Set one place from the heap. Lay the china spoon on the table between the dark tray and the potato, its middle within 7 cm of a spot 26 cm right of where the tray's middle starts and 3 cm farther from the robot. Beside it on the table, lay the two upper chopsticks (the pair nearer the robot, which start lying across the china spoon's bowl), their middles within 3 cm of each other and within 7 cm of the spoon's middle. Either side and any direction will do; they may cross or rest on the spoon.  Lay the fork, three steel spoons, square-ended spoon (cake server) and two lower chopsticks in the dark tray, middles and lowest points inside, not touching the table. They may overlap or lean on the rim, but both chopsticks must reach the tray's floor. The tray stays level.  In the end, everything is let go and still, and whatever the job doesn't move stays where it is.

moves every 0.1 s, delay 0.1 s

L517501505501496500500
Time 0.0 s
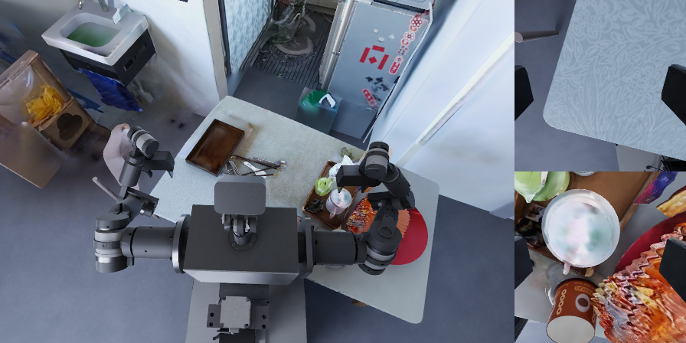C563 R597764366501600499600499499087e635737344 L396787393501600498600499498086e377758353

R499501498 L532501509503492501500
R499501498 L544500512504490501490
L551500515504489501490e527496513
L554501516504489501490e528493513
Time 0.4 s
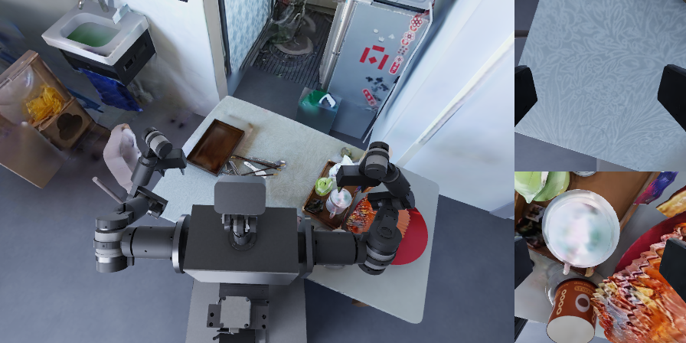C563 R597764366501600499600499499087e635737344 L412787397501600502599499511080e388758355

L554501515505489502493
L555501516505488502491
L554501516504488502492
L554501516504488502491e532482512
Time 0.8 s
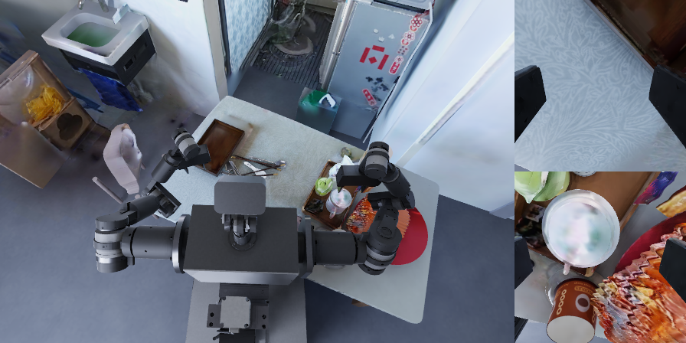C563 R597764366501600499600499499087e635737344 L436788403499600508596499529068e403755359

L554500516505488503493e530477513
L552500516505489503491
L554500516504488503492
L548501514504489503492
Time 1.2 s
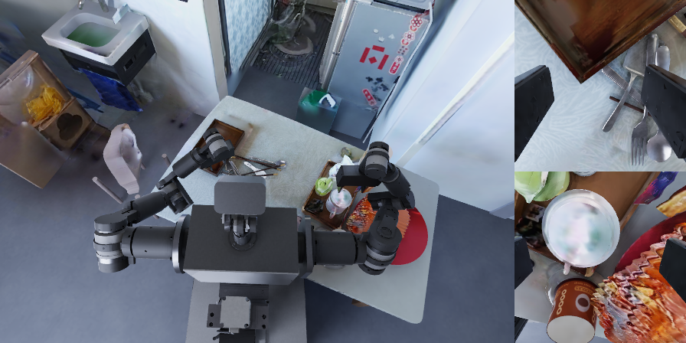C563 R597764366501600499600499499087e635737344 L460789408494599514588499547057e418746363

L542501513504491503494e520454516
L524506510502494502500e507464515
L507510508501497502500
L499512504
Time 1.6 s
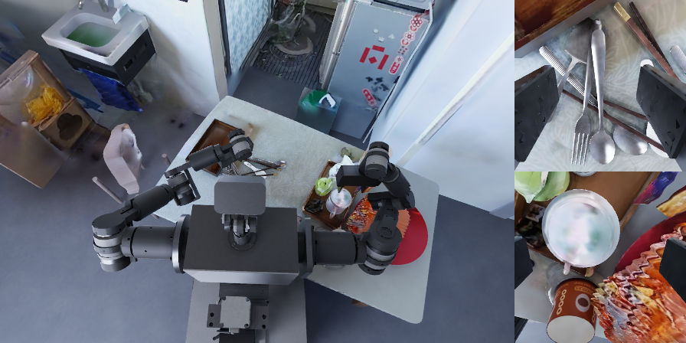C563 R597764366501600499600499499087e635737344 L477791412490598517583498556051e428733367

L496509503
L496505502
L496501502
L496500502
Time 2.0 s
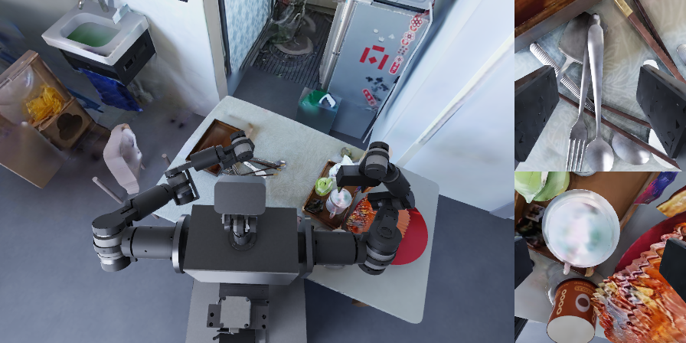C563 R597764366501600499600499499087e635737344 L477794412490598517583499556051e428732367

L496501502
L496500502
L497500501
hold
hold
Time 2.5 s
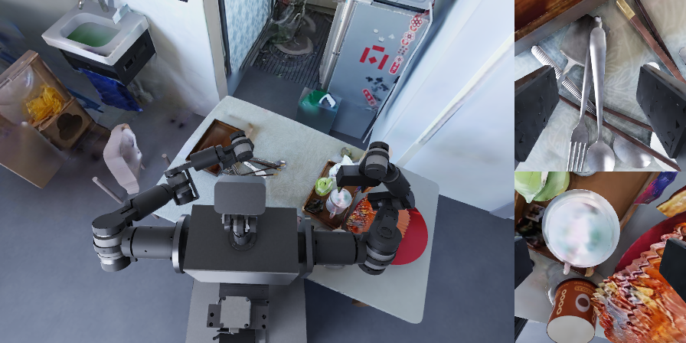C563 R597764366501600499600499499087e635737344 L476794412489598517582499557051e428732367

hold
hold
L500509501500500500484
L499518503500500500484
L499522503500500500484
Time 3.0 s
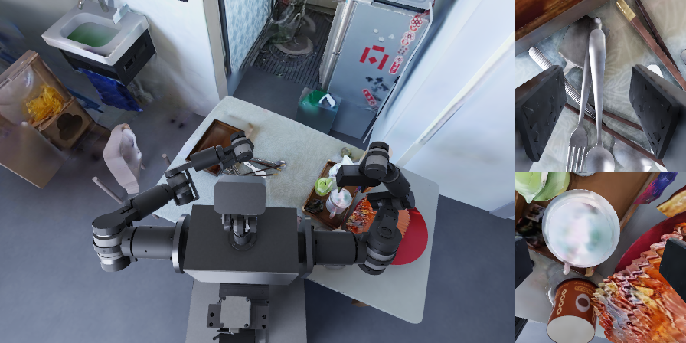C563 R597764366501600499600499499087e635737344 L476796413489598517582499557039e428733367

L500522502500500500488
L500518501500500500494
L500512500
L500506500500500500474
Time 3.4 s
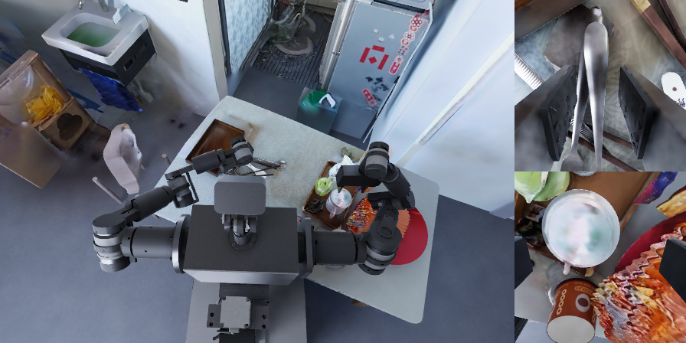C563 R597764366501600499600499499087e635737344 L476804414489598517582499557026e427736366

L500501500500500500475
L500500500500500500489
L500500500500500500489
L500500500500500500489
L500494500
L500487500
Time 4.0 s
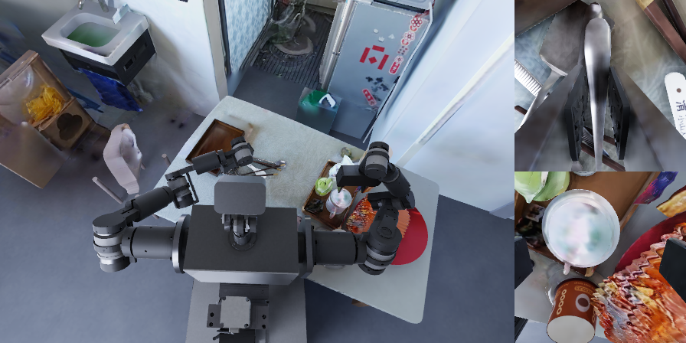C563 R597764366501600499600499499087e635737344 L476805414489598517582499557013e427736365

L500478500
L500471500
L500474500
L500479501
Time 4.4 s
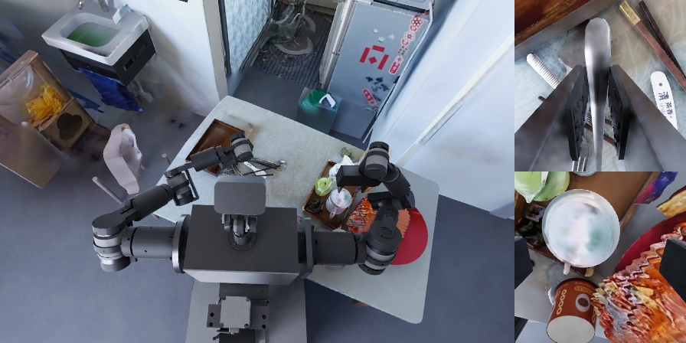C563 R597764366501600499600499499087e635737344 L475796414488598517582500557013e427733367

L500489501
L501497500
hold
hold
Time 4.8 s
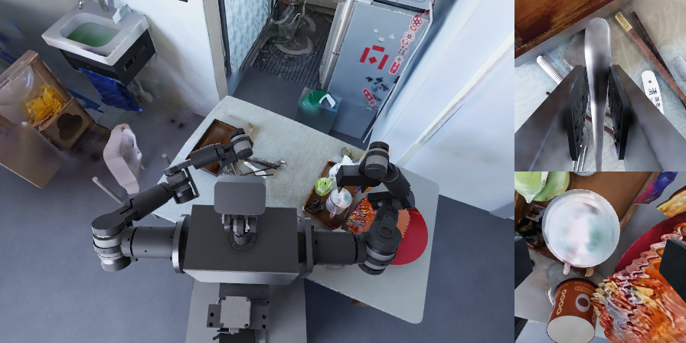C563 R597764366501600499600499499087e635737344 L475792414488598518582499557013e427730368

hold
L497500508500508500490
L494500515500516500490
L491499522500522500490
L490499526499526499490
L489499527499526499490
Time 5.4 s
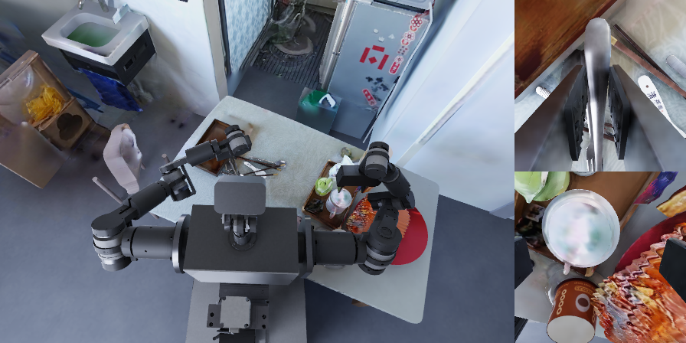C563 R597764366501600499600499499087e635737344 L474792421494598519595500532013e423729370

L490500526500526500490e491496503
L490500527500527500490e494495503
L491499526500527500490
L490498526500526500490
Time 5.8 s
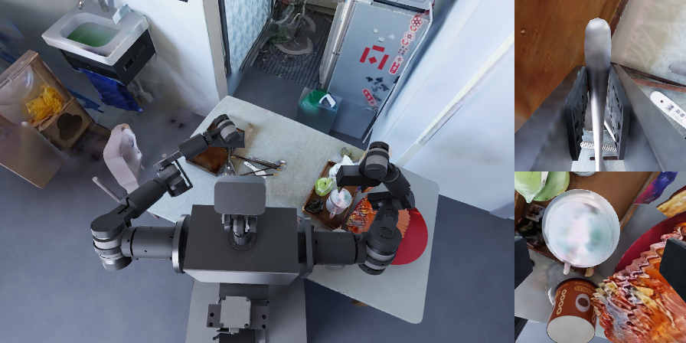C563 R597764366501600499600499499087e635737344 L470792432502598520599500490013e420726372

L490499526500525500490
L493503520500519499490
L496507513500512499490
L499518507500507500490
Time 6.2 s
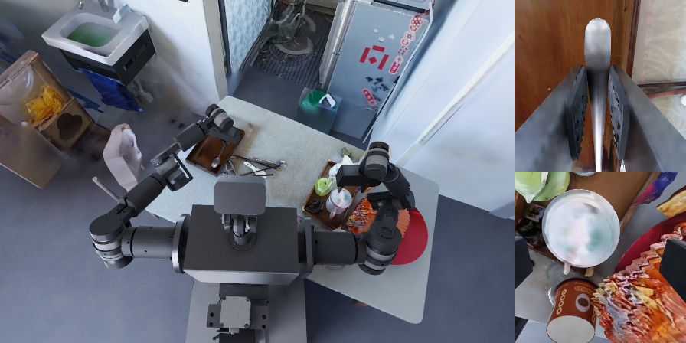C563 R597764366501600499600499499087e635737344 L466793442508598518591500458013e420718373

L499529502e518495495
L501524500
L501517500
L501508500500500500514
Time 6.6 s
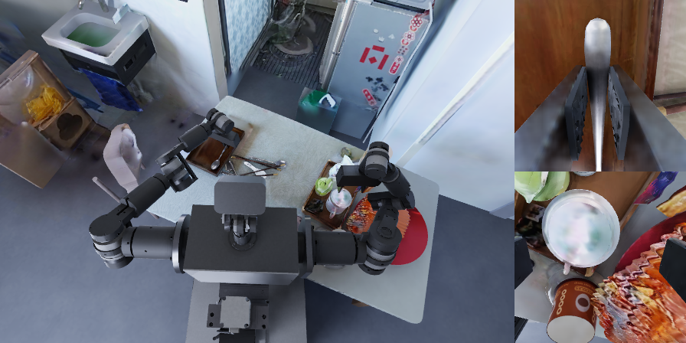C563 R597764366501600499600499499087e635737344 L466802443509598517589500455013e425716372

L501502500499500500513
hold
hold
hold
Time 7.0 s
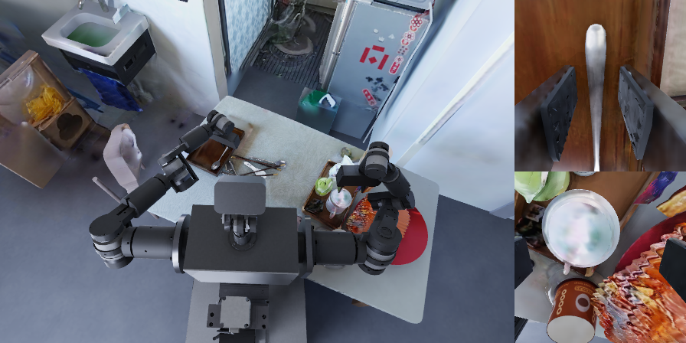C563 R597764366501600499600499499087e635737344 L466804443509598517589499455026e426716371

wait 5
L500489499500499500500
L501478498
L502480491500494500500
L502487484499488501500
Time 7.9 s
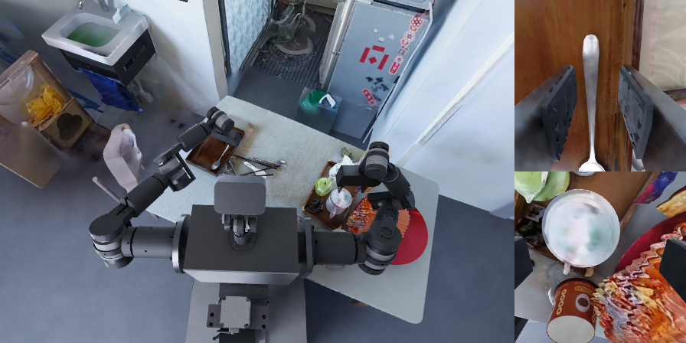C563 R597764366501600499600499499087e635737344 L467798442510598518590499457026e422718373

L506492474499482501505
L510494466499476500505e494531494
L512495463499475500506e503531491
L512495461499474500505
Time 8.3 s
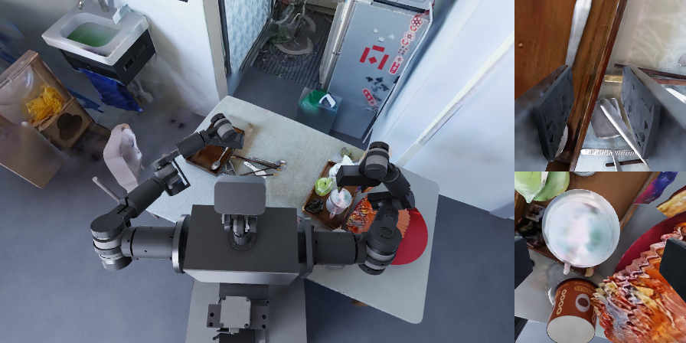C563 R597764366501600499600499499087e635737344 L469794430503598518599499488032e418727372

L513495461499474500506
L512495462499473500505
L511495465499477500505
L510497470499480500500
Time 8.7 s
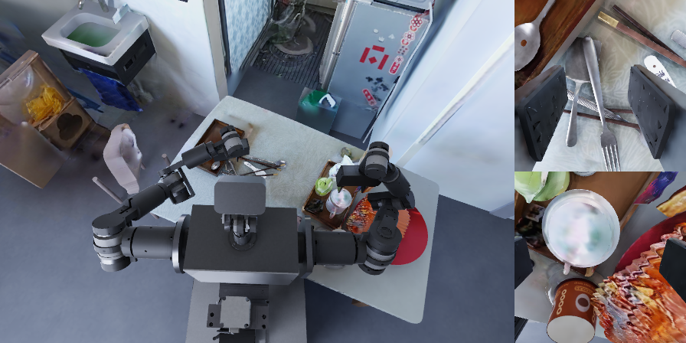C563 R597764366501600499600499499087e635737344 L474791414497599516596498528040e422735368

L506504482499487500500
L503511491499495500500
L501511497
L500510500
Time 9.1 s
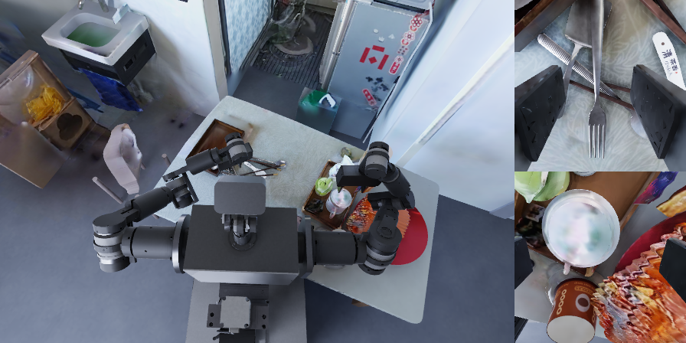C563 R597764366501600499600499499087e635737344 L476793407495599514590499543043e425738365

L500506500
hold
hold
hold
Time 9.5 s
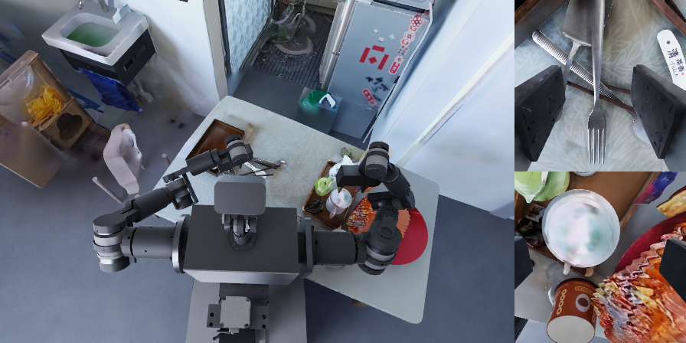C563 R597764366501600499600499499087e635737344 L477795407495599514590499543043e425739365

L500509501500500500488
L500518502500501500488
L499522502500501500484
L499523502500501500487
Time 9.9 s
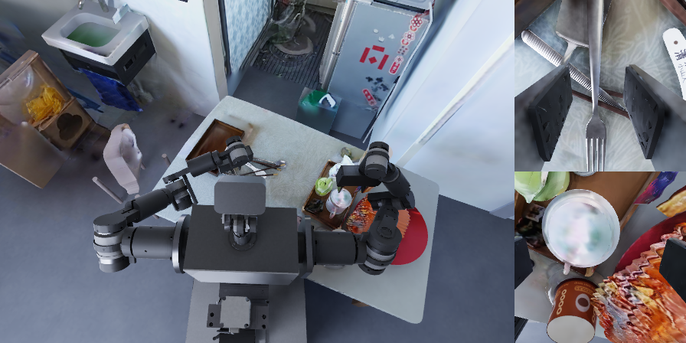C563 R597764366501600499600499499087e635737344 L477800407495599514590498543029e424741364

L500518501500501500495
L500512500
L500506500500500500479
L500502500500500500479
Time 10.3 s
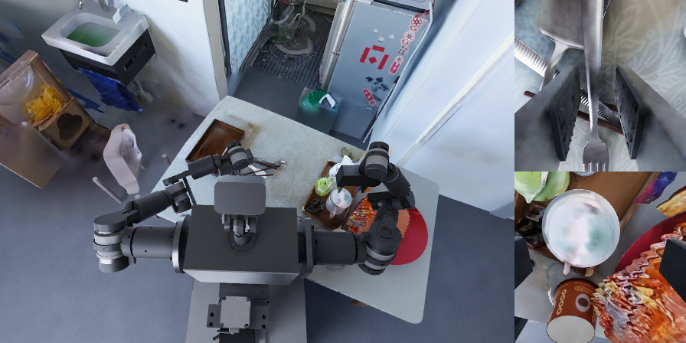C563 R597764366501600499600499499087e635737344 L477806408495599514591498542015e424743363

L500500500500500500493
L499500500500500500494
L500500500500500500494
L500493500
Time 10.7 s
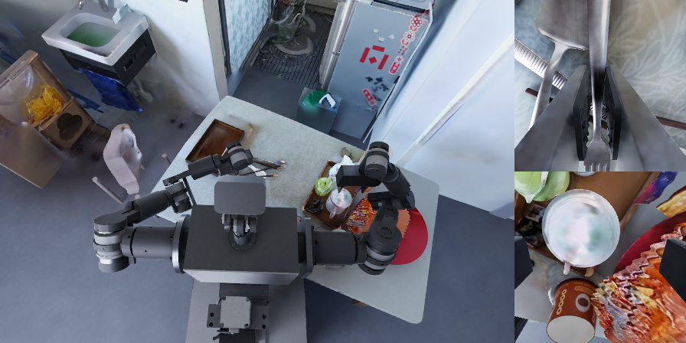C563 R597764366501600499600499499087e635737344 L477807408495599514591498542008e424743363

L500487500
L500478500
L500471500
L500475500
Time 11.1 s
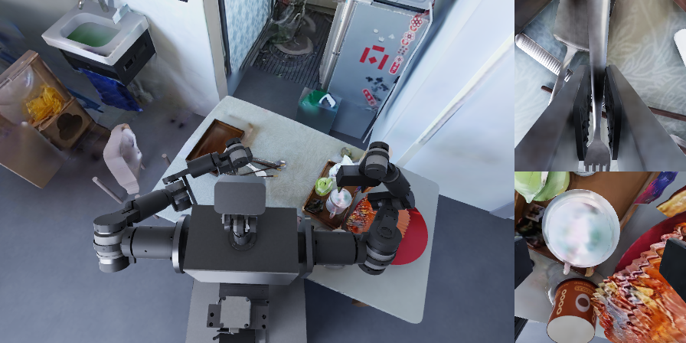C563 R597764366501600499600499499087e635737344 L476801408494599514591499541008e424741364

L500480501
L500489501
L500497500
hold
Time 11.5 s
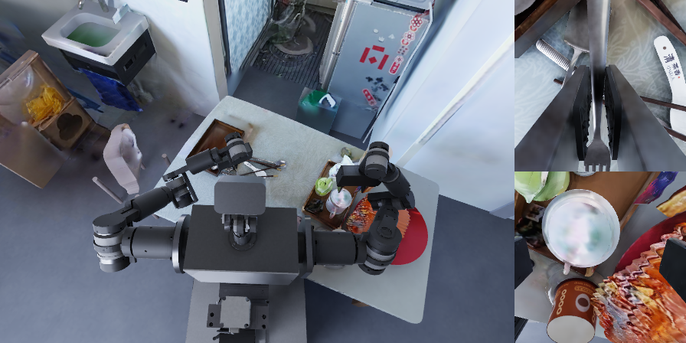C563 R597764366501600499600499499087e635737344 L476794408494599515591499541008e424738366

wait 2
L494500511501508500494
L488499522501517501494
L481498533501523501494
L479498538501527500494
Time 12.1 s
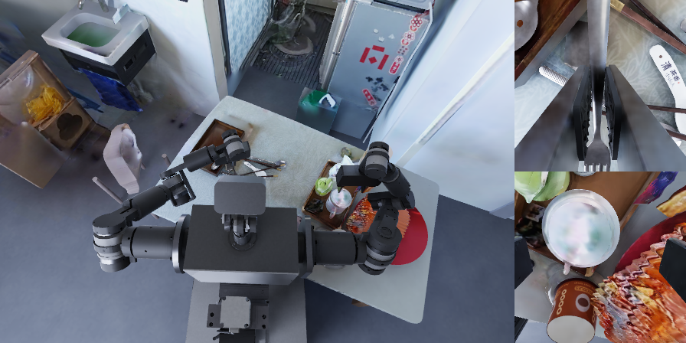C563 R597764366501600499600499499087e635737344 L473793414497599516597499524008e421736368

L478497540501527500494
L478497540501528500494
L478497540501527499494
L479497540501527499494
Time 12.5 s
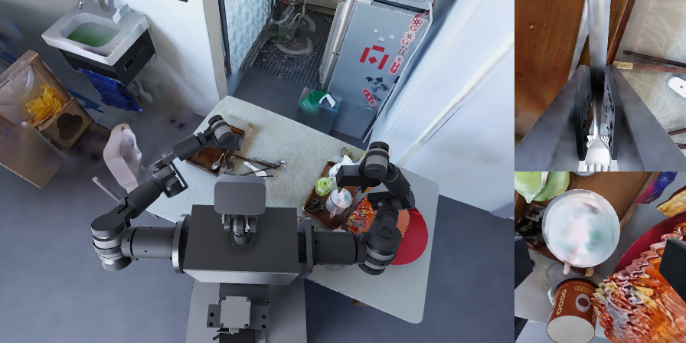C563 R597764366501600499600499499087e635737344 L465793431504598517598500480008e414729372

L483502530501521500494
L488505522501515500494
L496516513501508499494
L497529505500502500494
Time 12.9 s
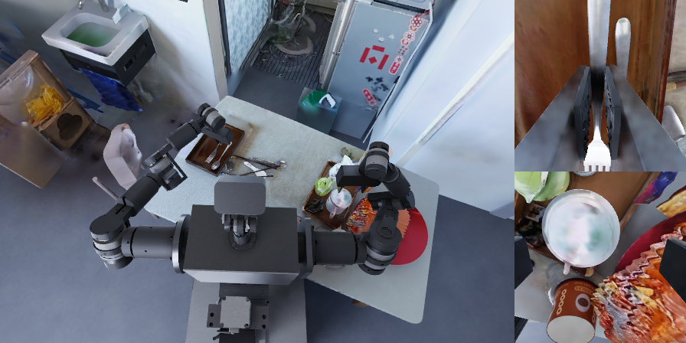C563 R597764366501600499600499499087e635737344 L458795444509598517588500453008e414721374

L499527501
L501519500
L501509499500500500514
L500502499500500500513
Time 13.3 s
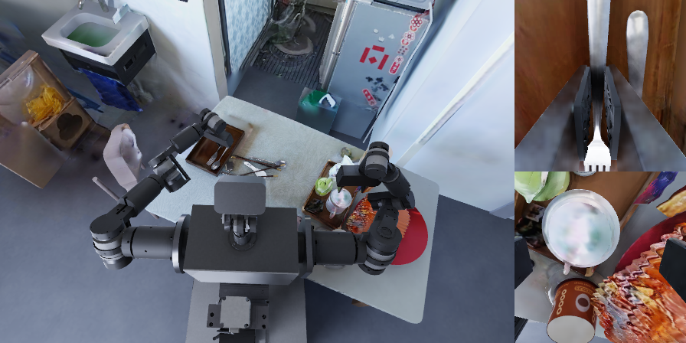C563 R597764366501600499600499499087e635737344 L458804444509598517588500452011e416723373

L500500500500500500505
hold
hold
hold
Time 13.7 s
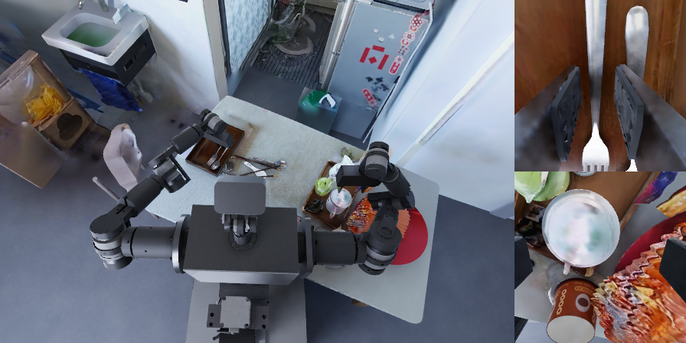C563 R597764366501600499600499499087e635737344 L458804444510598517588500452021e416723373

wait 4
L501490499
L501480498
L502480491499497500500
L504484483499494500500
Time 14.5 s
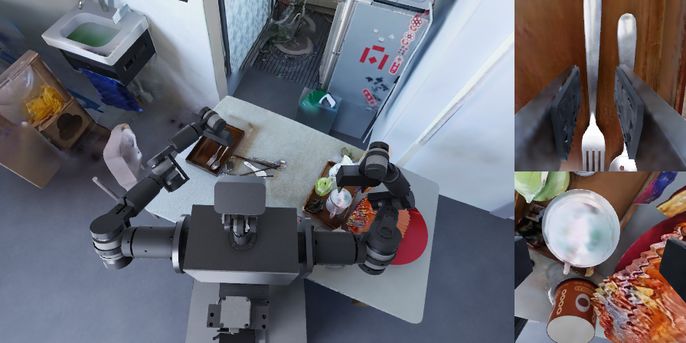C563 R597764366501600499600499499087e635737344 L459799443510598517588499453021e414724374

L508491468499489501510
L511497455498484501510
L512498448497483501512
L515496447497483500509
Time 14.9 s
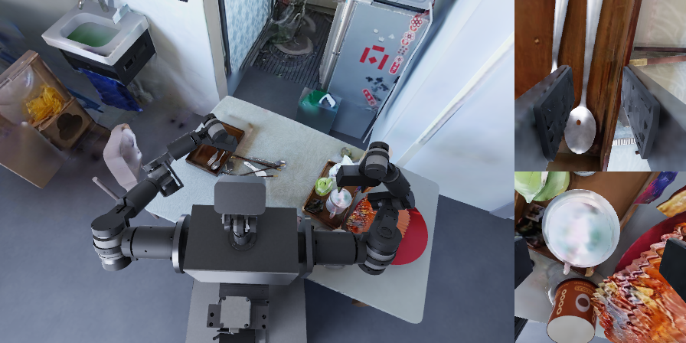C563 R597764366501600499600499499087e635737344 L463795428506599516596499472033e409732372

L515497445497482500511e512532484
L515496445498482501509e518531482
L514498451498484500508
L512499459498487500506
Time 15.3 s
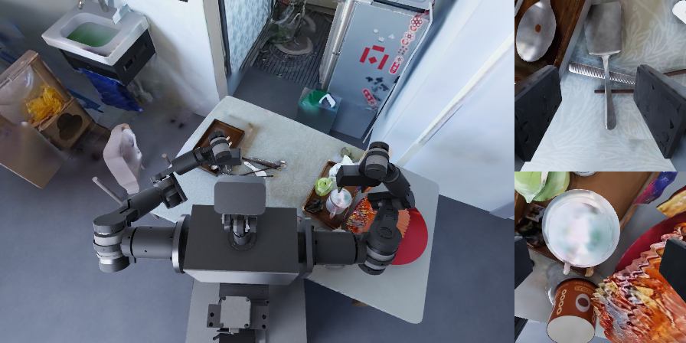C563 R597764366501600499600499499087e635737344 L468793405501599513600499500049e413744366

L507506476498492500500
L503512489499497500500
L501511496
L500510499
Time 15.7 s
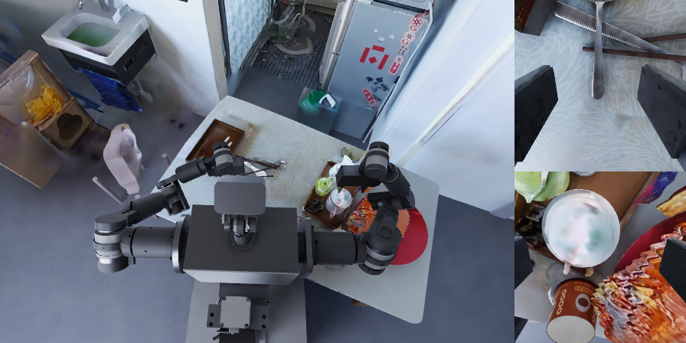C563 R597764366501600499600499499087e635737344 L470796395500599511599499510053e416749362

L500505500
hold
hold
hold
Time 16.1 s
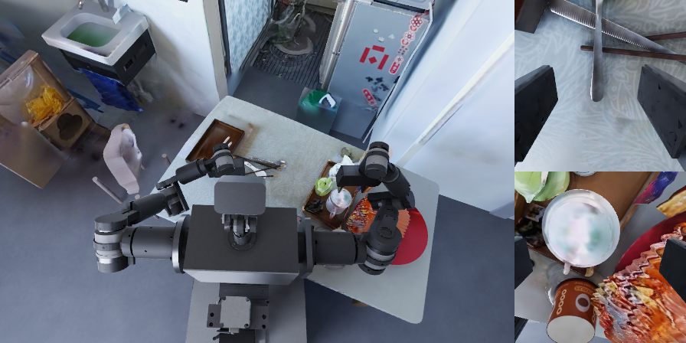C563 R597764366501600499600499499087e635737344 L470797395500599511599499511053e415750362

L500511500500501500486
L501522499500503500485
L500524498500503500486
L500523499500502500490
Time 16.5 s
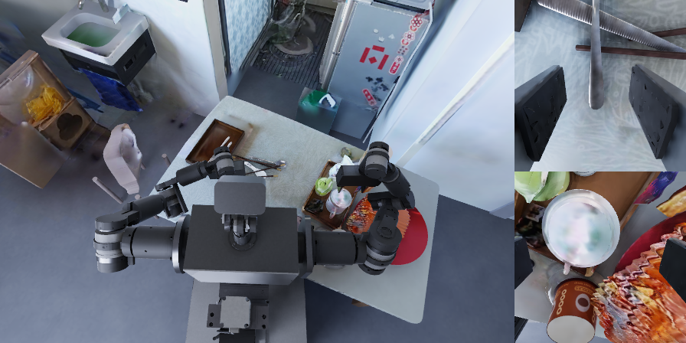C563 R597764366501600499600499499087e635737344 L470803395501599511600498508038e414752360

L500515500e503511491
L500508500e505509491
L500504499
L500502499
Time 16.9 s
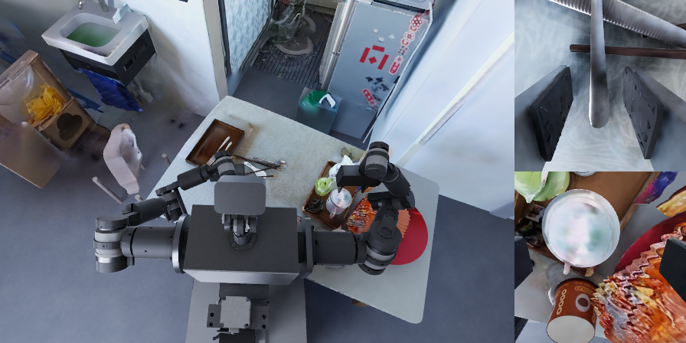C563 R597764366501600499600499499086e635737344 L470809395500599511600499507032e414756358

L500501500500500500469
L500500500500500500469
L500500500500500500489
L500500500500500500489
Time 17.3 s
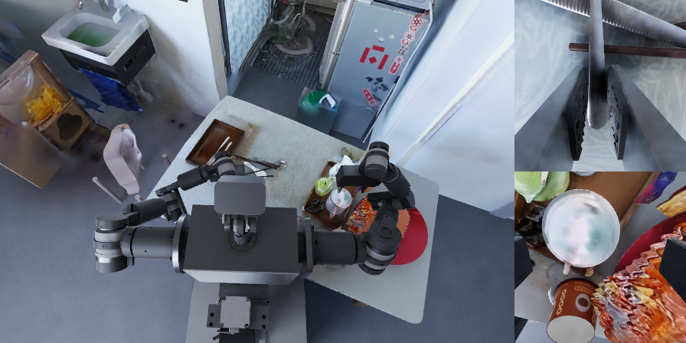C563 R597764366501600499600499499086e635737344 L470809395500599511600499507012e414756357

L500500500500500500489
L505499497
L511499495
L510495496
L507491497
L504481498e510495501
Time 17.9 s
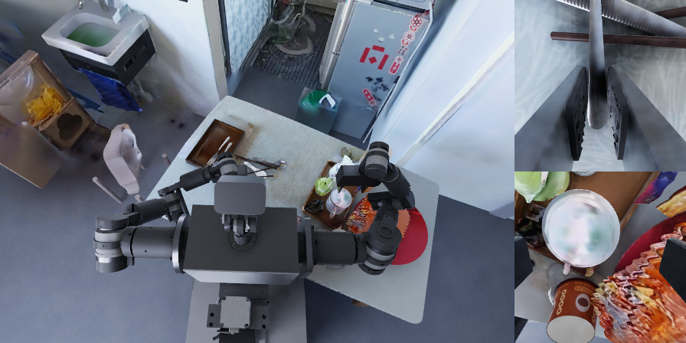C563 R597764366501600499600499499086e635737344 L473808393500599511600499507012e417755357

L502472499e510492503
L502473500
L502476500
L501487500
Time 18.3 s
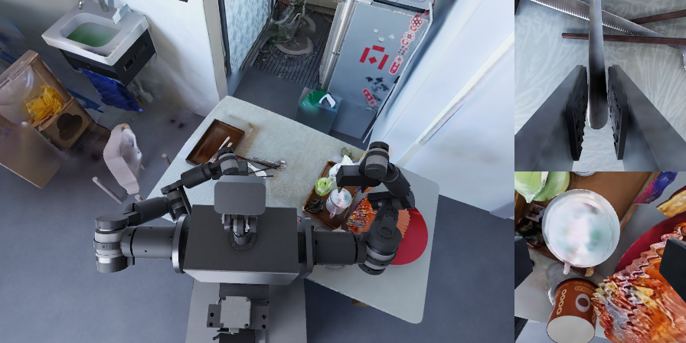C563 R597764366501600499600499499086e635737344 L474798393500599511600499507012e420752358

L501496500
hold
hold
L488500510500506500490
L477500520500512500490
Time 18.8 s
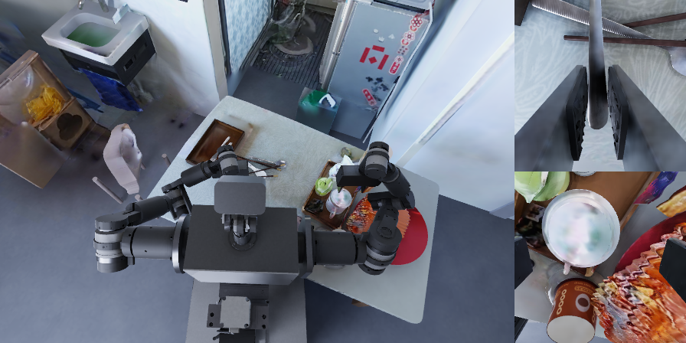C563 R597764366501600499600499499086e635737344 L474796393501599511600499504012e419751360

L466499529500517500490
L459498536500520500490
L457498537500521500490
L456498537500522500490
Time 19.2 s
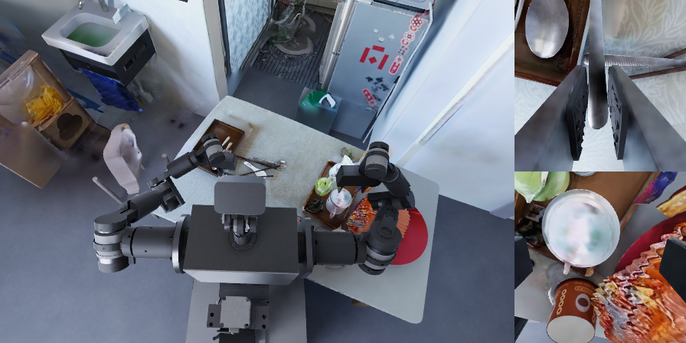C563 R597764366501600499600499499086e635737344 L460795407504599510597499476012e407747365

L458498536500521500490
L460498534500519500490
L471504525500514500490
L482511516500508500490
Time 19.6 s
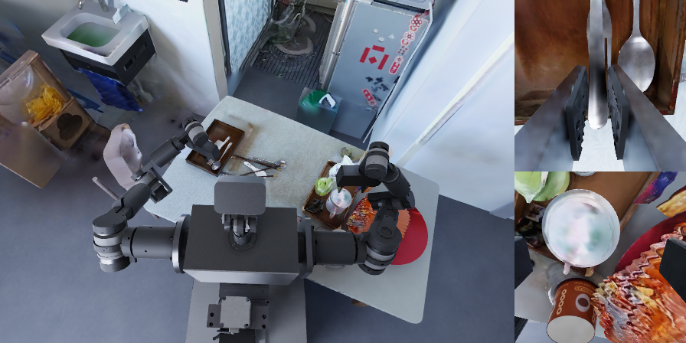C563 R597764366501600499600499499086e635737344 L443795422506599509585500448012e394741369

L491520508500504500490
L497527503
L500523500
L500517500
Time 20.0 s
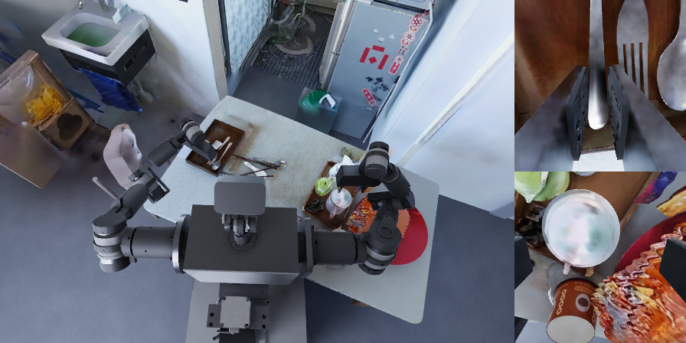C563 R597764366501600499600499499086e635737344 L439804426507599509583499444012e392741369

L500508500500501500514
L500501500500501500513
hold
hold
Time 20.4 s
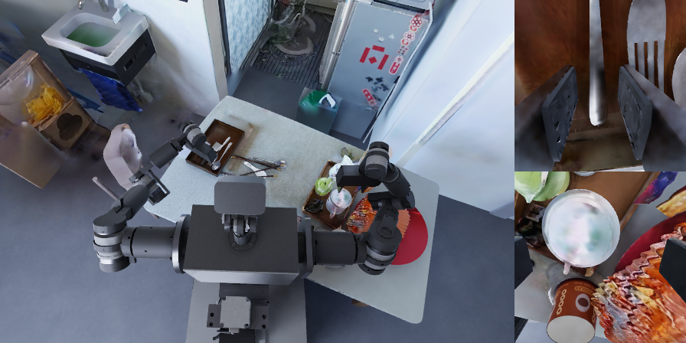C563 R597764366501600499600499499086e634737344 L439807426507599509582500443026e392743368

hold
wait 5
R483506508497510500495 L500488500
R467511516495519500495 L499476499
R456513520494523501492 L493472494
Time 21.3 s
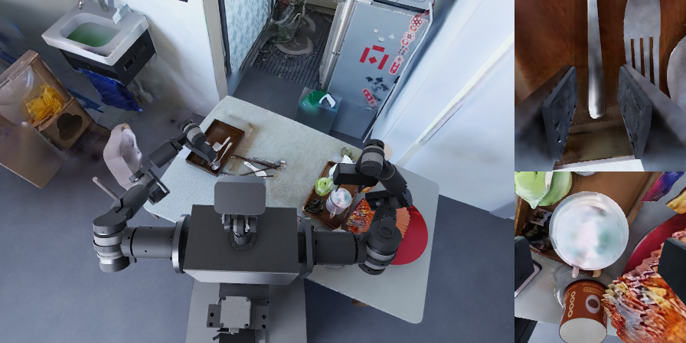C563 R593766368501600496599498489083e631737347 L439804425506599508582500442025e391742368

R450515523493527502493e469498519 L487472490
R449515523493527503491e469500516 L483480487
R448515523493527504493 L481486484
R447516523494528504491 L488494490
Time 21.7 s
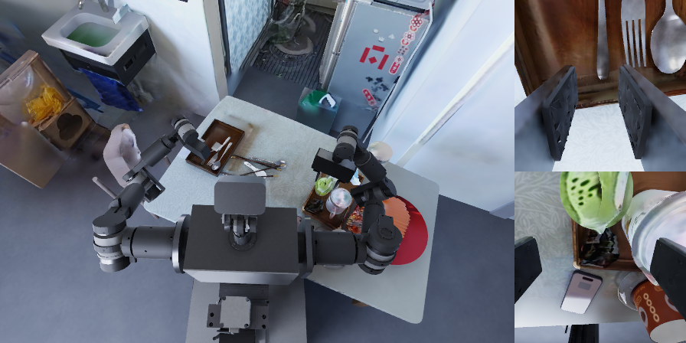C563 R572773378493599486587499450073e618737355 L434793421507599509582500442025e386740368

R448516524494528505492 L496499498
R448515524495528506491e463511504
R448515524496528506493e463514501
R447516523496527507491
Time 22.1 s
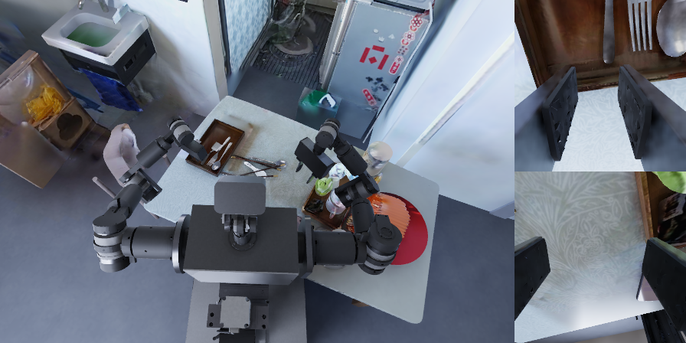C563 R550779390479597485557500418061e604740358 L431792420506599509582500442025e383741368

R448516523496527507493
R449516523497527507491
R450515523499527507493
R465517515500517505500
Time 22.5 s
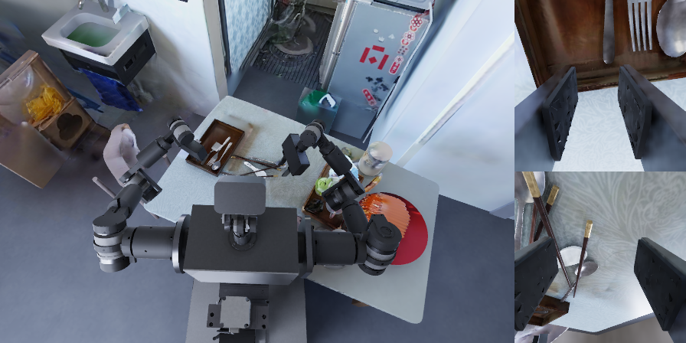C563 R529786401464593493518500402050e593744358 L431792420506599509582500442025e383741368

R480518507500508503500
R490515502499504501500
R495511500
R498505500
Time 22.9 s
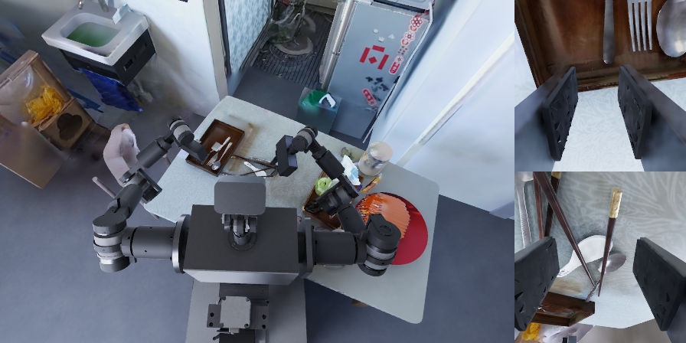C563 R521792404460591498506500400049e589747356 L431792420506599509582500442025e383741368

hold
hold
hold
R498509497500501500484
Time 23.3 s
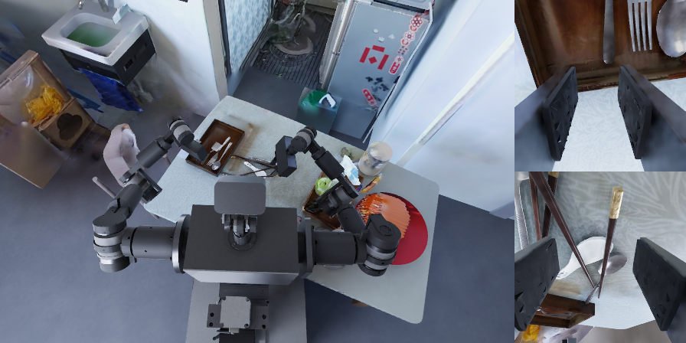C563 R520793404460591497506500400049e589748355 L431792420506599509582500442025e383741368

R496517493500503500484
R496521491500503500483
R496523492500503500487
R498518495500502500495
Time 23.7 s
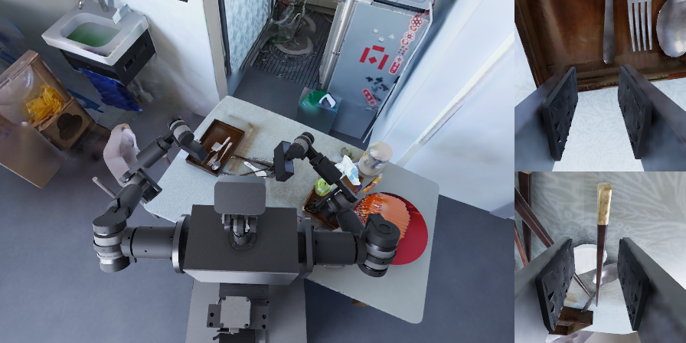C563 R518800401459591499503500400026e589752353 L431792420506599509582500442025e383741368

R500512499
R500506500500500500476
R500502500500500500476
R500500500500500500495
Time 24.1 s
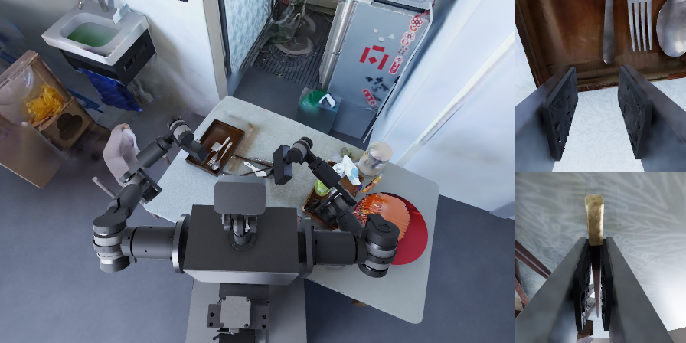C563 R518804401459591499501500400006e589754351 L431792420506599509582500442025e383741368

R500500500500500500495
R500500500500500500495
R500490500
R500481500
R500477501
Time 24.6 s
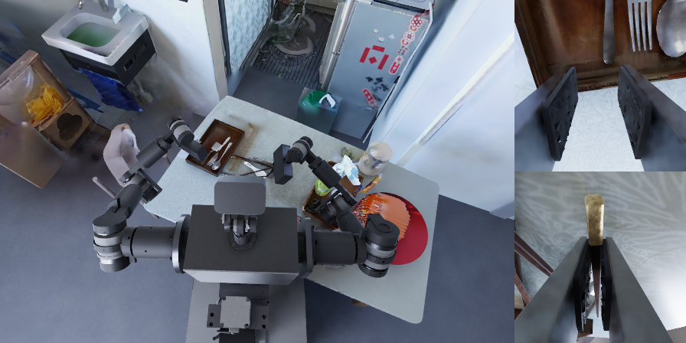C563 R518802401460591499501500400006e589754351 L431792420506599509582500442025e383741368

R500476500
R500486500
R500497500
Re504497502
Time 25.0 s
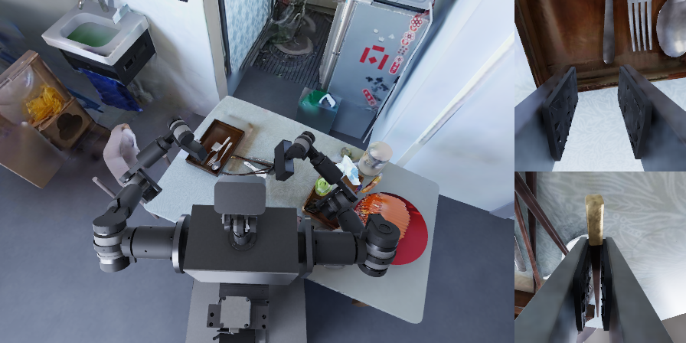C563 R518795401460591500501500400006e589751353 L431792420506599509582500442025e383741368

hold
hold
hold
hold
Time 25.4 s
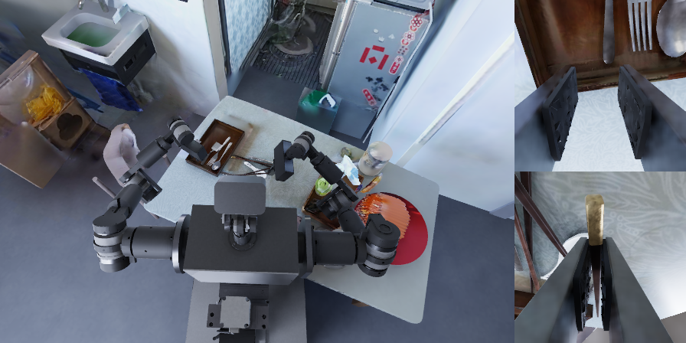C563 R518795400460591499502500400006e590750354 L431792420506599509582500442025e383741368

hold
R508500516500506501495
R515499532500512501495
R523499547500516502495
R526499554501518503495
R529499558501520503495
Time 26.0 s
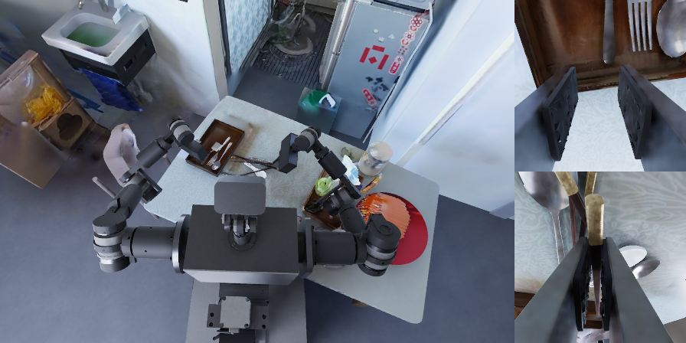C563 R525795415458590507483499401006e592747356 L431792420506599509582500442025e383741368

R529499558501521503495
R528499556501520502495
R527499556502519502495
R521505542501515502495
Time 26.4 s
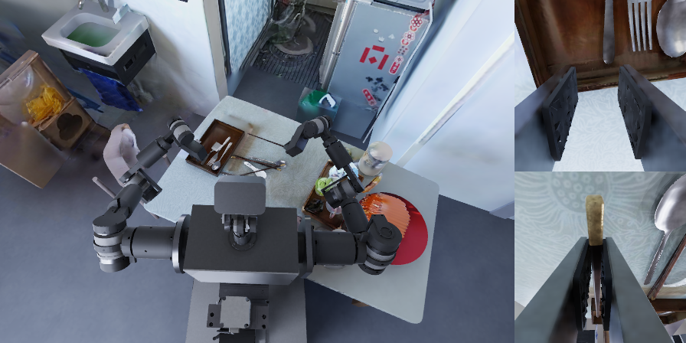C563 R540795439459589521454500411006e593740360 L431792420506599509582500442025e383741368

R513508528501510502495
R507519515501505501495
R502529505
R500525501
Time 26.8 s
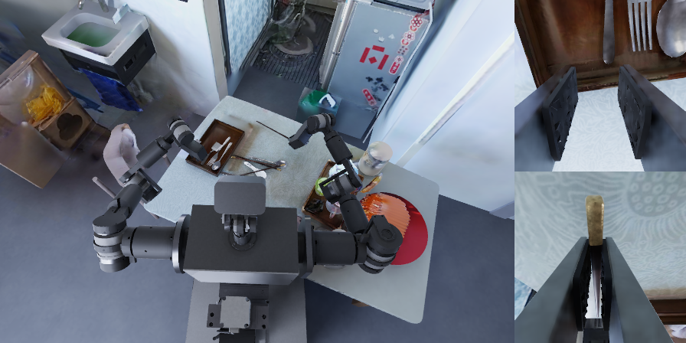C563 R545801450461588528443501418006e589736362 L431792420506599509582500442025e383741368

R499518500
R499508501500500500514
R499502500500500500509
hold
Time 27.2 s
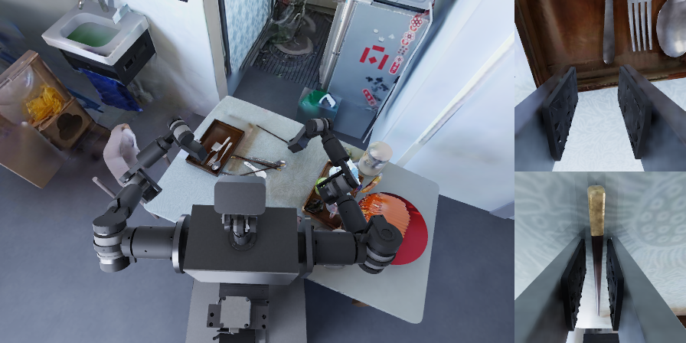C563 R545808450461588528443501418014e587736362 L431792420506599509582500442025e383741368

hold
hold
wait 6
R500488500
R500476500
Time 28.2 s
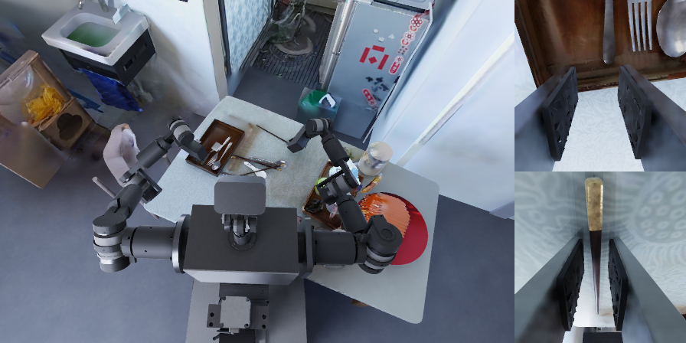C563 R544806450460587528443500418015e587736362 L431792420506599509582500442025e383741368

R500472495500497499500
R499472491499493499500
R496480480499486498508
R493487472499480497508
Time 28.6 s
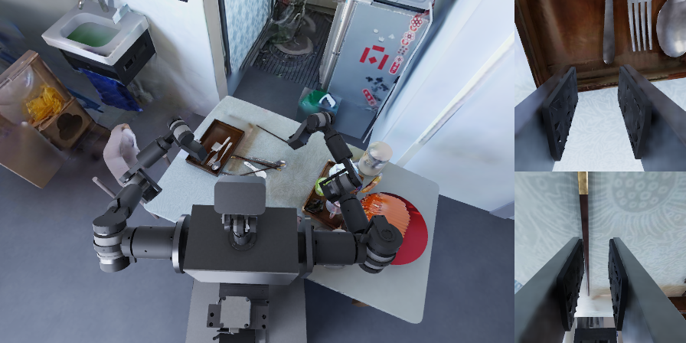C563 R543796447459588524450501413017e590735363 L431792420506599509582500442025e383741368

R492490464498476496511
R490489461499474496508
R490488460499473495510
R491489460499473495508
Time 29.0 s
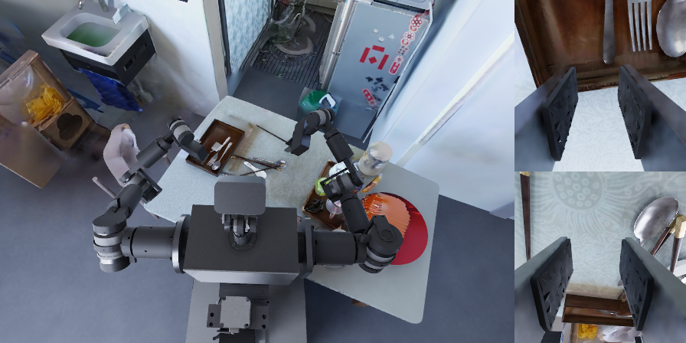C563 R539791431459591507484500401033e591734363 L431792420506599509582500442025e383741368

R492490465500476496509
R492492470500480497507
R494502481500487498500
R495509490501493499500
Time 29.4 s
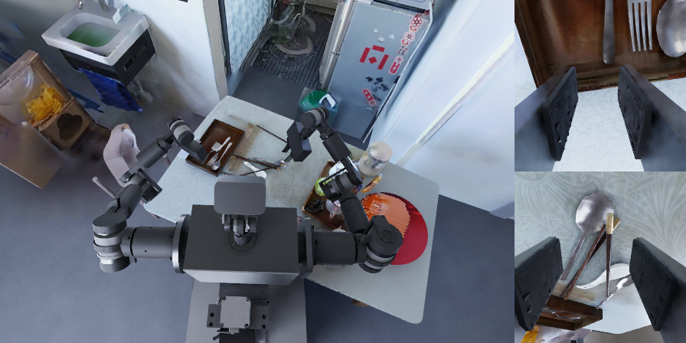C563 R536787418464593494517500401044e589733363 L431792420506599509582500442025e383741368

R497511495
R497510498
R499506500
R500501500
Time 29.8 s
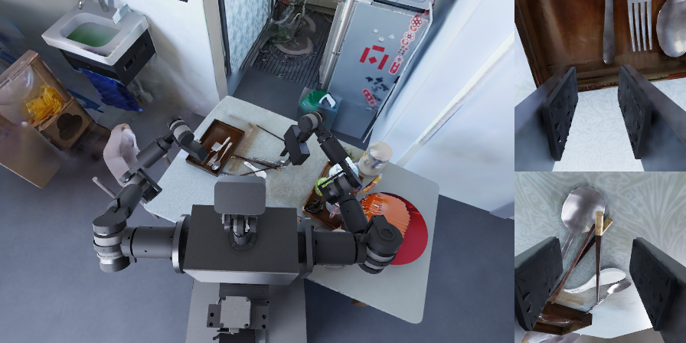C563 R534791416465593492522500402044e589736362 L431792420506599509582500442025e383741368

hold
hold
R497509499500500500489
R493517498500500500489
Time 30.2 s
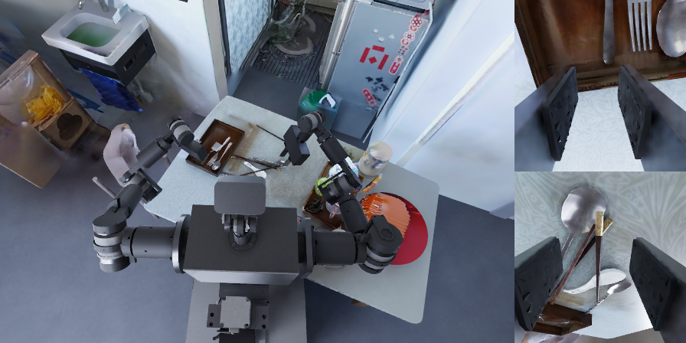C563 R534792415465593493522500402041e588736362 L431792420506599509582500442025e383741368

R492521497500500500485
R493523497500500500487
R496518498500500500495
R499512499
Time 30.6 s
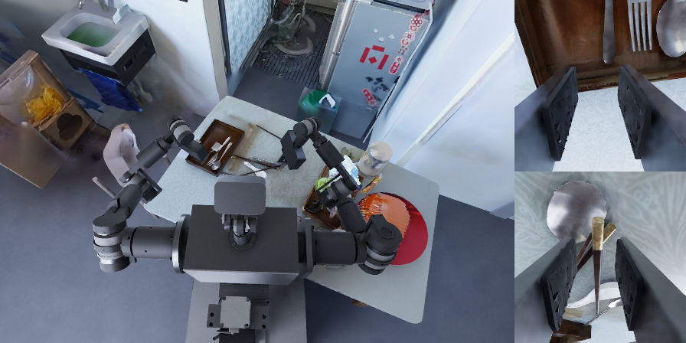C563 R531800415465593493521500402024e587739360 L431792420506599509582500442025e383741368

R500506500500500500476
R500502500500500500476
R500500500500500500495
R500500500500500500495
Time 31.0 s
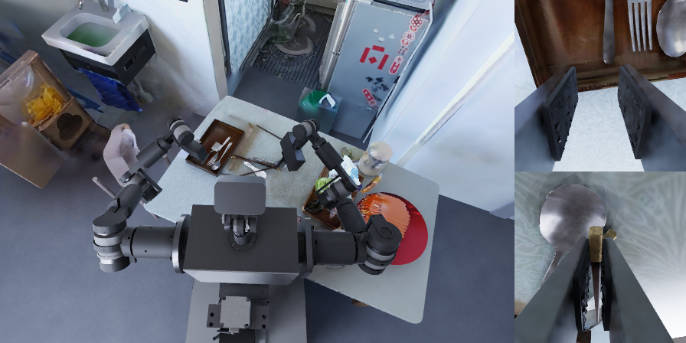C563 R531803415465593493521500402006e586740360 L431792420506599509582500442025e383741368

R500500500500500500495
R506499502
R513498503
R516497504
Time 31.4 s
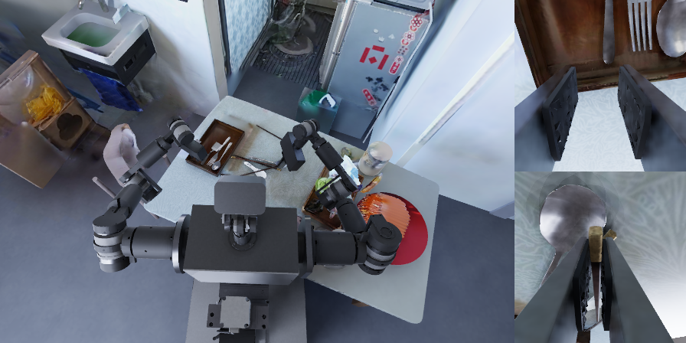C563 R532803415465593493522500402006e587740360 L431792420506599509582500442025e383741368

R516497504
R511491503
R507486502
R505480502
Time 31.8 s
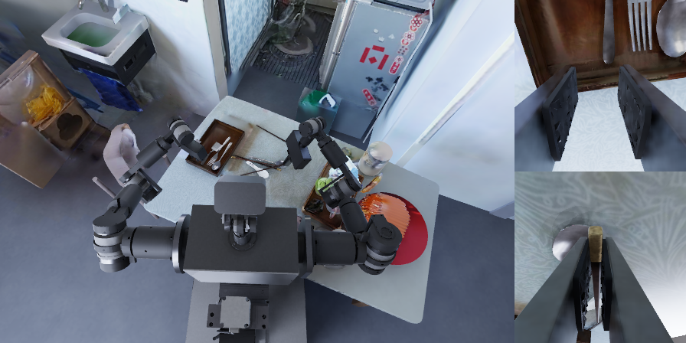C563 R538800416465593493522500402006e590739360 L431792420506599509582500442025e383741368

R505476501
R502485501
R500496500
hold
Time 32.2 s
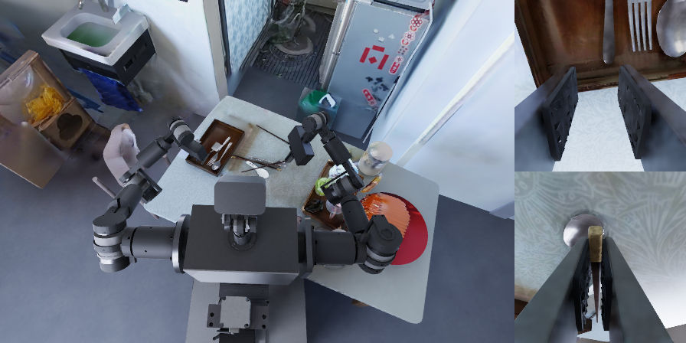C563 R539793416465593493522501402006e592737362 L431792420506599509582500442025e383741368

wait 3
R502500509499508501495
R503500518499517502495
R504500525500523503495
R505500529500527503495
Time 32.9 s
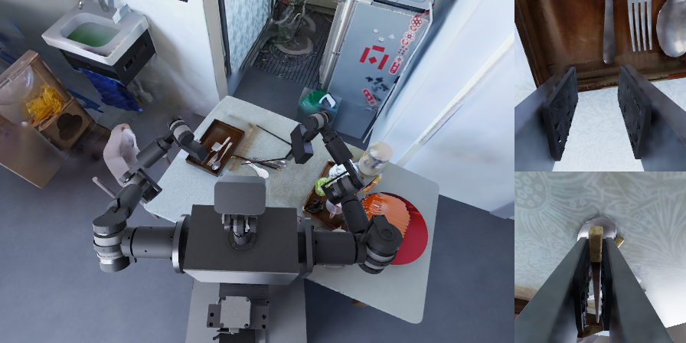C563 R540793421462593498504499400006e593737361 L431792420506599509582500442025e383741368

R506500531501529503495
R506500531502528504495
R506500529501527504495
R506500529501527503495
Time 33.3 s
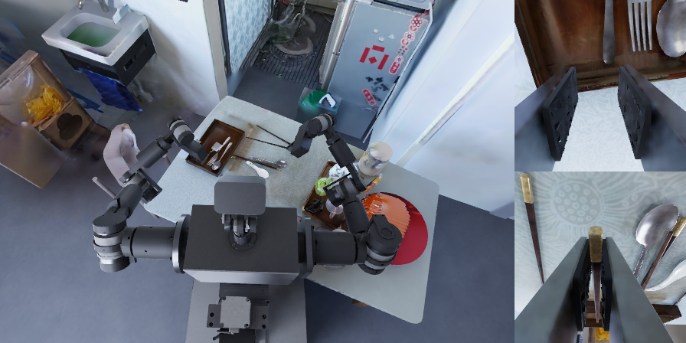C563 R542793434460590516462500408006e595740360 L431792420506599509582500442025e383741368

R504506522502520502495
R502512514502513501495
R502525507501507500495
R501535502
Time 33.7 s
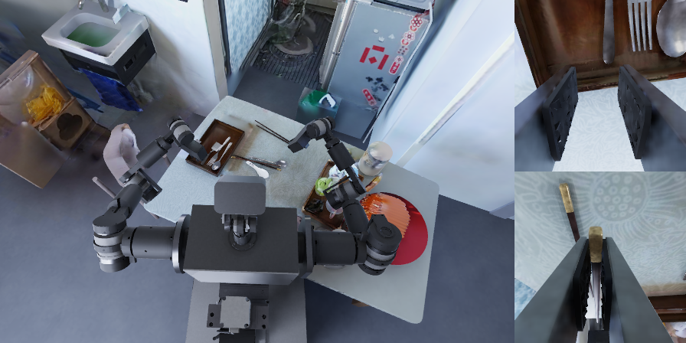C563 R545797443464589529438500422006e595743358 L431792420506599509582500442025e383741368

R500530500
R499520500
R500509500500500501514
R500502500500500500507
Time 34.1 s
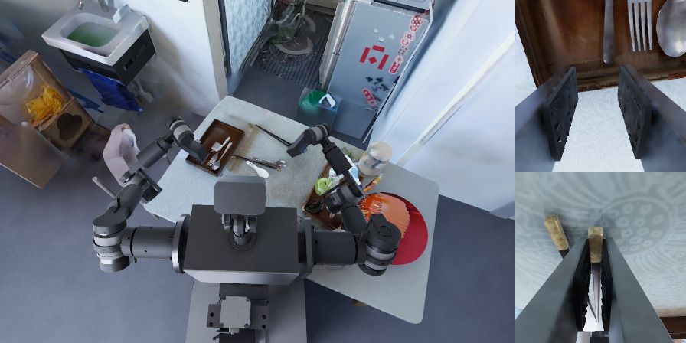C563 R545807443464589529437500422009e593746357 L431792420506599509582500442025e383741368

hold
hold
hold
hold
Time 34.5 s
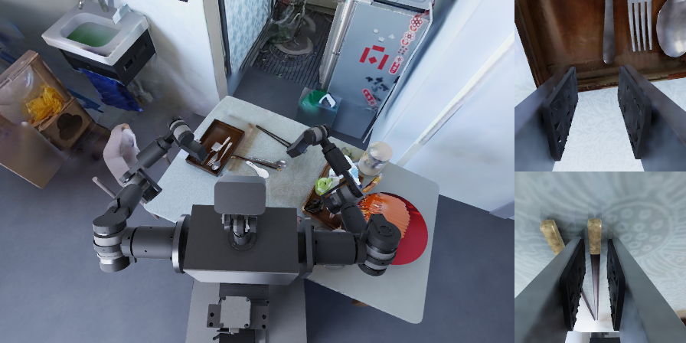C563 R545808443464589529437500422013e594746357 L431792420506599509582500442025e384741368

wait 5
R500488500 L513500496501509499500
R500477500 L525500493501517499500
R505465497 L535500490501523499506
R510458493 L540500489502528498506
R511466492 L540500488502528497507
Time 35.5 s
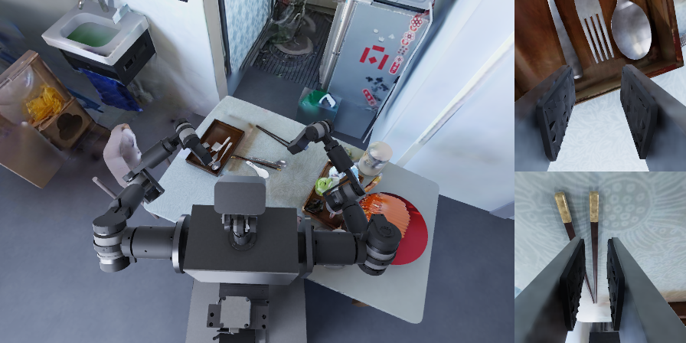C563 R546797442464589529438501422013e596744358 L442792416510599508563500422030e388741368

R513475491 L541500488501528498505
R507488495 L541500489501528498506
R502498499 L541499489501528497500e527501501
L540499488500527498505e530501501
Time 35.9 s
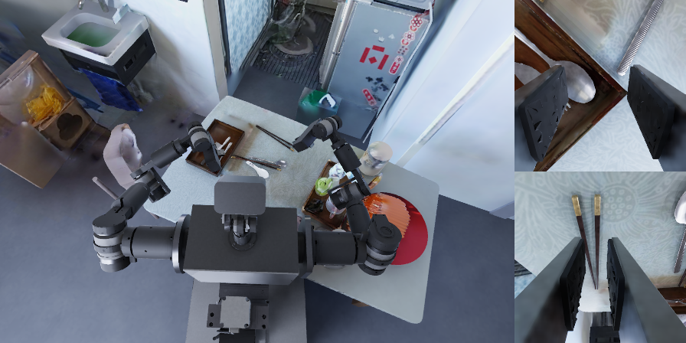C563 R549788439465589530438501422013e600743358 L460792410517598504523500403039e396739370

Re494503499 L541500487500527498500
Re494504499 L538500489500526497505
L535500490500523498500
L524506493500515499500
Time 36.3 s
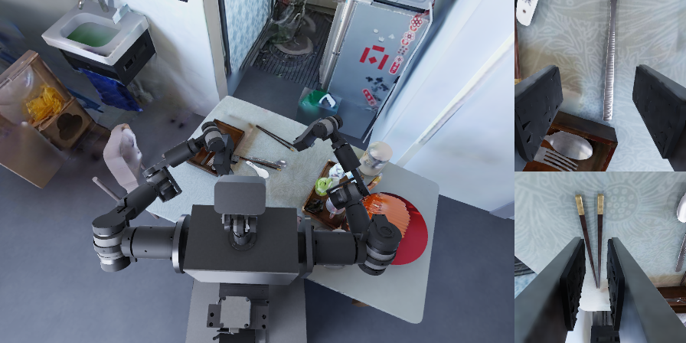C563 R550787440465589530437501422013e599744358 L476793405520598497483500401046e407738370

L513511496500507499500
L506512499500503500500
L503510499
L501505500e503507496
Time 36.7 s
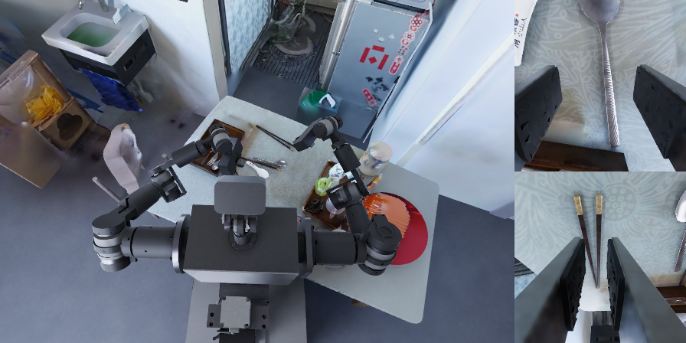C563 R550787440464589530437501422013e599744358 L482796403520598494473500404047e412737370

Le502506497
hold
hold
hold
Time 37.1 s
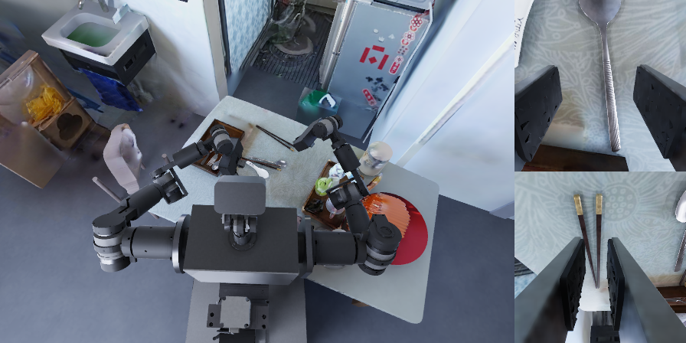C563 R550787440464589530437501422013e599744358 L482797403520598495472500404047e413739369

L502511496500495499486
L504521493500490499486
L503524494500492500486
L503524495500494500490
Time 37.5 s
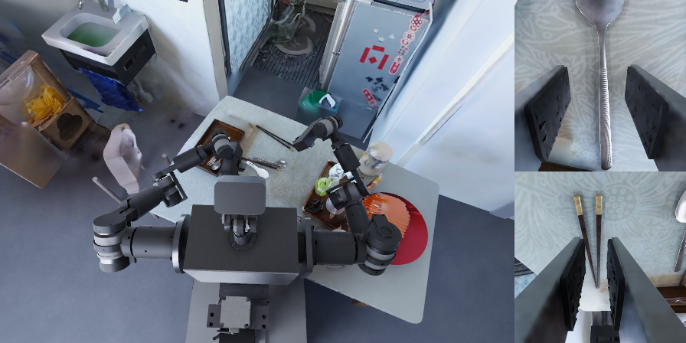C563 R550787440464589530437501422013e599744358 L483803401522598496481500402032e412742367

L501515498500497500500
L500508499
L500504500e505505496
L500502500e506505496
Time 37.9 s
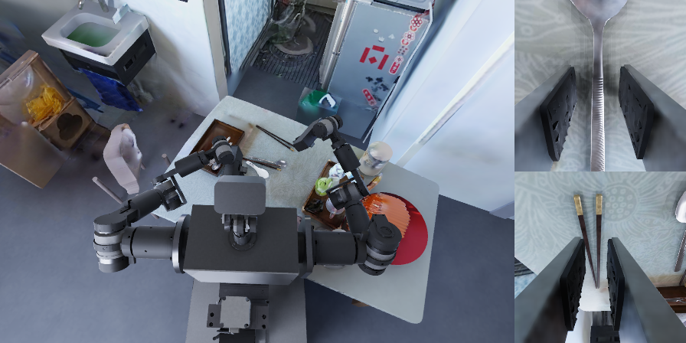C563 R550787440464589530437501422013e599744358 L484808400522598497485500401027e412746365

L500501500500500500474
L500500500500500500474
L500500500500500500494
L500500500500500500494
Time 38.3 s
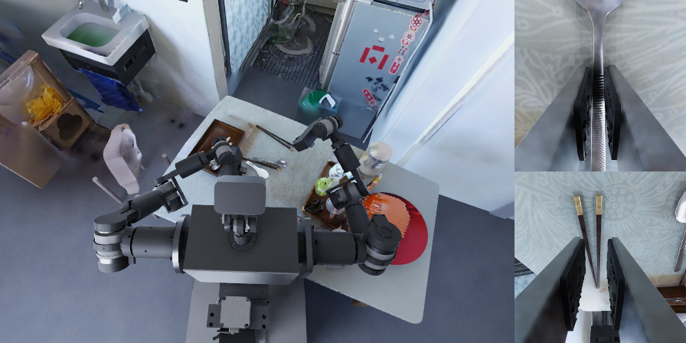C563 R550787440464589530437501422013e599744358 L483809400521598497485501401008e413747364

L500500500500500500494
L503496499
L505492498
L504482498
L502473499
L501471500
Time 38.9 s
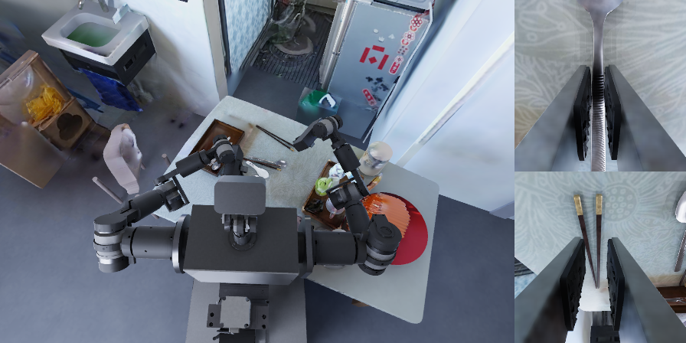C563 R550787440464589530437501422013e599744358 L484804400521598497485500401008e414745365

L501474500
L500486500
L500496500
hold
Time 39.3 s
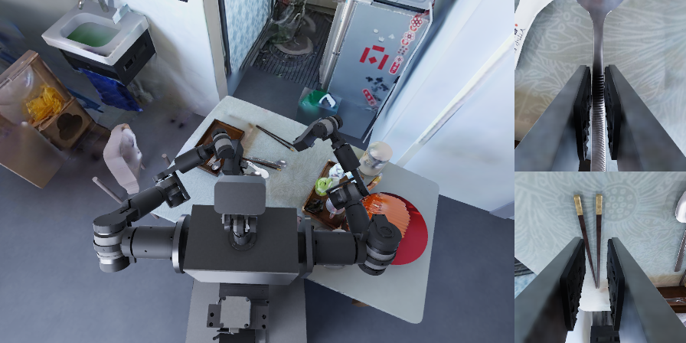C563 R550787440464589530437501422013e599744358 L485795400521598497484501401008e415742367

hold
L495500510500491500494
L490499521500483500494
L486498529500478500494
L483498533500475500494
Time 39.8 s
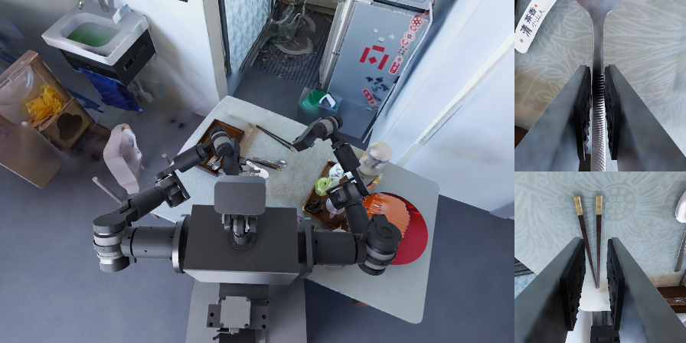C563 R550787440464589530437501422013e599744358 L483795405522598500502500400008e414741367

L482498534500474500494
L483497534500473500494e494485508
L483497534500473500494e494482509
L482497534500474500494
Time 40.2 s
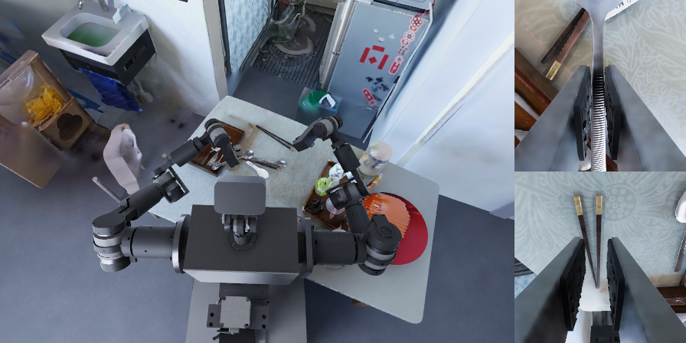C563 R550787440464589530437501422013e599744358 L476794420520598508541499409008e412737369

L483497534500474500494
L482497535501473500494
L483497533501474500494
L484497532500475500494e511469507
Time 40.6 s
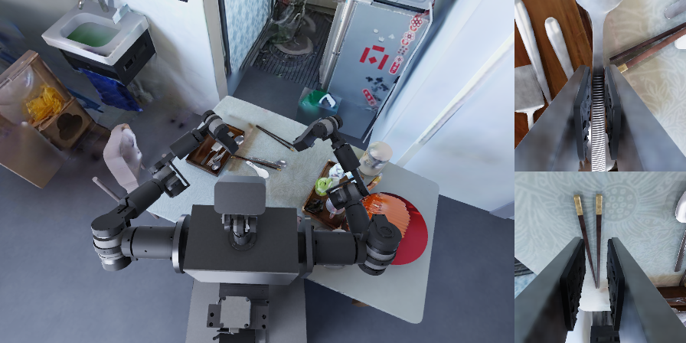C563 R550787440464589530437501422013e599744358 L468794435515598515574499433008e414730372

L489502524500482500494e512471505
L493506518501488500494
L497518509500493500494
L498529502
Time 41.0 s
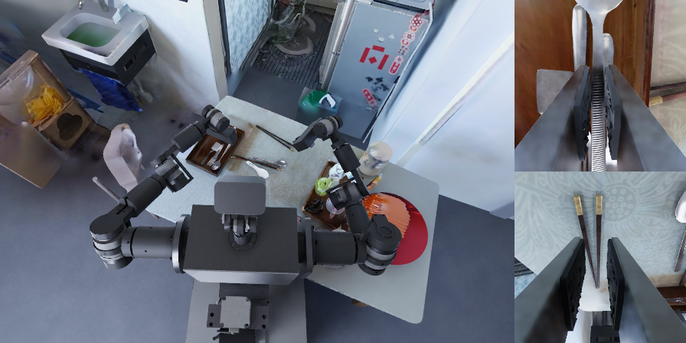C563 R550787440464589530437501422013e599744358 L463797444510598518589499454008e419721373

L500524500
L501516500
L501508500500500500514
L502501500501500500513e496503501
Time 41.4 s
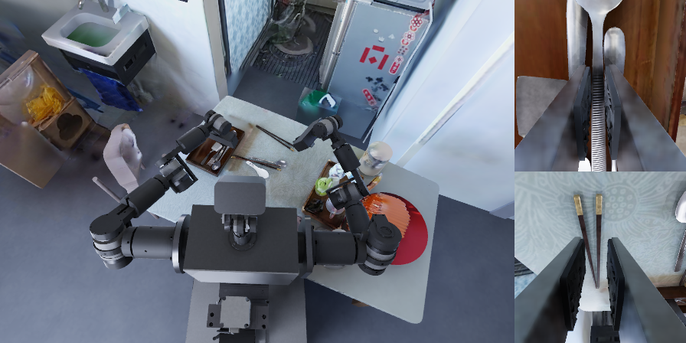C563 R550787440464589530437501422013e599744358 L464805445510598519589499455011e423720372

L500500500500500500505e494504501
L498501499
Le497501501
hold
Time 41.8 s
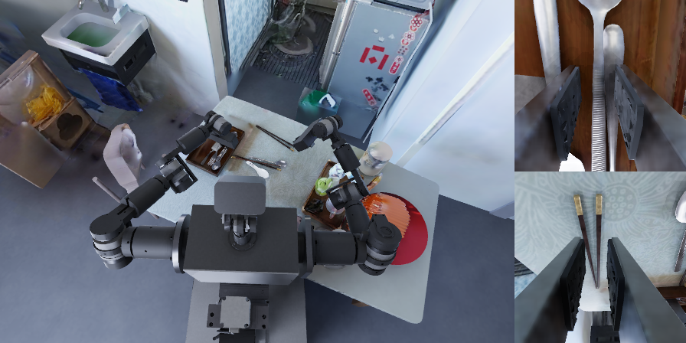C563 R550787440464589530437501422013e599744358 L464806445510598518589499455021e423720372

hold
hold
hold
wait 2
R490501490499501500508 L500489500
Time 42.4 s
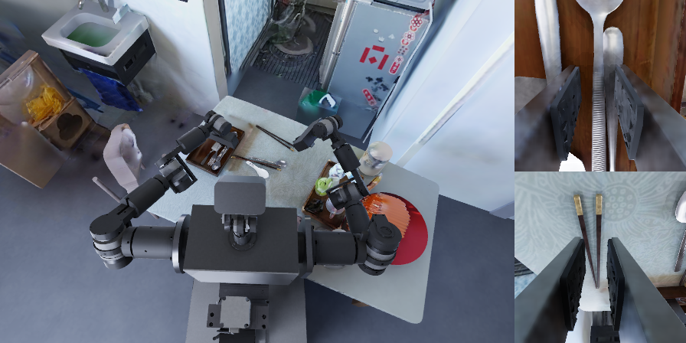C563 R550787440464589530437501422013e598744357 L464805445510598518589499455021e422721372

R479502479499501500508 L499479500
R468503469499501499518 L492476494e470514504
R462504463499501498515 L485475489
R460504462499501498519 L483482486
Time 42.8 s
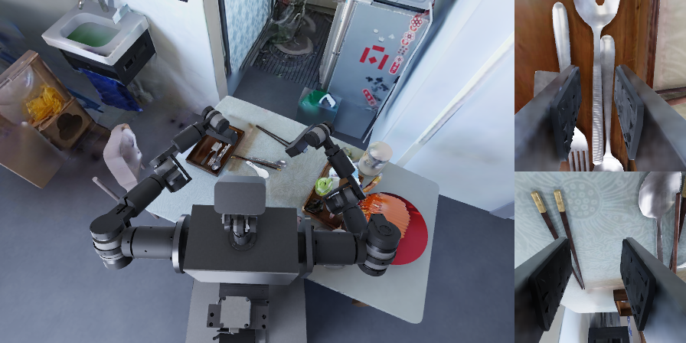C563 R539788430466589529435500424033e595749355 L462796443511598519589499454021e416723373

R459504461499501499515 L480489485
R460503461499501499519 L489495491
R459503460499501498516 L496500497
R464504466499501499516
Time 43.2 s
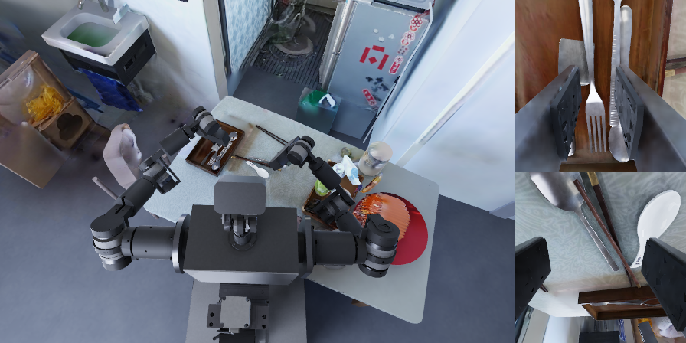C563 R521790414468590528434500425063e586754350 L455792439510598519589499455021e405729374

R469504471499501499511
R479508482499501499505e496497501
R488512493e506496505
R496512500
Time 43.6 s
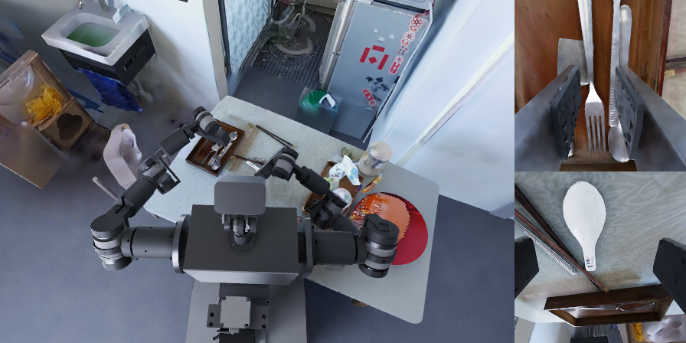C563 R509793403470591527433500426078e579756348 L456792439510598519589499455021e405729374

R498510501
R499506501
Re504497503
Re504497503
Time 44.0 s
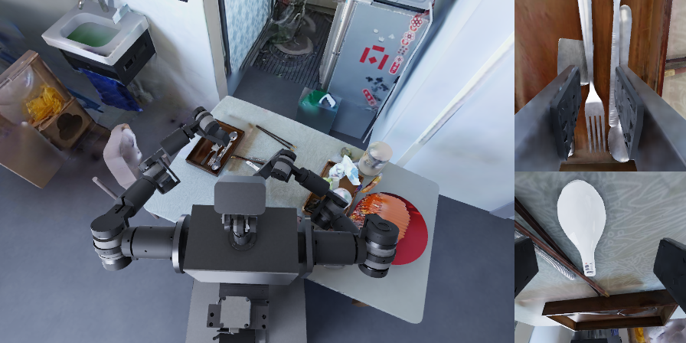C563 R508796404470591527433500426078e581756348 L456792439510598519589499455021e405729374

hold
hold
hold
R501508503500500500485
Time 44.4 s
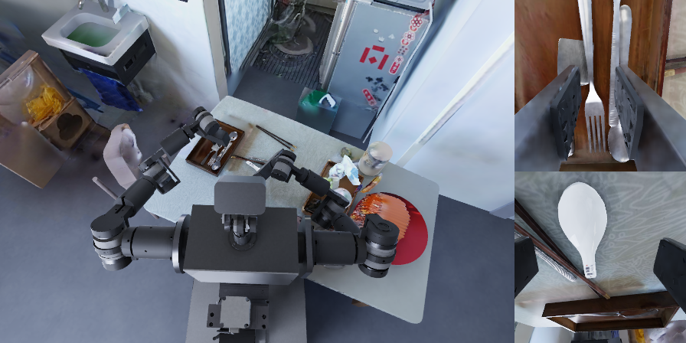C563 R508796404470591527433500426078e581756349 L456792439510598519589499455021e405729374

R502517505500500500485
R503521506500500500482
R503522506500500500486e509501500
R502517503500500500494e509499502
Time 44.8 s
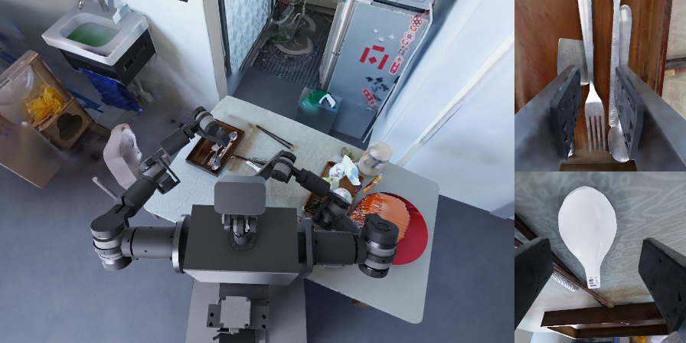C563 R509803406470591528433500426055e583757348 L456792439510598519589499455021e405729374

R502513500
R500506500500500500460
R500502500500500500460
R500500500500500500461
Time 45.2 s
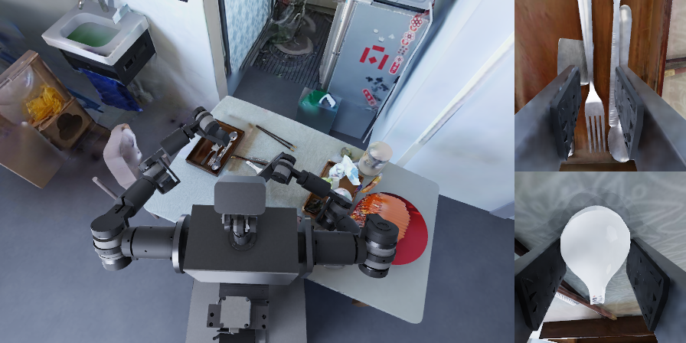C563 R509807407470591528433500426040e585757348 L456792439510598519589499455021e405729374

R500500500500500500461
R500500500500500500461
R500490500
R500479500
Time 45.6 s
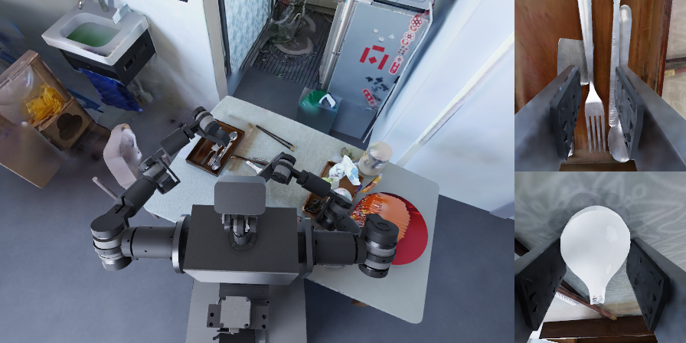C563 R509806407470591528433500426040e585757348 L456792439510598519589499455021e405729374

R500473501
R500472501
R500485500e502490509
R500497500e503495505
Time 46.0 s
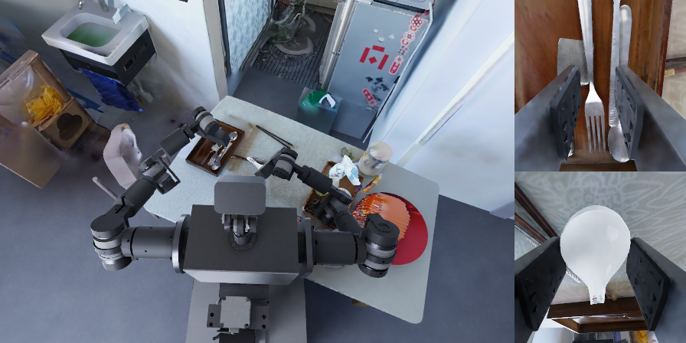C563 R509797407470591528433500426040e584753351 L456792439510598519589499455021e405729374

hold
hold
hold
R505500515500502500490
R511499529
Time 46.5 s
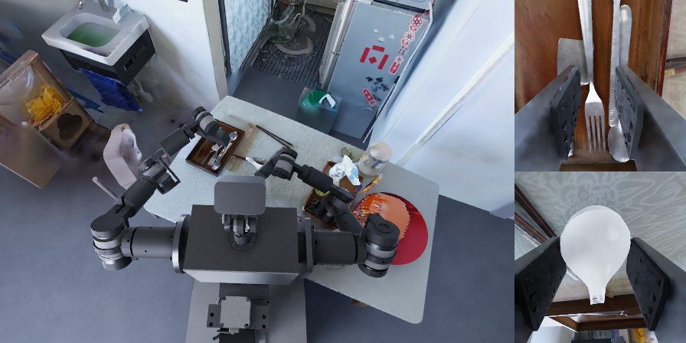C563 R510796407470591527433500426040e585751352 L456792439510598519589499455021e405729374

R516498544500504500490
R519499554500505500490
R520499557500505500490
R519498557500505500490
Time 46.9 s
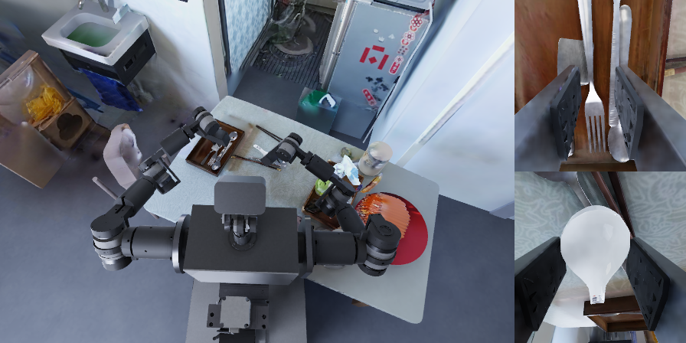C563 R519797427473592529428501430040e584744357 L456792439510598519589499455021e405729374

R516502545500504500490
R510504535501503501490
R504514518
R501521507
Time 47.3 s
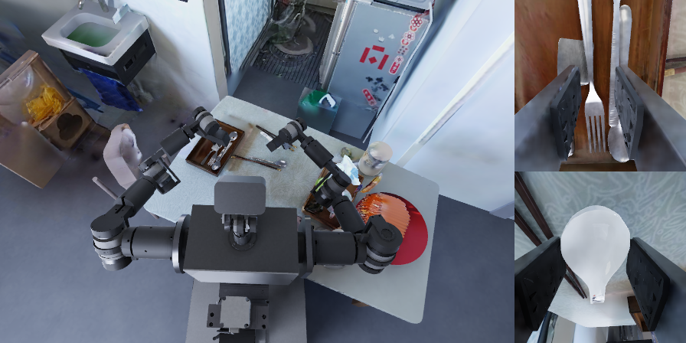C563 R525799444474591531425501434040e578735361 L456792439510598519589499455021e405729374

R500521501
R499516499
R499509499500500500514
R500502500500500500511
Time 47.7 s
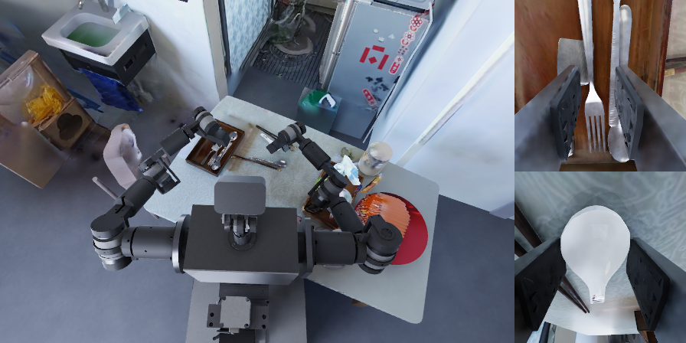C563 R525806445473591531425501434042e576736361 L456792439510598519589499455021e405729374

R500500500500500500506
hold
hold
hold
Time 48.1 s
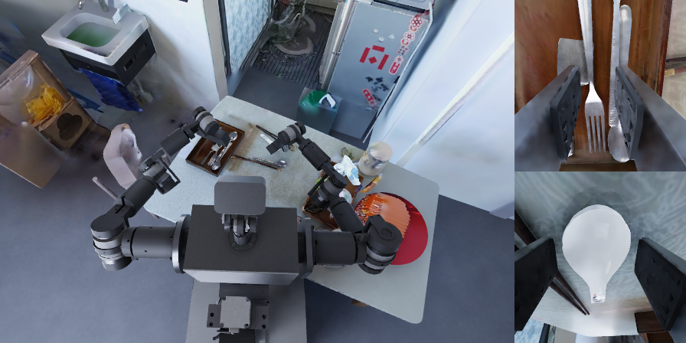C563 R525806445474591531425501434051e576736361 L456792439510598519589499455021e405729374

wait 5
R500487500 L510499497502508500500
R500474500 L520499494504517501500
R508469496499500499500 L526499491504522500506
R513468491498500498500 L530498490505525500506
R528469482496501496500 L532499489505526499505
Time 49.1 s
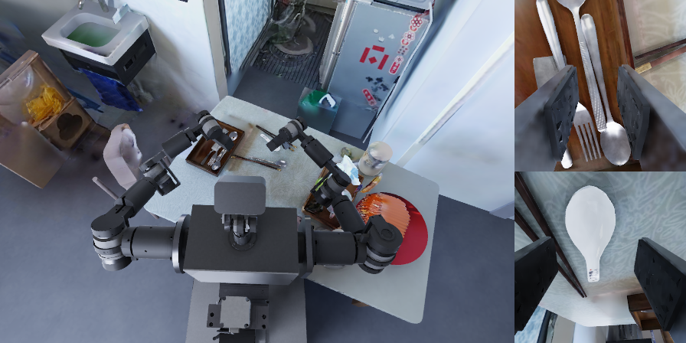C563 R526796443474592530425500434051e580734362 L464792436515597521574503433025e406731373

R538472473495500495500 L532499489505526499500
R543471469495499495500 L531499489505526499505e510508496
R546470468494500494500 L533498489504526498505e511507496
R547470467494501494500 L533498489504526497506
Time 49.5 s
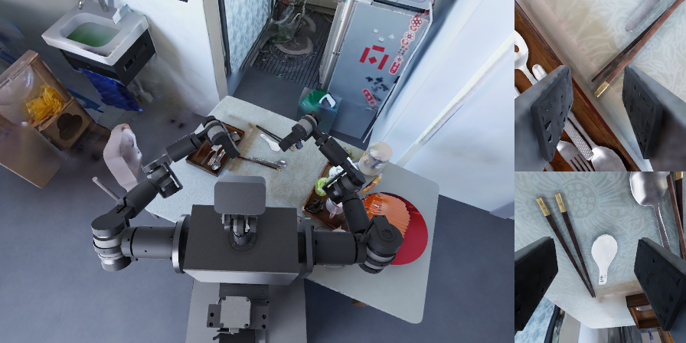C563 R541783431481595523425501434051e593734363 L478791430525595520541508409032e408733372

R546468468494501495500e519501499 L532498489504526496500
R539473473495500495500e510502499 L532498489504526496505
R531479478496500496500 L532498489503526496500
R517490488498500498500 L528498490503523496500
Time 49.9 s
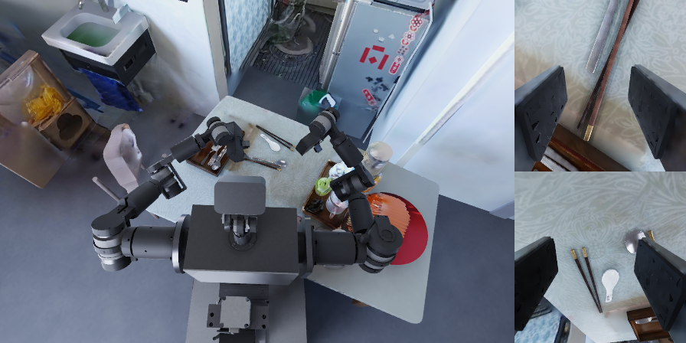C563 R559771418488598514425500434051e600734362 L492791425537592513503513401040e413732372

R504497498 L526499491502520496500
Re491505499 L519506495501513498500
Re489506499 L512510498501506499500
L507510499
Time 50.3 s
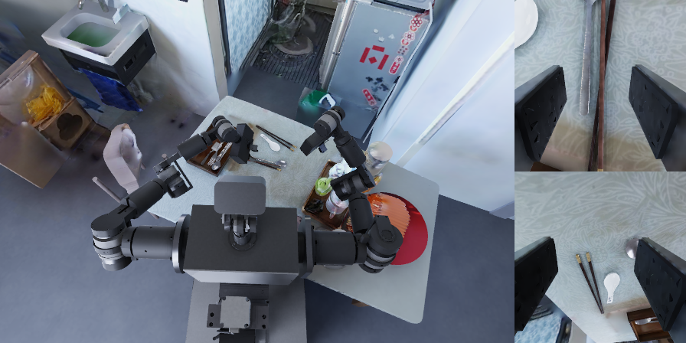C563 R562769416489598514425501434051e601734362 L501792422543590505479516404041e419729371

L504509500
L502505500
hold
hold
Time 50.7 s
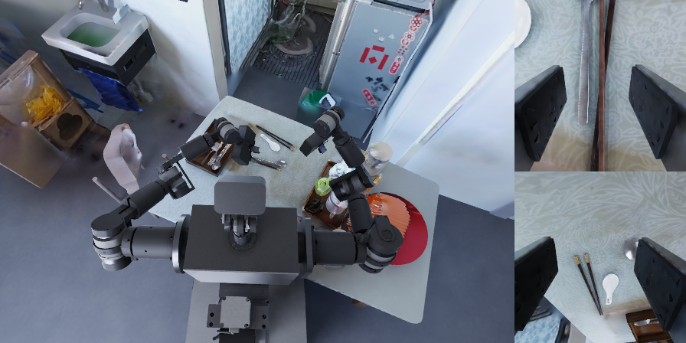C563 R561769416489598513425500434051e600735362 L502795422543590505478516404041e421729370

hold
hold
hold
L502509500500500500490
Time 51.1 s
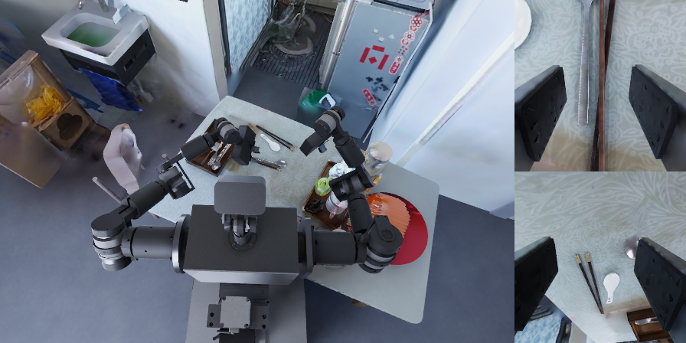C563 R562769416489598514425500434051e600735362 L503795422543590505478516404041e421729370

L505518501500501500490
L506522500500501500486
L505522500500500500488
L503517500499500500495
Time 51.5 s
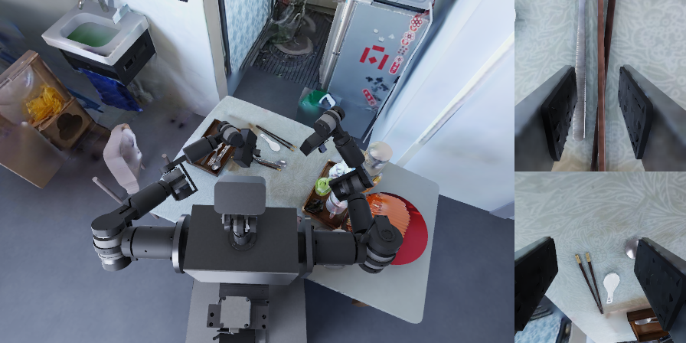C563 R562769416489598514425500434051e600735362 L504802422543590505477516404025e424730369

L500512500
L500506500500500500487
L500502500500500500487
L500501500500500500487
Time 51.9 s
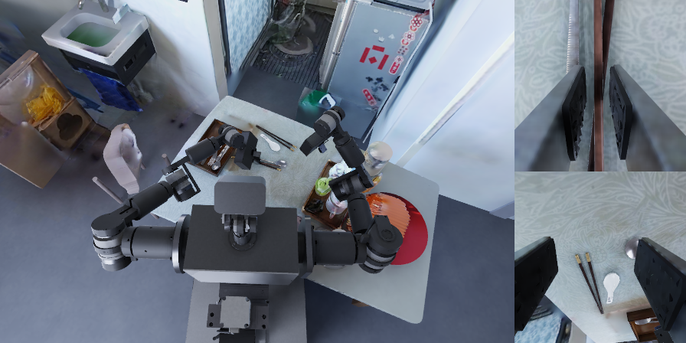C563 R562769416489598514425500434051e600735362 L505806422543590504477516404012e426729368

L500500500500500500490
hold
hold
hold
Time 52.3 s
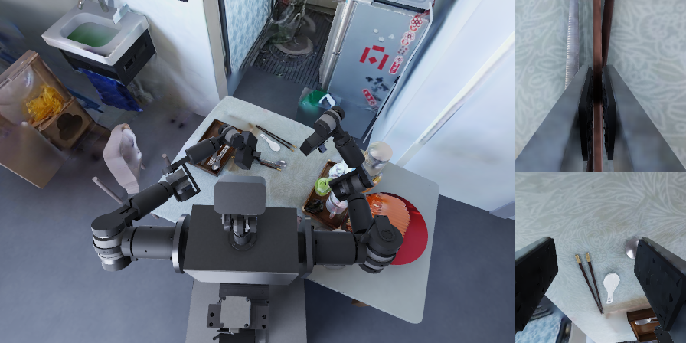C563 R562769416489598514425500434051e600735362 L505806422543590504477516404005e426729368

L503496498
L506492497
L503482499
L501473500
L500472500
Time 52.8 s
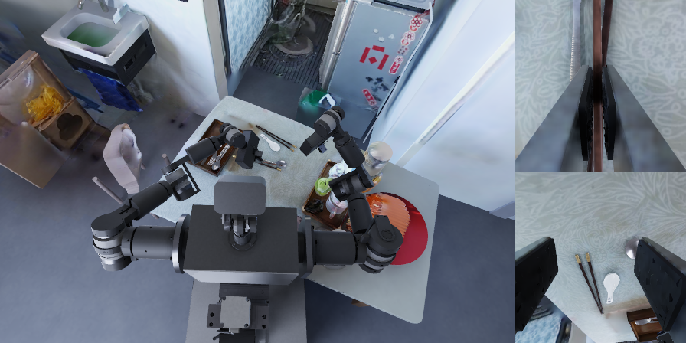C563 R562769416489598514425500434051e600735362 L507801421544590504477515404005e426728369

L500475500
L500486500
L500496500
hold
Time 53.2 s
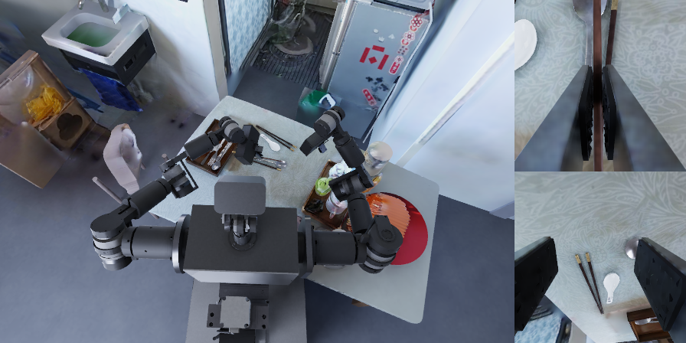C563 R562769416489598514425500434051e600735362 L507793421544590504476516404005e424726370

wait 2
L485500508499492500497
L470500515498484501497
L456502520497478502497
L451501522497474501497
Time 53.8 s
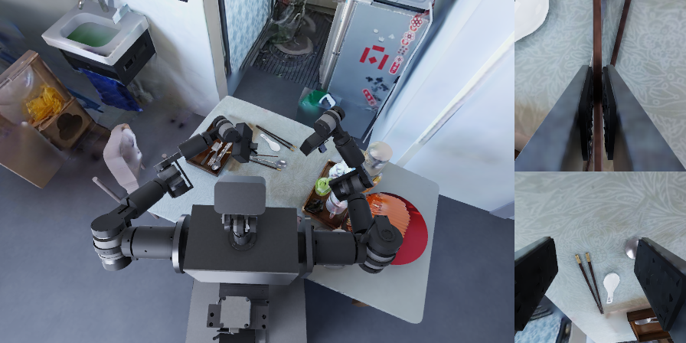C563 R562769416489598514425500434051e600735362 L499792425542590509493513401005e418729371

L448501523497473501497
L448501523497474501497
L448501524497474500497
L449501523496473500497
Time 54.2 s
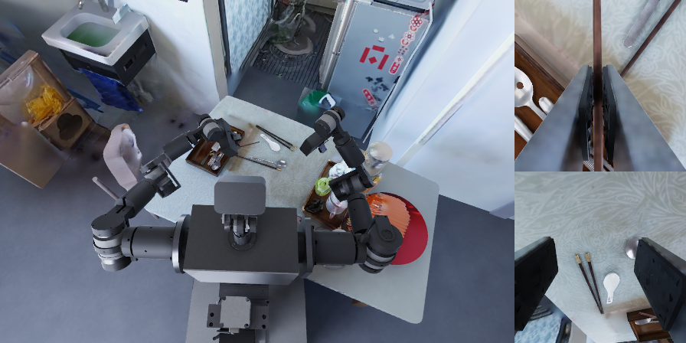C563 R562769416489598514425500434051e600735362 L477793436535592520533508406005e404733372

L448500523496473500497e483505498
L449500523497473499497e485504498
L451501522497474498497
L453500521497476499497
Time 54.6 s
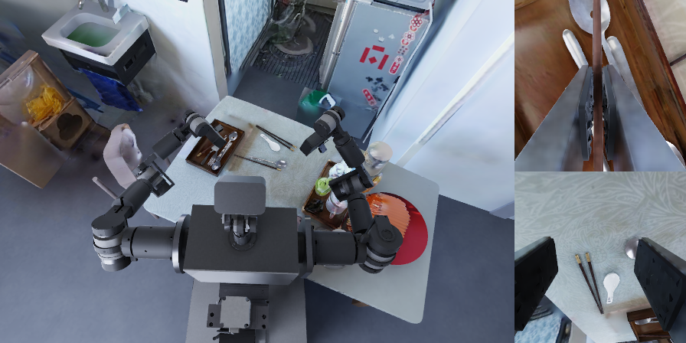C563 R562769416489598514425500434051e600735362 L456793447526593527568502426005e397735372

L465506516498482499497
L478512511499488499497
L489523505499494500497
L496531501
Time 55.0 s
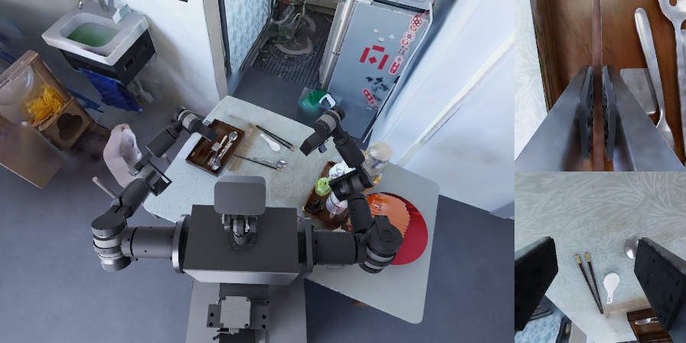C563 R562769416489598514425500434051e600735362 L443797453521593530583499445005e394735372

L499526500
L500518500
L500508499500500500514
L500502500501500500509
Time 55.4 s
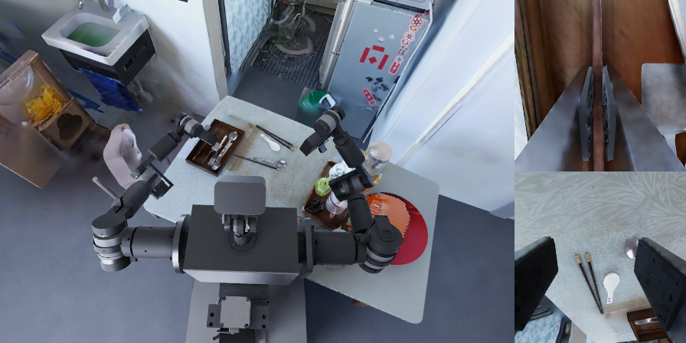C563 R562769416489598514425500434051e600735362 L442806454520593530584499446009e395738371

hold
hold
hold
hold
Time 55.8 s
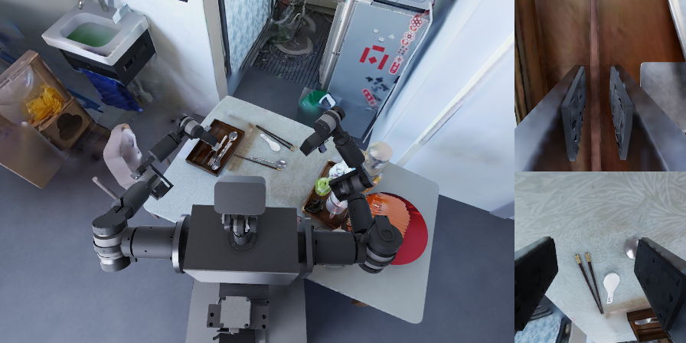C563 R562769416489598514425500434051e600735362 L443807454520593531584500445014e395738370

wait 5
L500487499
L501475499
L506476497500505500500
L512479494501509501500
L524488488502516502505
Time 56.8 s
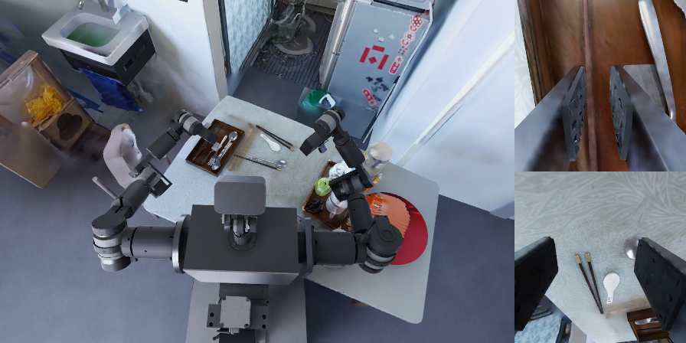C563 R562769416489598514425500434051e600735362 L444798452521593530581500441014e394736371

L536494482503523502505
L541496479503526501507
L543496478503528501506
L544496478504528501507
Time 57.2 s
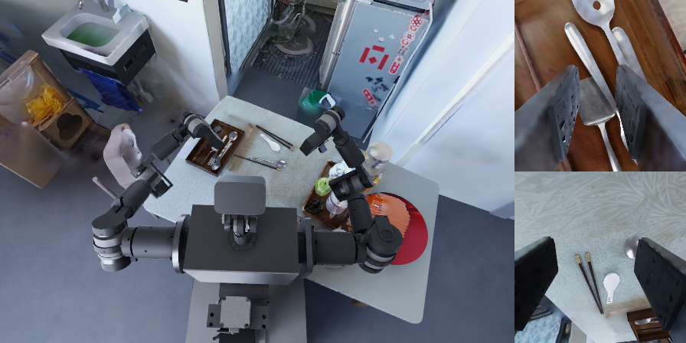C563 R562769416489598514425500434051e600735362 L458795445529592526556506417023e396736371

L544496478504528501505
L542496478504528501507
L543495478504527500506
L544495478504528499507
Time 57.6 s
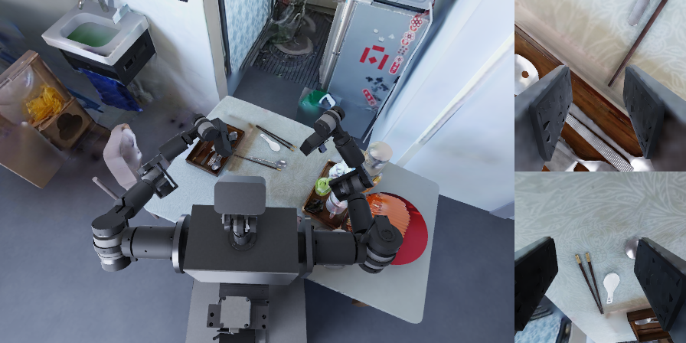C563 R562769416489598514425500434051e600735362 L477793434537591517516512402033e403734372

L544495478504528499505
L539496480503525498505
L537496481503523498500
L526503488502515499500
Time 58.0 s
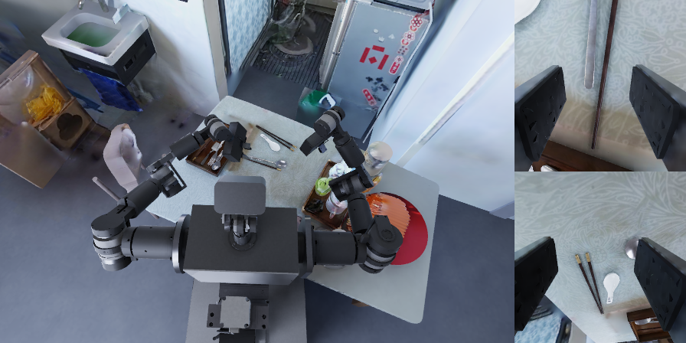C563 R562769416489598514425500434051e600735362 L494792424543590506476518404042e413731372

L517510494501508499500
L509511497
L505509499
L502505500
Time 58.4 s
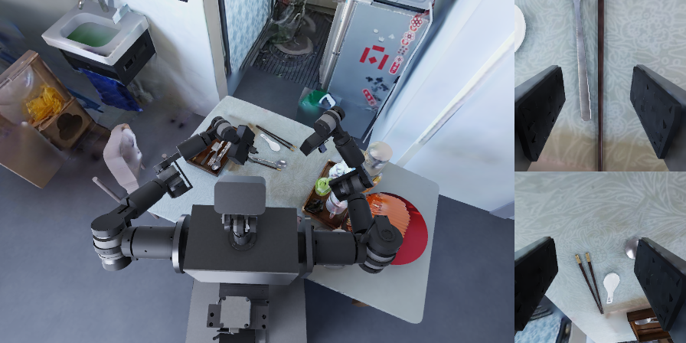C563 R562769416489598514425500434051e600735362 L500795422545589503466519408043e418729371

hold
hold
hold
L507506499499497500492
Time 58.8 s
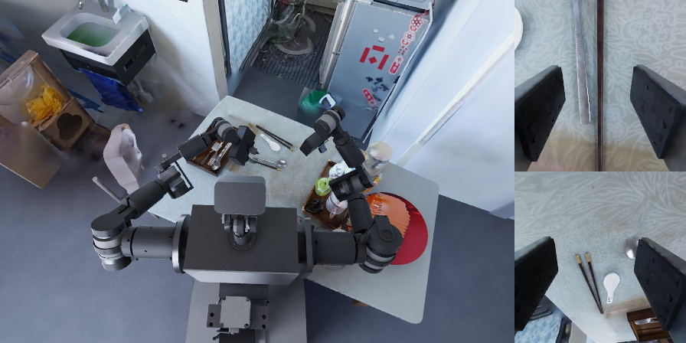C563 R562769416489598514425500434051e600735362 L501796421545589502466519408043e419730371

L514512498498495499492
L520515496497494497484
L523518496497492497486
L516516497498495498491
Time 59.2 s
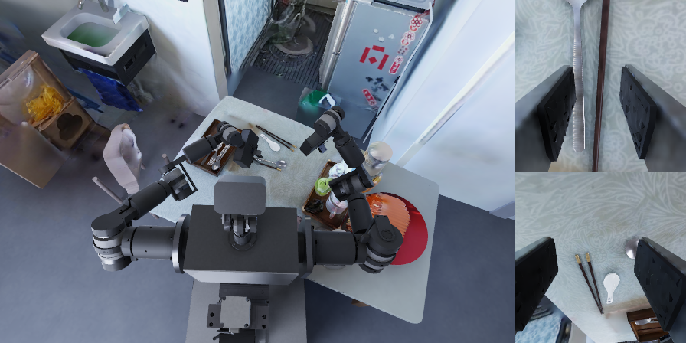C563 R562769416489598514425500434051e600735362 L507801420547588503474517405027e424730369

L509515497499498499494
L503510499
L501506501
L500504501
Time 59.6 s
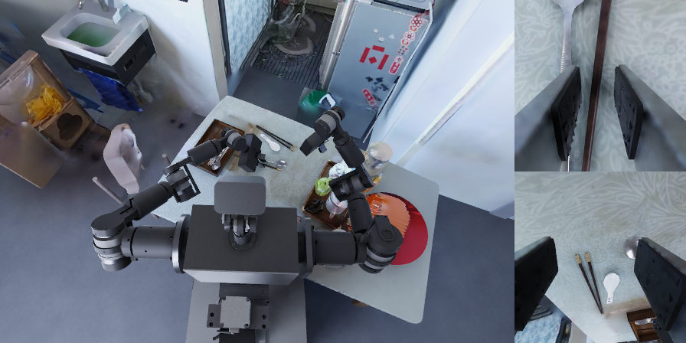C563 R562769416489598514425500434051e600735362 L511807419548588503478516404020e427729368

hold
L500500500500500500481
L500500500500500500481
hold
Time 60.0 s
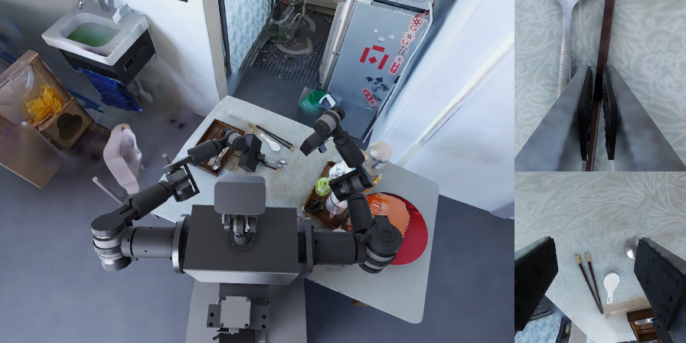C563 R562769416489598514425500434051e600735362 L511808419548588503478516404006e428728368

hold
hold
L502496499
L505492498
L503482498
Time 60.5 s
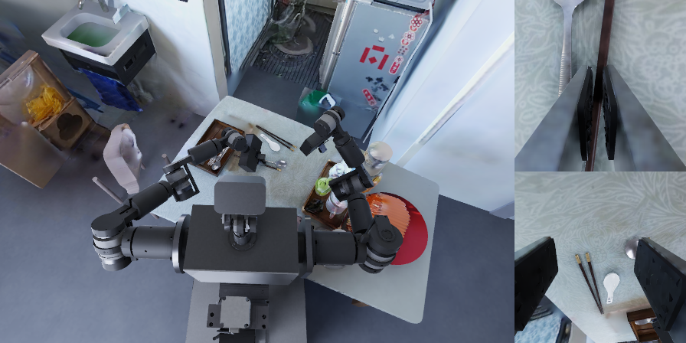C563 R562769416489598514425500434051e600735362 L512807419548588503478516404006e427728369

L501472499e493501502
L501472500e496501501
L500477501
L500488500
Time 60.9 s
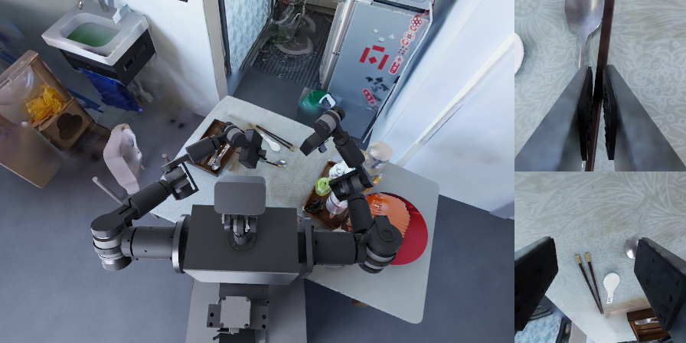C563 R562769416489598514425500434051e600735362 L512796419548588504478516404006e426727369

L500496500
hold
hold
hold
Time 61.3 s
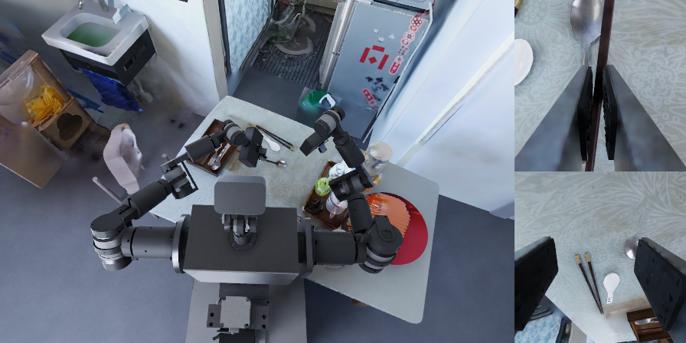C563 R562769416489598514425500434051e600735362 L512794419548588504478516404005e424727370

hold
L485500508499490500496
L470500516498481500496
L458501521497477501496
L451501525497473501496
L450500525497472500496e471521496
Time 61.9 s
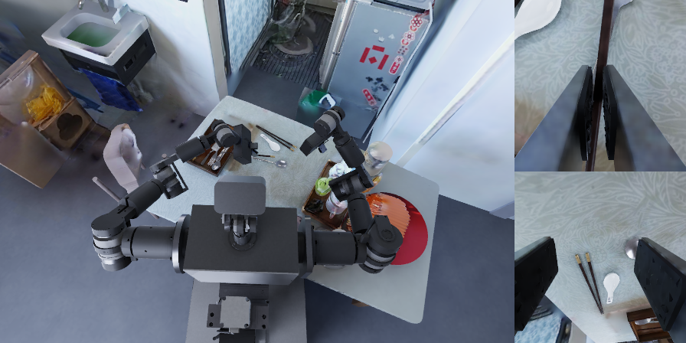C563 R562769416489598514425500434051e600735362 L499793426545588514508512401005e414732371

L450501525497472500496e478521494
L450502525497472500496
L451500525497472499496
L452500524497472499496
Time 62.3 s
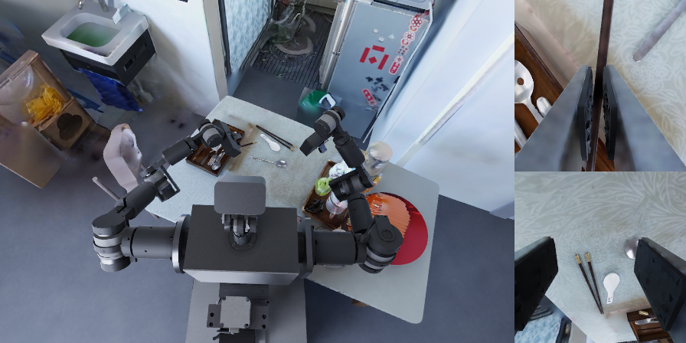C563 R562769416489598514425500434051e600735362 L479793438537589527548507413006e403738370

L452500524497473499496
L451500524498472498496
L453500523498473498496
L462505518498479498496
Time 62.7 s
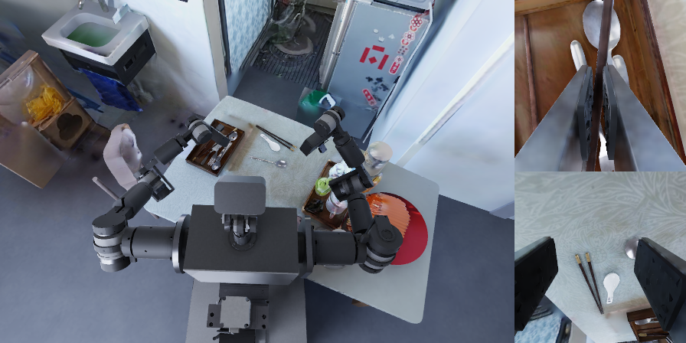C563 R562769416489598514425500434051e600735362 L458794449525590536580501441006e397739370

L473508514499485499496
L486519507500492500496
L495529503
L499526500
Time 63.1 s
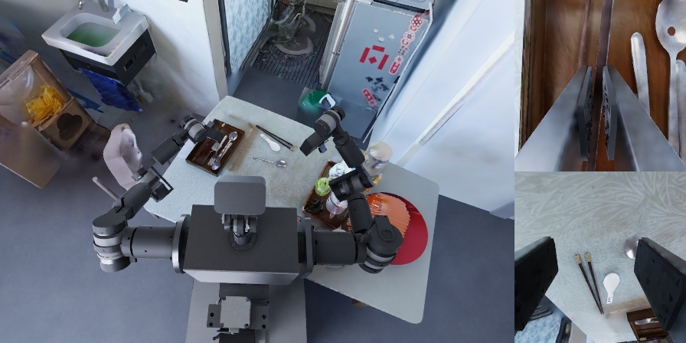C563 R562769416489598514425500434051e600735362 L448799455519590540590500457006e395741369

L500518500
L500509499500500500514
L500503499500500500509
hold
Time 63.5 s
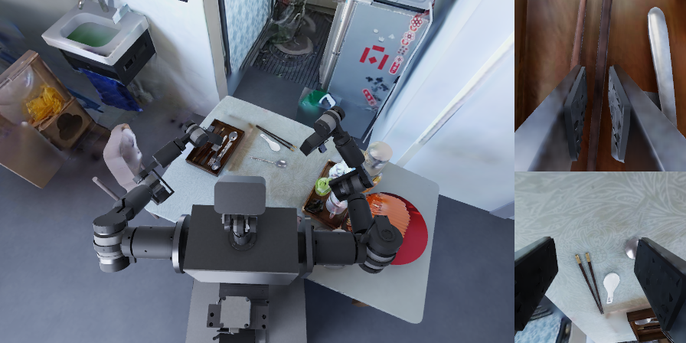C563 R562769416489598514425500434051e600735362 L448806455519590540590500457015e396743368

hold
hold
hold
hold
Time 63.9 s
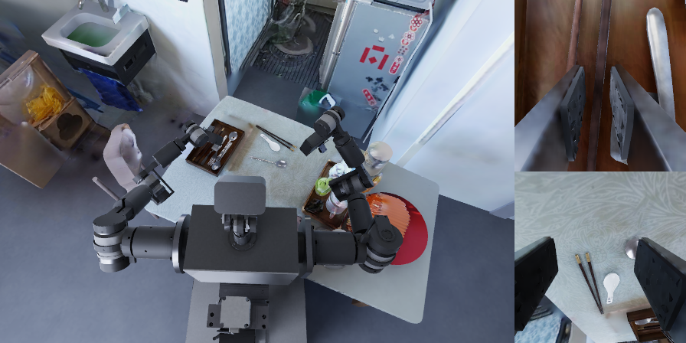C563 R562769416489598514425500434051e600735362 L448806455519590540590500457015e395743368

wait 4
L500488500
L501477500
L508476497501503499500
L515480494501506499500
L530488486503513499508
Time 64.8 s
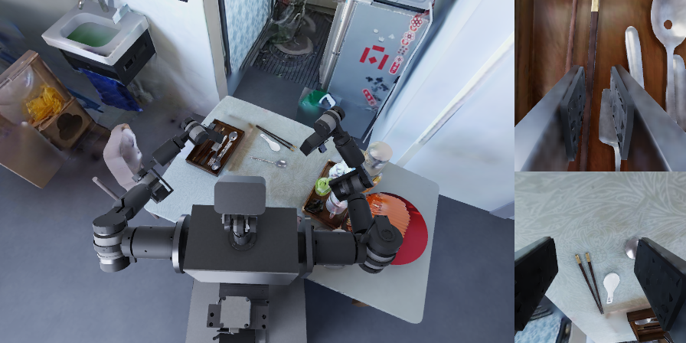C563 R562769416489598514425500434051e600735362 L450798453521589540589499454015e395742369

L543494480504519498508
L551496477504522497510
L555495475504523496507
L556495474504523495510
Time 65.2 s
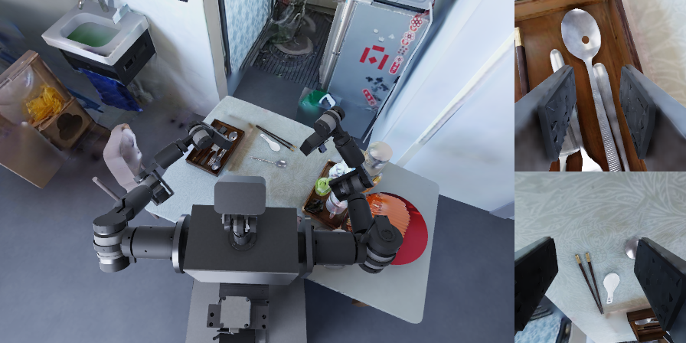C563 R562769416489598514425500434051e600735362 L469794445535586537572500431029e397743368

L555496475504523495508
L556496474503524495510
L556495474502524495508
L551495476502521495508
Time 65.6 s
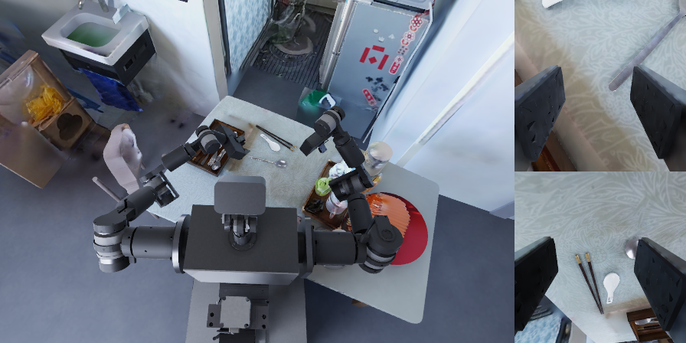C563 R562769416489598514425500434051e600735362 L492793432553581525543500410044e403744367

L547497478501519495506
L534503486501513497500
L522509494500506498500
L511511499
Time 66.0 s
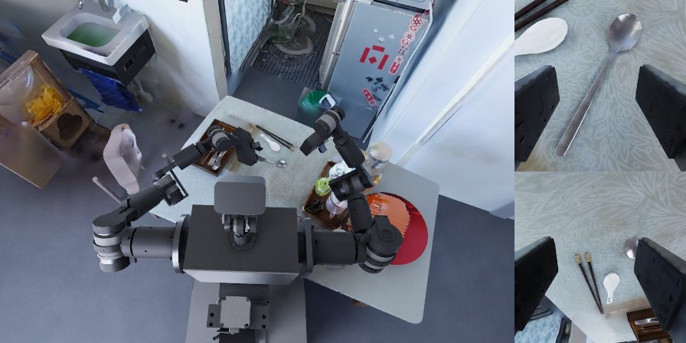C563 R562769416489598514425500434051e600735362 L510793424562578512520500402050e413741368

L507509500
L503505501
hold
hold
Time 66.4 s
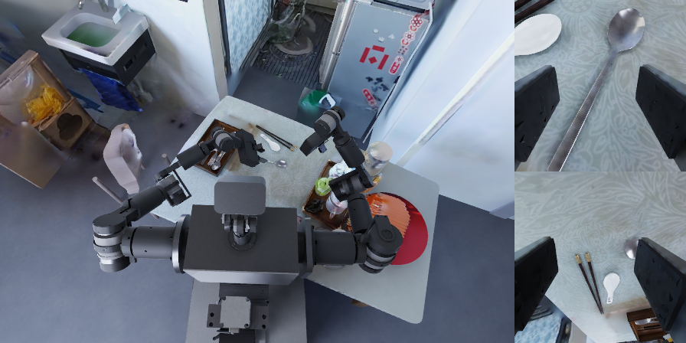C563 R562769416489598514425500434051e600735362 L512796424562577512519500402050e416740367

hold
hold
L507510501500500502487
L513520503499500504487
L513521502499500503486
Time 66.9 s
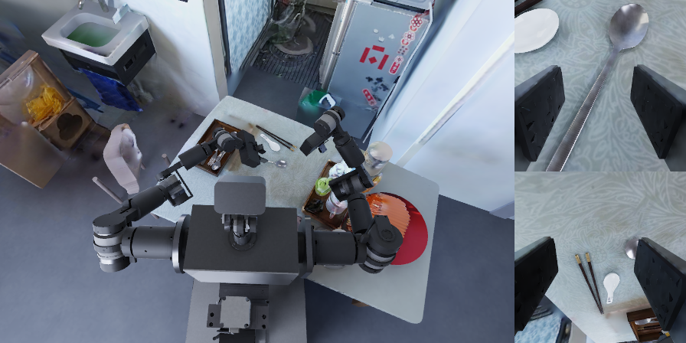C563 R562769416489598514425500434051e600735362 L514800424561579511519500402041e419739367

L511522501499500502489
L506515501500500501495
L500506502
L500503500
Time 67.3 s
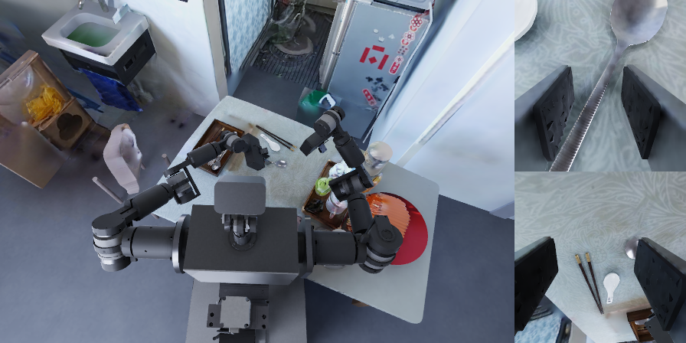C563 R562769416489598514425500434051e600735362 L517807425559580511519500402030e427732367

L500502500
L500501500500500500471
L500500500500500500471
L500500500500500500491
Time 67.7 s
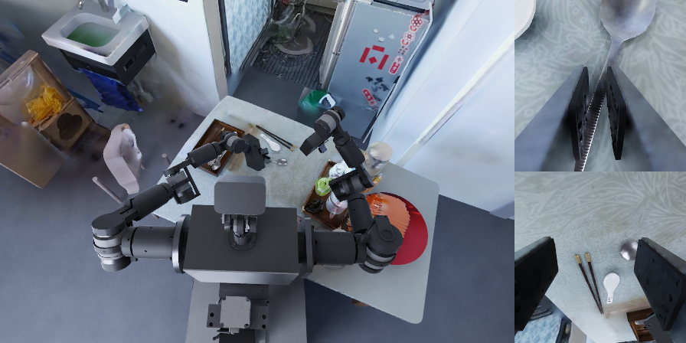C563 R562769416489598514425500434051e600735362 L518807425559580511518500402009e427731367

L499500500500500500494
L499500500500500500494
L500500500500500500494
L500494500
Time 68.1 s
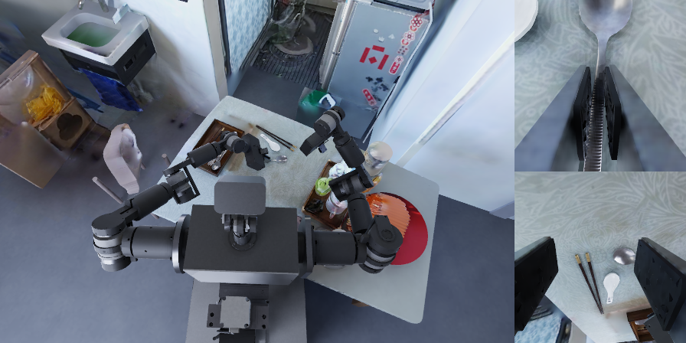C563 R562769416489598514425500434051e600735362 L518807425559580511519500402008e427731368

L500487500
L500478500
L499472500
L499475501
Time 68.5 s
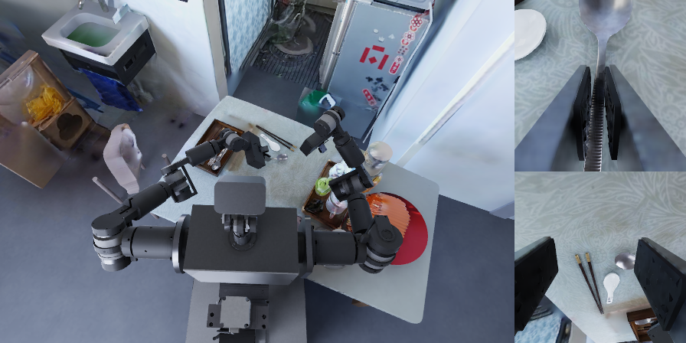C563 R562769416489598514425500434051e600735362 L518801424559580511519499402008e424731369

L499481500e499500500
L499490500e502503498
hold
hold
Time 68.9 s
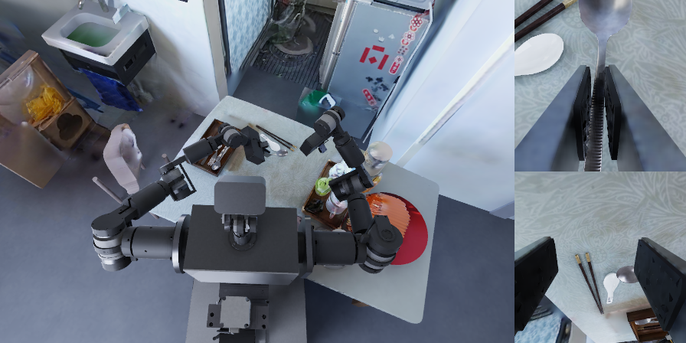C563 R562769416489598514425500434051e600735362 L517794425559580511519500402008e422731370

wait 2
L486499505500492500494
L472499510500484500494
L459502515500478501494
L455500517500475501494e470531490
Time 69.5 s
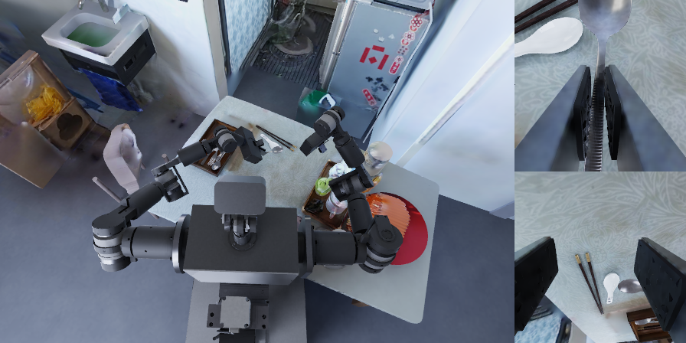C563 R562769416489598514425500434051e600735362 L510793428556580520535499406008e414736370

L453499518501474501494e479532486
L450503517500473501494
L452499517500474500494
L452499517500473501494
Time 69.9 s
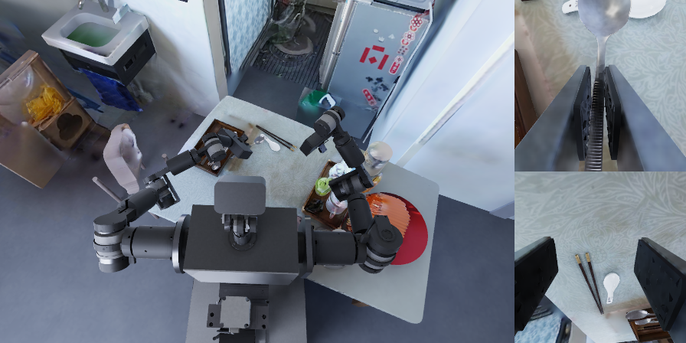C563 R562769416489598514425500434051e600735362 L490792436544580540569499428008e404747366

L452498517501473501494e499517488
L453498517501474501494e503516489
L455499515500474500494
L457499515500476500494
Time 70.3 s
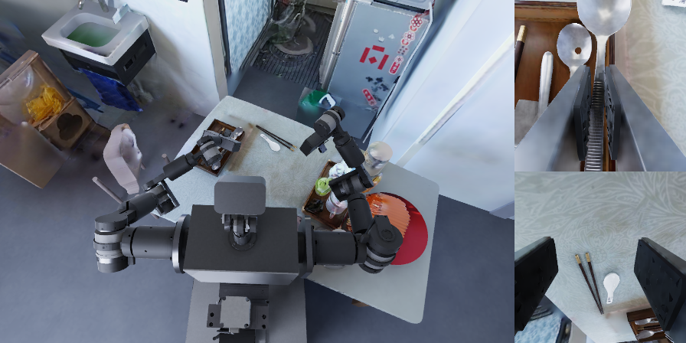C563 R562769416489598514425500434051e600735362 L469792445523581554592500461008e402752362

L468504511500482500494
L478510507500488500494
L489520504500494500494
L497528501
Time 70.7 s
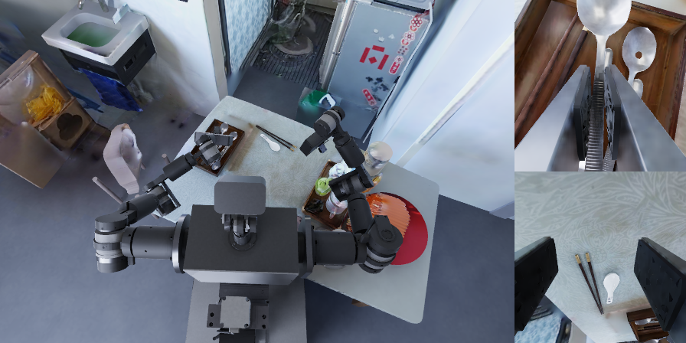C563 R562769416489598514425500434051e600735362 L457795449510581558599499485008e402753361

L499524500
L500516500
L500508500500500500514
L500502500500500500513
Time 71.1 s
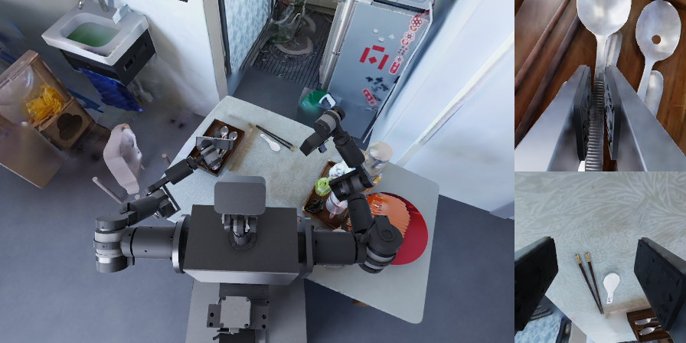C563 R562769416489598514425500434051e600735362 L457803450509581558599499486011e402756359

hold
hold
hold
hold
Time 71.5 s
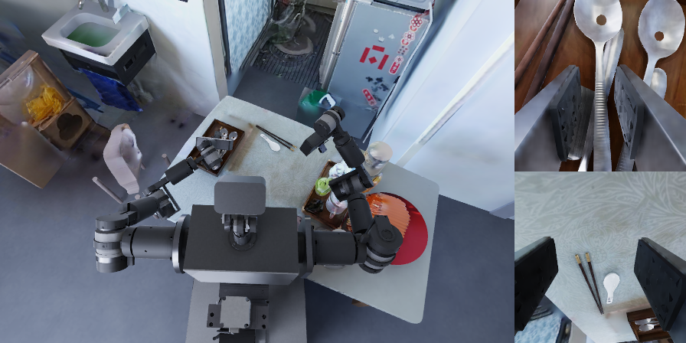C563 R562769416489598514425500434051e600735362 L457804450509581558599499486021e402756359

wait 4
L500489500
L500478500
L496468496499500500500
L492462492497501500500
L485469484495502501512
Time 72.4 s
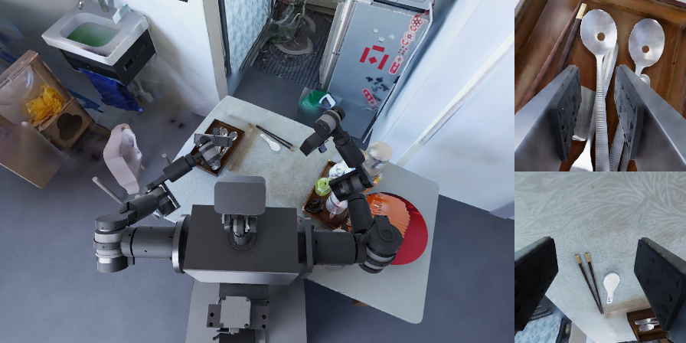C563 R562769416489598514425500434051e600735362 L456794448509582557599499485021e401754361

L478479477493503501512
L469487468489504501519
L463492462487504502515
L460494460487504503519
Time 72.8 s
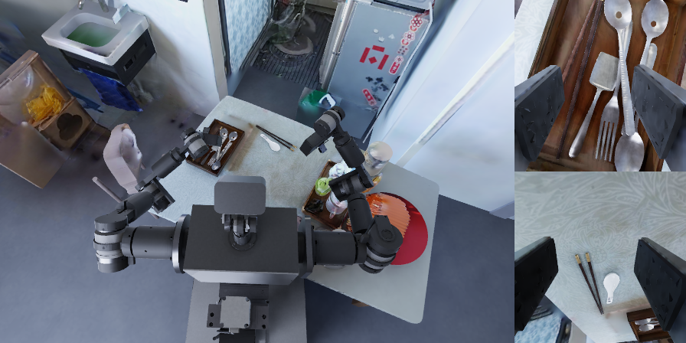C563 R562769416489598514425500434051e600735362 L445785437510589545598499481046e394751363

L460494459487505503515
L461494460487505503519
L461494460487504503515
L467495467489503502513
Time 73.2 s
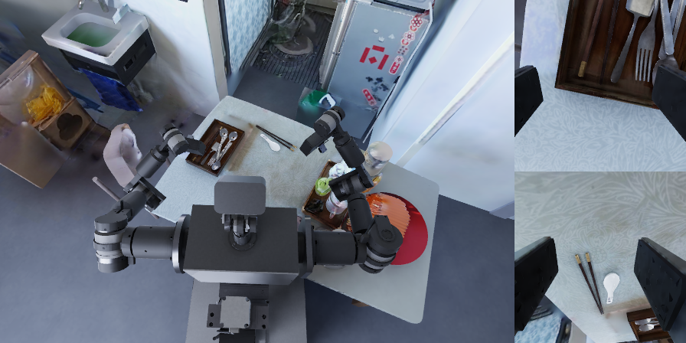C563 R562769416489598514425500434051e600735362 L427783420508596527597499474075e385750362

L474496474491503502509
L487498486496502501500
L497499497
hold
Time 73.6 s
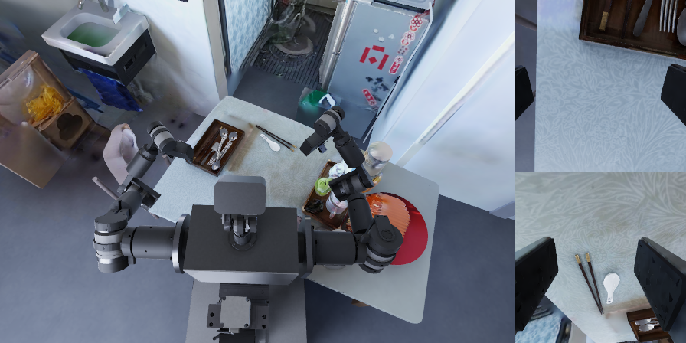C563 R562769416489598514425500434051e600735362 L418781412506598517596499471086e380749361

hold
hold
hold
hold
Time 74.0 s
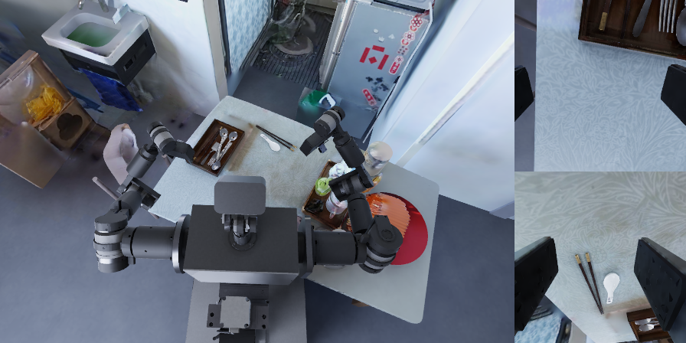C563 R562769416489598514425500434051e600735362 L418781412506598517596499471086e380749361

hold
hold
hold
hold
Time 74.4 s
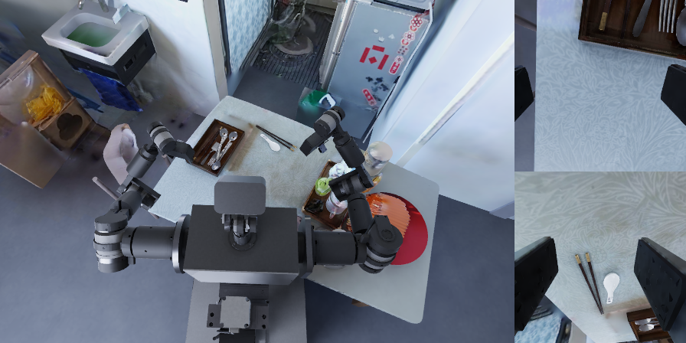C563 R562769416489598514425500434051e600735362 L418781412506598517596499471086e380749361

hold
hold
hold
hold
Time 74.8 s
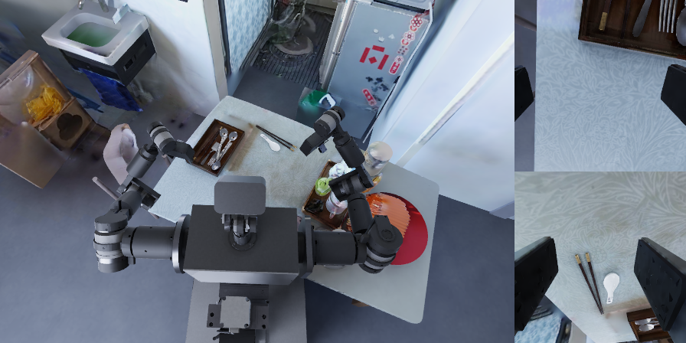C563 R562769416489598514425500434051e600735362 L418781412506598517596499471086e380749361

done
